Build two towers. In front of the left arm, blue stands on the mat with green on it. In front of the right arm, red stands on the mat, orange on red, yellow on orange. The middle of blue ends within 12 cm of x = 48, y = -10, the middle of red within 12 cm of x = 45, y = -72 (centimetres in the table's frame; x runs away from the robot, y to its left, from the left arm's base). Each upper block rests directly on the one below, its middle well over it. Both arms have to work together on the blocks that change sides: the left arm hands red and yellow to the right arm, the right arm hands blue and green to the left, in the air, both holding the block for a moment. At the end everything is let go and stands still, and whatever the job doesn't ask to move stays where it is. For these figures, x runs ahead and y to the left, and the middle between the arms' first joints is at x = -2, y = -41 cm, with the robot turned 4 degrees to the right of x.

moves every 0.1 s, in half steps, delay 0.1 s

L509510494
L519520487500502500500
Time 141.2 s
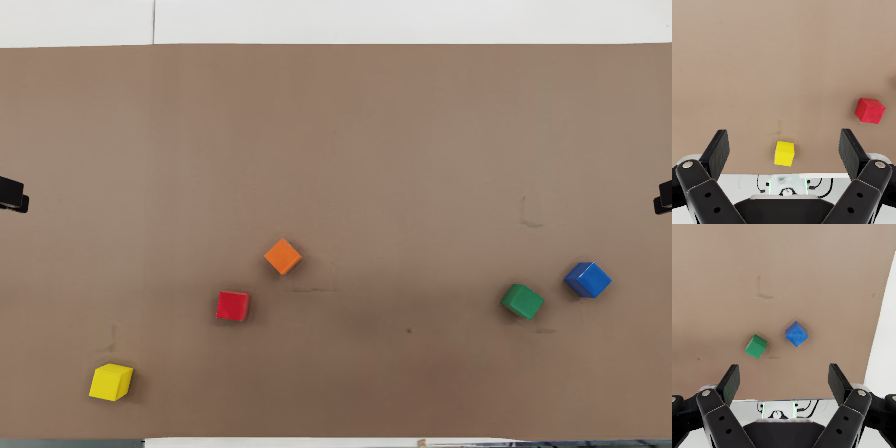C583 R610638270500599489600500497087e600577159 L391634273500600493600500499088e395580159

L535538478500508500500
L549550469502510498500
L557558458502516498500
L561560447502520498500
L561558441505526497500
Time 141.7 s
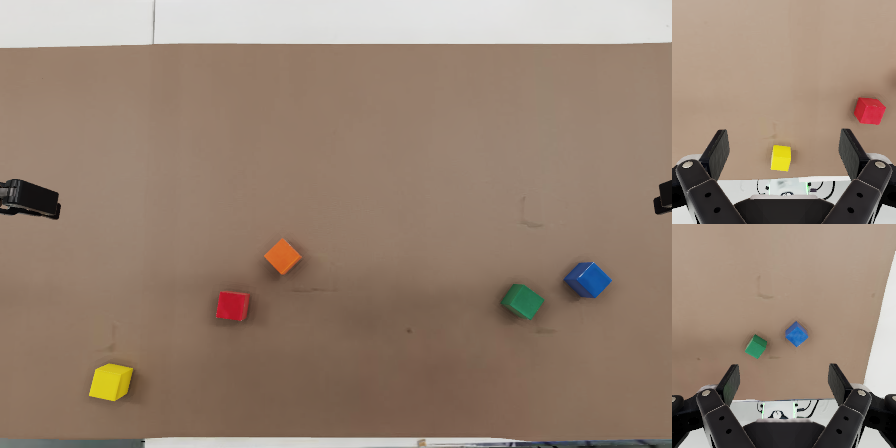C583 R610638270500599489600500497087e600577159 L399644271500600491600500493088e396579157

L561558439505530497500
L559558438505536495500
L559560440505538495500
L560560442505544495500
L560560442505548495500
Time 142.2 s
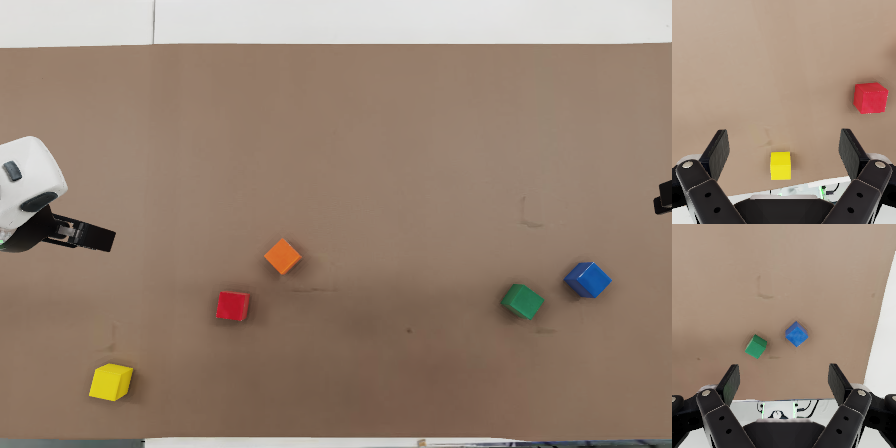C583 R610638270500599489600500497087e600577159 L410656264499600492596499472088e398578150

L560560442505552493500
L560558442505554493500
L558558444505554493500
L558556444505554495500
L558556444505554495500
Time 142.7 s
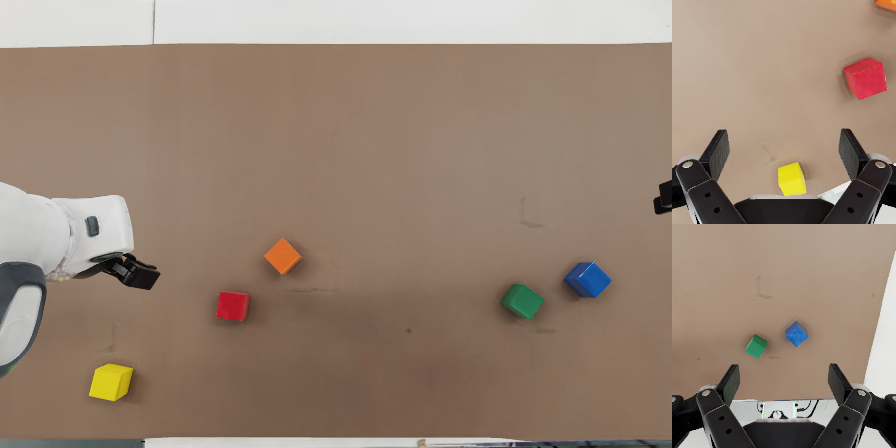C583 R610638270500599489600500497087e600577159 L422669256499600494580497439088e399577145

L558556444505556495500
L557556446505556495500
L557556446505556493500
L557554446505556493500
L557554448505556495500
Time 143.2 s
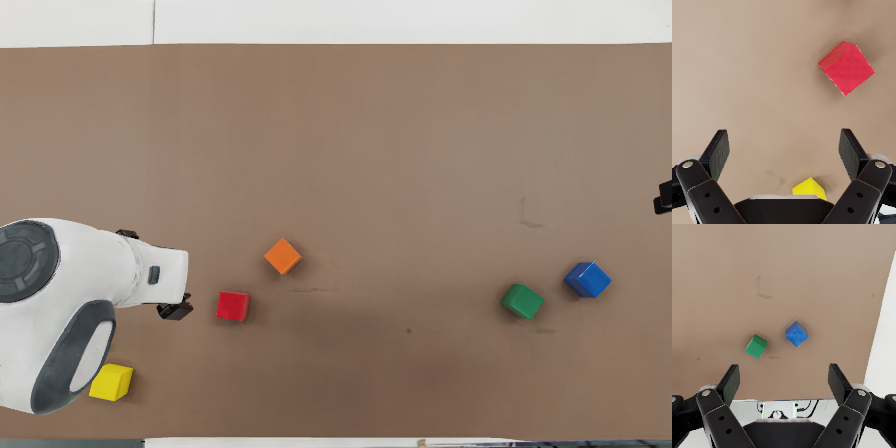C583 R610638270500599489600500497087e600577159 L432681249499600495557497418088e400577143

L553550449507554495500
L550546453507554495500
L540534461505554495500
L531524467505552495500
L521514474505548495500
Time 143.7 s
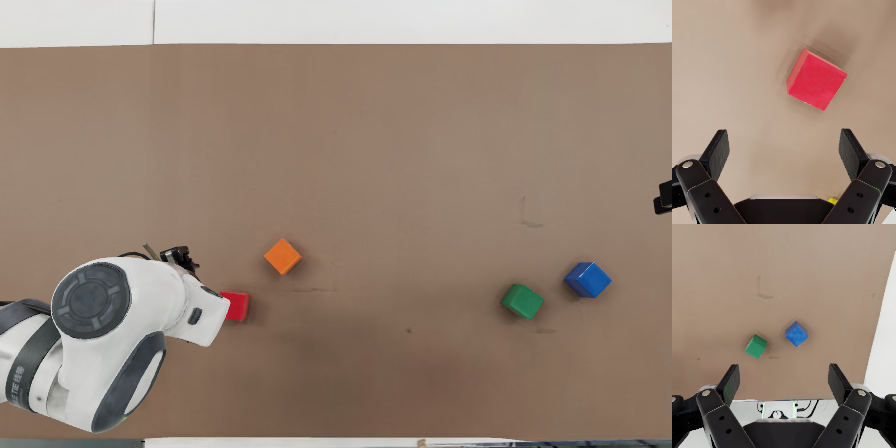C583 R610638270500599489600500497087e600577159 L440691243499600497526498403088e400577142

L518510479505546497500
L516510479503542496500
L516508481503538496500
L516510481503532496500
L518510483505530497500
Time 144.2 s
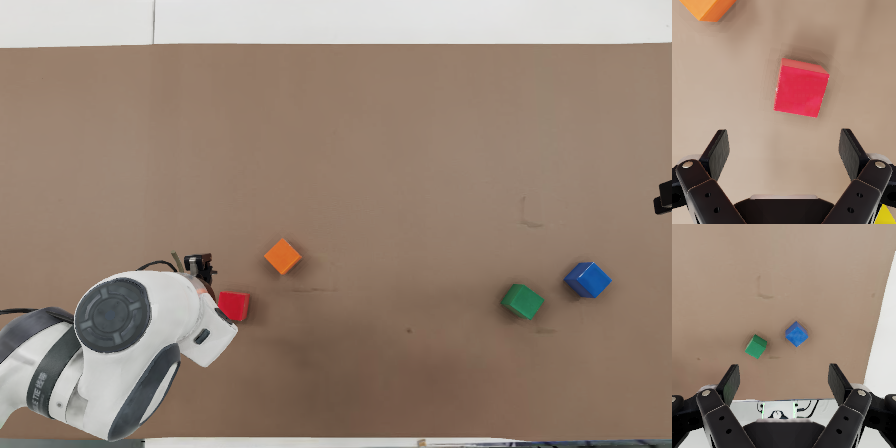C583 R610638270500599489600500497087e600577159 L443694241499600498501498400088e400577142

L516512483503524496500
L515512485502520498500
L513508486502514498500
L513508488502510498500
L514510489502508498500
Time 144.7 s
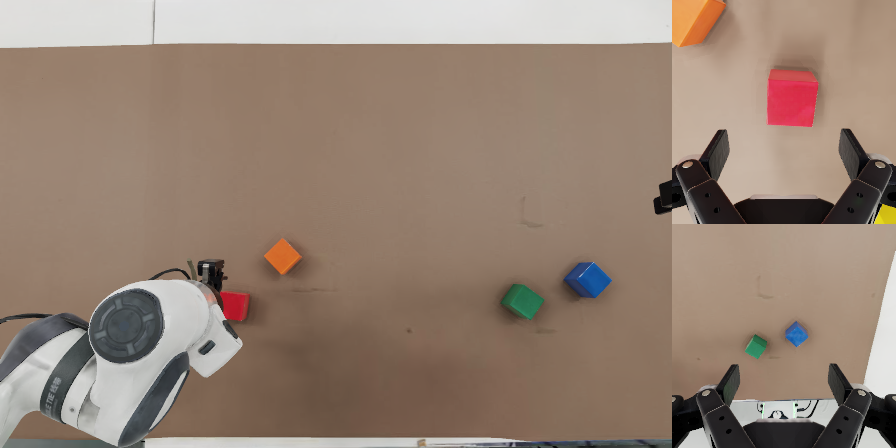C583 R610638270500599489600500497087e600577159 L446696239499600499491499400088e400577142

L512510490502508498500
L510508492502506498500
L507506495502506498500
L505502497
L505502497
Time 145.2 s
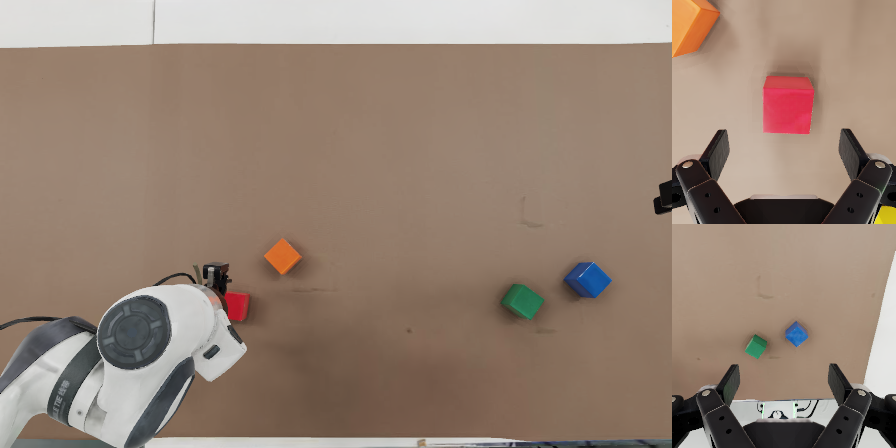C583 R610638270500599489600500497087e600577159 L447697238499600500489499401088e401577142

L505502497
L505502497
L503500496
hold
hold
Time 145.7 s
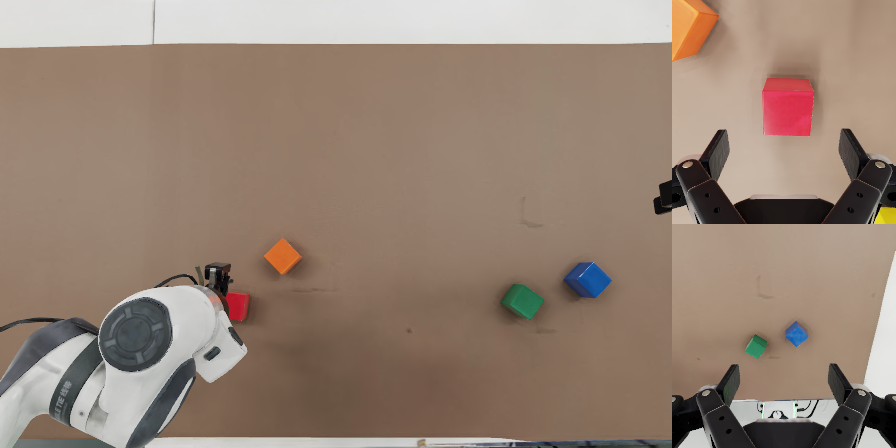C583 R610638270500599489600500497087e600577159 L447697238499600500487500401088e401577142

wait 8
L500508498
L500520498
L500540498
L500556498
L502570500
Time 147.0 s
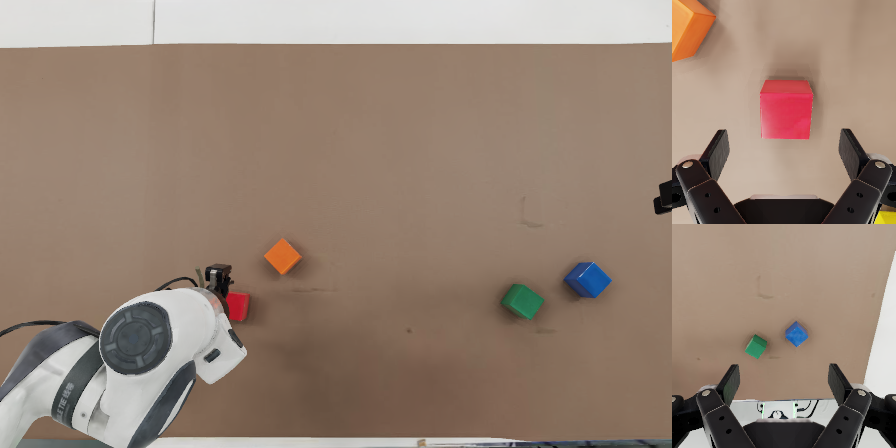C583 R610638270500599489600500497087e600577159 L447700237500600501487501401088e401577143

L503580505
L505578507
L504572509
R484504497 L504552511
R469506492500500502500 L502534511
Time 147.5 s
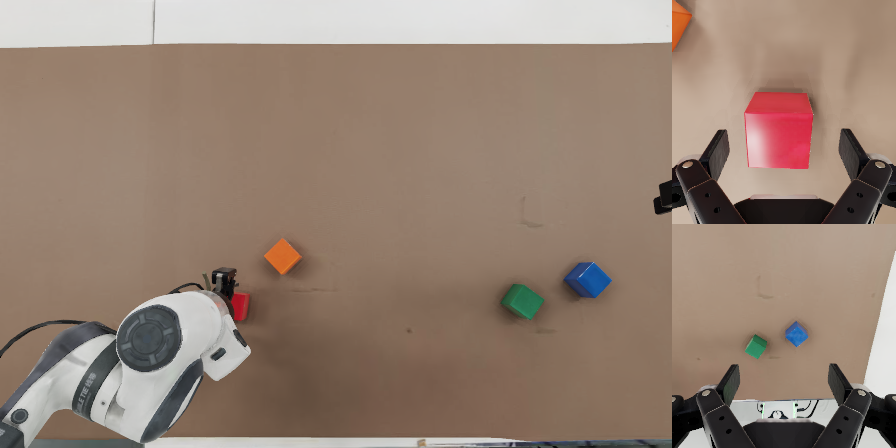C583 R610638270500599489600500497087e599577159 L447711236502600501487501401088e402578148

R443512487501500506500 L502520513
R420516480500500508500 L500512512
R405518475502502513500 L500510512499500504460
R398518472503502515500 L500510512499500504460
R398518468502502519500 L500510512499500504460
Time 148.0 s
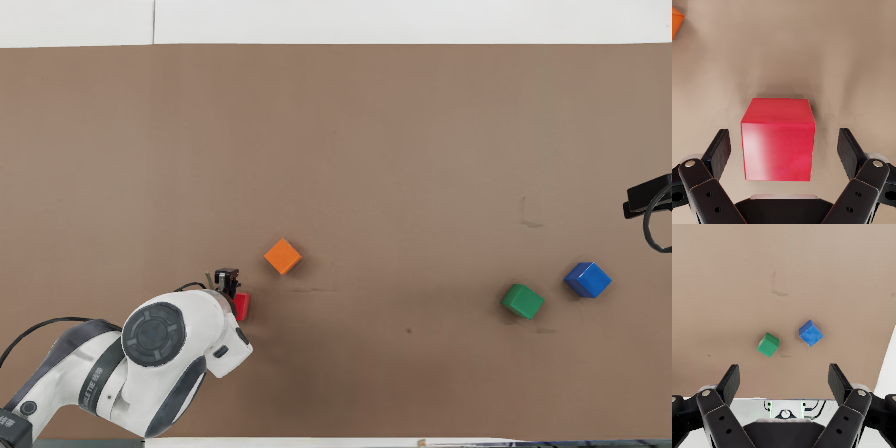C583 R598641269495599488600505498087e598577158 L447712236501600500487500401069e403578150

R399516466504502521500 L500510512499498504460
R401516466503502525500 L502508511500498502460
R401516466502502529500 L501506506498498502460
R401518466502502533500 L501492504498498500460
R401518466503502535500 L499478504498498502460
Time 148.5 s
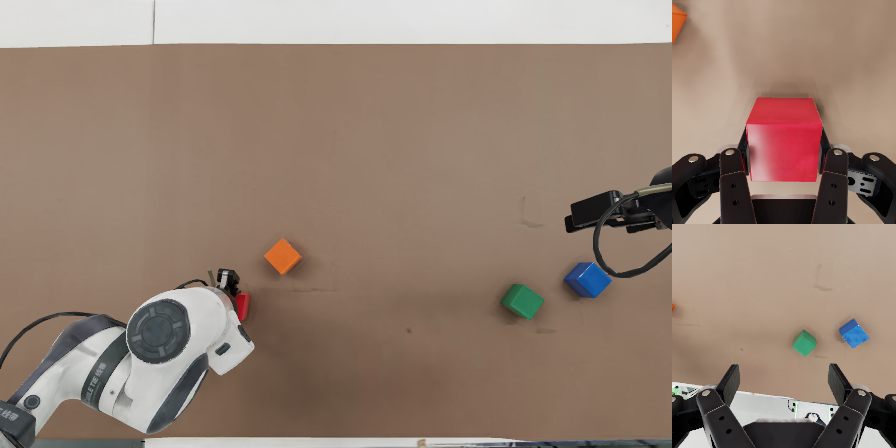C583 R579645264479597487598521498087e597576154 L447713237500600501486501401050e403578151

R403518467505500538500 L506452503498498498490
R403518467504498542500 L510428500
R403516467506498544500 L523410498500496488490
R403516467506498544500 L534398494500494478490
R405516467506498544500 L547396491501494465490
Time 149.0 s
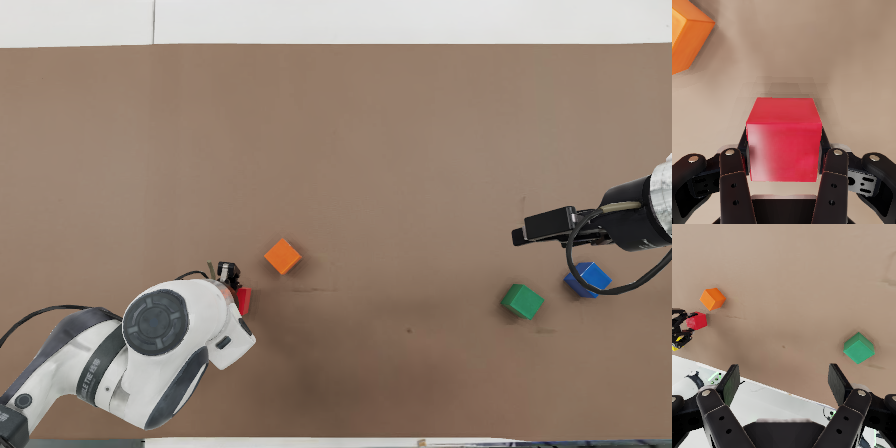C583 R561649260454588487589546498087e596576150 L450705241503600501489501401050e402578149

R405516467505498546500 L554398486501498455490
R405514467507500546500 L558404487502498449490
R407514467507500546500 L562408488503498445490
R408514468508502544500 L565412488503498444490
R408514468506502544500 L569414489503498444490
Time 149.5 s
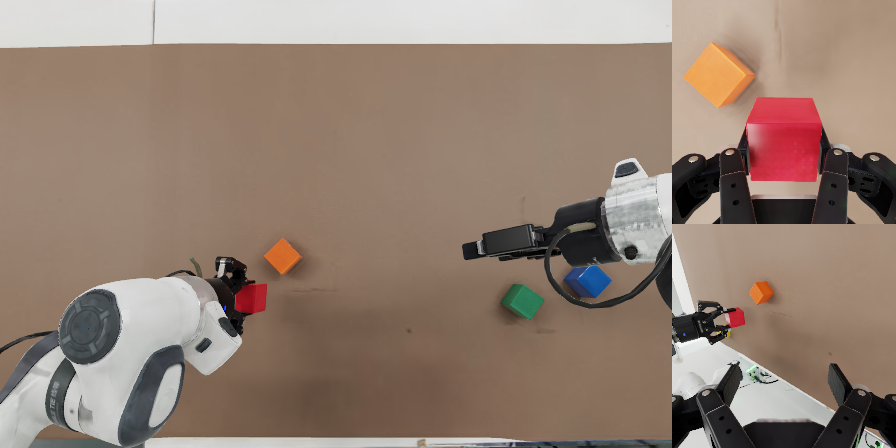C583 R542653256431571487572570499087e596576149 L461690242531595503495504400050e399577142

R410512468505502546500 L571416491503498442490
R410512470505502546500 L575414494503498442490
R410514472505502546500 L574412498505498442490
R409516476506504544500 L576410499505498442490
R410518480506504544500 L572412498504498440490
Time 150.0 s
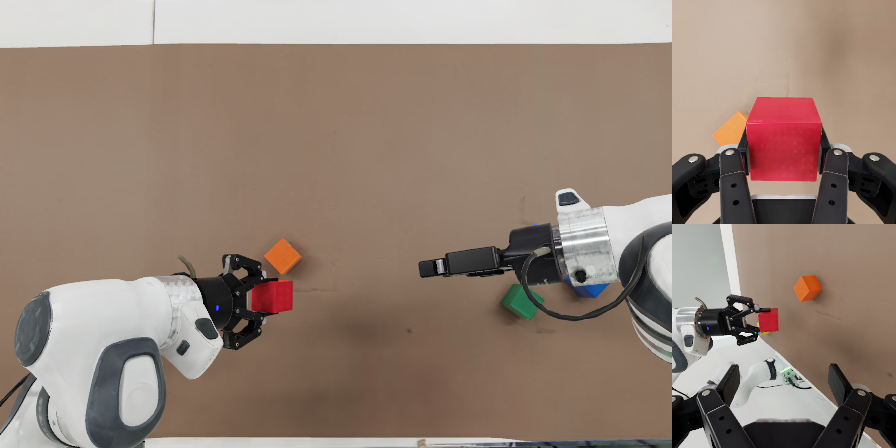C583 R523655250412545488546589499087e595576150 L476678244563578505501506400050e396577140

R412520483504504544500 L566416497504500440490
R438518492504502529500 L544434494503502454490
R450516494502502529500 L534444494505500454490
R458506498504502531500 L531448496504500450490
R460502496504502533500 L531452496503500444490
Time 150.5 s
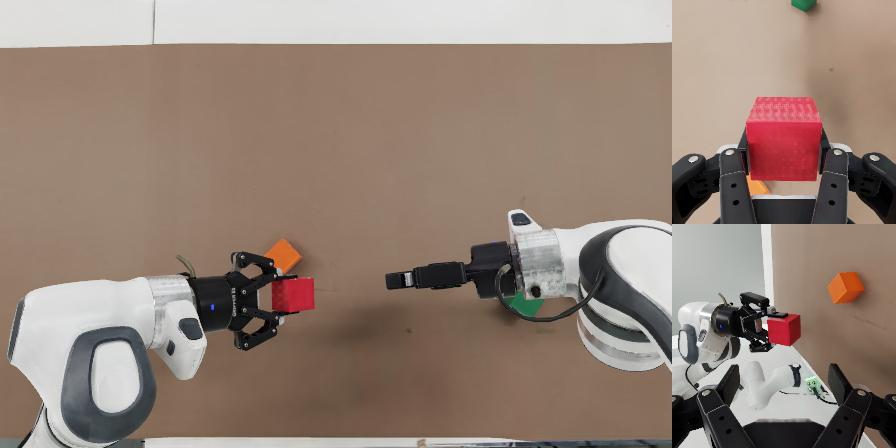C583 R513658247405528490528596499087e594576154 L483670244580560506504505400050e395577142

R464504495504502533500 L525460495503498442490
R466504495502502531500 L523464496503498442490
R466504497502502529500 L523464498504498440490
R466504497503502527500 L525462499504498440490
R466504497504502523500 L524462503504496440490
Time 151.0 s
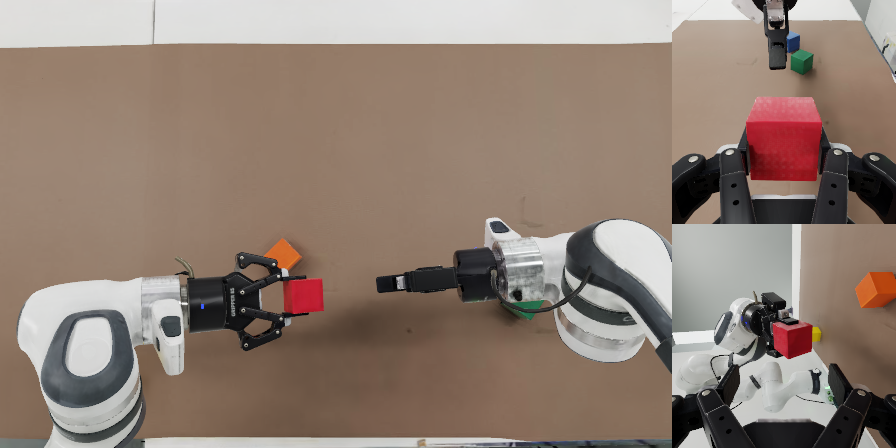C583 R508658246401511491511599499087e594578159 L487666244595530506506501400050e396577147

R468504496502502519500 L521462506504496448490
R468502496503502515500 L517464507506494456490
R472500497502502513500 L513464507507494465490
R474498497502502511500 L513460509508494471490
R474500497502502509500 L511458508509494477490
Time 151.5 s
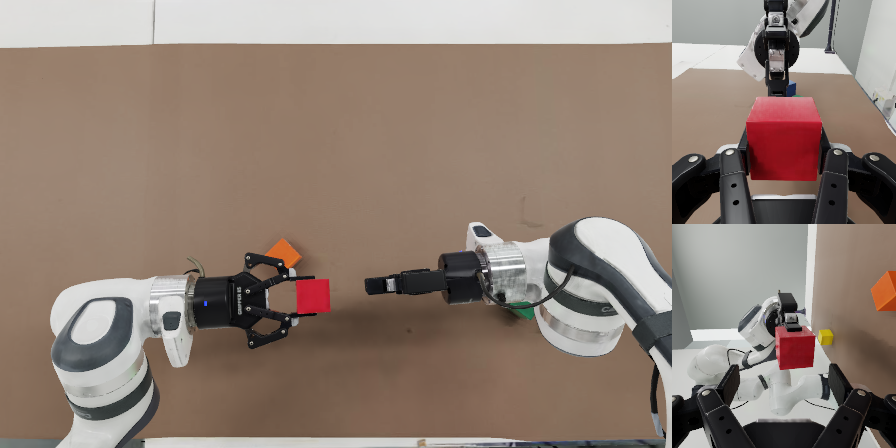C583 R504659246400503491503600498087e593579163 L490665243599509505505497400050e398578154

R476500497503502507500 L511458508508494481490
R480500496503502507500 L508462510509494483490
R486500499503502505500 L506466509509494485490
R490500500 L504470509509494487490
R491500502 L504472509508494489490
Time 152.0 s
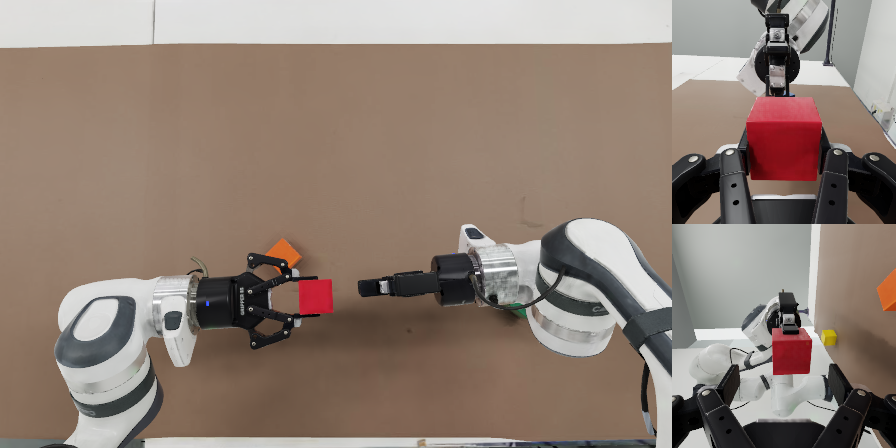C583 R502659245400502491502600498087e592579164 L491663243600505505505496400050e399579155

R491500502 L504472509508494489490
R492500500 L504472509508494489490
R494502499 L503476507508494491490
L499484504505496495490
L498490500
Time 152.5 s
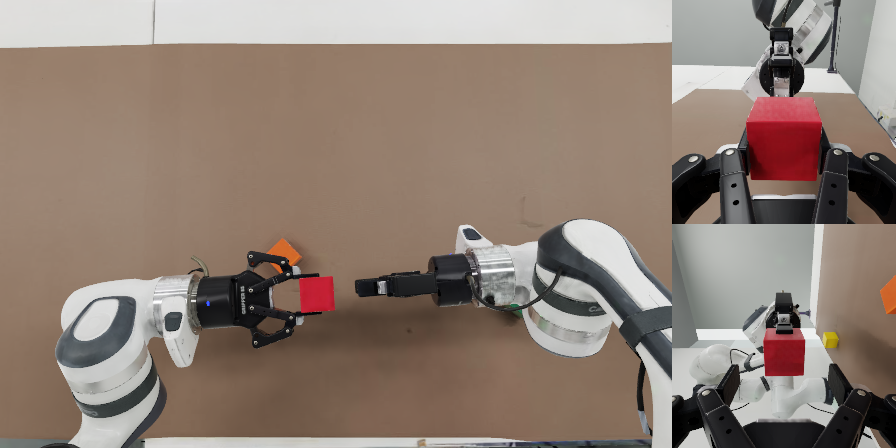C583 R501660245400500492500600500087e592579164 L492660245600501508508500400050e399579155

L496494497
L496496497
L497498495
L499498496
R485496501 L499498496
R471494501 L499498496
R449496498 L499498496
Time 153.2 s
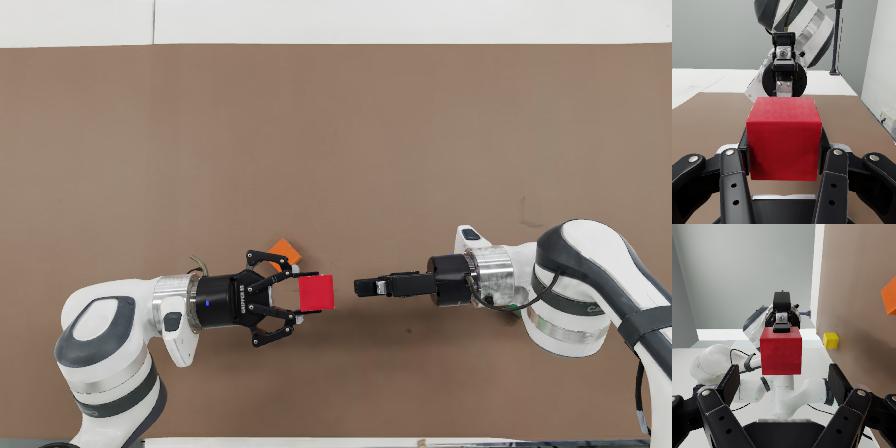C583 R500659245400499492499600500087e591579164 L492660245600500508508500400050e399579155

R431498499 L499498496
R426500502 L499498496
R428500504 L499498496
R451502509
R473504513
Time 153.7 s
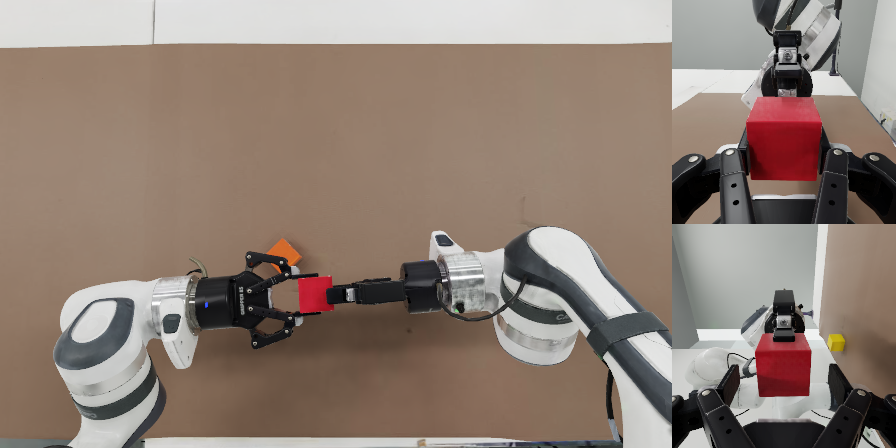C583 R488658242400500492500600500087e589580165 L492659244600500508508500400050e398579155

R491504517
R497504518
R497502514
R498500510
R499500504500500500460
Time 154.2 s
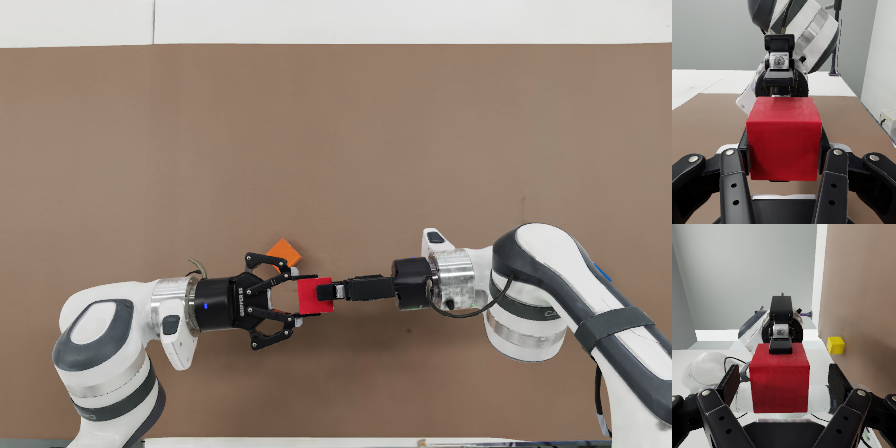C583 R487659245400500492500600500086e589580166 L492659244600500508508500400050e398579154

R500500500500500500460
R500500498500500500460
R501498496500500500460
R501500496500498500460
R501500494500498500460
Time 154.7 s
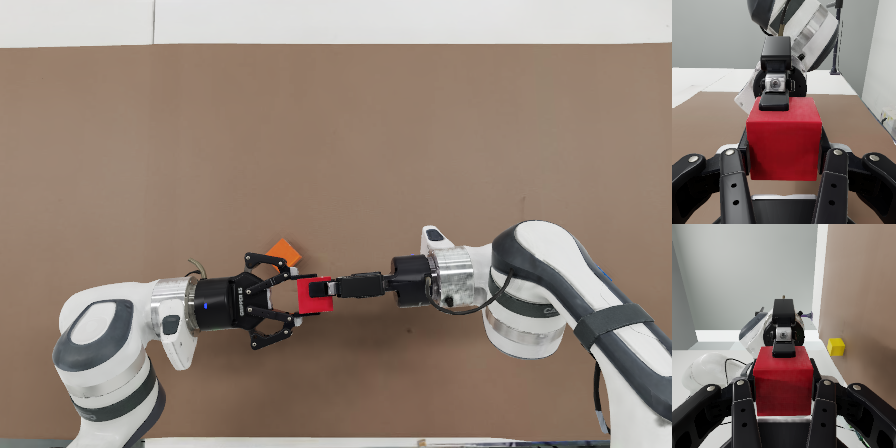C583 R487659245400500492500600500049e588580167 L491660244600500509509500400050e398579154

R501500494500498500460
R501500494500498500460
R501500496
R501500494
R501500496 L502498500500500500539
R501500496 L502498500500500500539
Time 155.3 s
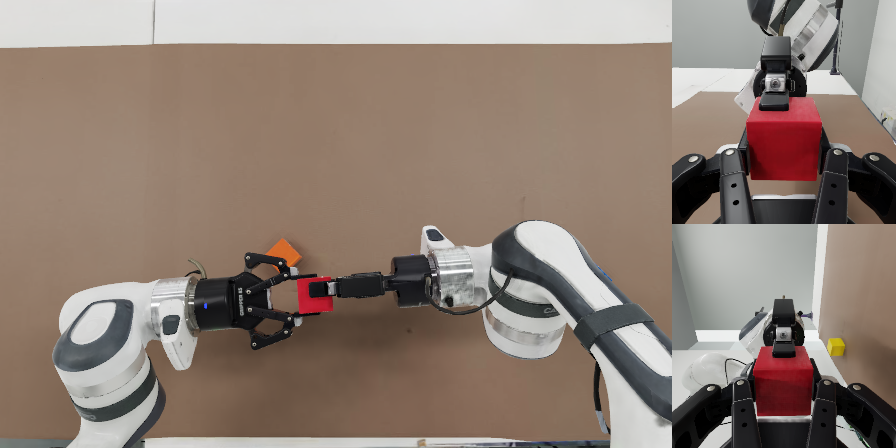C583 R487659245400500492500600500049e589580167 L491660244600500508508500400054e398578154

R517500497 L496486501500500500539
R533500498 L488476500500500500529
R558504503500500498490 L479468502496500499516
R582506508 L471464501492500500500
R597514513500502490490 L465462499480500500500
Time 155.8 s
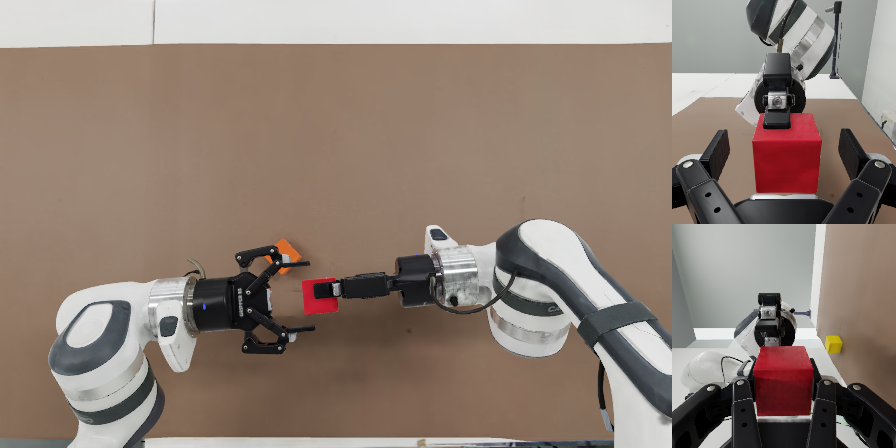C583 R491660245400501491501600500049e590580167 L491654245600498509509500400088e397578152

R604518512501502482490 L462464497467502502500
R602524512502502468490 L459470492455502501500
R598522509502502460490 L457472490449504502500
R594526510502504449490 L455476489446502504500
R589526511503504445490 L453478489446502504500
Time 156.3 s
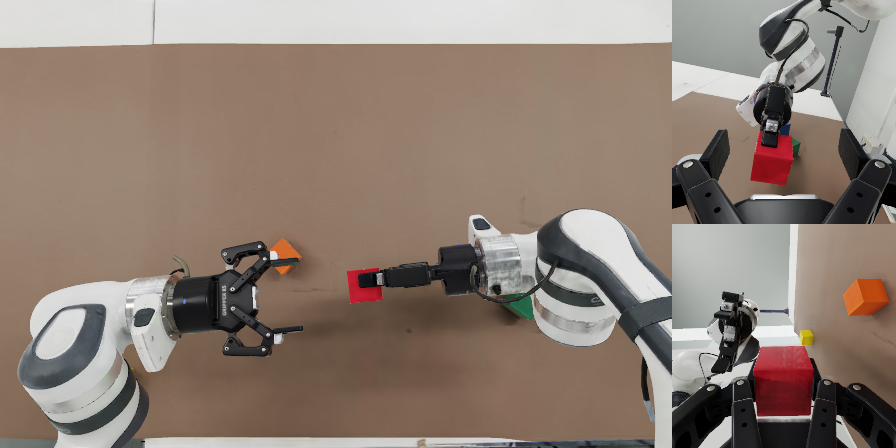C583 R511670249403524490523597503049e593579164 L487644245600497509508472404088e393577145

R589528515503506444490 L449484488446502504500
R588530517504506446490 L446488485447502502500
R588532521504506446490 L446510485445502501500
R590536522504506446490 L448532484445504501500
R589536526504506446490 L458552484445504501500
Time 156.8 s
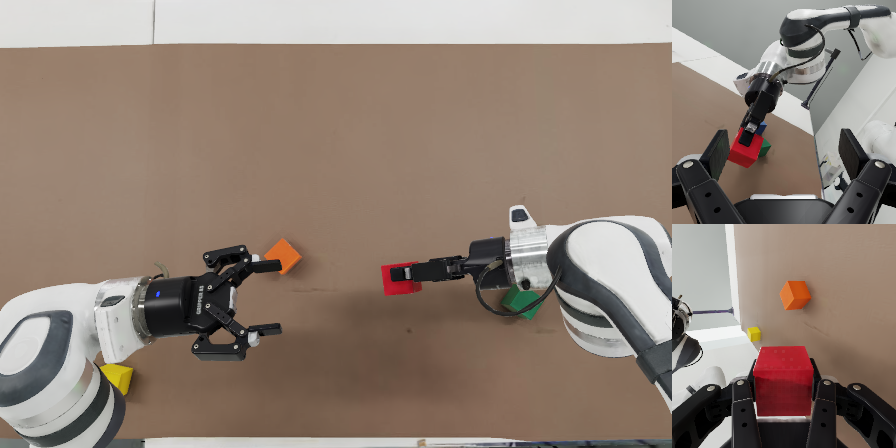C583 R524679251416554491554584506049e594577158 L481640245599498510507445417088e391577141

R587534525504506446490 L468562486445504501500
R586534527504506448490 L476562487443506499500
R584534527504508448490 L482560490443506499500
R582536526506508448490 L485556495443506499500
R579538526506508446490 L486554499443506499500
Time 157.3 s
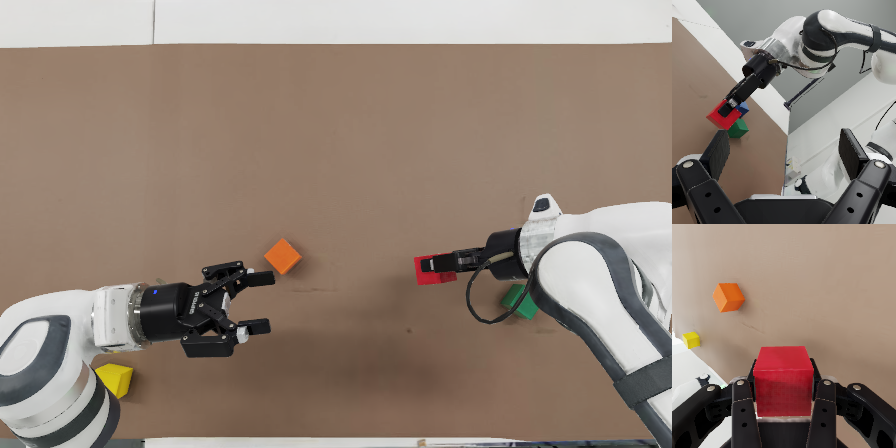C583 R541689255441580493580560508049e594577157 L479647243599498510505421439088e391577142

R575544523506506446490 L486552499443506499500
R573550522506506446490 L486550499443504499500
R565558521506506448490 L485550501444504497500
R557566519506506448490 L486548499444504497500
R542562516506508450490 L484548501442504497500
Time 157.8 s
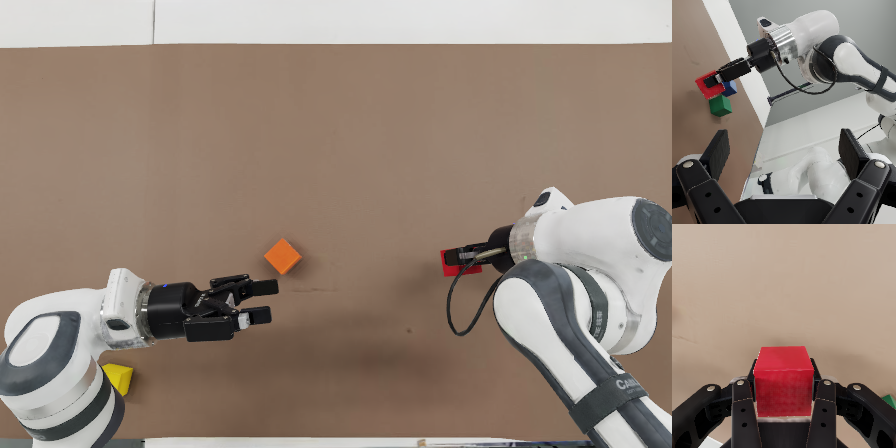C583 R555700258477597496597524511049e593578159 L479652243600499509502404472088e392577146

R528552514507508453490 L485548501442504497500
R512540511505506462490 L485548501452502497500
R502528509506506471490 L485548501460502498500
R498522510505506483490 L485540501474502499500
R497518514506506489490 L485530503482502499500
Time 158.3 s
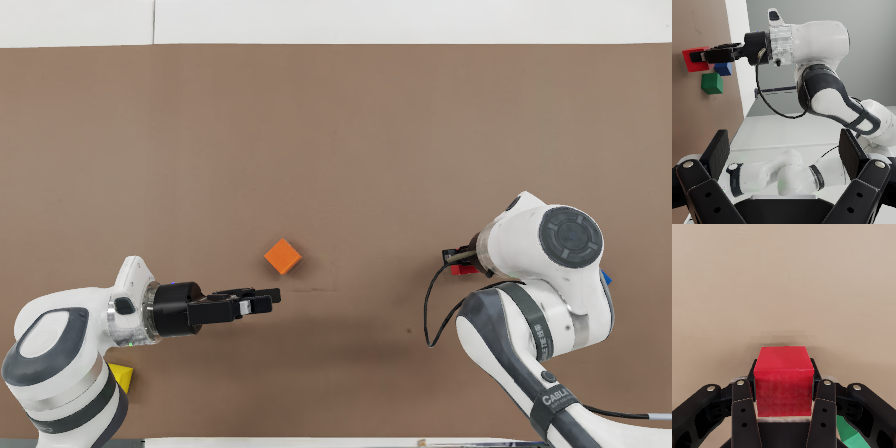C583 R558708258499600498599502510049e591579164 L479657243600500509500400495088e393577148

R499518514505506495490 L485524503488502500500
R500520512505506497490 L485520503490502500500
R498518512 L487518504492502500500
R498516510 L487518504494502501500
R498514510 L489518502
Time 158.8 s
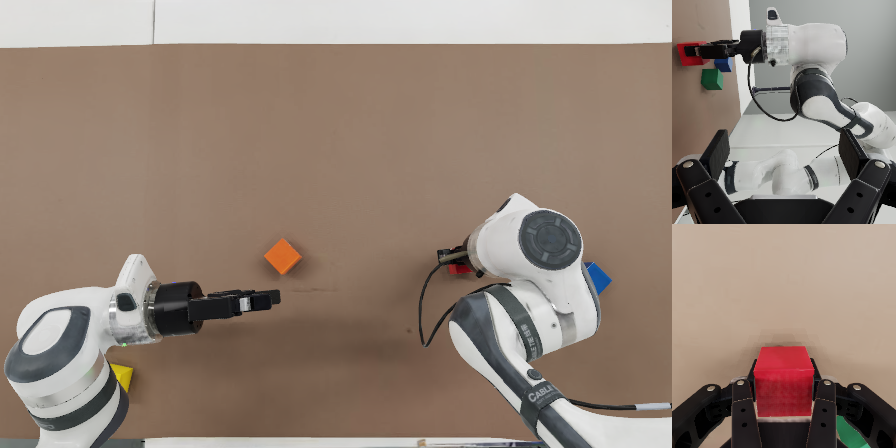C583 R558712259500600498599500510049e591580166 L478658243600499509499400499088e394578150

R498512508 L492516500
R498510508 L496512497
R498510508 L498504498
R498514508
R498516508 L502496500
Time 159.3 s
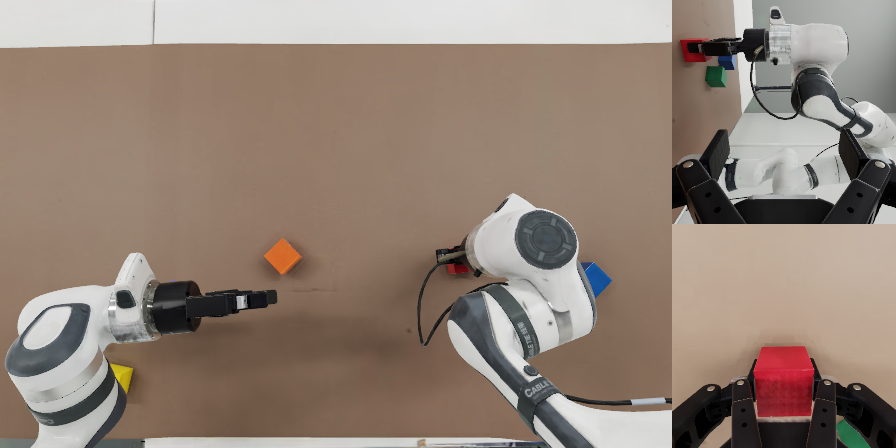C583 R558713259500600499599500510049e591580167 L477660243600500508500400500088e394578151

R498516508 L502496502
R498516508
R498516508
R498516508
R498516508
R498516508
R498516508
R498516508
R499508504502504500539
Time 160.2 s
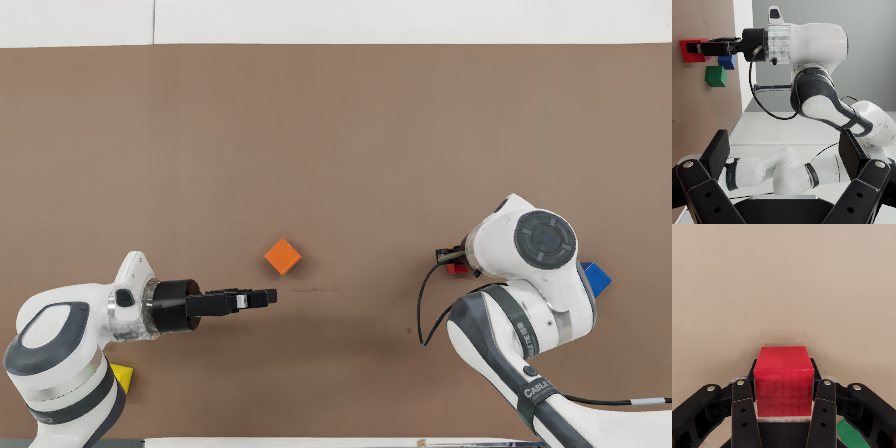C583 R558713259500600499599500510049e591580167 L477659243600500508500400500088e394578151

R500500500502504500539
R500500500502504500539
R500498500502504500529
R500484500502504500516
R500468500
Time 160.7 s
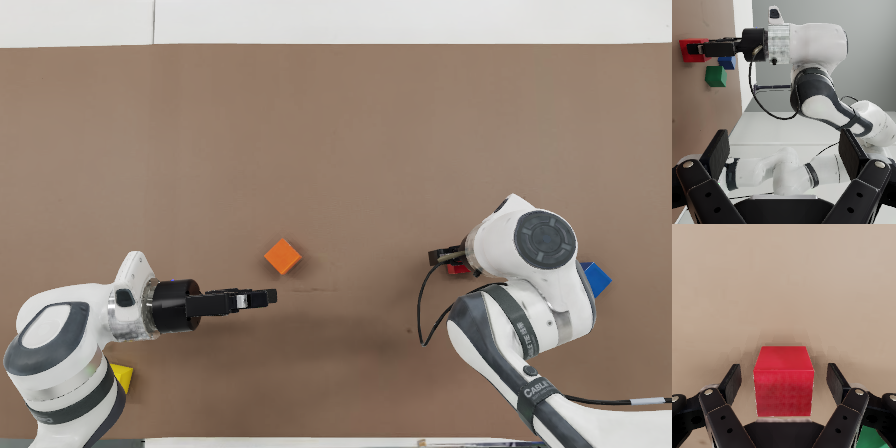C583 R558713259500600499599500510087e591580167 L477659243600500508500400500088e394578151

R506442499
R511416498
R532406492
R554404486504500501500
R577424480502498502500
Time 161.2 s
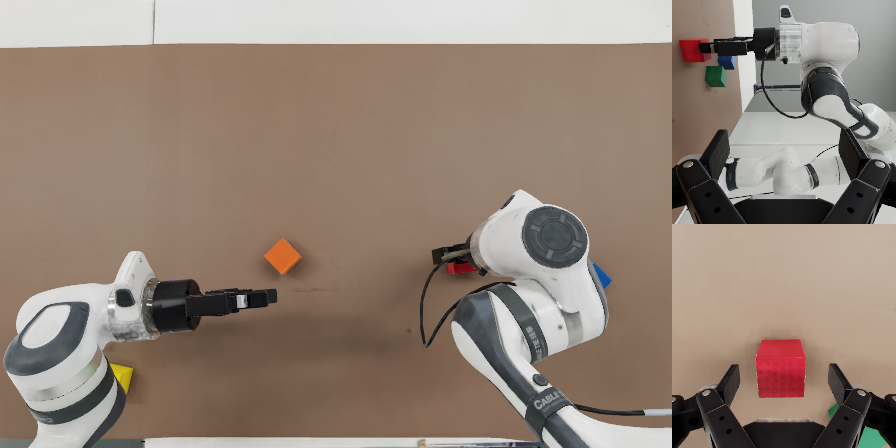C583 R561704259502600499599498510087e592579162 L477659243600500508500400500088e394578151

R593444473501494504500
R600466469501490504500
R601480465501488504500
R599486462501484504500
R595490464501482504500
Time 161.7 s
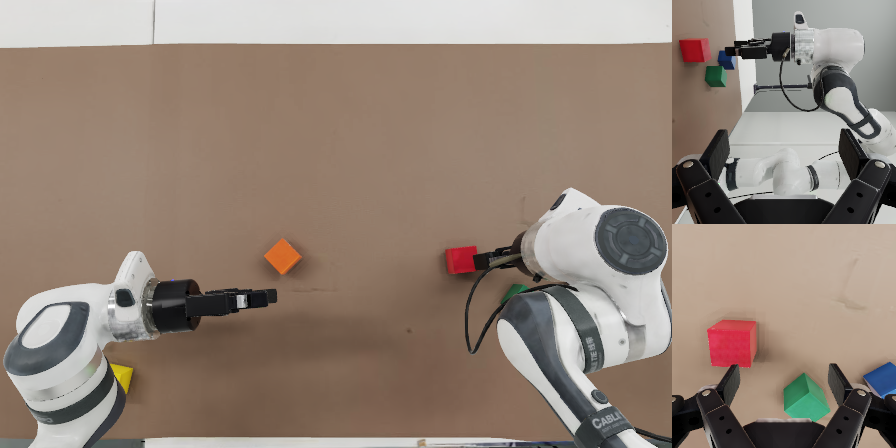C583 R578698257502600499598498519087e595576154 L477659243600500508500400500088e394578151

R594490465503478505500
R592490467503478505500
R592490469503476505500
R592490469505474505500
R589490473505474505500
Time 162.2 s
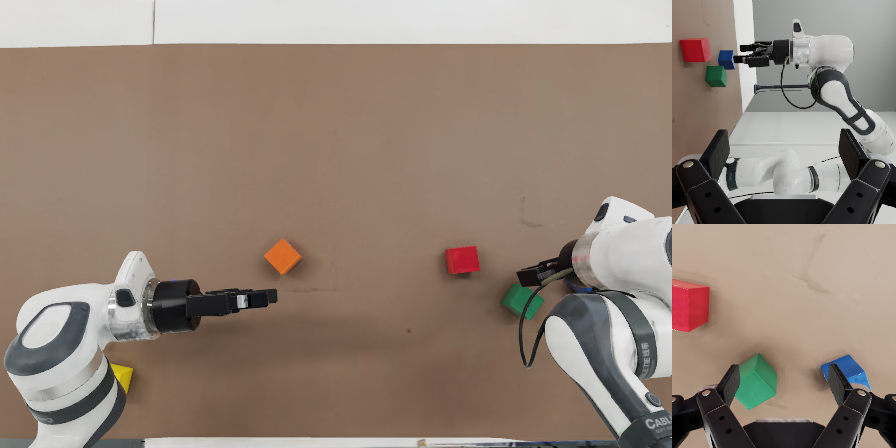C583 R598699252502600497593499536087e597576149 L477659243600500508500400500088e394578151

R587492472505474505500
R570492477506474503500
R557490481506474503500
R540490483506474503500
R534490484506474501500
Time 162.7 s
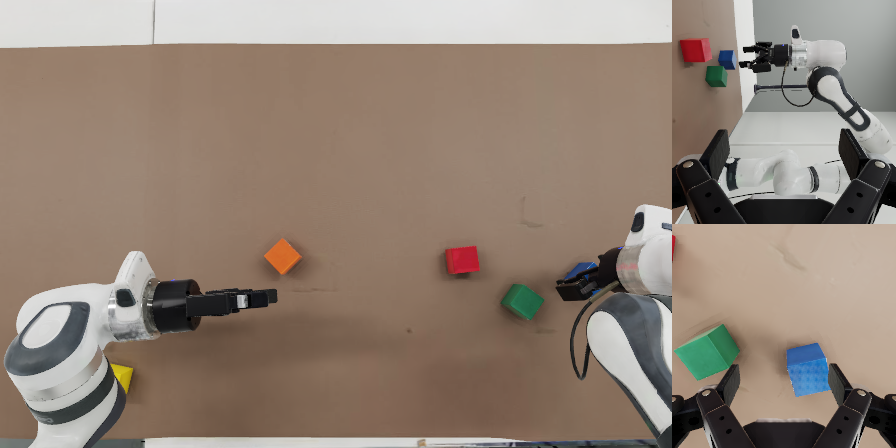C583 R610699249501600497585501553087e599575147 L477659243600500508500400500088e394578151

R529490485506474501500
R529490485506476501500
R531488486506480501500
R533488486506482501500
R531488486506486501500
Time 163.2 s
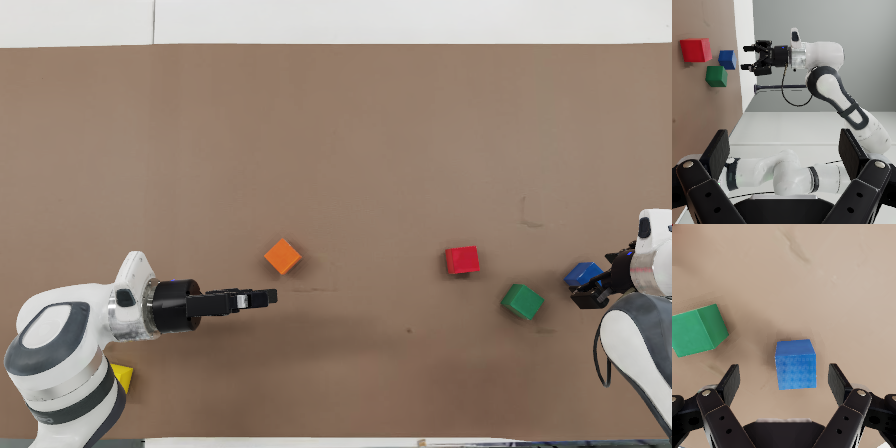C583 R613699249500600497577501564087e600575147 L477659243600500508500400500088e394578151

R529490485506490501500
R525490487506492499500
R525490487506496499500
R525490487504496499500
R525488487
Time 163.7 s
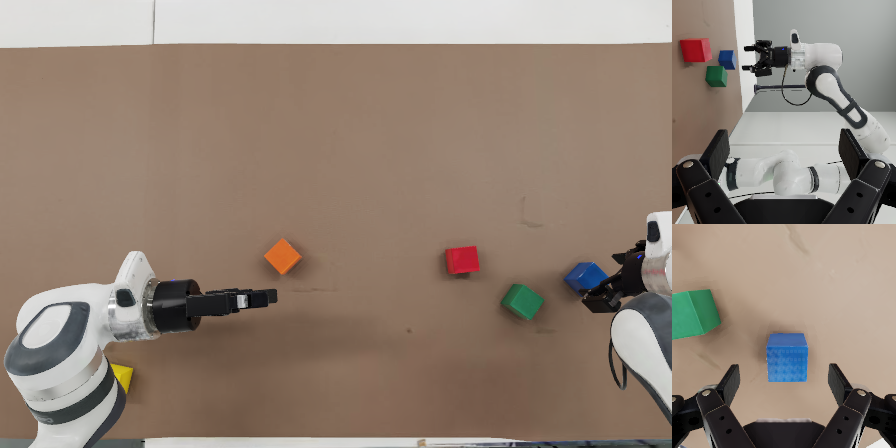C583 R617699248500600498573501568087e601575147 L477659243600500508500400500088e394578151

R521488488
R517488487
R513488488
R511488488
R510488490
R510488490
R508488489
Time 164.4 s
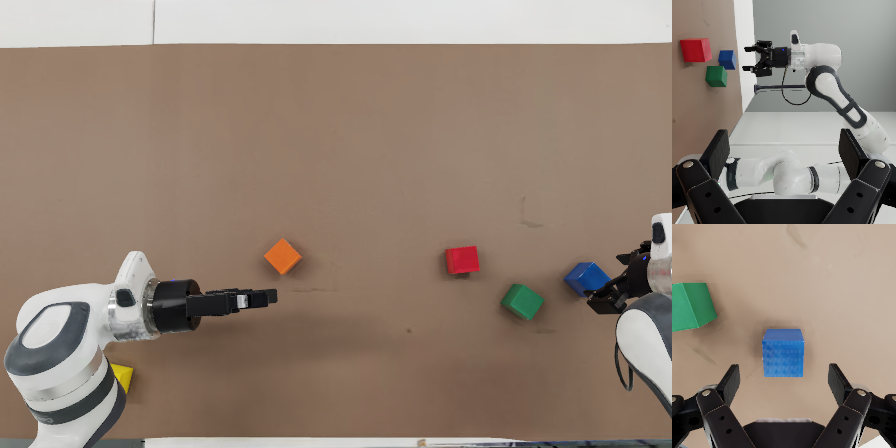C583 R619699248500600498573501569087e601575146 L477659243600500508500400500088e394578151

R506492491
R503496494
hold
hold
R499504504
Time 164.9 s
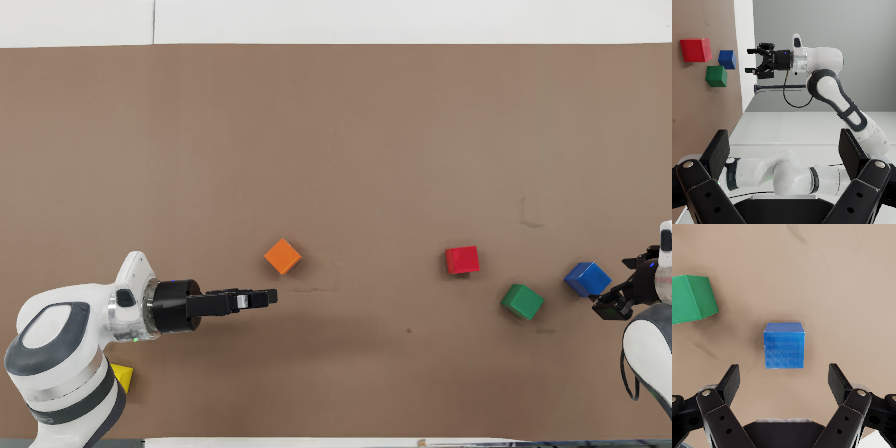C583 R619698246500600500573500568087e601575143 L477659243600500508500400500088e394578151

R501504504
R501502504
R501502504
R499502504
R499502504
R499502504
R499502504
R501502504
R501502504
R501502504
R501502504
R501502504
R499500504
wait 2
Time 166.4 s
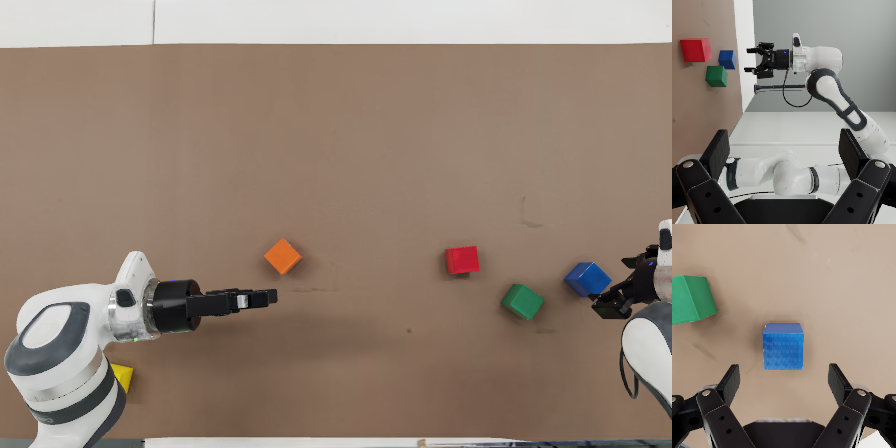C583 R620698246500600500573500568087e601575144 L477659243600500508500400500088e394578151

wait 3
R498510500
R498522500
R498540500
R498558500
R496572497
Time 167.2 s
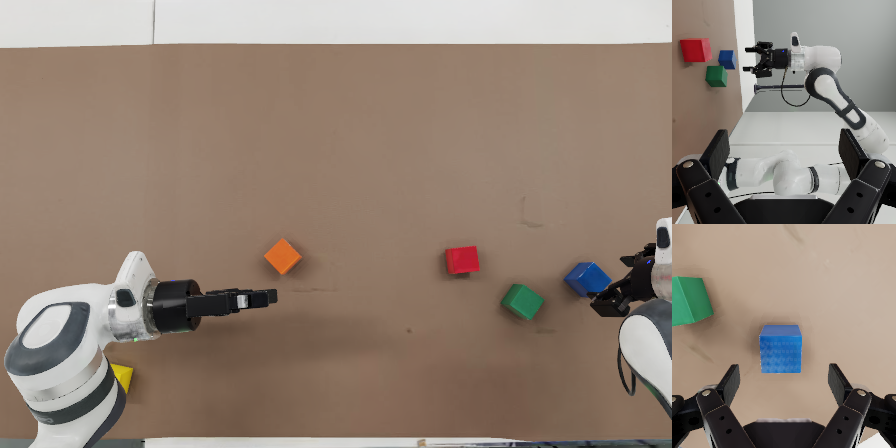C583 R620703247501600500573500568087e601576148 L477659243600500508500400500088e394578151

R495578495
R495570493
R493562495
R493538495
R491520494
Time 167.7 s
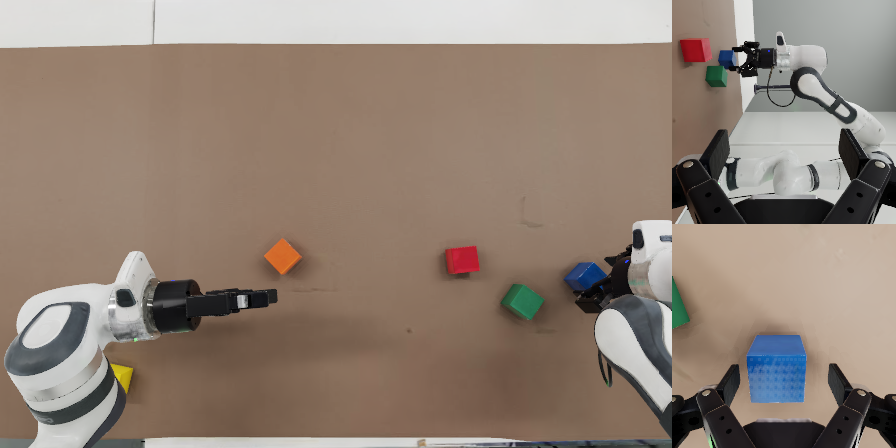C583 R621714247502600499573499569087e601576155 L477659243600500508500400500088e394578151

R491506494
R489500496
R489500496503502505460
R489500496503502505460
R489500494503502505460
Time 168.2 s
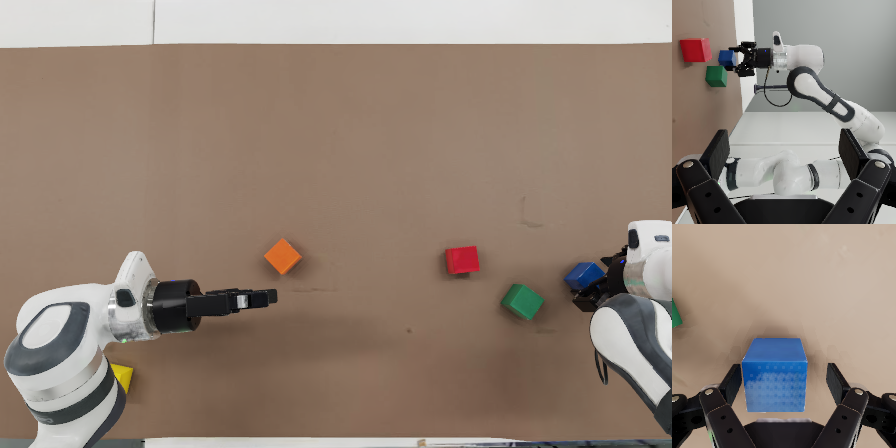C583 R620715247501600499573500569067e602577156 L477659243600500508500400500088e394578151

R491500492502500502460
R493498495502500502460
R495498495502500502460
R495482495502500502460
R495466493500500500460
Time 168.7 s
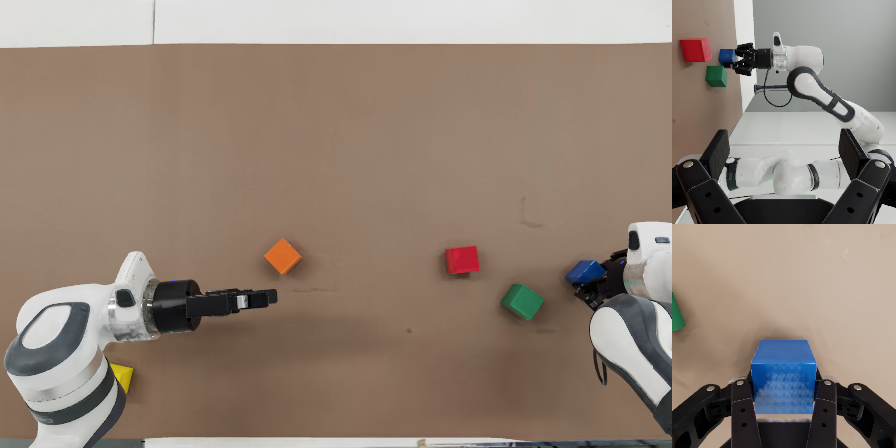C583 R620715247500600500573500569050e601577155 L477659243600500508500400500088e394578151

R489442496
R480420496
R462414497500500502490
R445412497499500504490
R431424501499500506490
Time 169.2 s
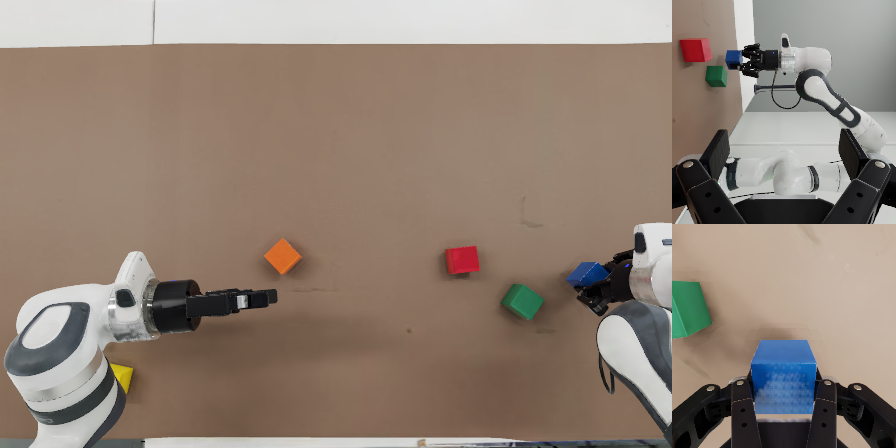C583 R615705246498600501571501570050e601575148 L477659243600500508500400500088e394578151

R420434501496500507490
R416446502496498509490
R416452504496498511490
R415456506497496514490
R413458505497494516490
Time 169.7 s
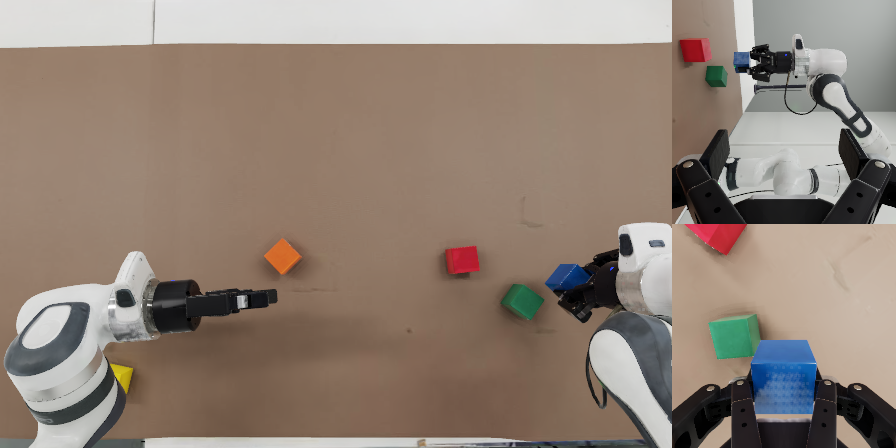C583 R598697245490599500568507573049e600575140 L477659243600500508500400500088e394578151

R414458503497490518490
R414456503498488520490
R414456503499486524490
R414456503499484526490
R414456503501482529490
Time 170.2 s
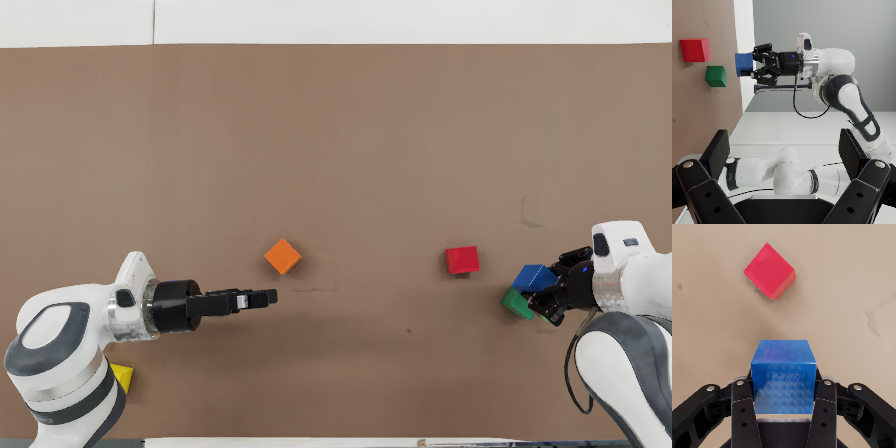C583 R580691245475597499561516578049e600575138 L477659243600500508500400500088e394578151

R413456505500480531490
R415456506502480533490
R415456506503480535490
R417458508505480536490
R415460508505480536490
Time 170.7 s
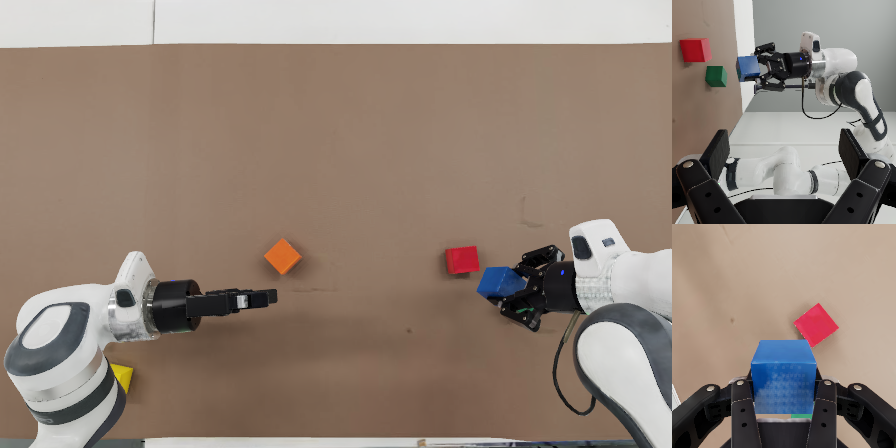C583 R562685244454589498546526585049e600575138 L477659243600500508500400500088e394578151

R415460508505480536490
R413462509505482536490
R414464512507482536490
R414466514507482536490
R413470516509482536490
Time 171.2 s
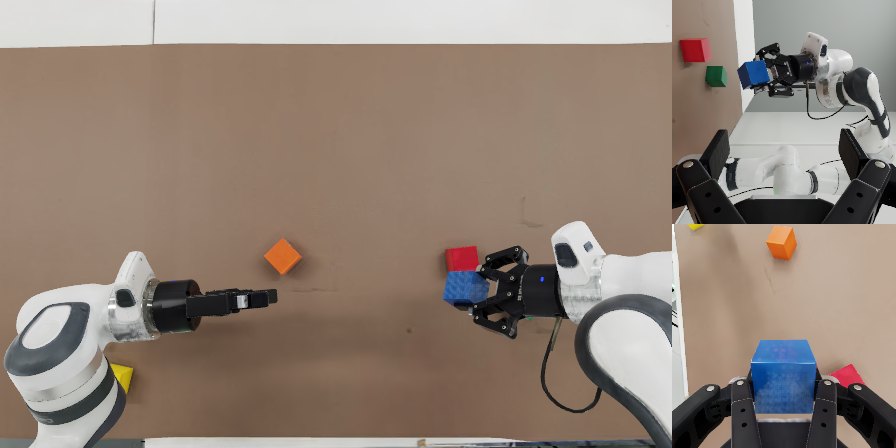C583 R544678243434575497529529591049e601575139 L477659243600500508500400500088e394578151

R413472518509482536490
R411472519509482536490
R411472519509482536490
R410472521511484537490
R408474521511486537490
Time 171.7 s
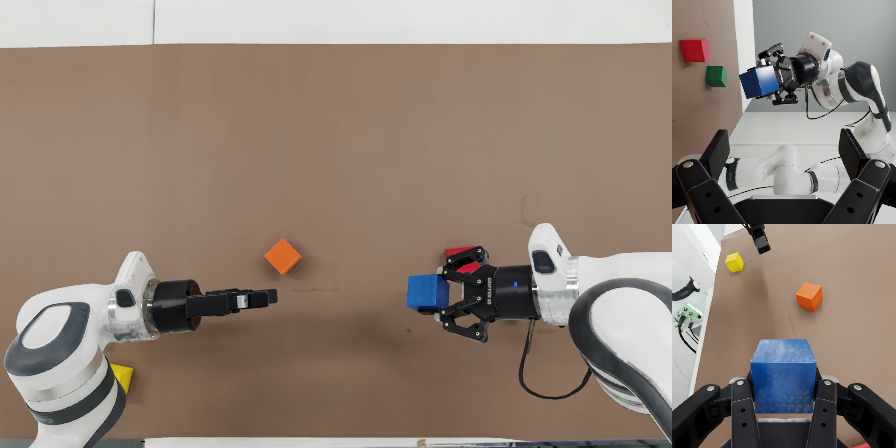C583 R525672242416554495512526596049e599575144 L477659243600500508500400500088e394578151

R408474521513486537490
R409474519513486537490
R406474520513488535490
R406474520513488535490
R407474518514490533490
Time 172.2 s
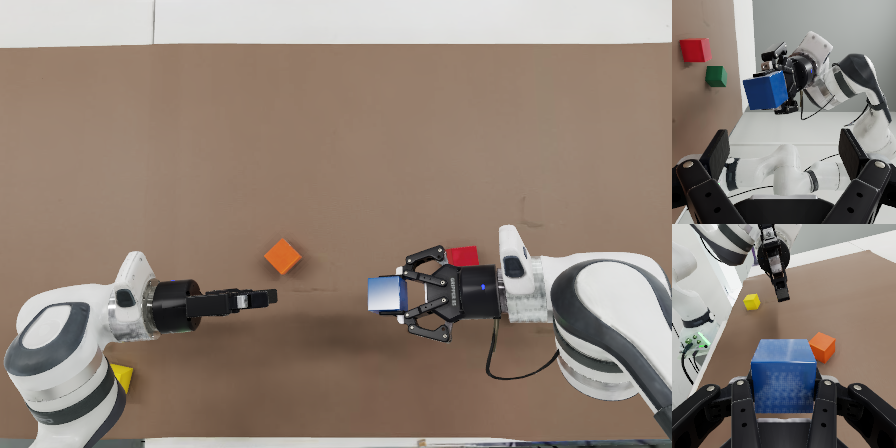C583 R510667242406535495501519598049e596576150 L477659243600500508500400500088e394578151

R409476519514490531490
R423482518513492529490
R435486518513492527490
R450490517511492527490
R460492519510494524490
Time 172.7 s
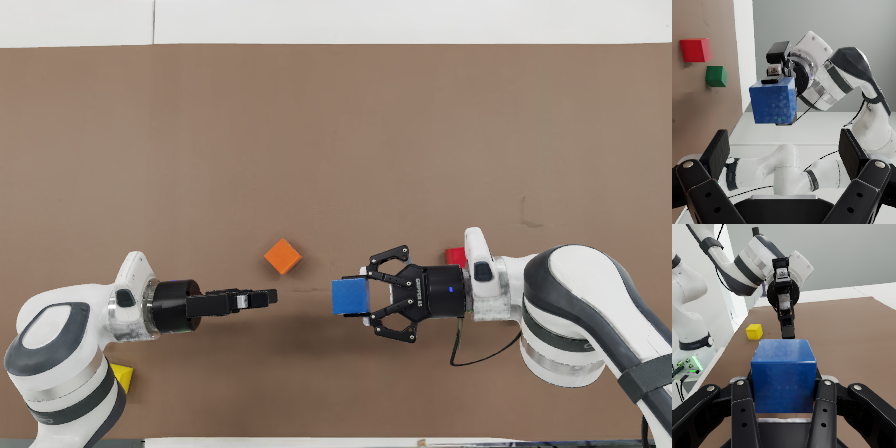C583 R498662242402517494496509600049e592577156 L477659243600500508500400500088e394578151

R464494517508494522490
R464494517508494520490
R462492515507494518490
R462492515505496515490
R469496514504496509490
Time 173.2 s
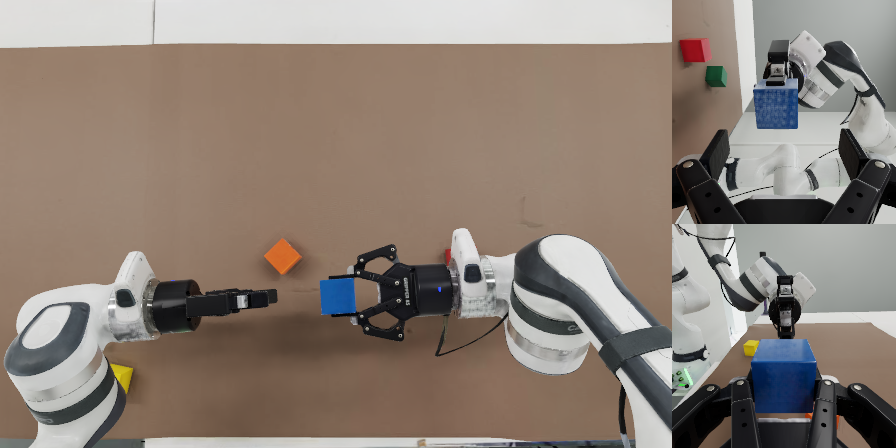C583 R493661243400504494494502600049e590578161 L477659243600500508500400500088e394578151

R471496513503496507490
R471494513503494507490
R471494513501494506490
R469496512501494506490
R469498512499496506490
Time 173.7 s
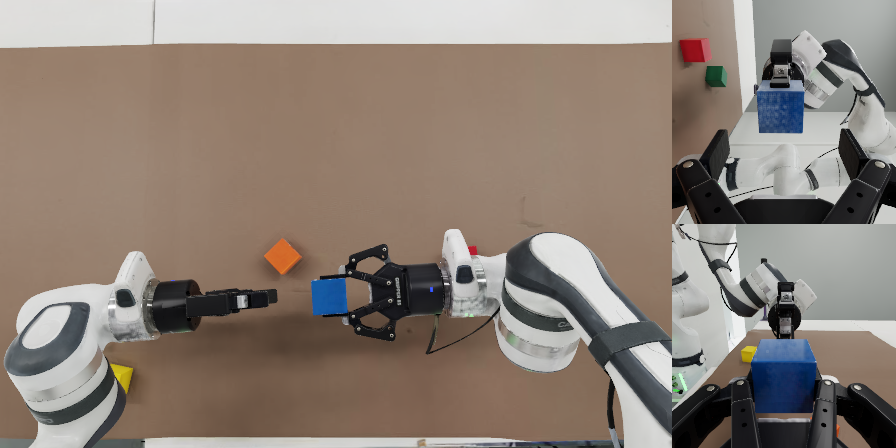C583 R491660243400502494494500600049e589579162 L477659243600500508500400500088e394578151

R469498512499496504490
R475500511
R479500512
R483500513
R485502513
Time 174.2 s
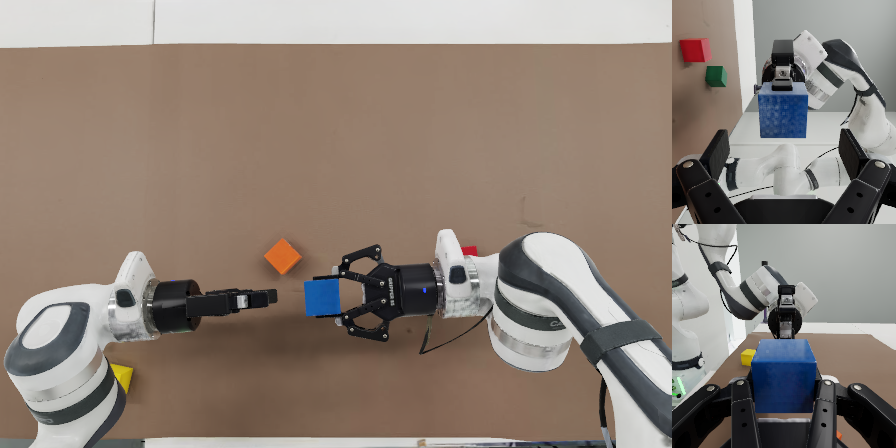C583 R489659242400501494494500600049e588579163 L477659243600500508500400500088e394578151

R485502513
R487504512
R490504510
R495502505
hold
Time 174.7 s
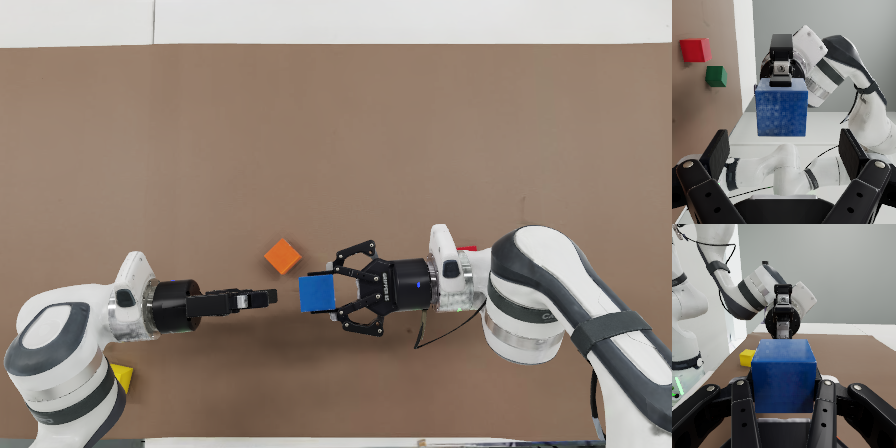C583 R486660244400501492492500600049e587580165 L477659243600500508500400500088e394578151

R504496499
R507494497
R507494497
R507494497
R507494497 L516504501
R505494497 L530506504
R505496497 L556510507
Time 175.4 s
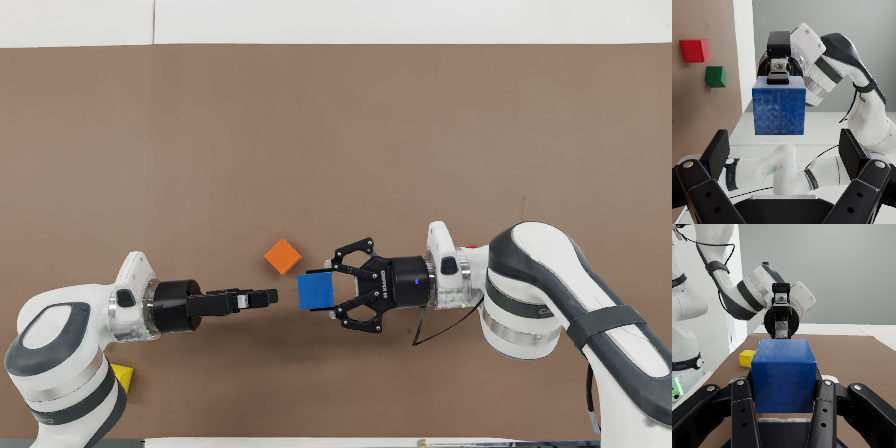C583 R486660245400500492492500600049e586581166 L479659243600500508500400500088e395578151

R503496494 L576512509
R503496494 L583514512
R501498494 L580514516
R501500494 L557516519
R503502494 L535516521
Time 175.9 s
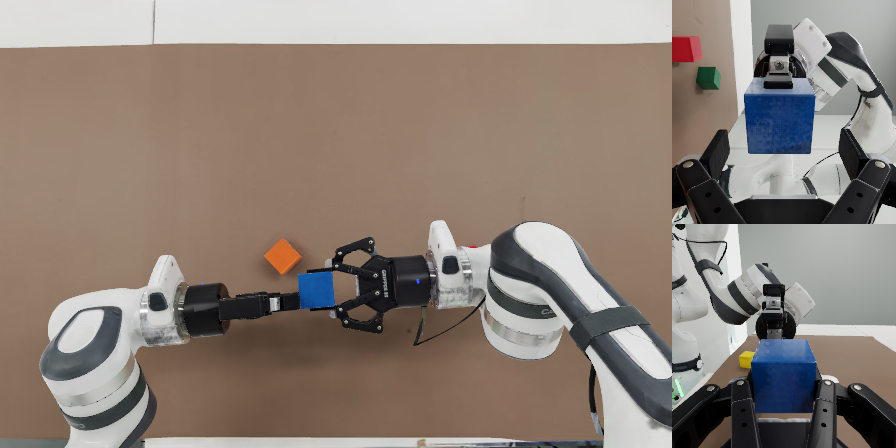C583 R486659245400500492492500600049e586580166 L490659242600500509500400501088e397578152

R503504494 L518516522
R503504496 L510514520
R502504498 L509514518
L509512516
L509512516504500501460
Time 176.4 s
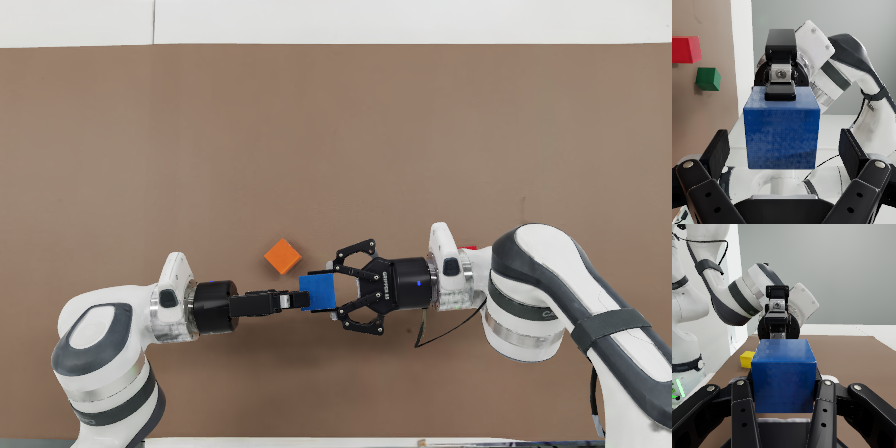C583 R487659244400500492492501600049e587580165 L492660244600500508500400501087e398578154

L508510512502500498460
L505506507502500498460
L502502502500500498460
R498496500 L498500498500500500460
R494494497 L496500497500500500460
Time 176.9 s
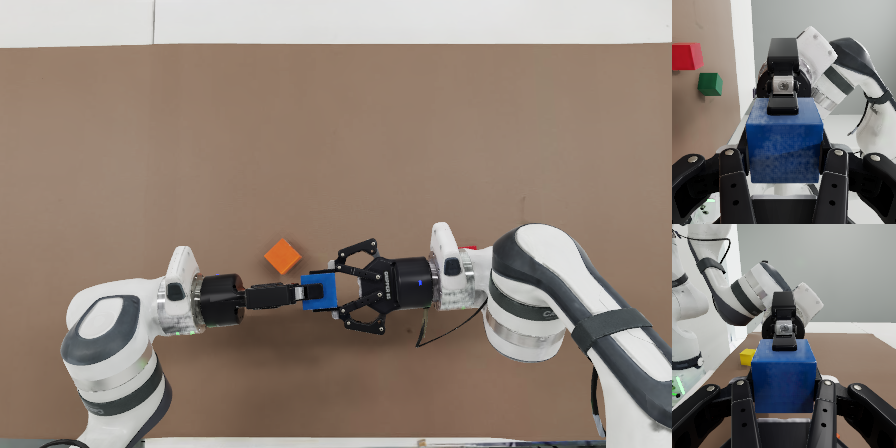C583 R487660244400501493493501600049e587580165 L493661245600500508500400500050e400579156

R494494497 L496500497500500500460
R494494497 L496500497500500500460
R494494497 L496500497
R494494497 L496500497
R496494497502498502538 L496500497
R496494497502498502538 L496500497
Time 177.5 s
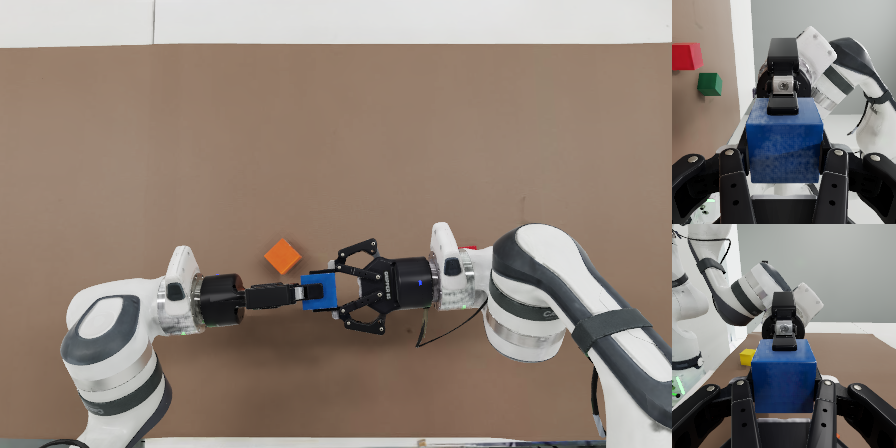C583 R487660244400501492492501600054e587580165 L493661245600500508500400500050e400579156

R512496500502498502538 L480502496
R529502506500500500528 L467500493
R561514512500502498515 L443502491
R587524513 L425500487500504502490
R608532511502504492500 L411504489500506508490
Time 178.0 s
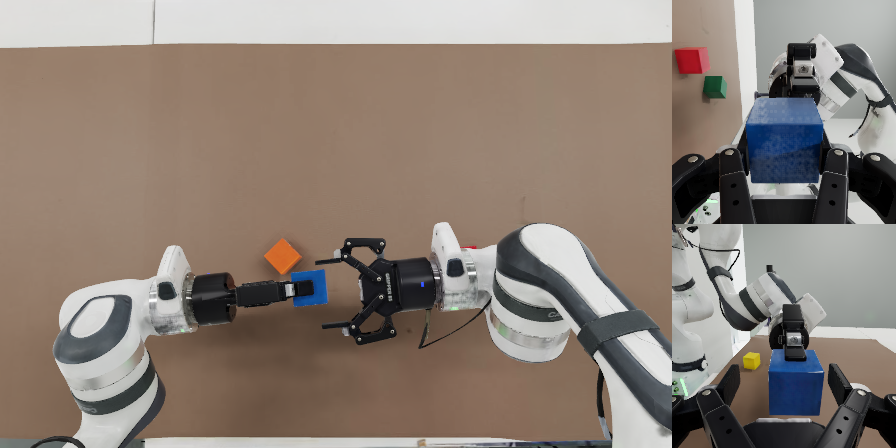C583 R490658243401499490490499599087e588580164 L487663247599501510501400500050e398579156

R617538507504504491500 L404506489500506512490
R616542500507504485500 L406508492498504520490
R611544495509504483500 L410510493497504528490
R609546493512504478500 L411512495493504537490
R608548491515502474500 L413516499491502545490
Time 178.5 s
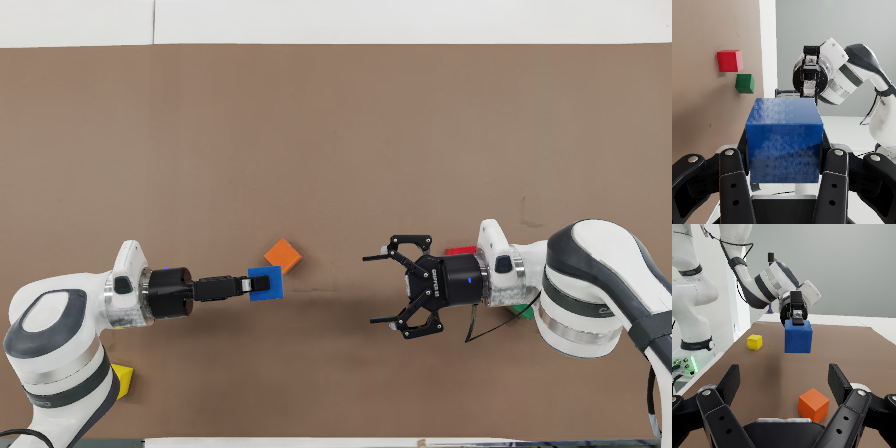C583 R509663244401508490490496599087e593578162 L469670248599514509514401499050e395579155

R607552493518502469500 L413514505492500551490
R607554493521502465500 L414514512492500553490
R605554492524500462500 L415516516493500556490
R605554492527498458500 L415520518493498556490
R605554492529496457500 L417522520493498556490
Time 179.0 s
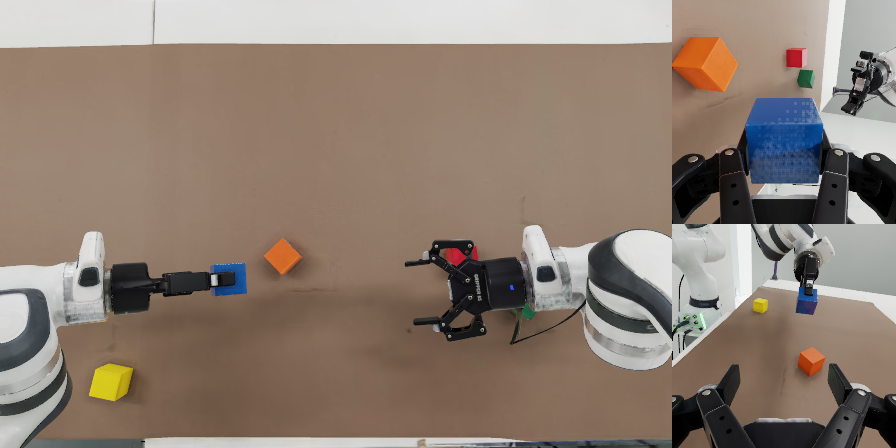C583 R526671242405530490485487598087e597577155 L452678250588547507547411502050e392578149

R607552493529496455500 L417524520493498556490
R608552491529494455500 L416522522493498556490
R608552489528492452500 L416522524493496556490
R608552489528490452500 L416522524495496556490
R606552488526488452500 L415524526495496556490
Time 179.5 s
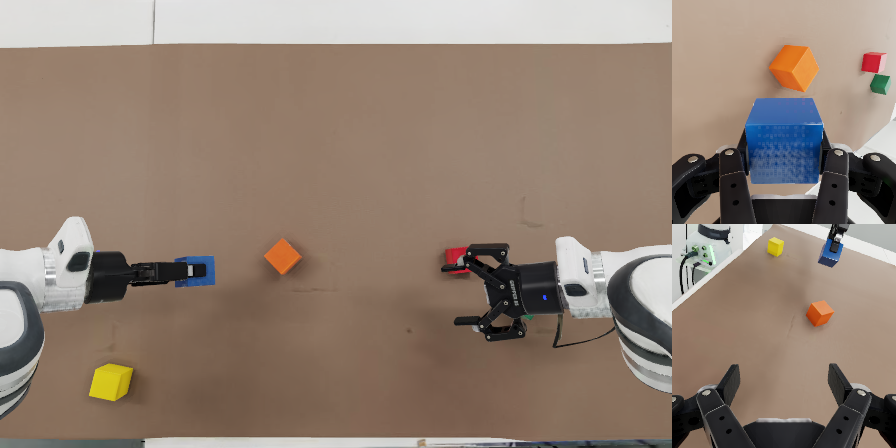C583 R544679241420559492473476593087e600575146 L436686254566575504575433505050e393577147

R604552488523486454500 L415526526497496556490
R602552487521486453500 L417530531497496556490
R602552487521484453500 L418536533497494558490
R602552487520484451500 L422544536497494558490
R600550487518482451500 L432550536497494556490
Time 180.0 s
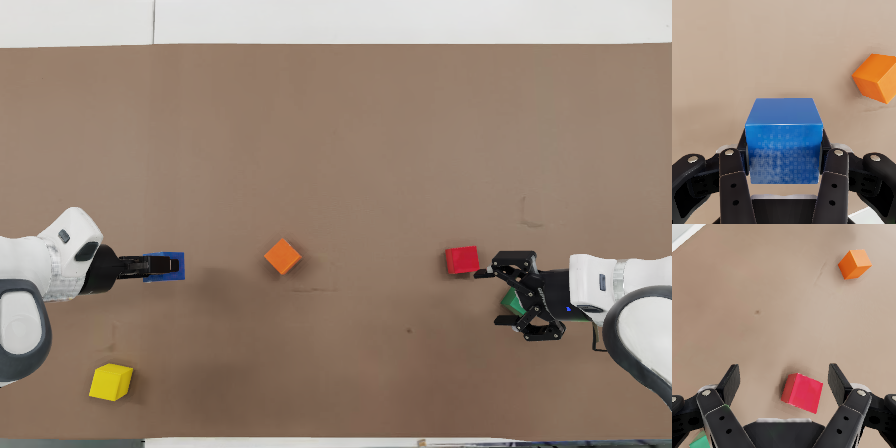C583 R562687240442582494454473585087e601575139 L419694256535593502593465506050e394578149

R598548487515482452500 L440556535498496553490
R582540488513482454500 L457550532497496546490
R569534489513484454500 L470542531498496540490
R555528490511484455500 L484528529502496533490
R545524490510486459500 L491518527503496527490
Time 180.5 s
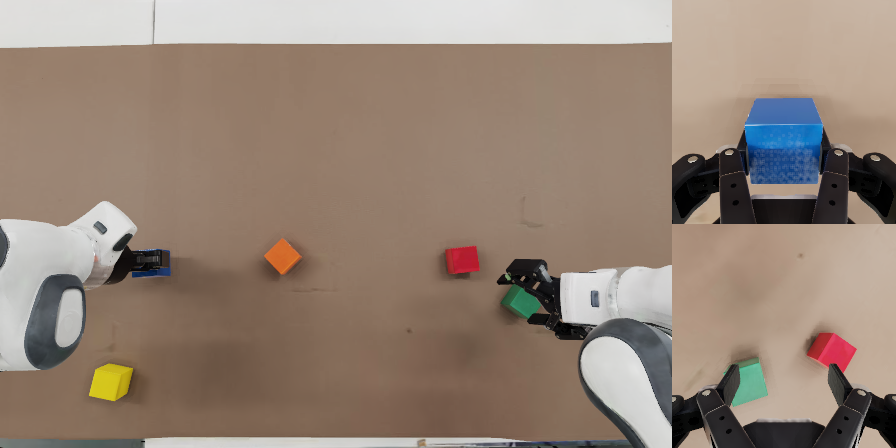C583 R576693239473596497434484574087e600575134 L411707257507600498600494506050e396579157

R540520492507486463500 L495512526505496517490
R540520492507488467500 L497510524506494511490
R540520492504490470500 L498510522505494507490
R540520492503492474500 L498512520505496507490
R540520494502494480500 L498510520505496507490
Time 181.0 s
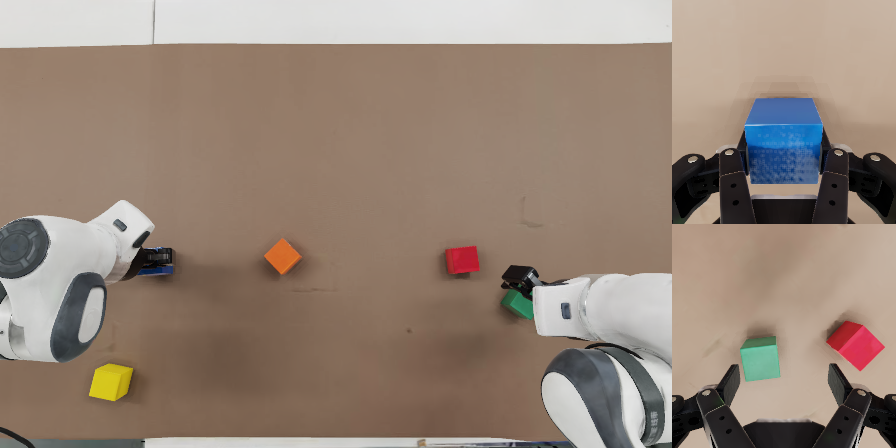C583 R580695238491600499426494567087e598575133 L410710258503600497600497506050e397580160

R540520494501496482500 L498508520507496507490
R538520493502498488500 L498504520507496505490
R536518493502500492500 L500500518505496505490
R532518494501500494500 L499502516505496505490
R526514493 L499504516505496505490
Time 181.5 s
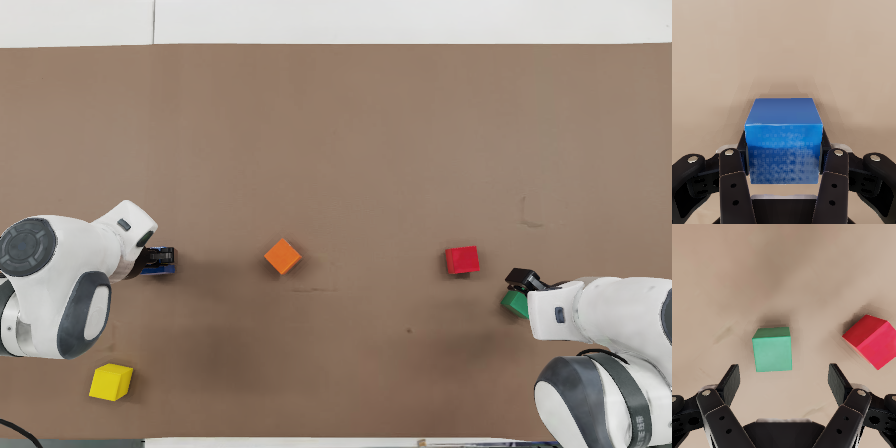C583 R584696238498600500424499565087e597575133 L410712258502600497600498506050e398580162

R522512494 L499508516505496505490
R517510495 L499512516505496505490
R515510495 L499516516505496505490
R515510495 L499516516505496505490
R515510495 L499516516505496505490
R513508494 L499516516505496505490
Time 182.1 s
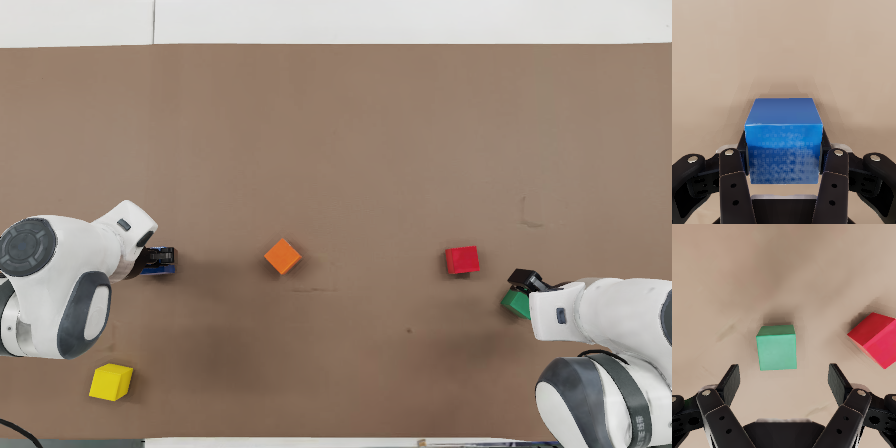C583 R586697238499600500424500565087e597575133 L410712258502600497600498506050e398580162

R509504498 L499516516505496505490
R504502499 L499516516505496505490
L499516516505496505490
L499516516505496505490
L499516516505496505490
R500510500 L500508508505496505538
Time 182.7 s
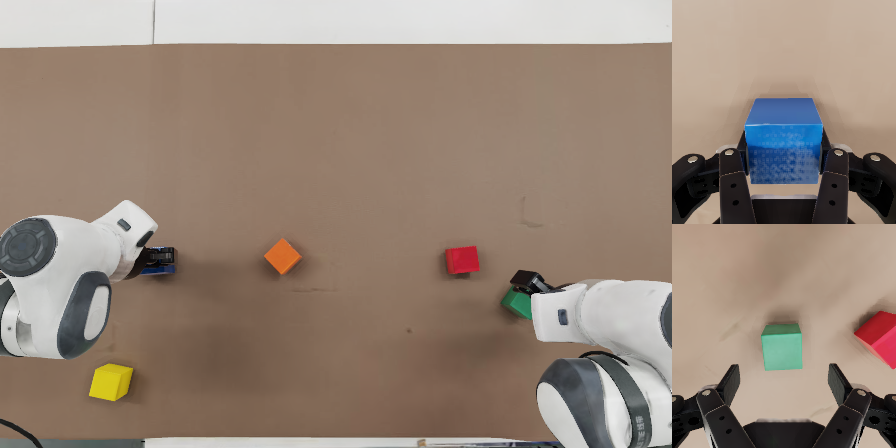C583 R587698237500600500424500565087e597575133 L410712258502600497600498506050e398580162

R500522500 L500498500505496505538
R500540500 L500500500505496505538
R500556500 L500498502505496505529
R500572502 L499478506505496505516
R497582506 L500458508507496505500
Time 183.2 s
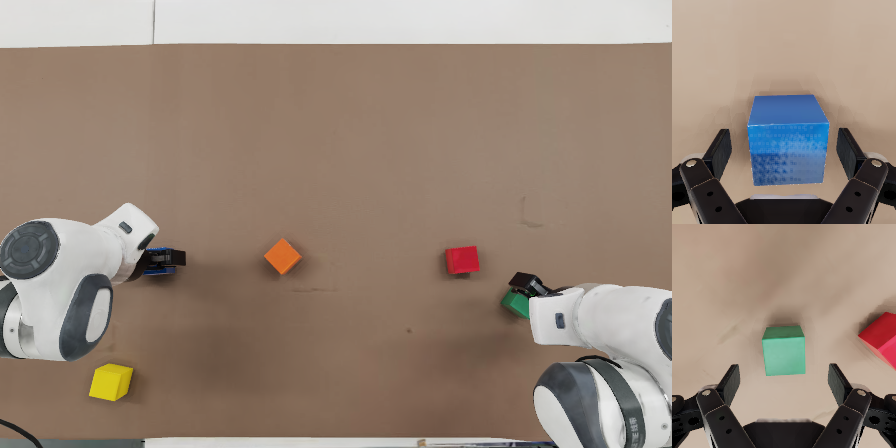C583 R587702236500600502424499565087e597575134 L410713257502600497600498506088e398580161

R496580507 L504432509507496505500
R496574509 L507406507505496505500
R494552509 L520390500506496503500
R494534509 L531382496504496499500
R494520509 L549390489505494493500
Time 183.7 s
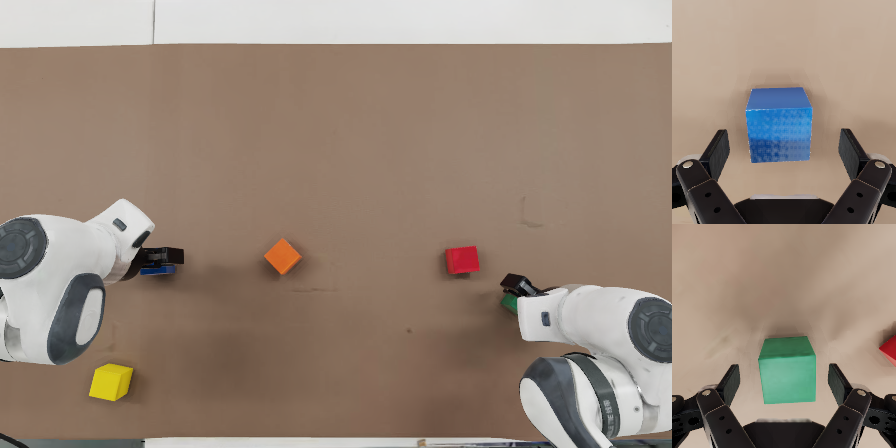C583 R588712236500600501424499565087e597575141 L412703258503600498600497505088e397579156

R494512509 L564400486505494487500
R494512511496500499460 L579412481505494476500
R494512509496500499460 L587420480506494471500
R494512511498500500460 L592426479505496462500
R494508509498500502460 L590430477506498458500
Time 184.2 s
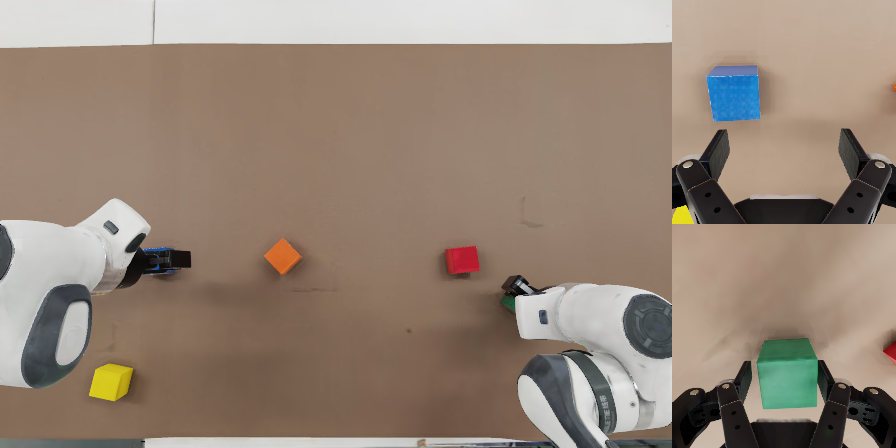C583 R588714237500600501424500565050e597575144 L427689255520598500598481508088e396577147

R495504505498500502460 L589432473507500453500
R496504501498500500460 L587434470506500448500
R496490497498500500460 L586436466506500446500
R497474495498500500460 L586436466507500444500
R489448494498502502490 L588434466507500444500
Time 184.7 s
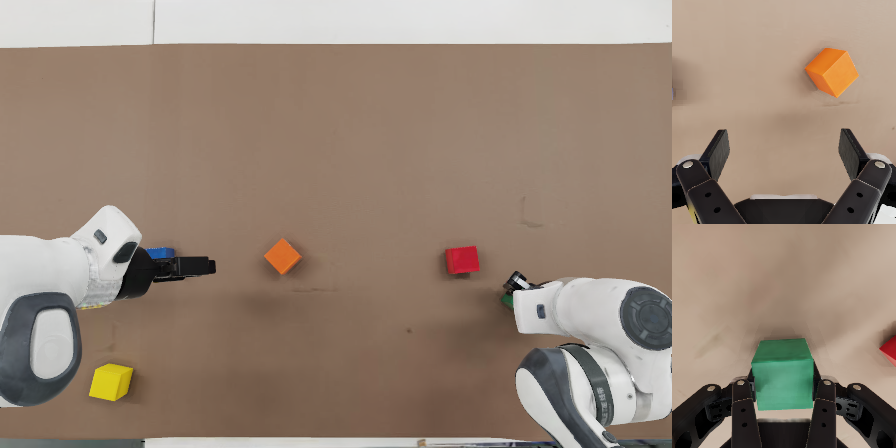C583 R587714238500600500424500564049e596575145 L442681253547588503588453508088e394577142

R482424497 L588434466507500444500
R464410497501504504490 L588434466507500444500
R446402494502506509490 L586432466507500444500
R429408488502508513490 L582434467507500444500
R417416486501510516490 L578436466507500444500
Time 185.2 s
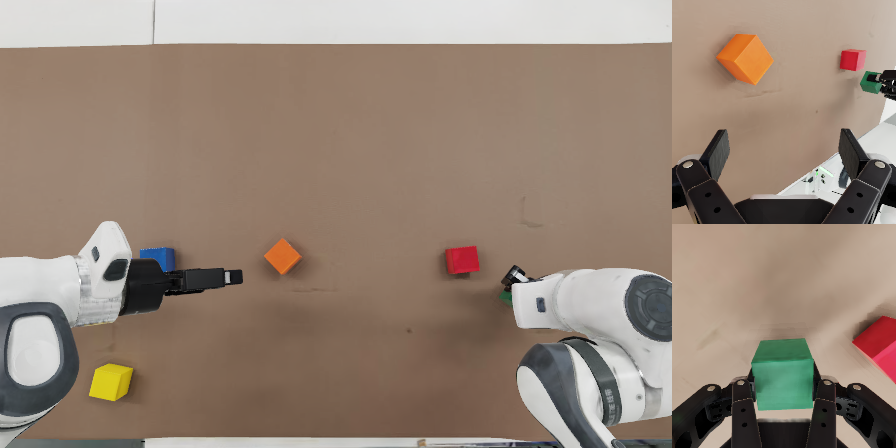C583 R581703240498600499424500565049e597575141 L459673249575566505566425506088e392577140

R411426487500512520490 L565442470507500444500
R409434488499514524490 L552450474507500444500
R409438488497514528490 L537456479507500444500
R408440490496516530490 L529464485505500444500
R406440490495518534490 L526472491504500448500
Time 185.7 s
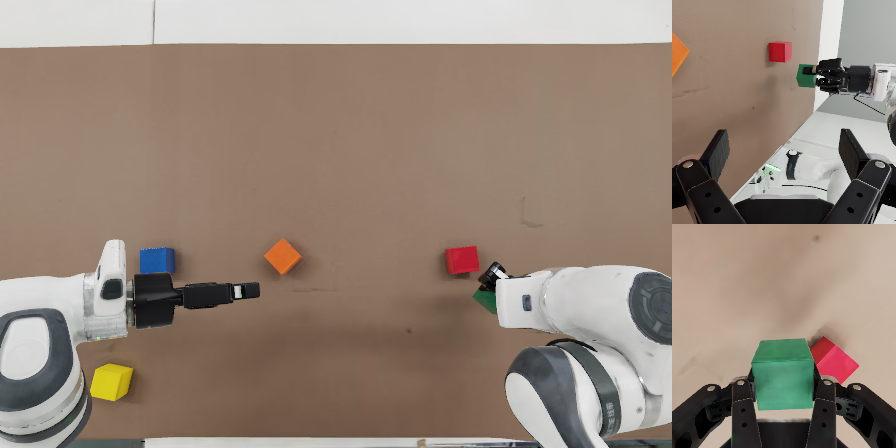C583 R564695241485599498429491570049e597575138 L469665245593535507535406503088e391577142

R406442492493520537490 L525478495503500452500
R406442492492520541490 L527482497502500458500
R408442492490522543490 L529484498503500462500
R409442496489522547490 L529482498502500470500
R409442498486522548490 L529482496501500474500
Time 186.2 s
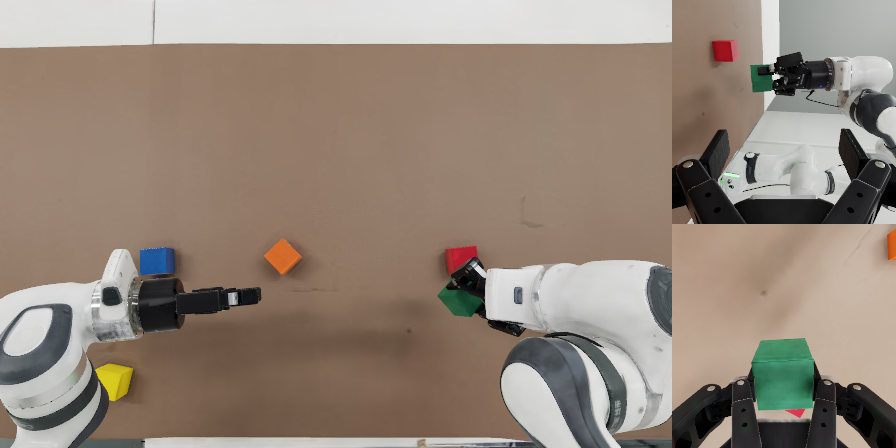C583 R547687241463593497443480579049e597575138 L473662244599509508509400500088e392578148

R408444500486520548490 L529480496501500482500
R408446502486516550490 L528480493501500486500
R407448504486514550490 L522482494500500492500
R407448506484514550490 L513486494499500494500
R407446508484514550490 L509488496
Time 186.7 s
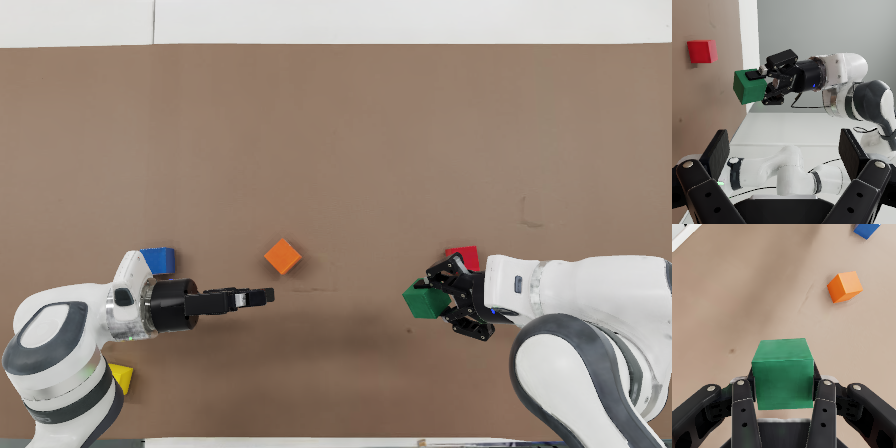C583 R530680241438578494461475589049e597575141 L476661244600502508502400500088e394578151

R406444510484514550490 L507490495
R406442510484514550490 L507490495
R408440511484512552490 L507490495
R408440511482512551490 L505492495
R410440513482512551490 L503494496
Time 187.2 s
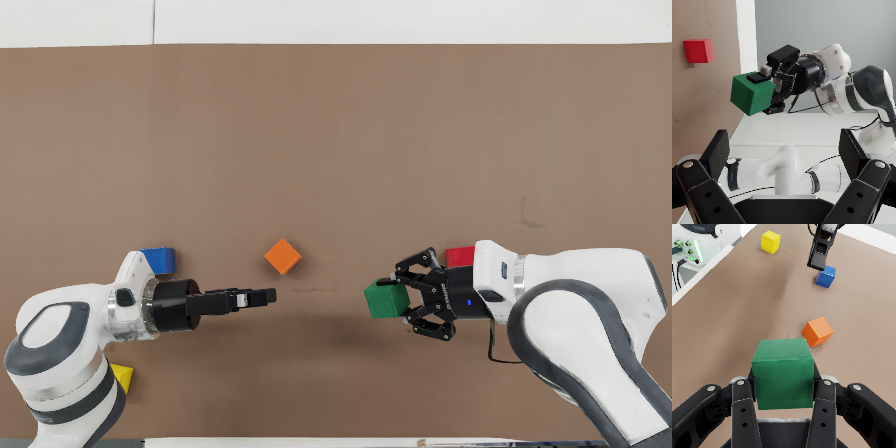C583 R512674241418556492477479595049e595576148 L477660243600501508501400500088e394578151

R413440516482510549490 L500496498
R418442514482510549490 L498496498
R434446516485508548490
R448452514485508546490
R462456515488508542490
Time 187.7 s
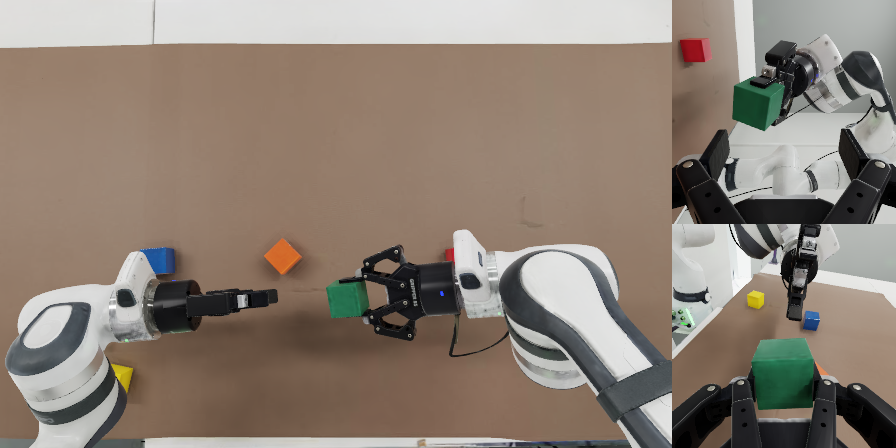C583 R497668242405529490487491599049e591577157 L477660243600500508500400501088e394578152

R471458515488508540490
R475458515491506537490
R477456514492506533490
R477456516494506529490
R478456516497506528490
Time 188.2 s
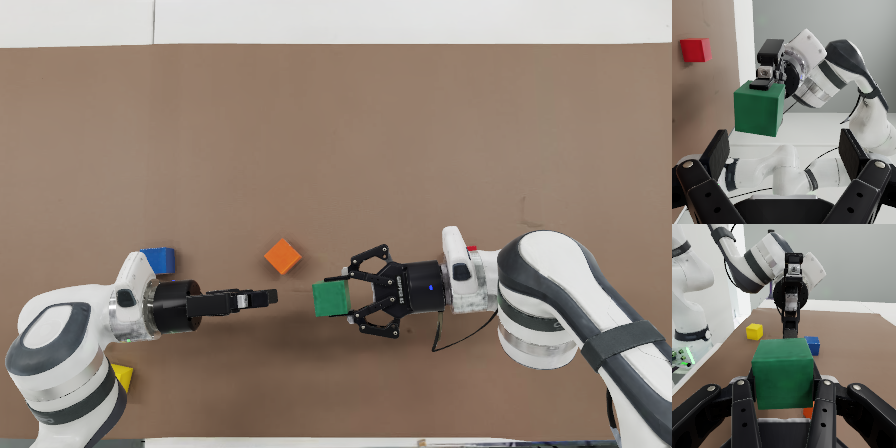C583 R492666242401512490490500599049e588579163 L477660243600500508500400500088e394578151

R485458513502506523490
R485460513502504519490
R483460513503504517490
R484458511503504515490
R482458511506506513490
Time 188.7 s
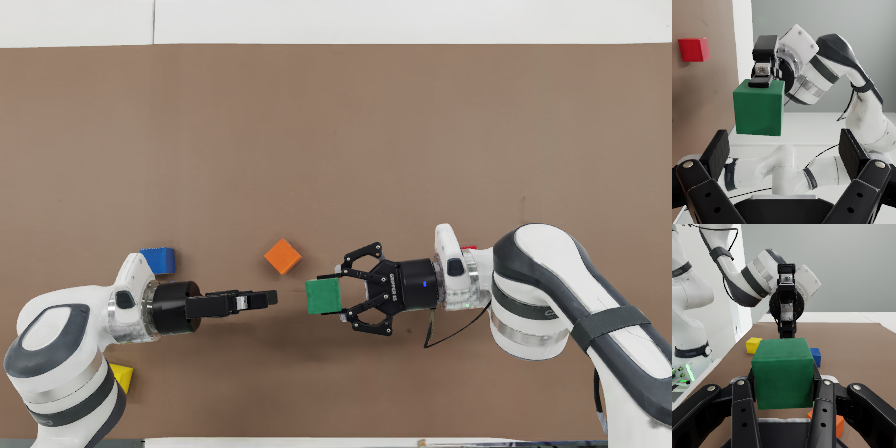C583 R489665243401505490490503599049e587580166 L477659243600500508500400500088e393578151

R480458510506506513490
R482458511506506511490
R486462509506504511490
R490464508506504509490
R494466509504506509490
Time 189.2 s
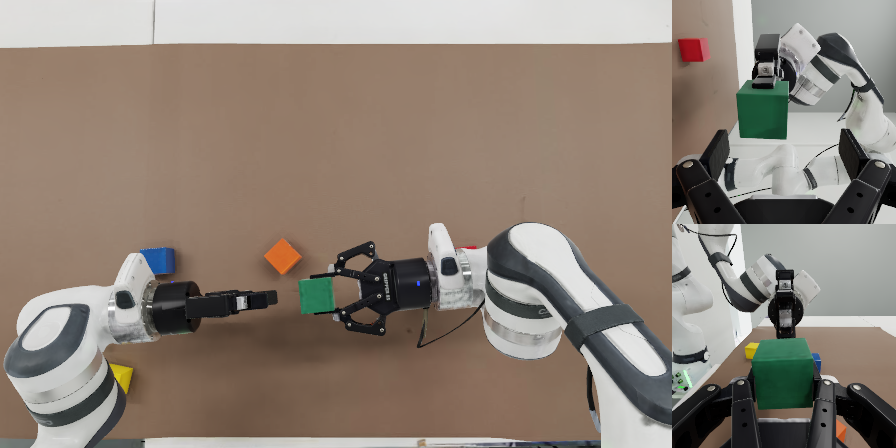C583 R487664243401504490490503599049e586581167 L477659243600500508500400500088e393578151

R494466509504506509490
R494466509504506509490
R495468507504504509490
R497472506505504507490
R500478502505502505490
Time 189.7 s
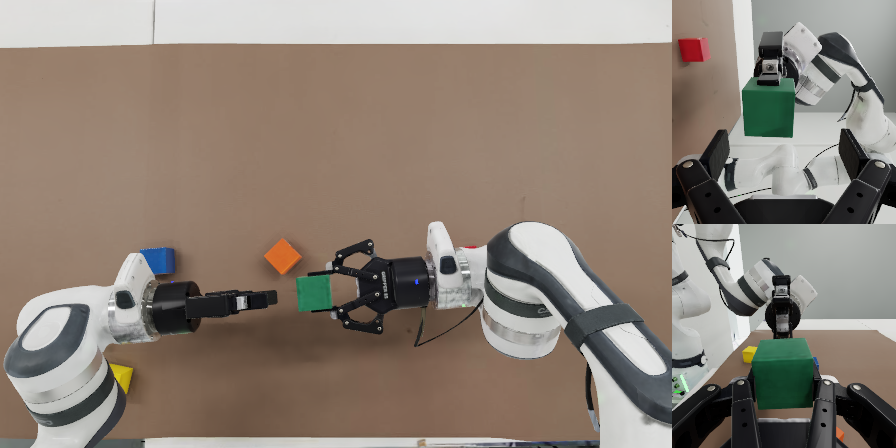C583 R486661244400501491491502600049e586581167 L477659243600500508500400500088e393578151

R504484499
R505490497
R505492497
R505496497
R505498497
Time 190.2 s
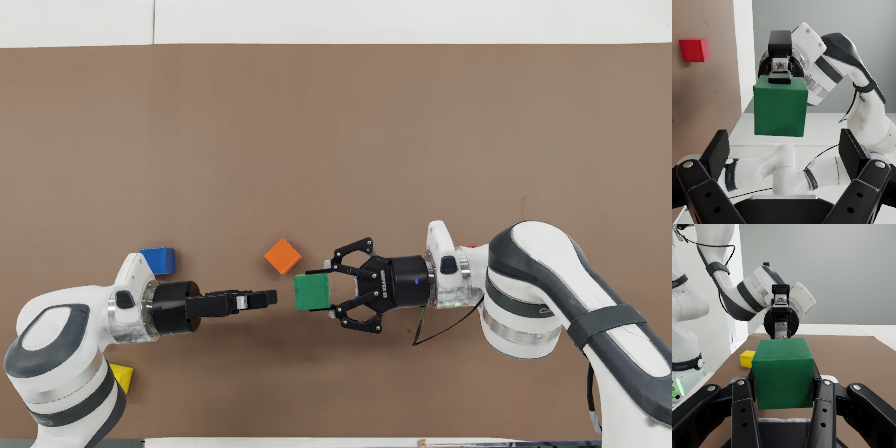C583 R486659245400500492492500600049e586581166 L477659243600500508500400500088e393578151

R505502497
R505504497
R505504497
R505502497
R504500499
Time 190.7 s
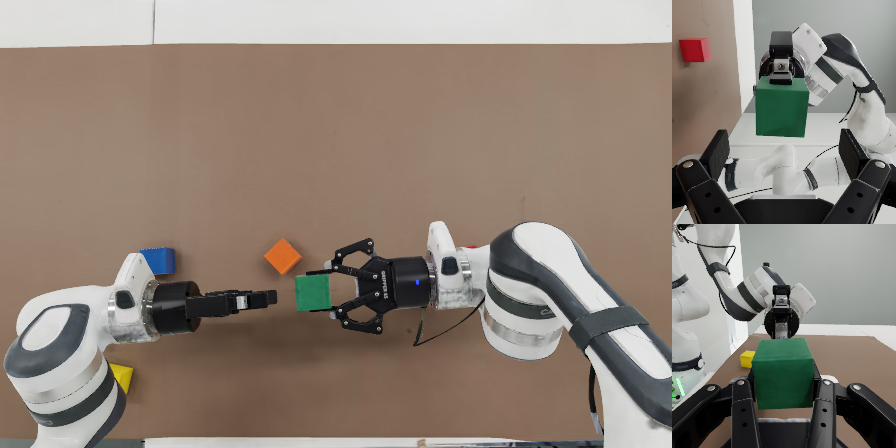C583 R487660244400500492492500600049e587580166 L477659243600500508500400500088e393578151

hold
hold
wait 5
L515500505
L529502508
L553502510
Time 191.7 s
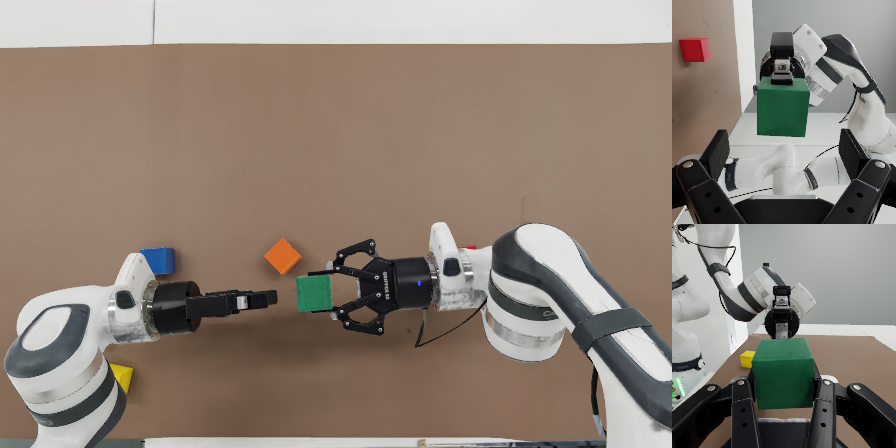C583 R487659244400500492492500600049e587580165 L478659243600500508500400500088e394578151

L573500514
L579502515
L579506515
L556510517
L535512517
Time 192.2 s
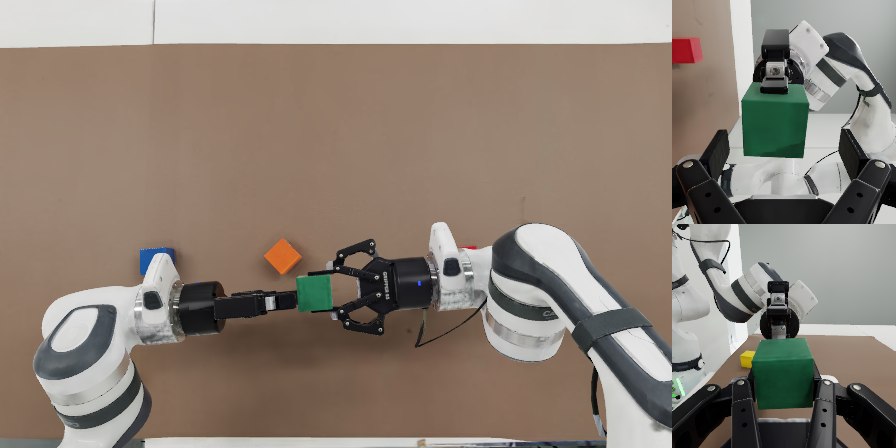C583 R487659244400500492492500600049e587580165 L489658243600500508500400500088e396578152

L519512516
L513510517
L511508514
L512506511
L509506508502500500460
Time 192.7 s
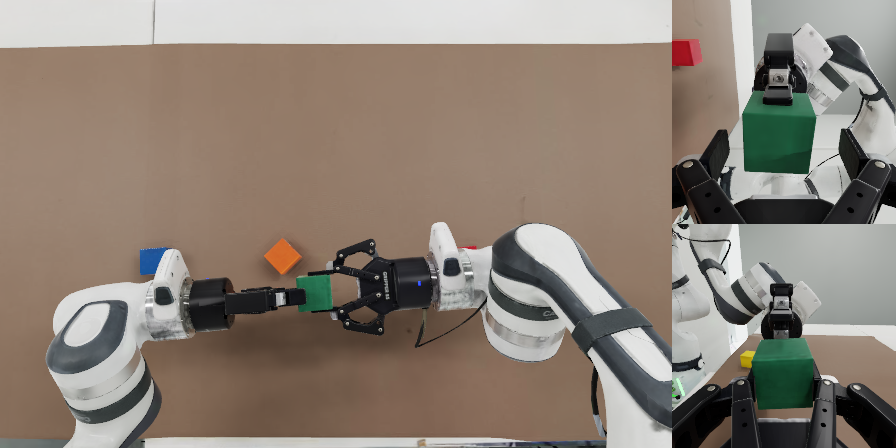C583 R487659244400500492492500600049e587580165 L491659244600500508500400501088e397578154

L506504503502500500460
L502502502502500500460
L498500500502500498460
L496498499502500498460
L496496499502500498460
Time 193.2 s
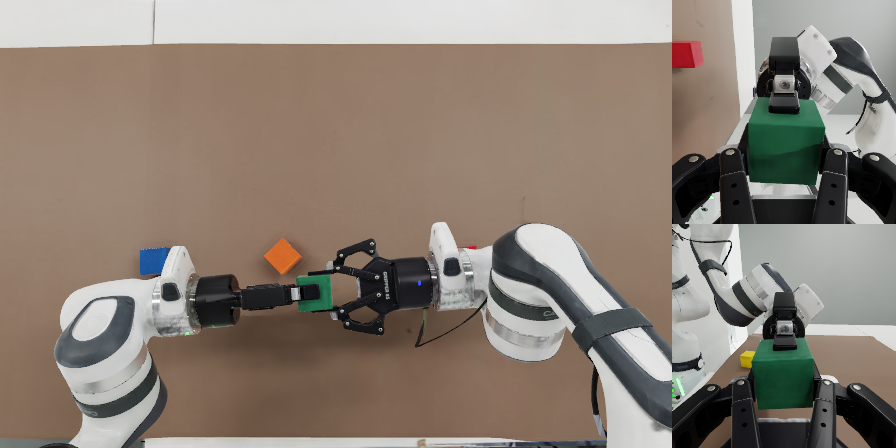C583 R487659244400500492492500600049e587580165 L492660245600500508500400501050e399579155

L496496499502500498460
L496496499500500498460
L496496499
L496496499
R500502500500500500539 L496496499
R500502500500500500539 L496496499
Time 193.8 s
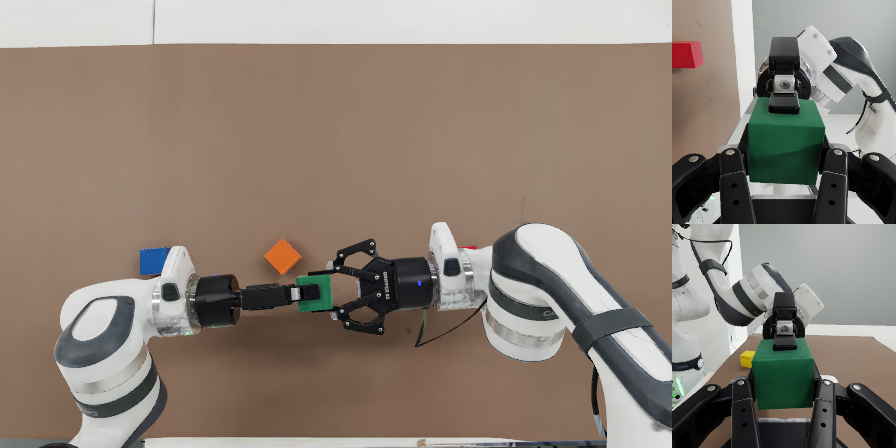C583 R487659244400500492492500600049e587580165 L492660245600500508500400500050e398579155

R514502501500500500539 L480498496
R528502501500500500529 L466498495
R542510506497500495516 L445504491498502502490
R551516510496500491500 L425508485499502506490
R536528513488500479500 L409514484497504514490
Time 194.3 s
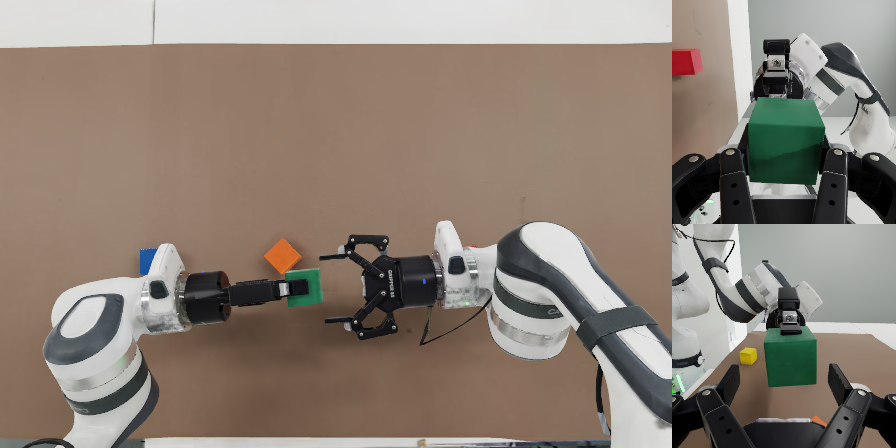C583 R491662246400503492492501600087e588580165 L484660248599500510500400499050e397579155

R517538518482502468500 L403516483498504522490
R494542519478504457500 L401516483495506534490
R478538520477504453500 L403516485492504543490
R464534517477504453500 L406518492488502553490
R458534516479506453500 L407516498489500557490
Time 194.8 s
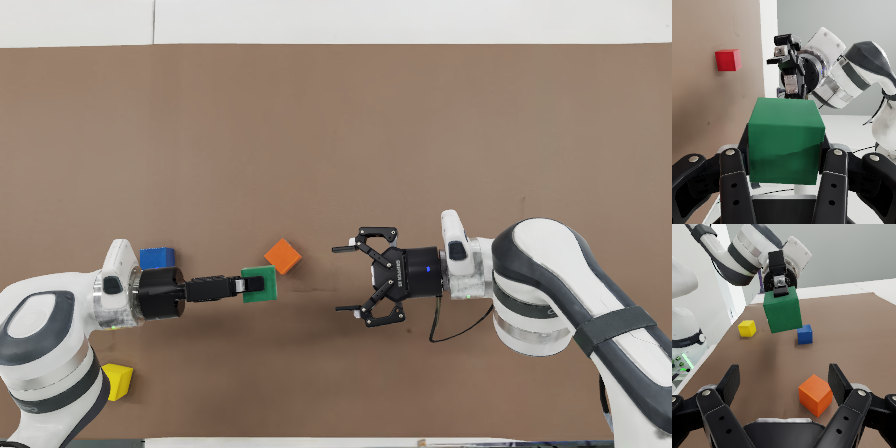C583 R492672249405529493497516599087e587580165 L465666248597521508521402499050e392578150

R458536518479508453500 L407516504490500559490
R457538520479510453500 L406520510490498559490
R457540522479514453500 L406524514490498561490
R454546526481514453500 L407526516492496562490
R452552527481516453500 L407526518492496562490
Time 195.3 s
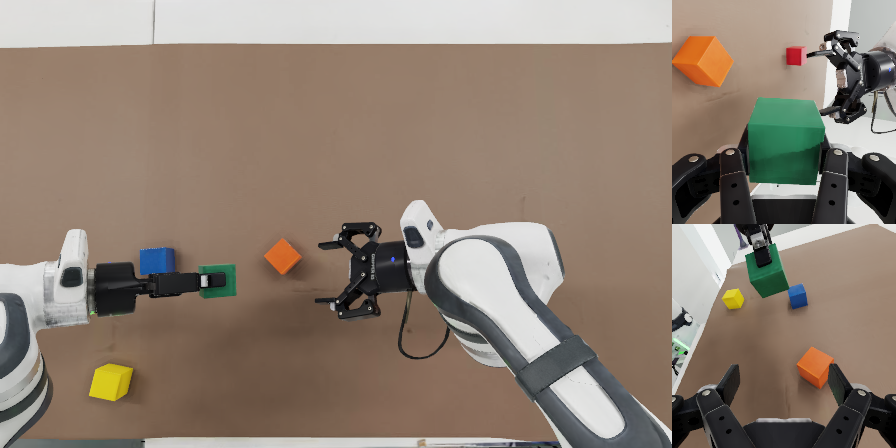C583 R486678251416554494510526596087e584581164 L449672250586550506550414502050e390577143

R450556529481518453500 L406524520494496562490
R449556531483520454500 L406522522494494562490
R449556533485520454500 L404522524494494562490
R453550530485522454500 L405522526496494562490
R458544528486522455500 L405524526496494562490
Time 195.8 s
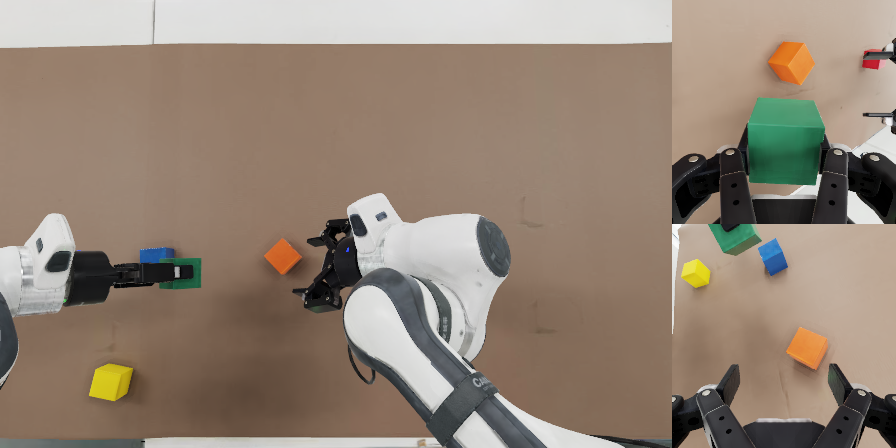C583 R480686254437578495529530591087e577583167 L432679253563578503578437504050e390577142

R466538526488524455500 L407528529498494563490
R472532527490524455500 L408536531498492563490
R477530526491526453500 L416544534498492563490
R479528522491526453500 L424552536498494563490
R482522519492518466500 L449538533499494547490
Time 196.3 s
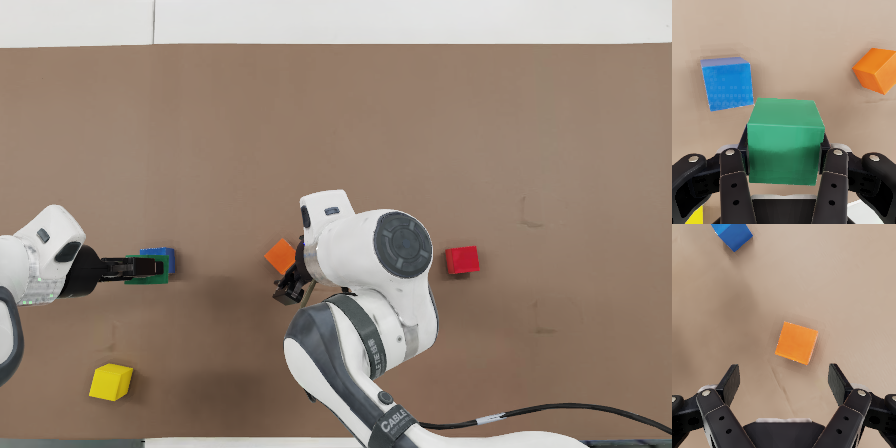C583 R476691256464593498552522583087e569588171 L415688254528596500596472506050e393577144

R484524519494520466500 L467532532500494543490
R488526520495522462500 L474528530502494543490
R488528520497526455500 L478522528502494541490
R482526519499526451500 L487518526505494538490
R476526520500524457500 L491516527505494527490
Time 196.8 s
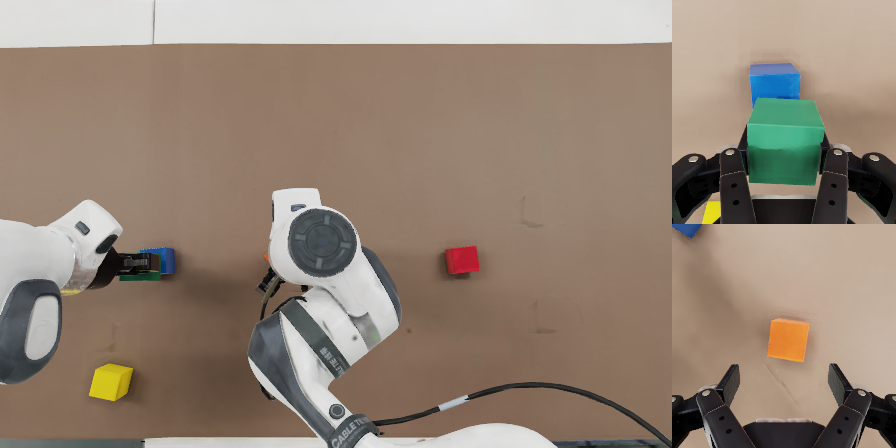C583 R474694257487599498567510574087e561593174 L411695255507600497600493506050e395578149

R475528524503520462500 L493514527506496520490
R483524523503514474500 L493514527508496514490
R491516523503508482500 L493514527508496510490
R499508518502504490500 L493508525508494510490
R504502513502502492500 L496502522509494508490
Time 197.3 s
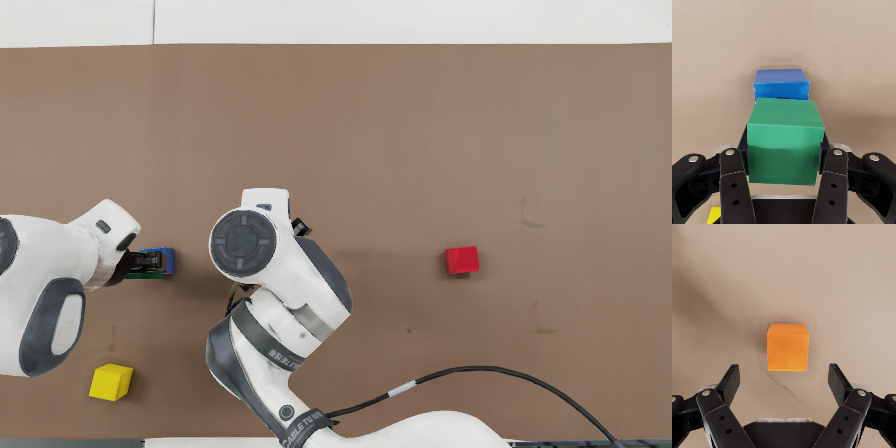C583 R471698259497600499572502570087e554599176 L411699256504600496600497506050e396578152

R505500507502502492500 L496496520509496508490
R503500505502502492500 L496492520509496508490
R501502504501502494500 L499490518509496508490
R497504504 L497490518509496508490
R498506502 L499492514507496507490
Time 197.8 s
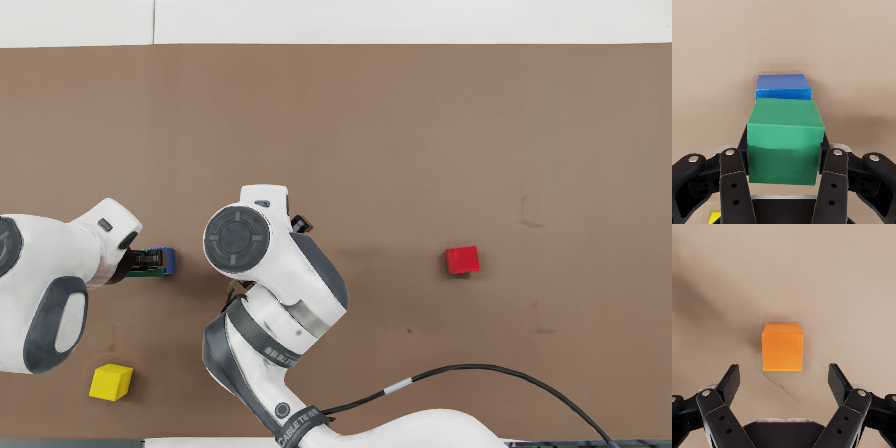C583 R472697260500600500572500569087e553600176 L411699257502600498600498506050e396578153

R500504502 L498496508503496505490
L499502504
L498506502
L498510502
L498514502
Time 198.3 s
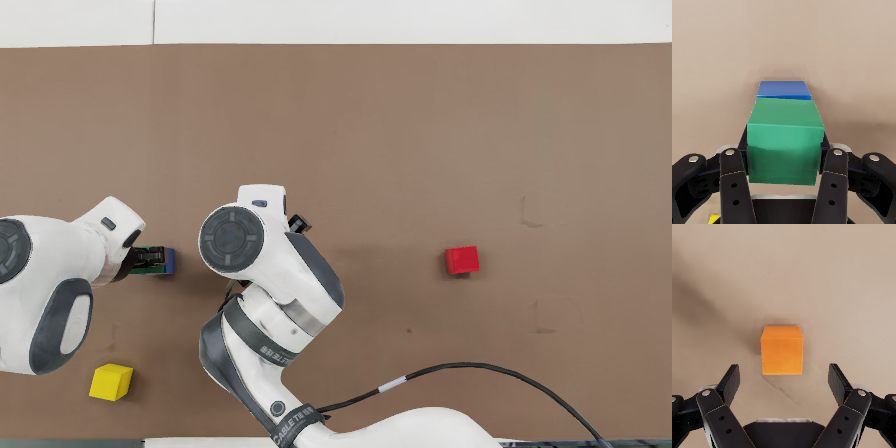C583 R472698260501600500572500569087e552601176 L411699258500600500600500508050e397578153

L498518502
L498520500
L498520500
L498516498
L500514498
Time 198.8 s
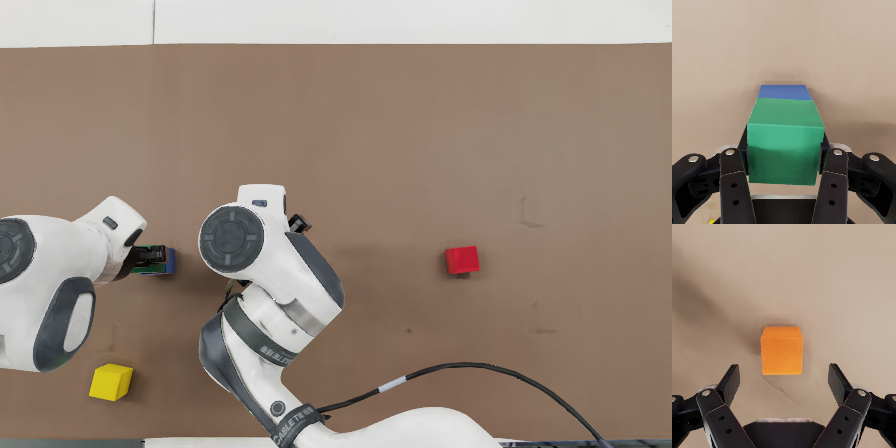C583 R472698260501600500572500569087e552601176 L410700259500600500600500508050e397578154

L501514496
L501514496
L501514496
L501512496
L501512496
L501512496
L501512496
L501512496
L501512496
L501512496
L501512496
R500514498 L500506498500500500539
R500524498 L500498500500500500539
R500542498 L500498500500500500539
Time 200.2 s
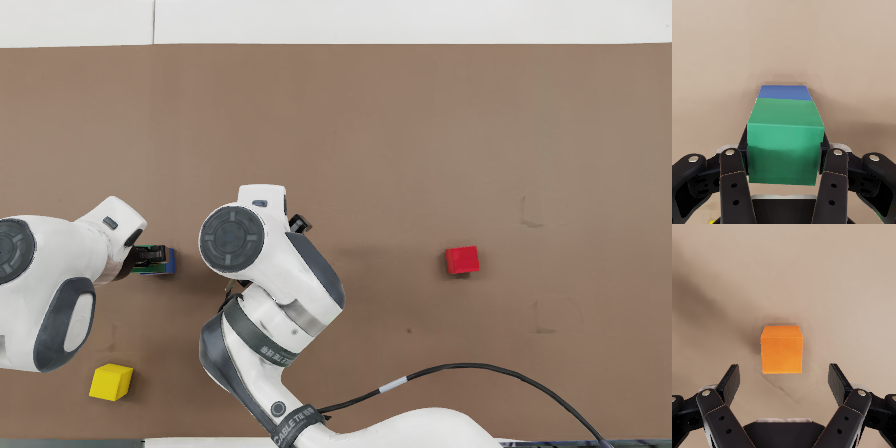C583 R472699259501600499573500569087e552601176 L410701259500600500600500508065e397578154

R496556499 L500498500500500500530
R493570503 L500480502500500500516
R491578506 L500462502
R488576510 L497436495
R486570511 L496412489
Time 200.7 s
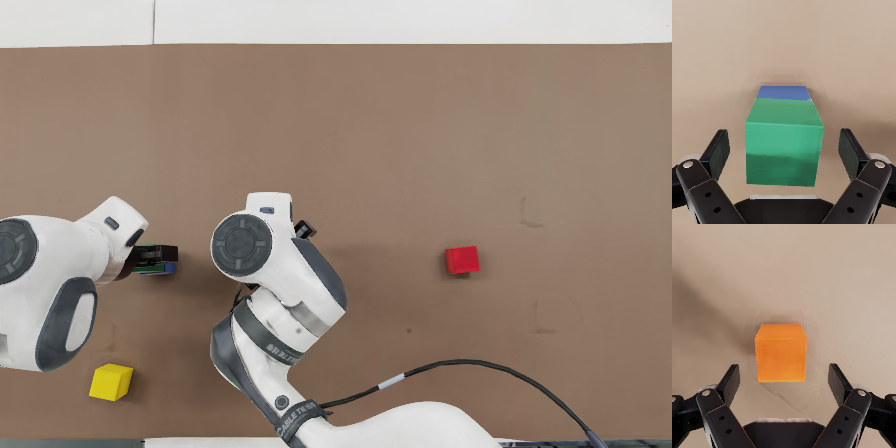C583 R474708258502600499572499569087e551602177 L411700259500600500600500508088e397578153

R486548511 L487406463
R486530511 L479408439498502500500
R486516509 L472430415
R486510509 L467452400496504501500
R486508509 L465474389496508501500
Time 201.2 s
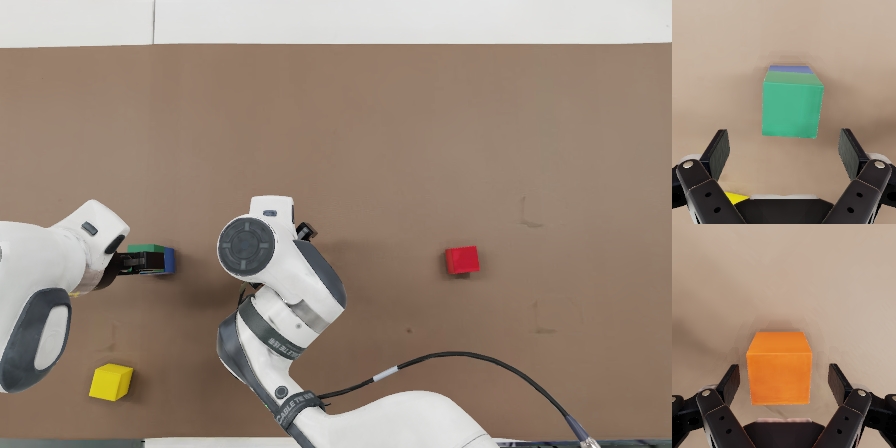C583 R473713259502600499572499569087e550604178 L408689252500600499600501509088e395577143

R488508508 L463488385496510499500
R491510506502500502460 L465496387494514499500
R493508505500500502460 L465500387494516499500
R493506503500500502460 L465500389492518498500
R495502503500500500460 L464500391493518496500
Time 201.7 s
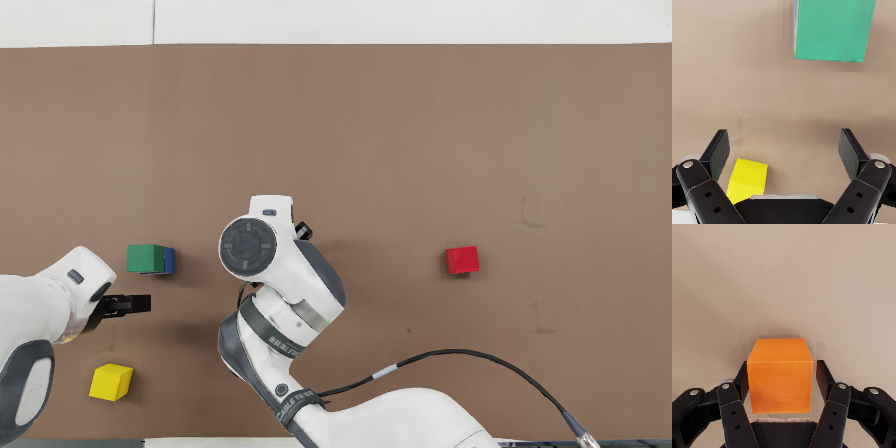C583 R472714259501600500572499569051e550605178 L402692235497600494600503505088e393577129

R495498503500500500460 L466500391493520496500
R496498501500500500460 L466500393493520496500
R496482499500500500460 L469498396493520496500
R498468500 L471498400495520495500
R511444498 L477494418495518495500
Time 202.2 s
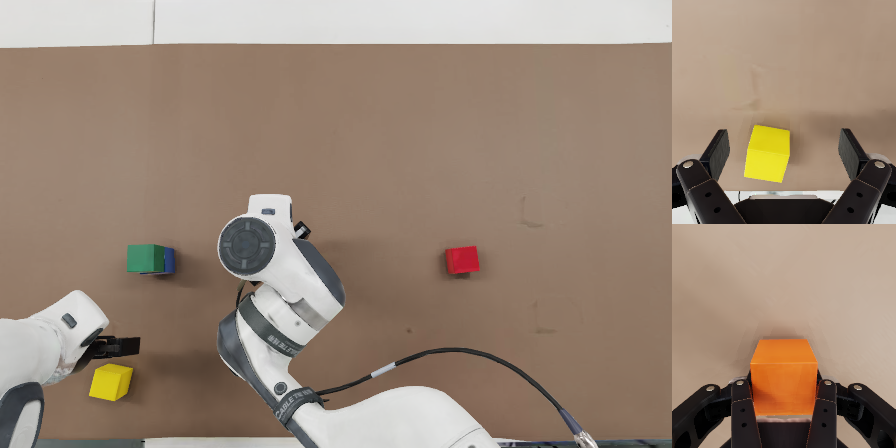C583 R471713260500600501572499569050e550604178 L396696217496599488600504496088e392580117

R524426494 L481492431495518495500
R553420492498502500490 L486488446493520495500
R578418489498504498490 L490488455493520495500
R601432485498508498490 L491488462493518493500
R616446480499508496490 L493490462493518493500
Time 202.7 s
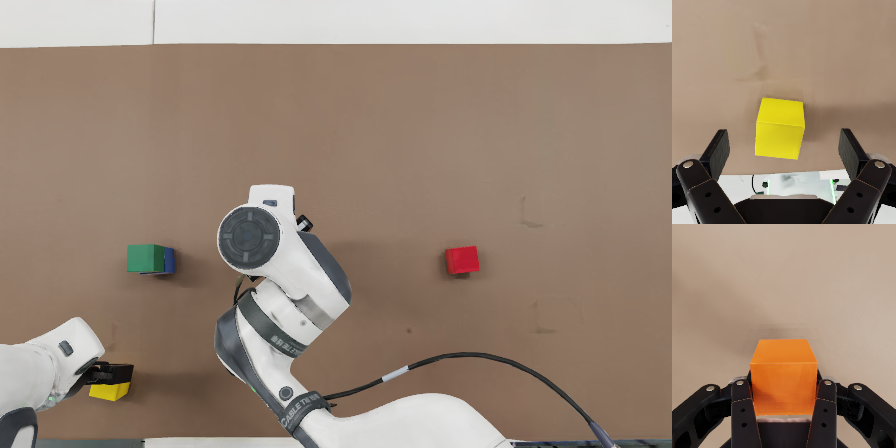C583 R475703262498600501574501567050e554600177 L393697210495599484599504489088e391581111

R625458476499510496490 L493488462493516493500
R625466474499512496490 L493488462493516493500
R625472476501514496490 L493488462495514493500
R625474478501518496490 L493488462497512493500
R625476478503520496490 L493488462499512494500
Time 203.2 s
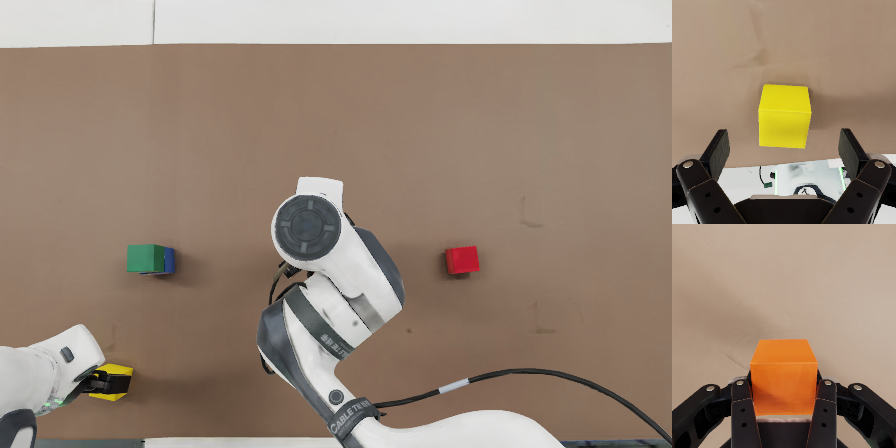C583 R493697262499600499580502560050e563592173 L392698206494598479599503484088e391582111

R623476477503524496490 L494486460499510494500
R623476477503526496490 L494484468502510492500
R621476475503526496490 L497484475502508492500
R621476475503528496490 L498482481502508492500
R621476475505528497490 L499482484502508492500
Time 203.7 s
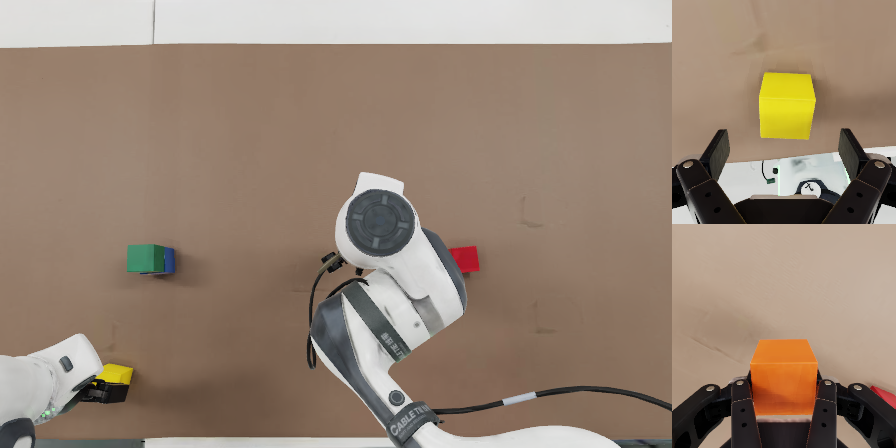C583 R513694262499600498589502546050e574585168 L391699203494598479599503483088e390583107

R619476474505528497490 L501484486501508494500
R620478472503526496490 L501484486501508494500
R618478472503526496490 L500484488503506494500
R618478472503526496490 L502488492503504494500
R616480472503526496490 L503492494
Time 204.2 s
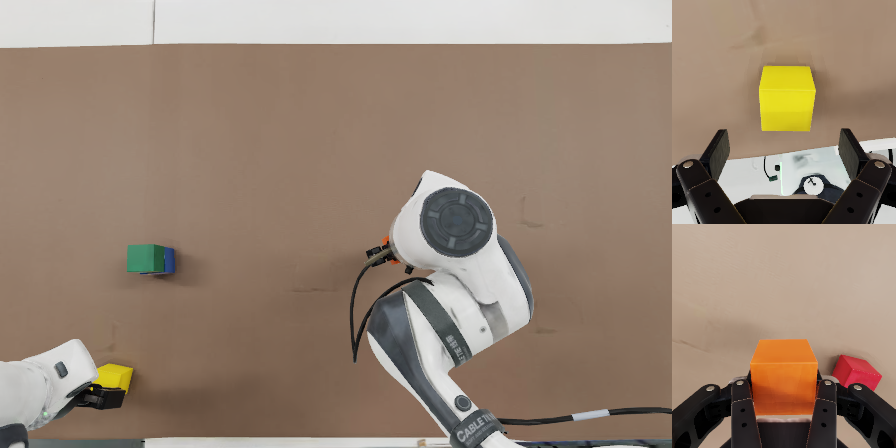C583 R531690262500600499595501530050e583581163 L390696201496598479598500480088e390584105

R616482472502526498490 L505498497
R616488472502524498490 L504502499
R616494472502524498490 L504504503
R608508470502520498490 L504502503
R600518471502518498490 L505502505
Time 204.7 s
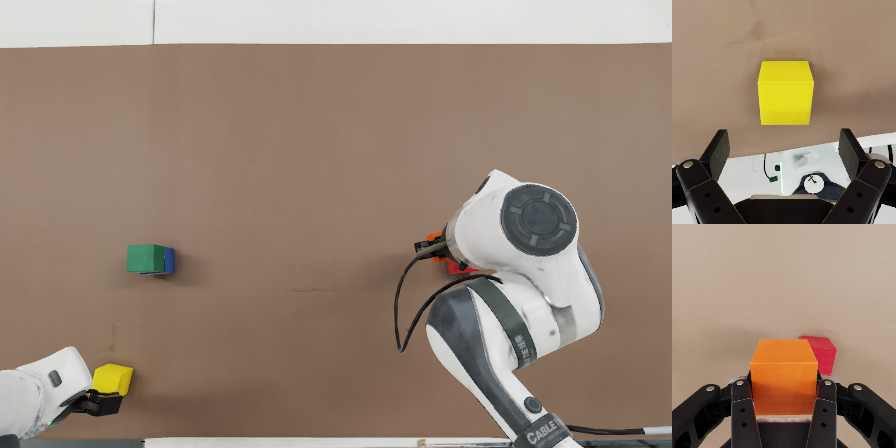C583 R548689262499600499598501517050e589578160 L390696200496598480598500480088e390586102

R575528470502516498490 L505502505
R554532472503514496490 L503502505
R534530472503510496490 L503502505
R523528474503508496490 L501502504
R519526477 L501502504
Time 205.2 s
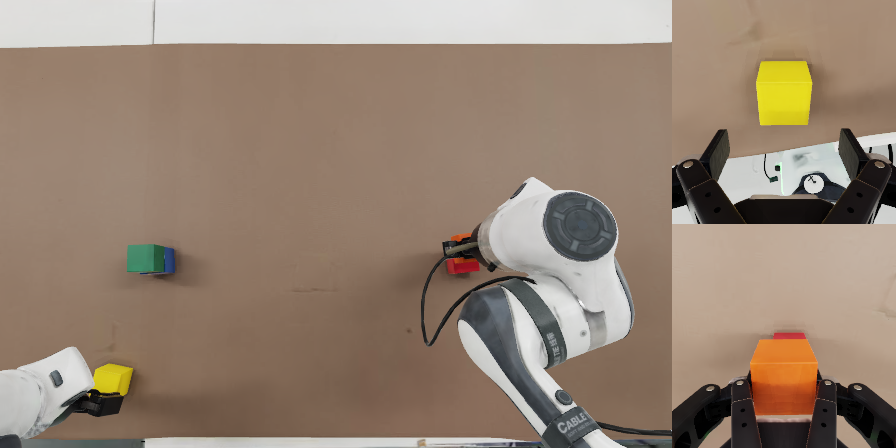C583 R556695261499600499600501509050e592578158 L391696200496598480598500479088e389585102

R516526479 L501502504
R516528483 L501500506
R515532485 L501500506
R515526485 L501498506
R515520487 L501498504
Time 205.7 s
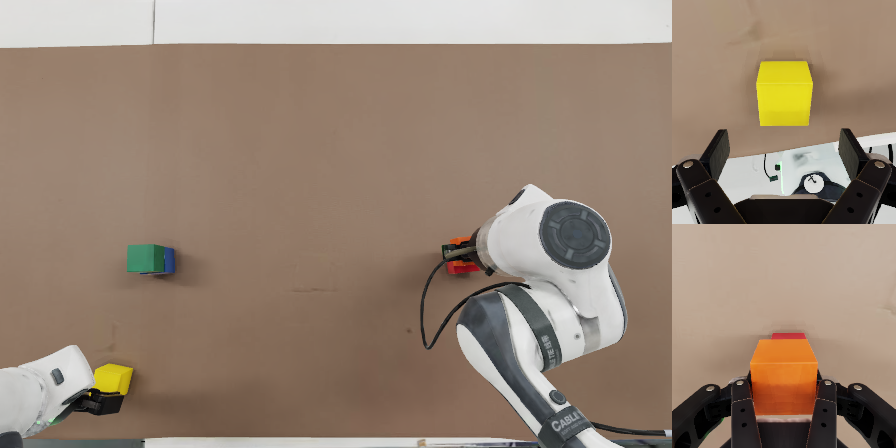C583 R557698260499600500600501509050e592578159 L391696201496598479598500479088e389585103

R513514486
R513510486
R513508486
R513508486
R513510488
R510510490
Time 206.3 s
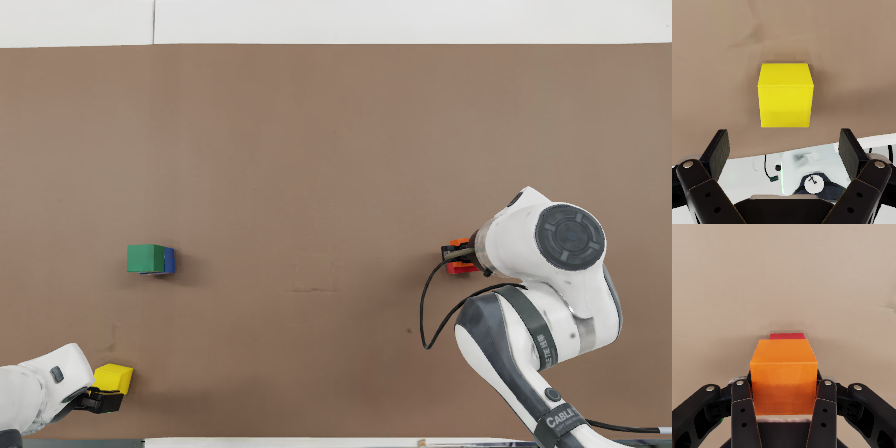C583 R558700259500600500600500508050e591578159 L391696201496598479598500479088e390585104

R505510493
R503508494
R503508496
R503510496
R502512498
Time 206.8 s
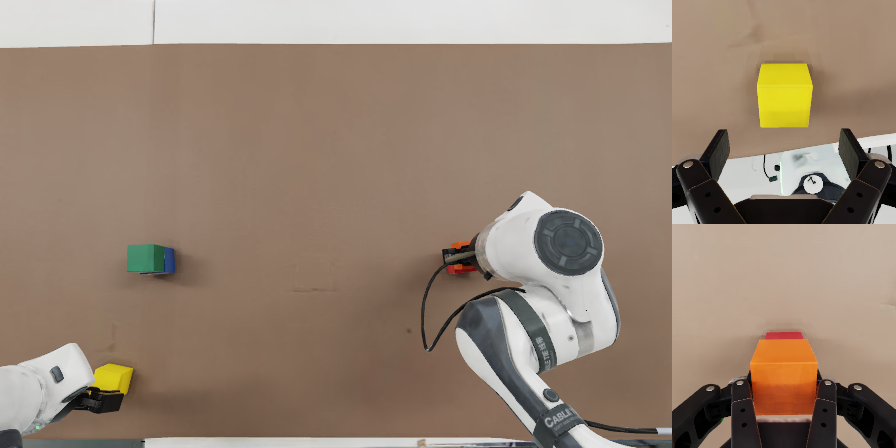C583 R558702258500600500600500508050e591578159 L391696201496598479598500480088e390585104

R502514500
R500510500
R500508500 Le490502498
R500506502 Le490502498
R500506500
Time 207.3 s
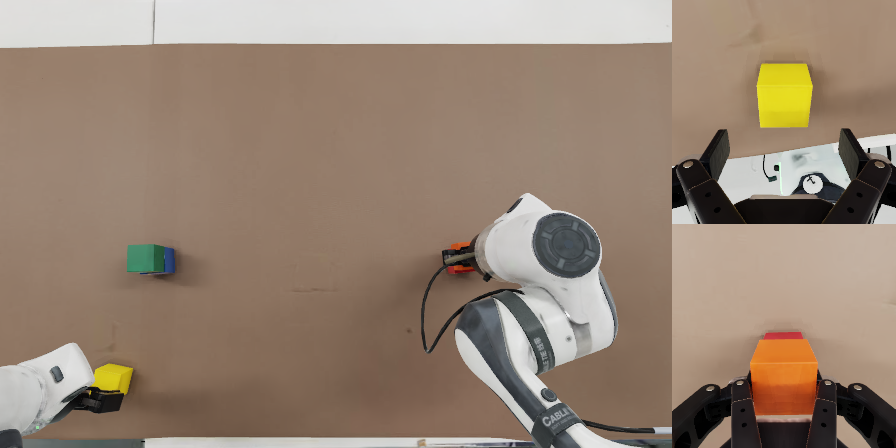C583 R559703258500600500600500508050e591578160 L391696201497598479598499480088e389585104

R500506500
R500506500
R500506500
R500506500 L496500499
R500506500 L496500499
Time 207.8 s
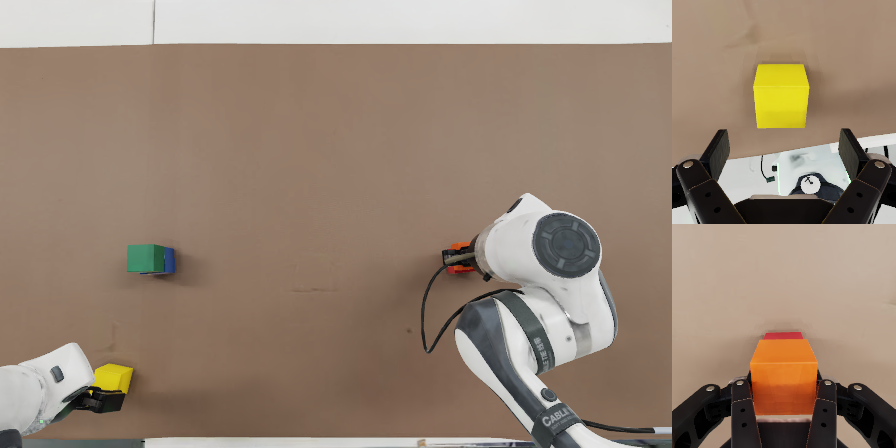C583 R559703258500600500600500508050e591578160 L391696201497598479598499480088e388585104

R500506500 L496500499
R500506500 L494500499
R500506500 L494500499
R500504500
R500504500
R500504500
R500504500
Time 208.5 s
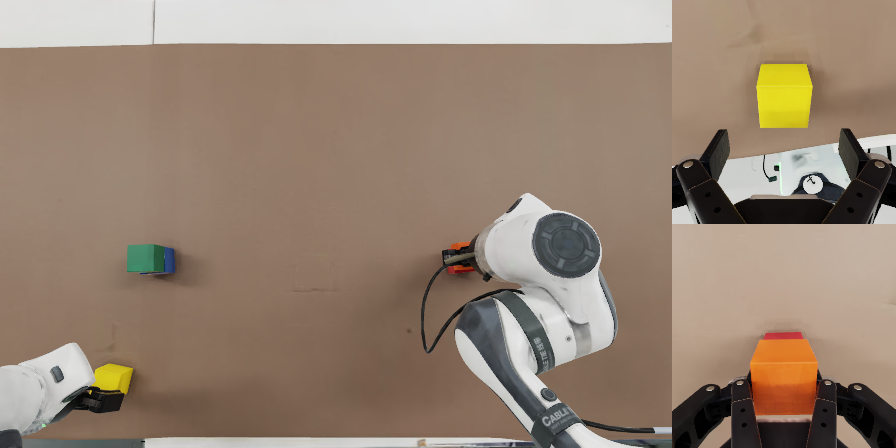C583 R559703258500600500600500508050e591578160 L391696201496598479598500480088e388585104

R500502500500500500538 L500512498
R500500500500500500538 L500522498
R500500500500500500538 L500542498
R500498500500500500528 L500556498
R498476500500500500515 L500568500
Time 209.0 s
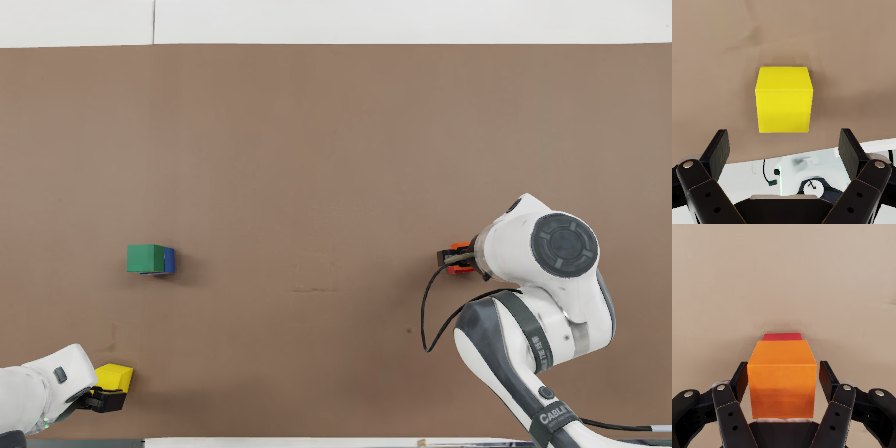C583 R559704258501600500600499508086e591578160 L391701201496598482598500480088e388584105

R498456500 L498576500
R492428498 L498574502494500501500
R489404494 L496568501493498503500
R472388486498500508500 L495550503493498503500
R457384479497498514500 L495532503493500503500
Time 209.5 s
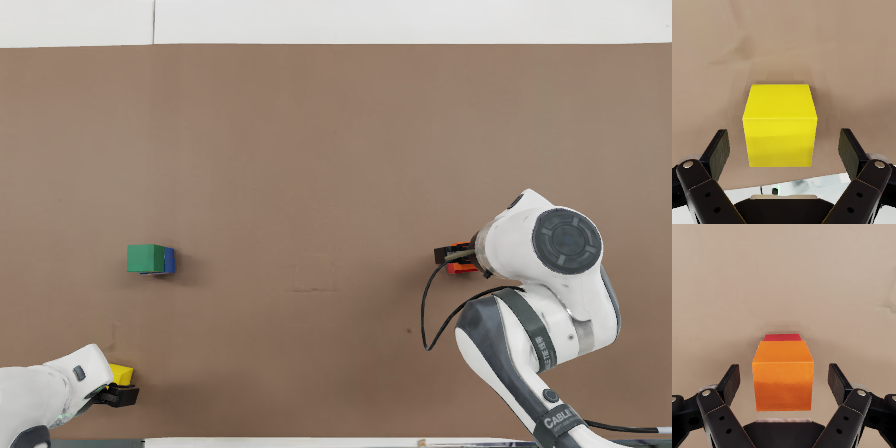C583 R558697259501600501600499508087e592578158 L391711200497598482598500480088e389582109

R440392474497498524500 L495518505494500501500
R425402469495500536500 L495510505
R411414464493498546500 L497508506496500501460
R407422463492496553500 L497508506496500501460
R405428463493494558500 L497508506496500501460
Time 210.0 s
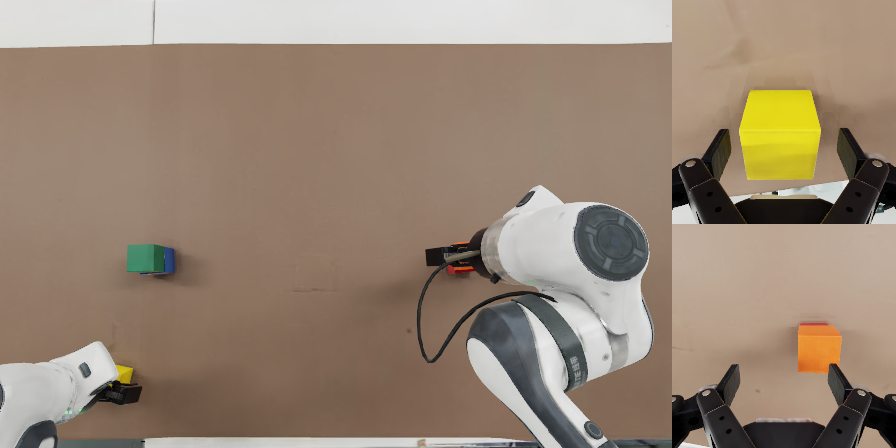C583 R546683257481598500598519506087e596576153 L391712200496598481598500480069e389581113

R405432463494494560500 L497506506496500501460
R405434463494494560500 L497504506496500501460
R406436461496494560500 L497504504498500502460
R406434459498494561500 L498488502498500500460
R404434459498494563500 L498472500498500500460
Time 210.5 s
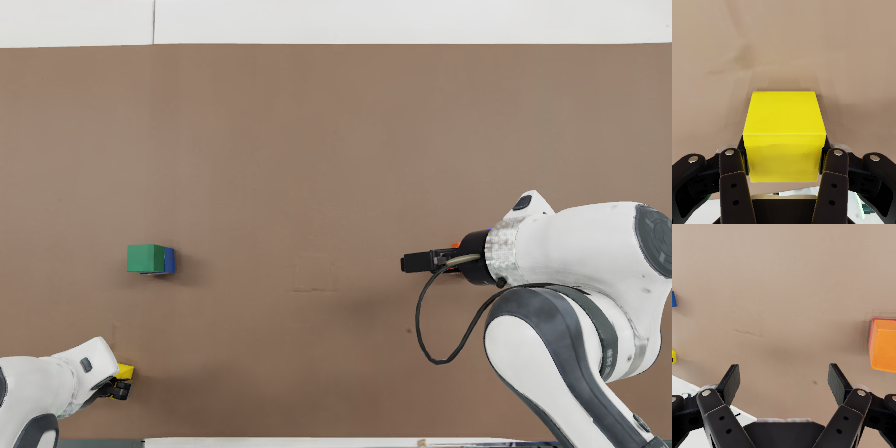C583 R528676254449586496586551504087e598576151 L391712201496598480598500480050e389580115

R408432460500494563500 L508448502
R412432460500494563500 L518424503
R426436463500494563500 L539414510503504494490
R439440468500494563500 L560410514504506491490
R454446475500496563500 L580416516507506485490
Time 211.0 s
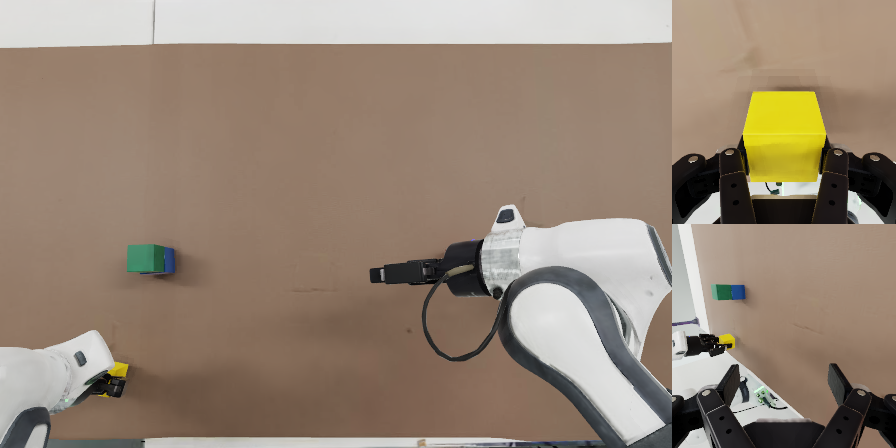C583 R513669249422563494563578502087e598576152 L392704205495597478597500478050e388581115

R461452482500496563500 L591424516506508481490
R463458489502496564500 L597434517507510477490
R465460493502496564500 L599440517505514473490
R464462497502498564500 L600444518506518469490
R465462499502498562500 L598446519507524465490
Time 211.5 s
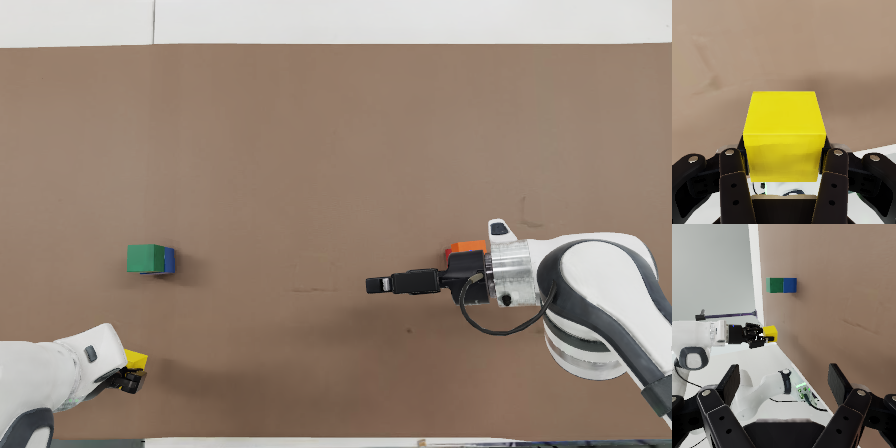C583 R507665245404527491527596498087e595577157 L409694211505598483595491471050e385581114

R467462502505500556500 L598448521508528461490
R469462504507500548500 L597452525508530457490
R473460505507502538500 L599454527511532453490
R475456505508502530500 L598456531515534452490
R482454507508502524500 L597456533518534451490
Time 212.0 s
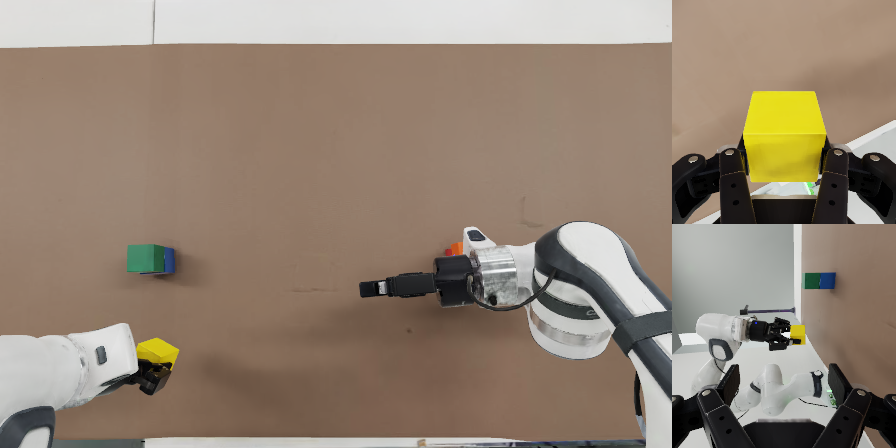C583 R503665244401507491508600496087e589579163 L425687217524596487584473453050e380581117

R487454506509502518500 L599454534520534451490
R489456506509502516500 L599454534520532451490
R491458506509502514500 L599452534522532451490
R491458506509502514500 L597452533524532452490
R491460506509502514500 L597450535526530452490
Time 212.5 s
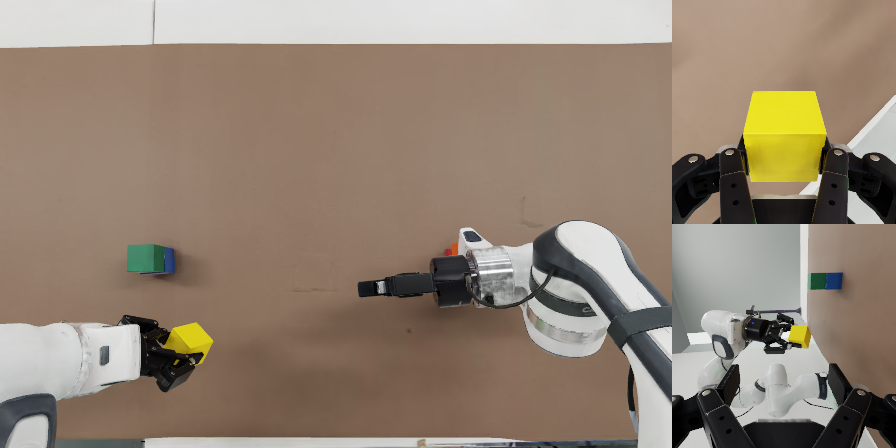C583 R502663245400504492504600497087e588580164 L442682224546588492565460435050e376581123

R493466505508500512500 L597448535528530452490
R495474503505500507500 L597448535530528453490
R499484504 L595448537532526453490
R502490502 L595446537532526453490
R502496500 L595446537534524454490
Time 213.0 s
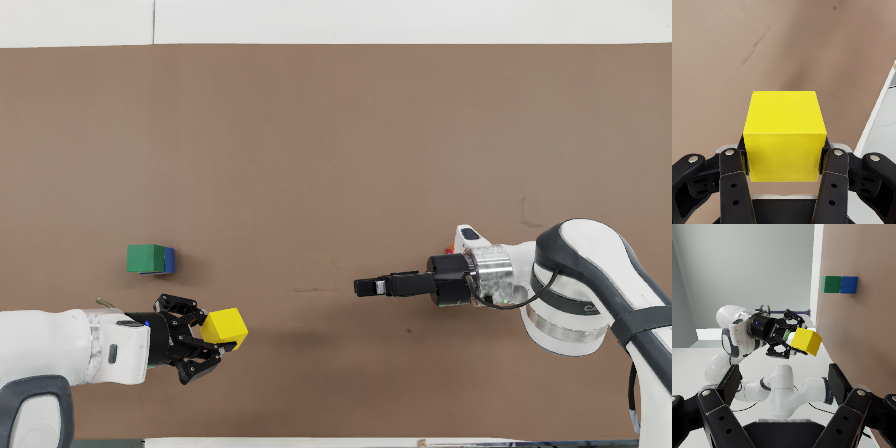C583 R501660245400500492500600500087e588580164 L458676230566575496542459419050e373580131

L593444537534522454490
L592444538535520456490
L592444538537520456490
L588444540539518457490
L584446539539516457490
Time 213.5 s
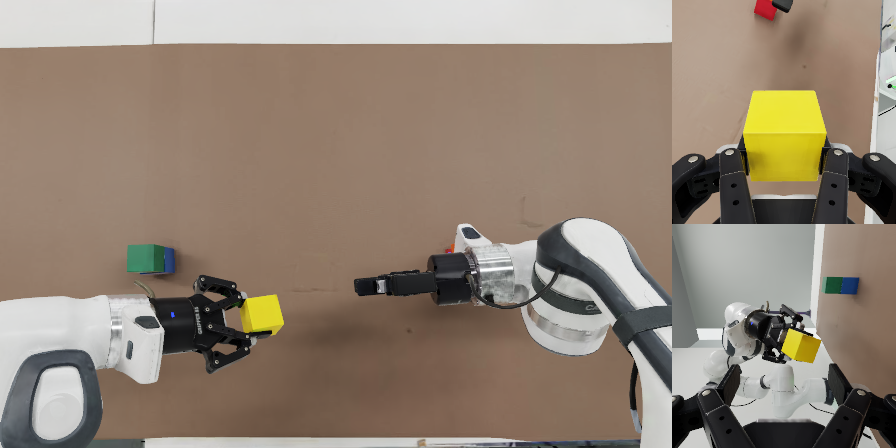C583 R501659246400500492500600500087e588580164 L473670236580559500524467409050e374580140

L569452534539512459490
L555456529537510458490
L540458522536508460490e516498522
L533458517534508462490e513498515
L528456516531506465490
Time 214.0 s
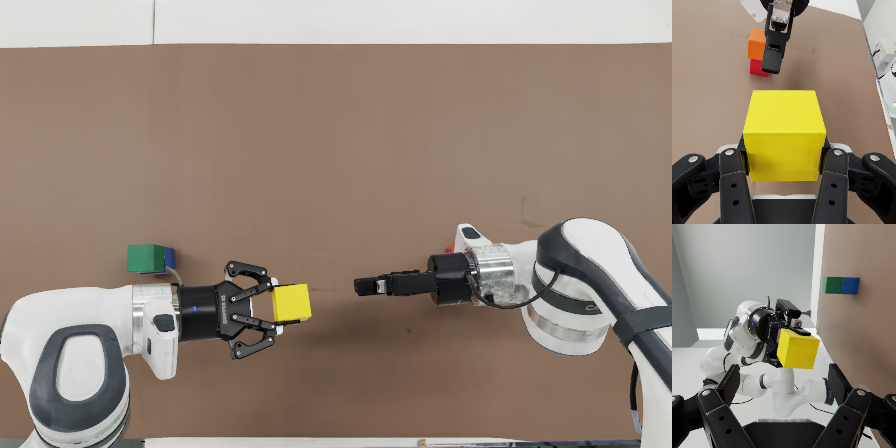C583 R501659246400500492500600500087e588580164 L483667241591540504511485402050e379579148

L528456516529504467490
L528456516525502468490
L530456514522502472490
L528458514519500475490
L526458515516500479490
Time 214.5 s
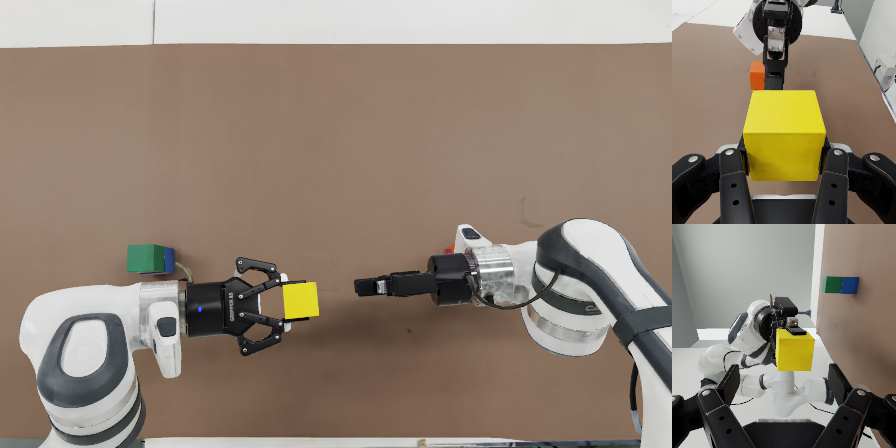C583 R501659245400500492500600500087e588580164 L487666242595530506508495400050e382579151

L522460514514498480490
L522460514512498482490
L522458514511498484490
L520460512509498483490
L514460511509498485490
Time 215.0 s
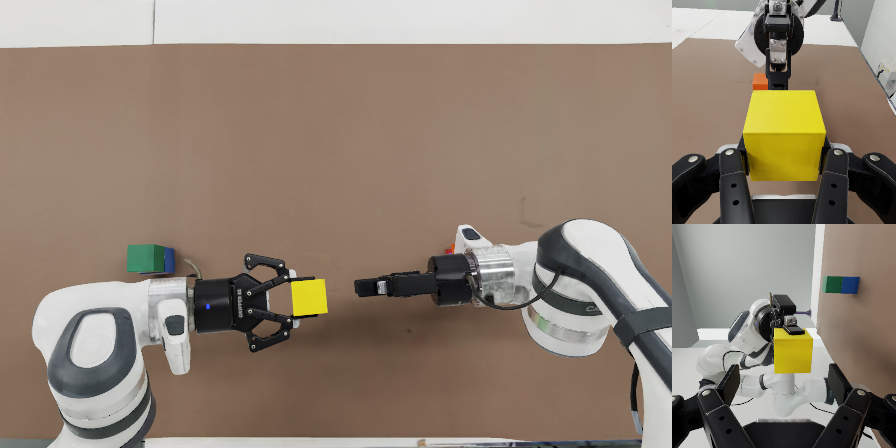C583 R501659245400500492500600500087e589579164 L490664244596527506507497400050e385579152

L511464508507498485490
L507464507507498485490
L505464505507498485490
L505464507507496485490
L503470505506498489490
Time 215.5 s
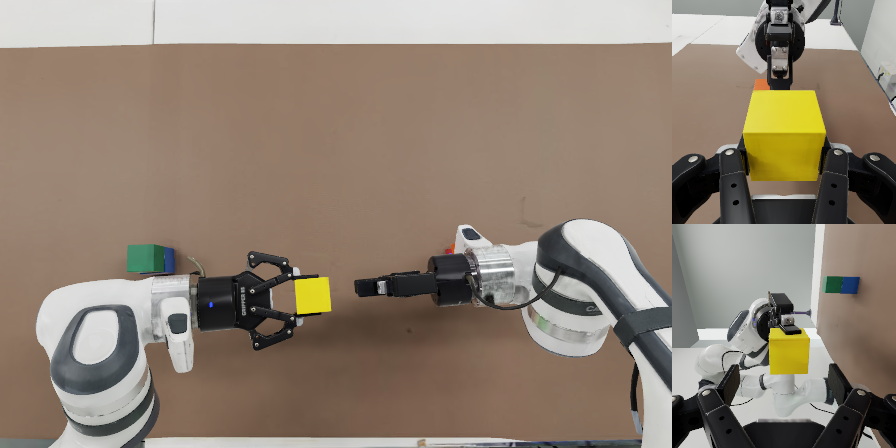C583 R501659245400500492500600500087e589579164 L491662245597523507508499400050e386579152

L502478500504498493490
L500484498
L499490496
L497492495
L497492493
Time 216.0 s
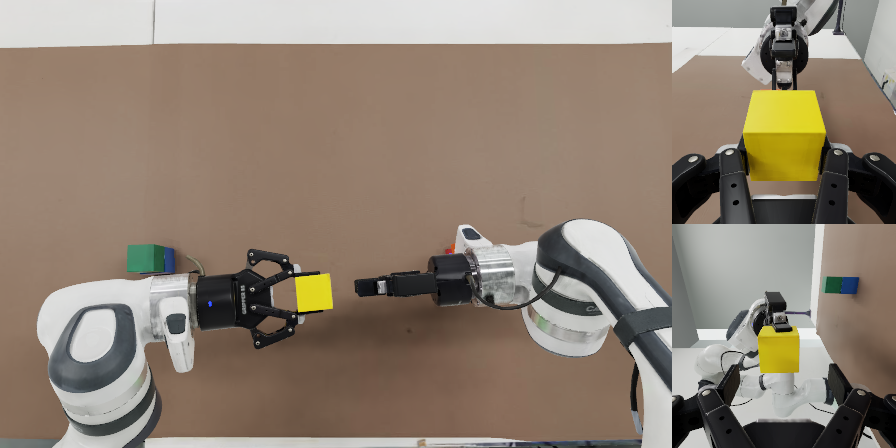C583 R501659245400500492500600500087e589579164 L492661245597521508508500400050e386579152

L497494495
L497498493
L497502493
L497506493
L497506495
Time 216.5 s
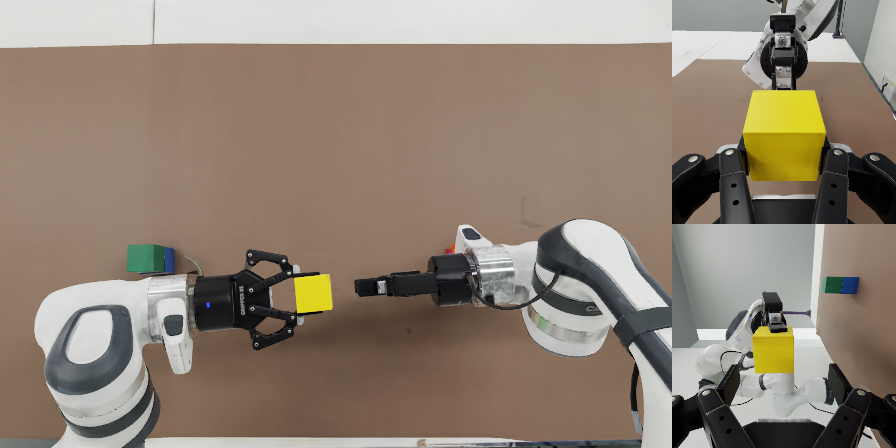C583 R501659245400500492500600500087e589579164 L492659245598520508508500400050e385579152

L498504498
hold
hold
hold
hold
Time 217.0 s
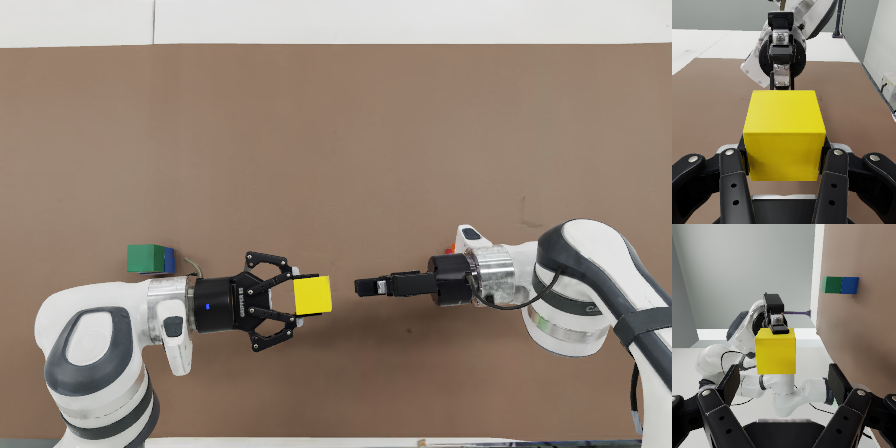C583 R501659245400500492500600500087e589579164 L491660244598520508508500400050e384579152

hold
R484494497
R471488494
R444486493
R422482493
R415486498
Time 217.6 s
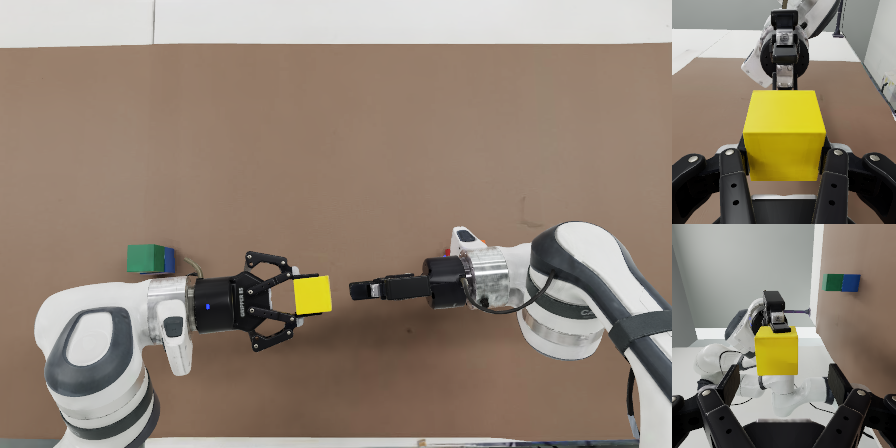C583 R497658243400501491501600500087e588579163 L491660245598521508508500400050e384579152

R416490502
R442496507
R467498514
R484502519
R490502520
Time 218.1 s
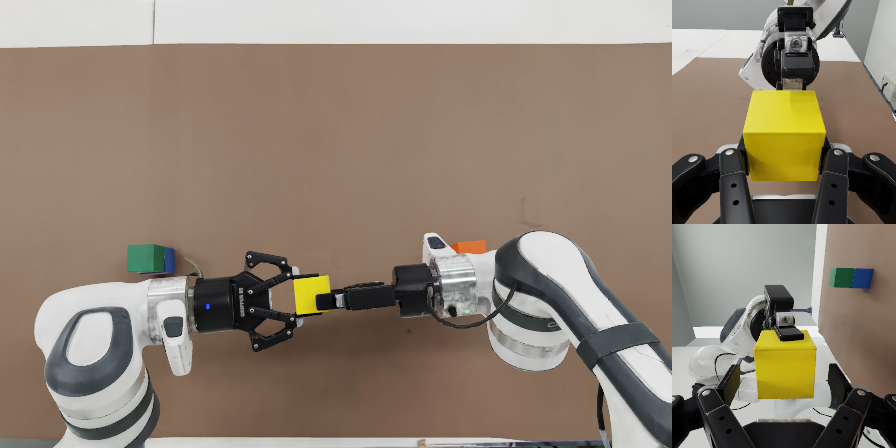C583 R487657241400501490501600500087e587579162 L492660245598521508508500400050e384579152

R490504520
R490504520
R491506517500502502460
R489508512500500500460
R492508509500500500460
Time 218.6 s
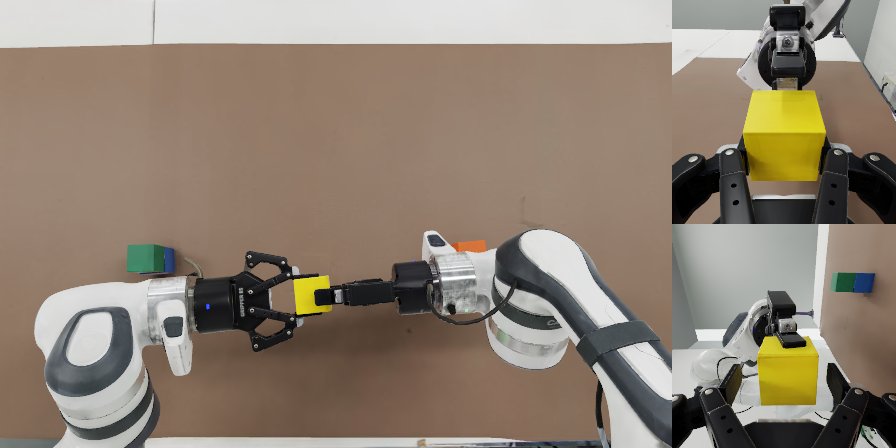C583 R487657243400500492500600499067e586579162 L492660245598521508508500400050e384579152

R493504503502500500460
R496500499502500500460
R497498495502500500460
R497498495502500502460
R497498495502500502460
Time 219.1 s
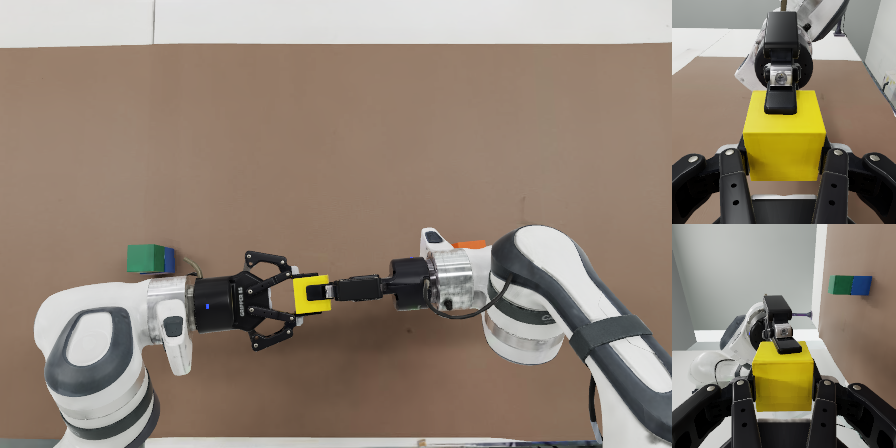C583 R486657244400501492501600499049e585580163 L491660245597521509509500400050e384579152

R497498495
R497498495
R499498496 L502498498500502500538
R499498496 L500498498500502500538
R513498496 L488498498500502500538
R531500498 L472500497500500500529
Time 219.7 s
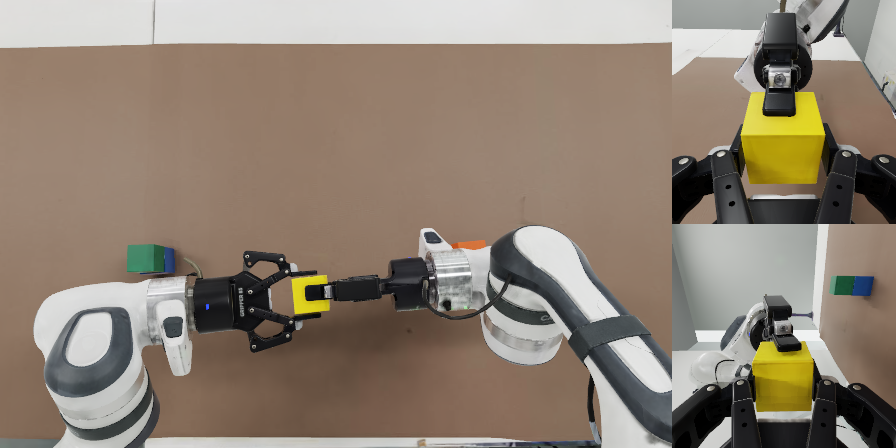C583 R485657244400500492500600500049e585580163 L492660244597521508508501400072e383579151

R562502506501500496490 L451502499498500500516
R590504509502500492490 L433504499
R612508510502498478490 L431504497
R623506508503498464490 L438504496494498497500
R623502506501500453490 L450502494494498497500
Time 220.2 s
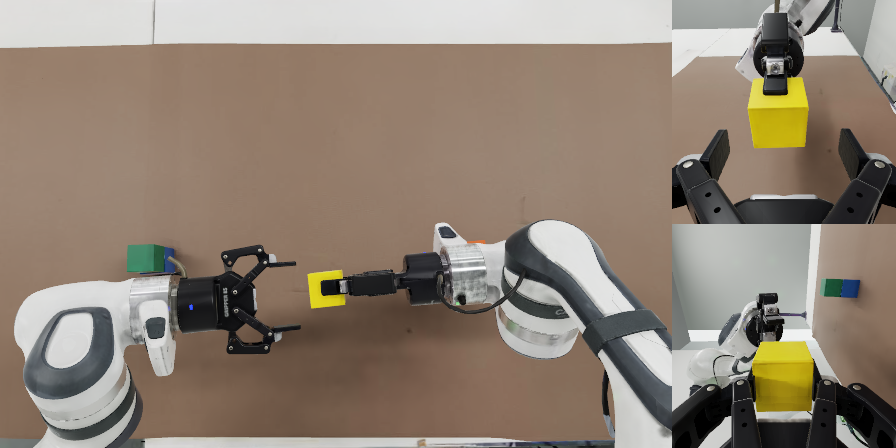C583 R497662247401512491511599502049e589579161 L483659244597521508507503400088e379579150

R621496507502502449490 L458504494494498497500
R619492507502502447490 L462506495492498498500
R618498509503502445490 L462506495492498498500
R620506513503504445490 L460506496492498498500
R617510517503504444490 L460504496492498498500
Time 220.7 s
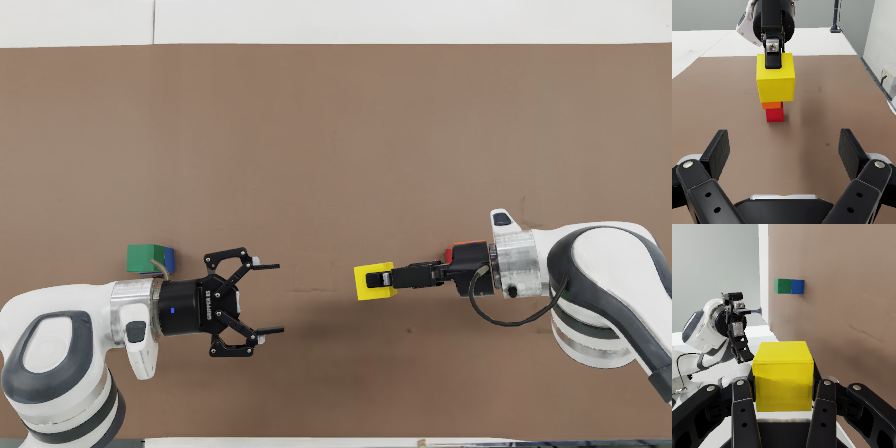C583 R513664249409541491540591505049e597577155 L479659244597521508507504400088e376580148

R616512521503504444490 L460504498492498498500
R614512522505506444490 L460504496492498498500
R613512524505506444490 L460504496490498498500
R613512524505506444490 L460504496490496498500
R615514525505506444490 L468504498490496498500
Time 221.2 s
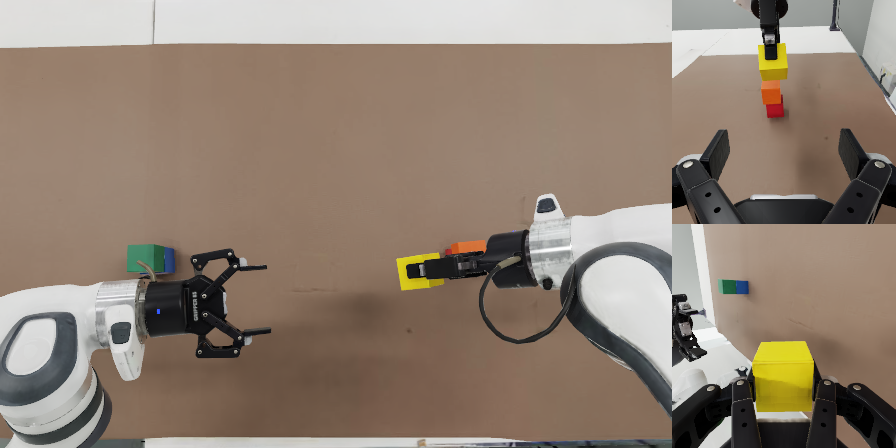C583 R531668252429569492569572507049e601576150 L475660243597522507507504400088e373580146

R615516525507506444490 L476502497492498498500
R615522527507506442490 L482504499492498498500
R613524524507506442490 L484504499492498498500
R605532525507508442490 L484506499490498498500
R597538523507508442490 L484506499490498498500
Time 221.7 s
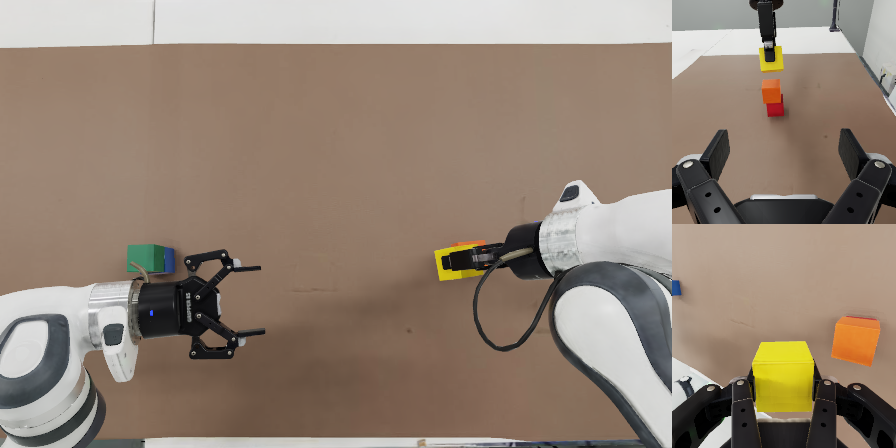C583 R547675256457590494589544510049e601576149 L473659243597521508507503400088e372580145

R579538522509506443490 L486504499492498498500
R563538521509506443490 L490502500
R547534519509506445490 L496500501
R539530518508506447490
R537524521508506461490
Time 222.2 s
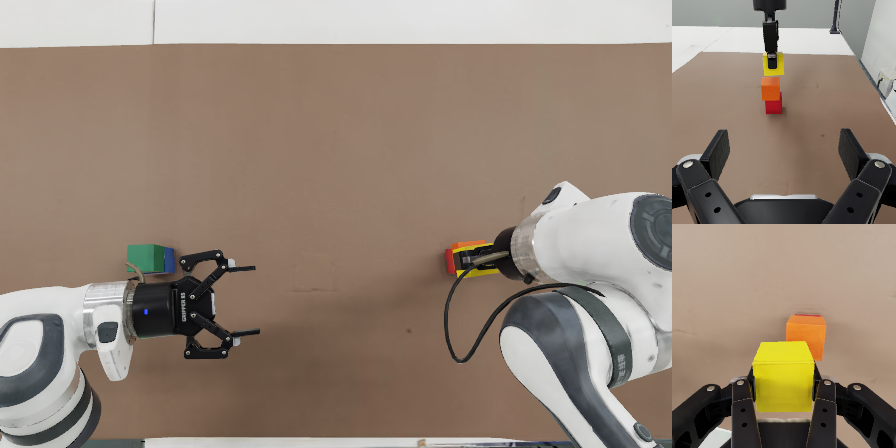C583 R554683255491600497599510511049e597576151 L471660243598521508508500400088e371581145

R534520523507506473490
R538516526507506483490
R540514526507508487490
R538506524506508491490
R535500521506506491490
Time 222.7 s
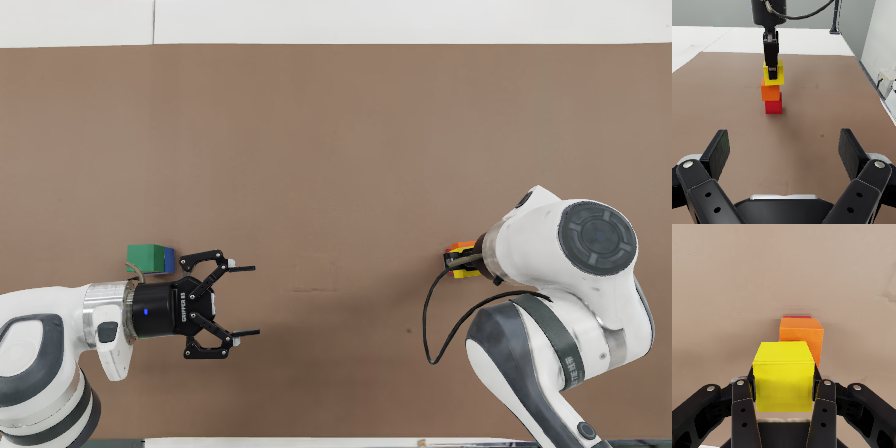C583 R554687256497600497599503511049e595576153 L471660243598521508508500400088e371581145

R533496521508506491490
R533492521507506493490
R533492521507506493490
R533492519507506493490
R528496516505504493490
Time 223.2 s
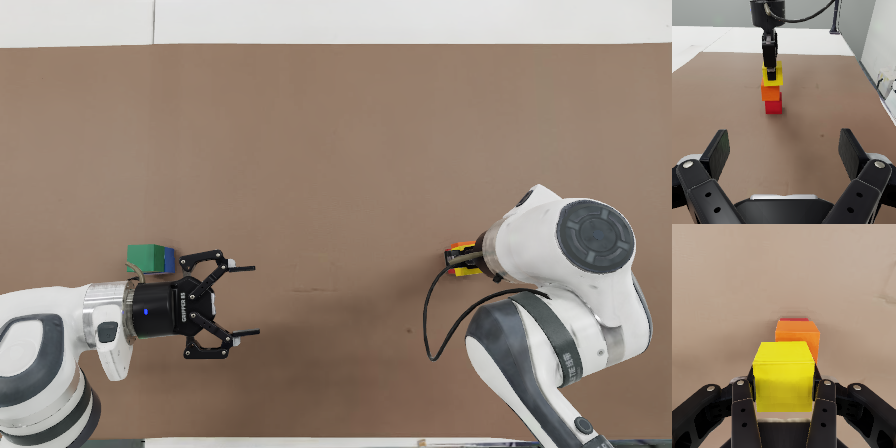C583 R556687257498600498600502510049e595576154 L471660243598521508508500400088e371581145

R517500507503504496490
R506506501
R502510500
R502512500
R502516498
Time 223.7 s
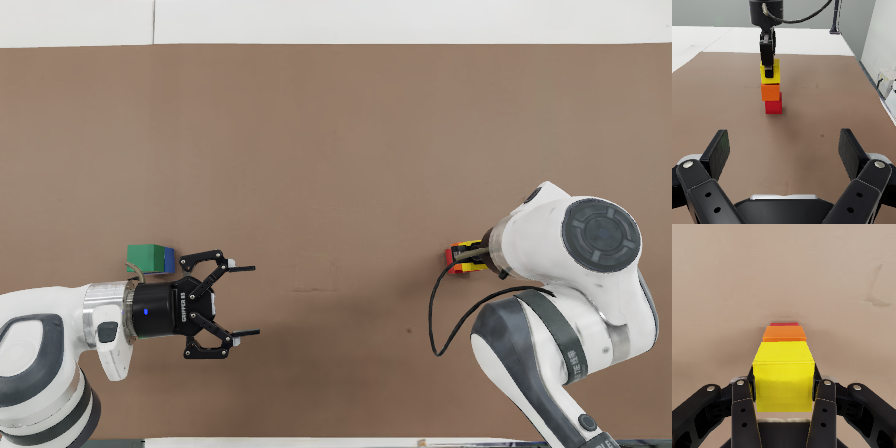C583 R558688259500600499600500508049e595576154 L471660243598521508508500400088e371581145

R502518498
R503520496
R503516496
R503516494
R503516494
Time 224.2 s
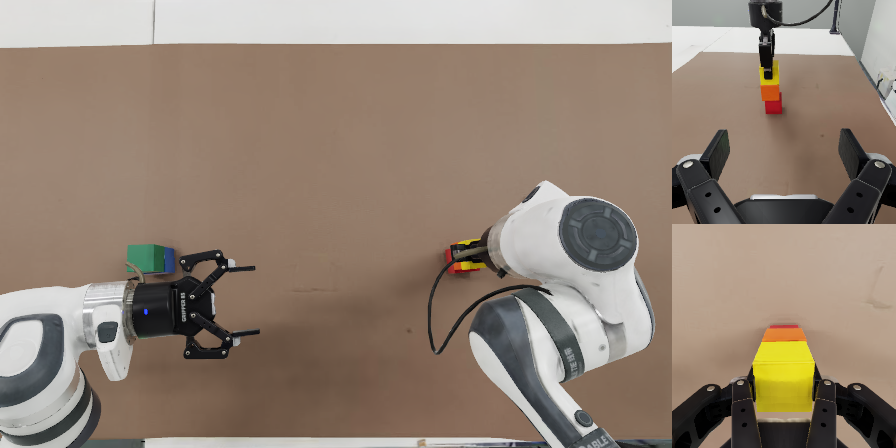C583 R558688259500600500600500508049e594577155 L471660243598521508508500400088e371581145

R501516494
R501516494
R501516494
R502516492
R502516492
R501506496500500498538
R500498500500500498538
R500498500500500498538
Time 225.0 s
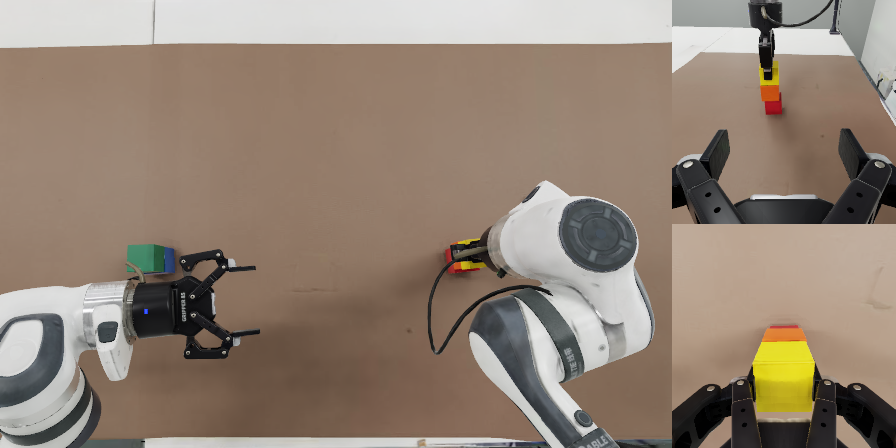C583 R558689259500600500600500508059e594577155 L472660243598521508508500400088e371581145

R502498500500500500529
R502482502500500500516
R502466502
R502440502
R502416500
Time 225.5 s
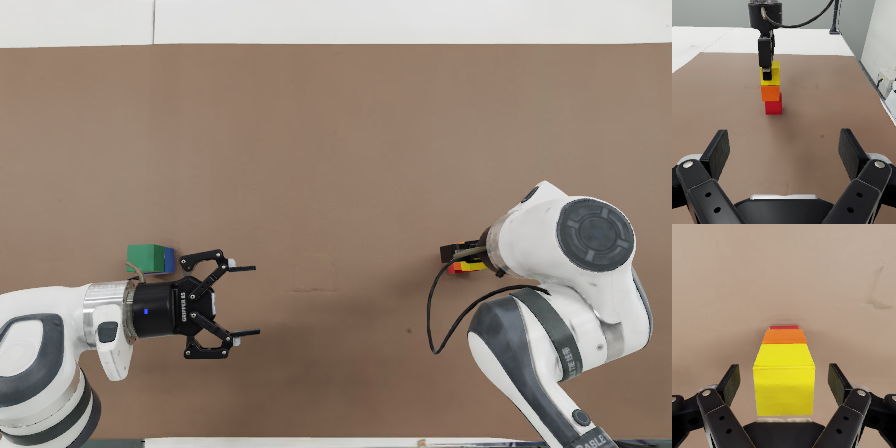C583 R558688260500600500600500508087e595576154 L472660243598521508508500400088e371581145

R503396496
R504388493
R504398491
R504414489
R506442489
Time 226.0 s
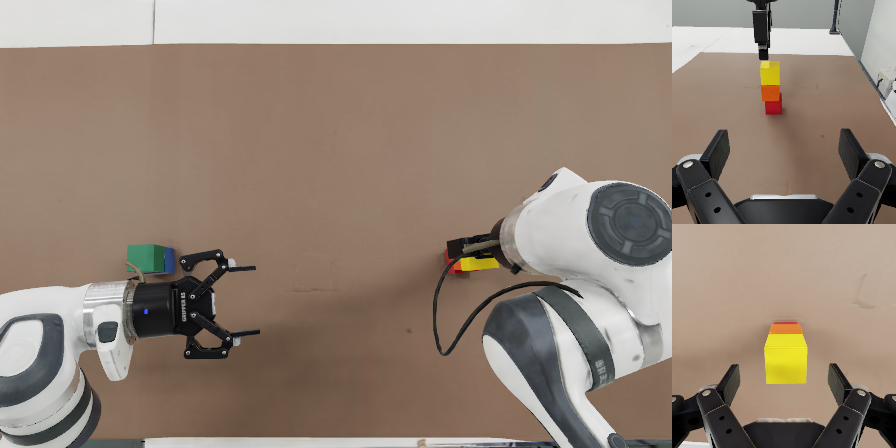C583 R557673261500600500600500508087e596576151 L472660243598521508508500400088e371581145

R506462491
R506476491
R506480491
R506480491
R506480491
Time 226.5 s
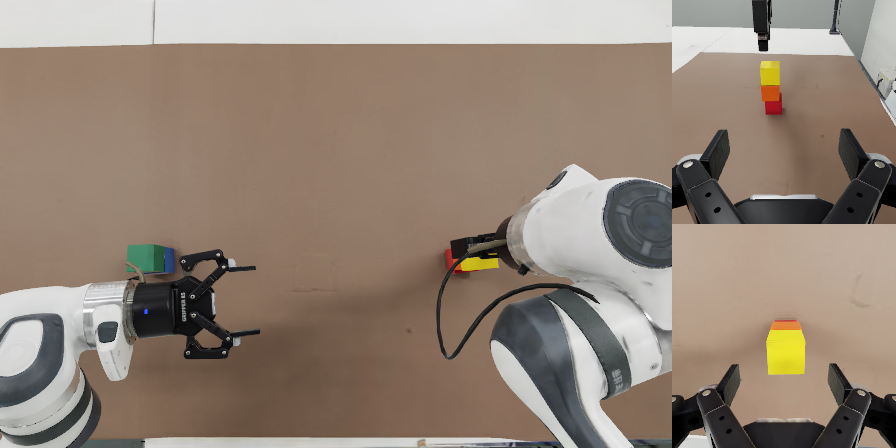C583 R558671260500600500600500508087e597576150 L472660243598521508508500400088e371581145

R504482493
R503486494
R501490494
R501496496
hold
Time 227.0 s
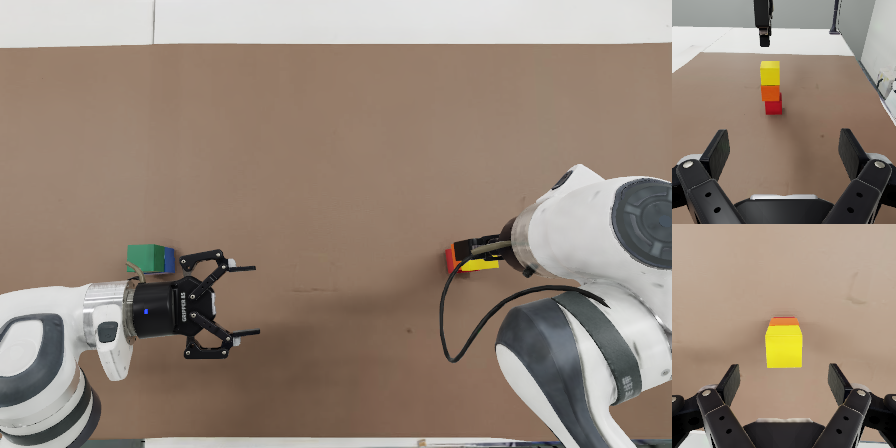C583 R558668259500600500600500508087e597576149 L472660243598521508508500400088e371581145

R500504500
R500506500
R500506500
R500506500
R500506500
R500504500
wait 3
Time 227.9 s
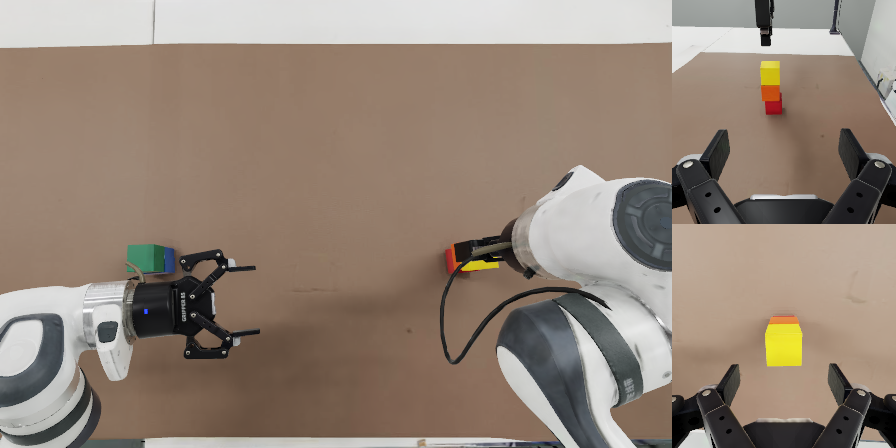C583 R558668259500600500600500508087e598576149 L472660243598521508508500400088e371581145

hold
hold
hold
hold
hold
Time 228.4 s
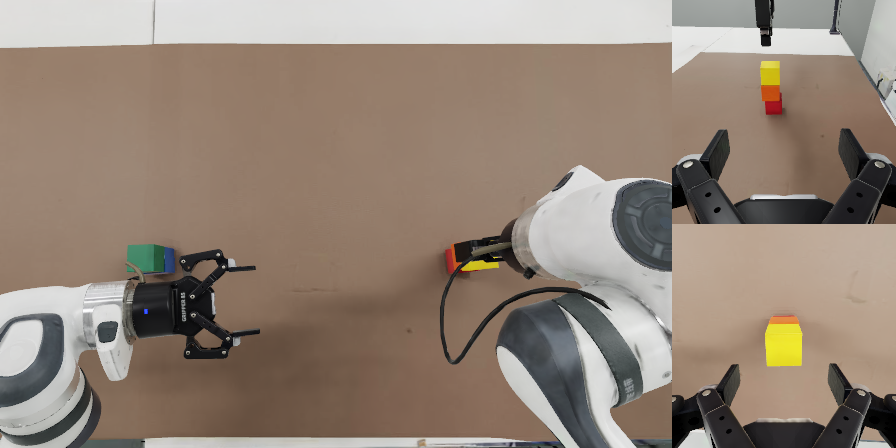C583 R558668259500600500600500508087e598576149 L472660243598521508508500400088e371581145

hold
hold
hold
hold
hold
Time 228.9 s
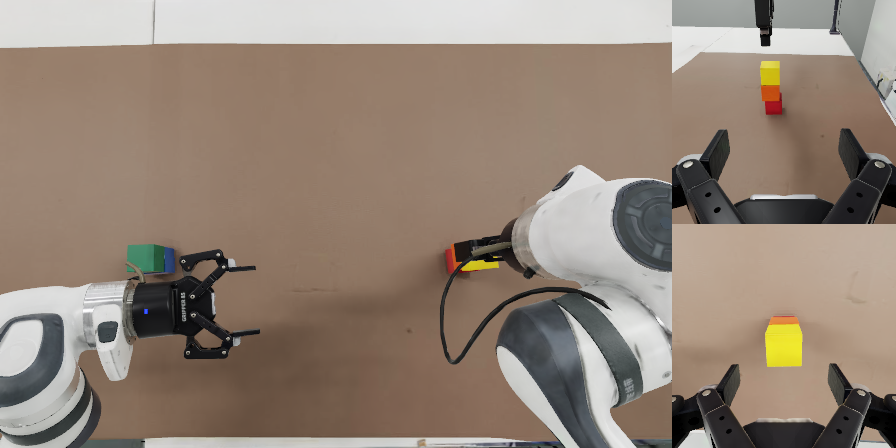C583 R558668259500600500600500508087e598576149 L472660243598521508508500400088e371581145

done
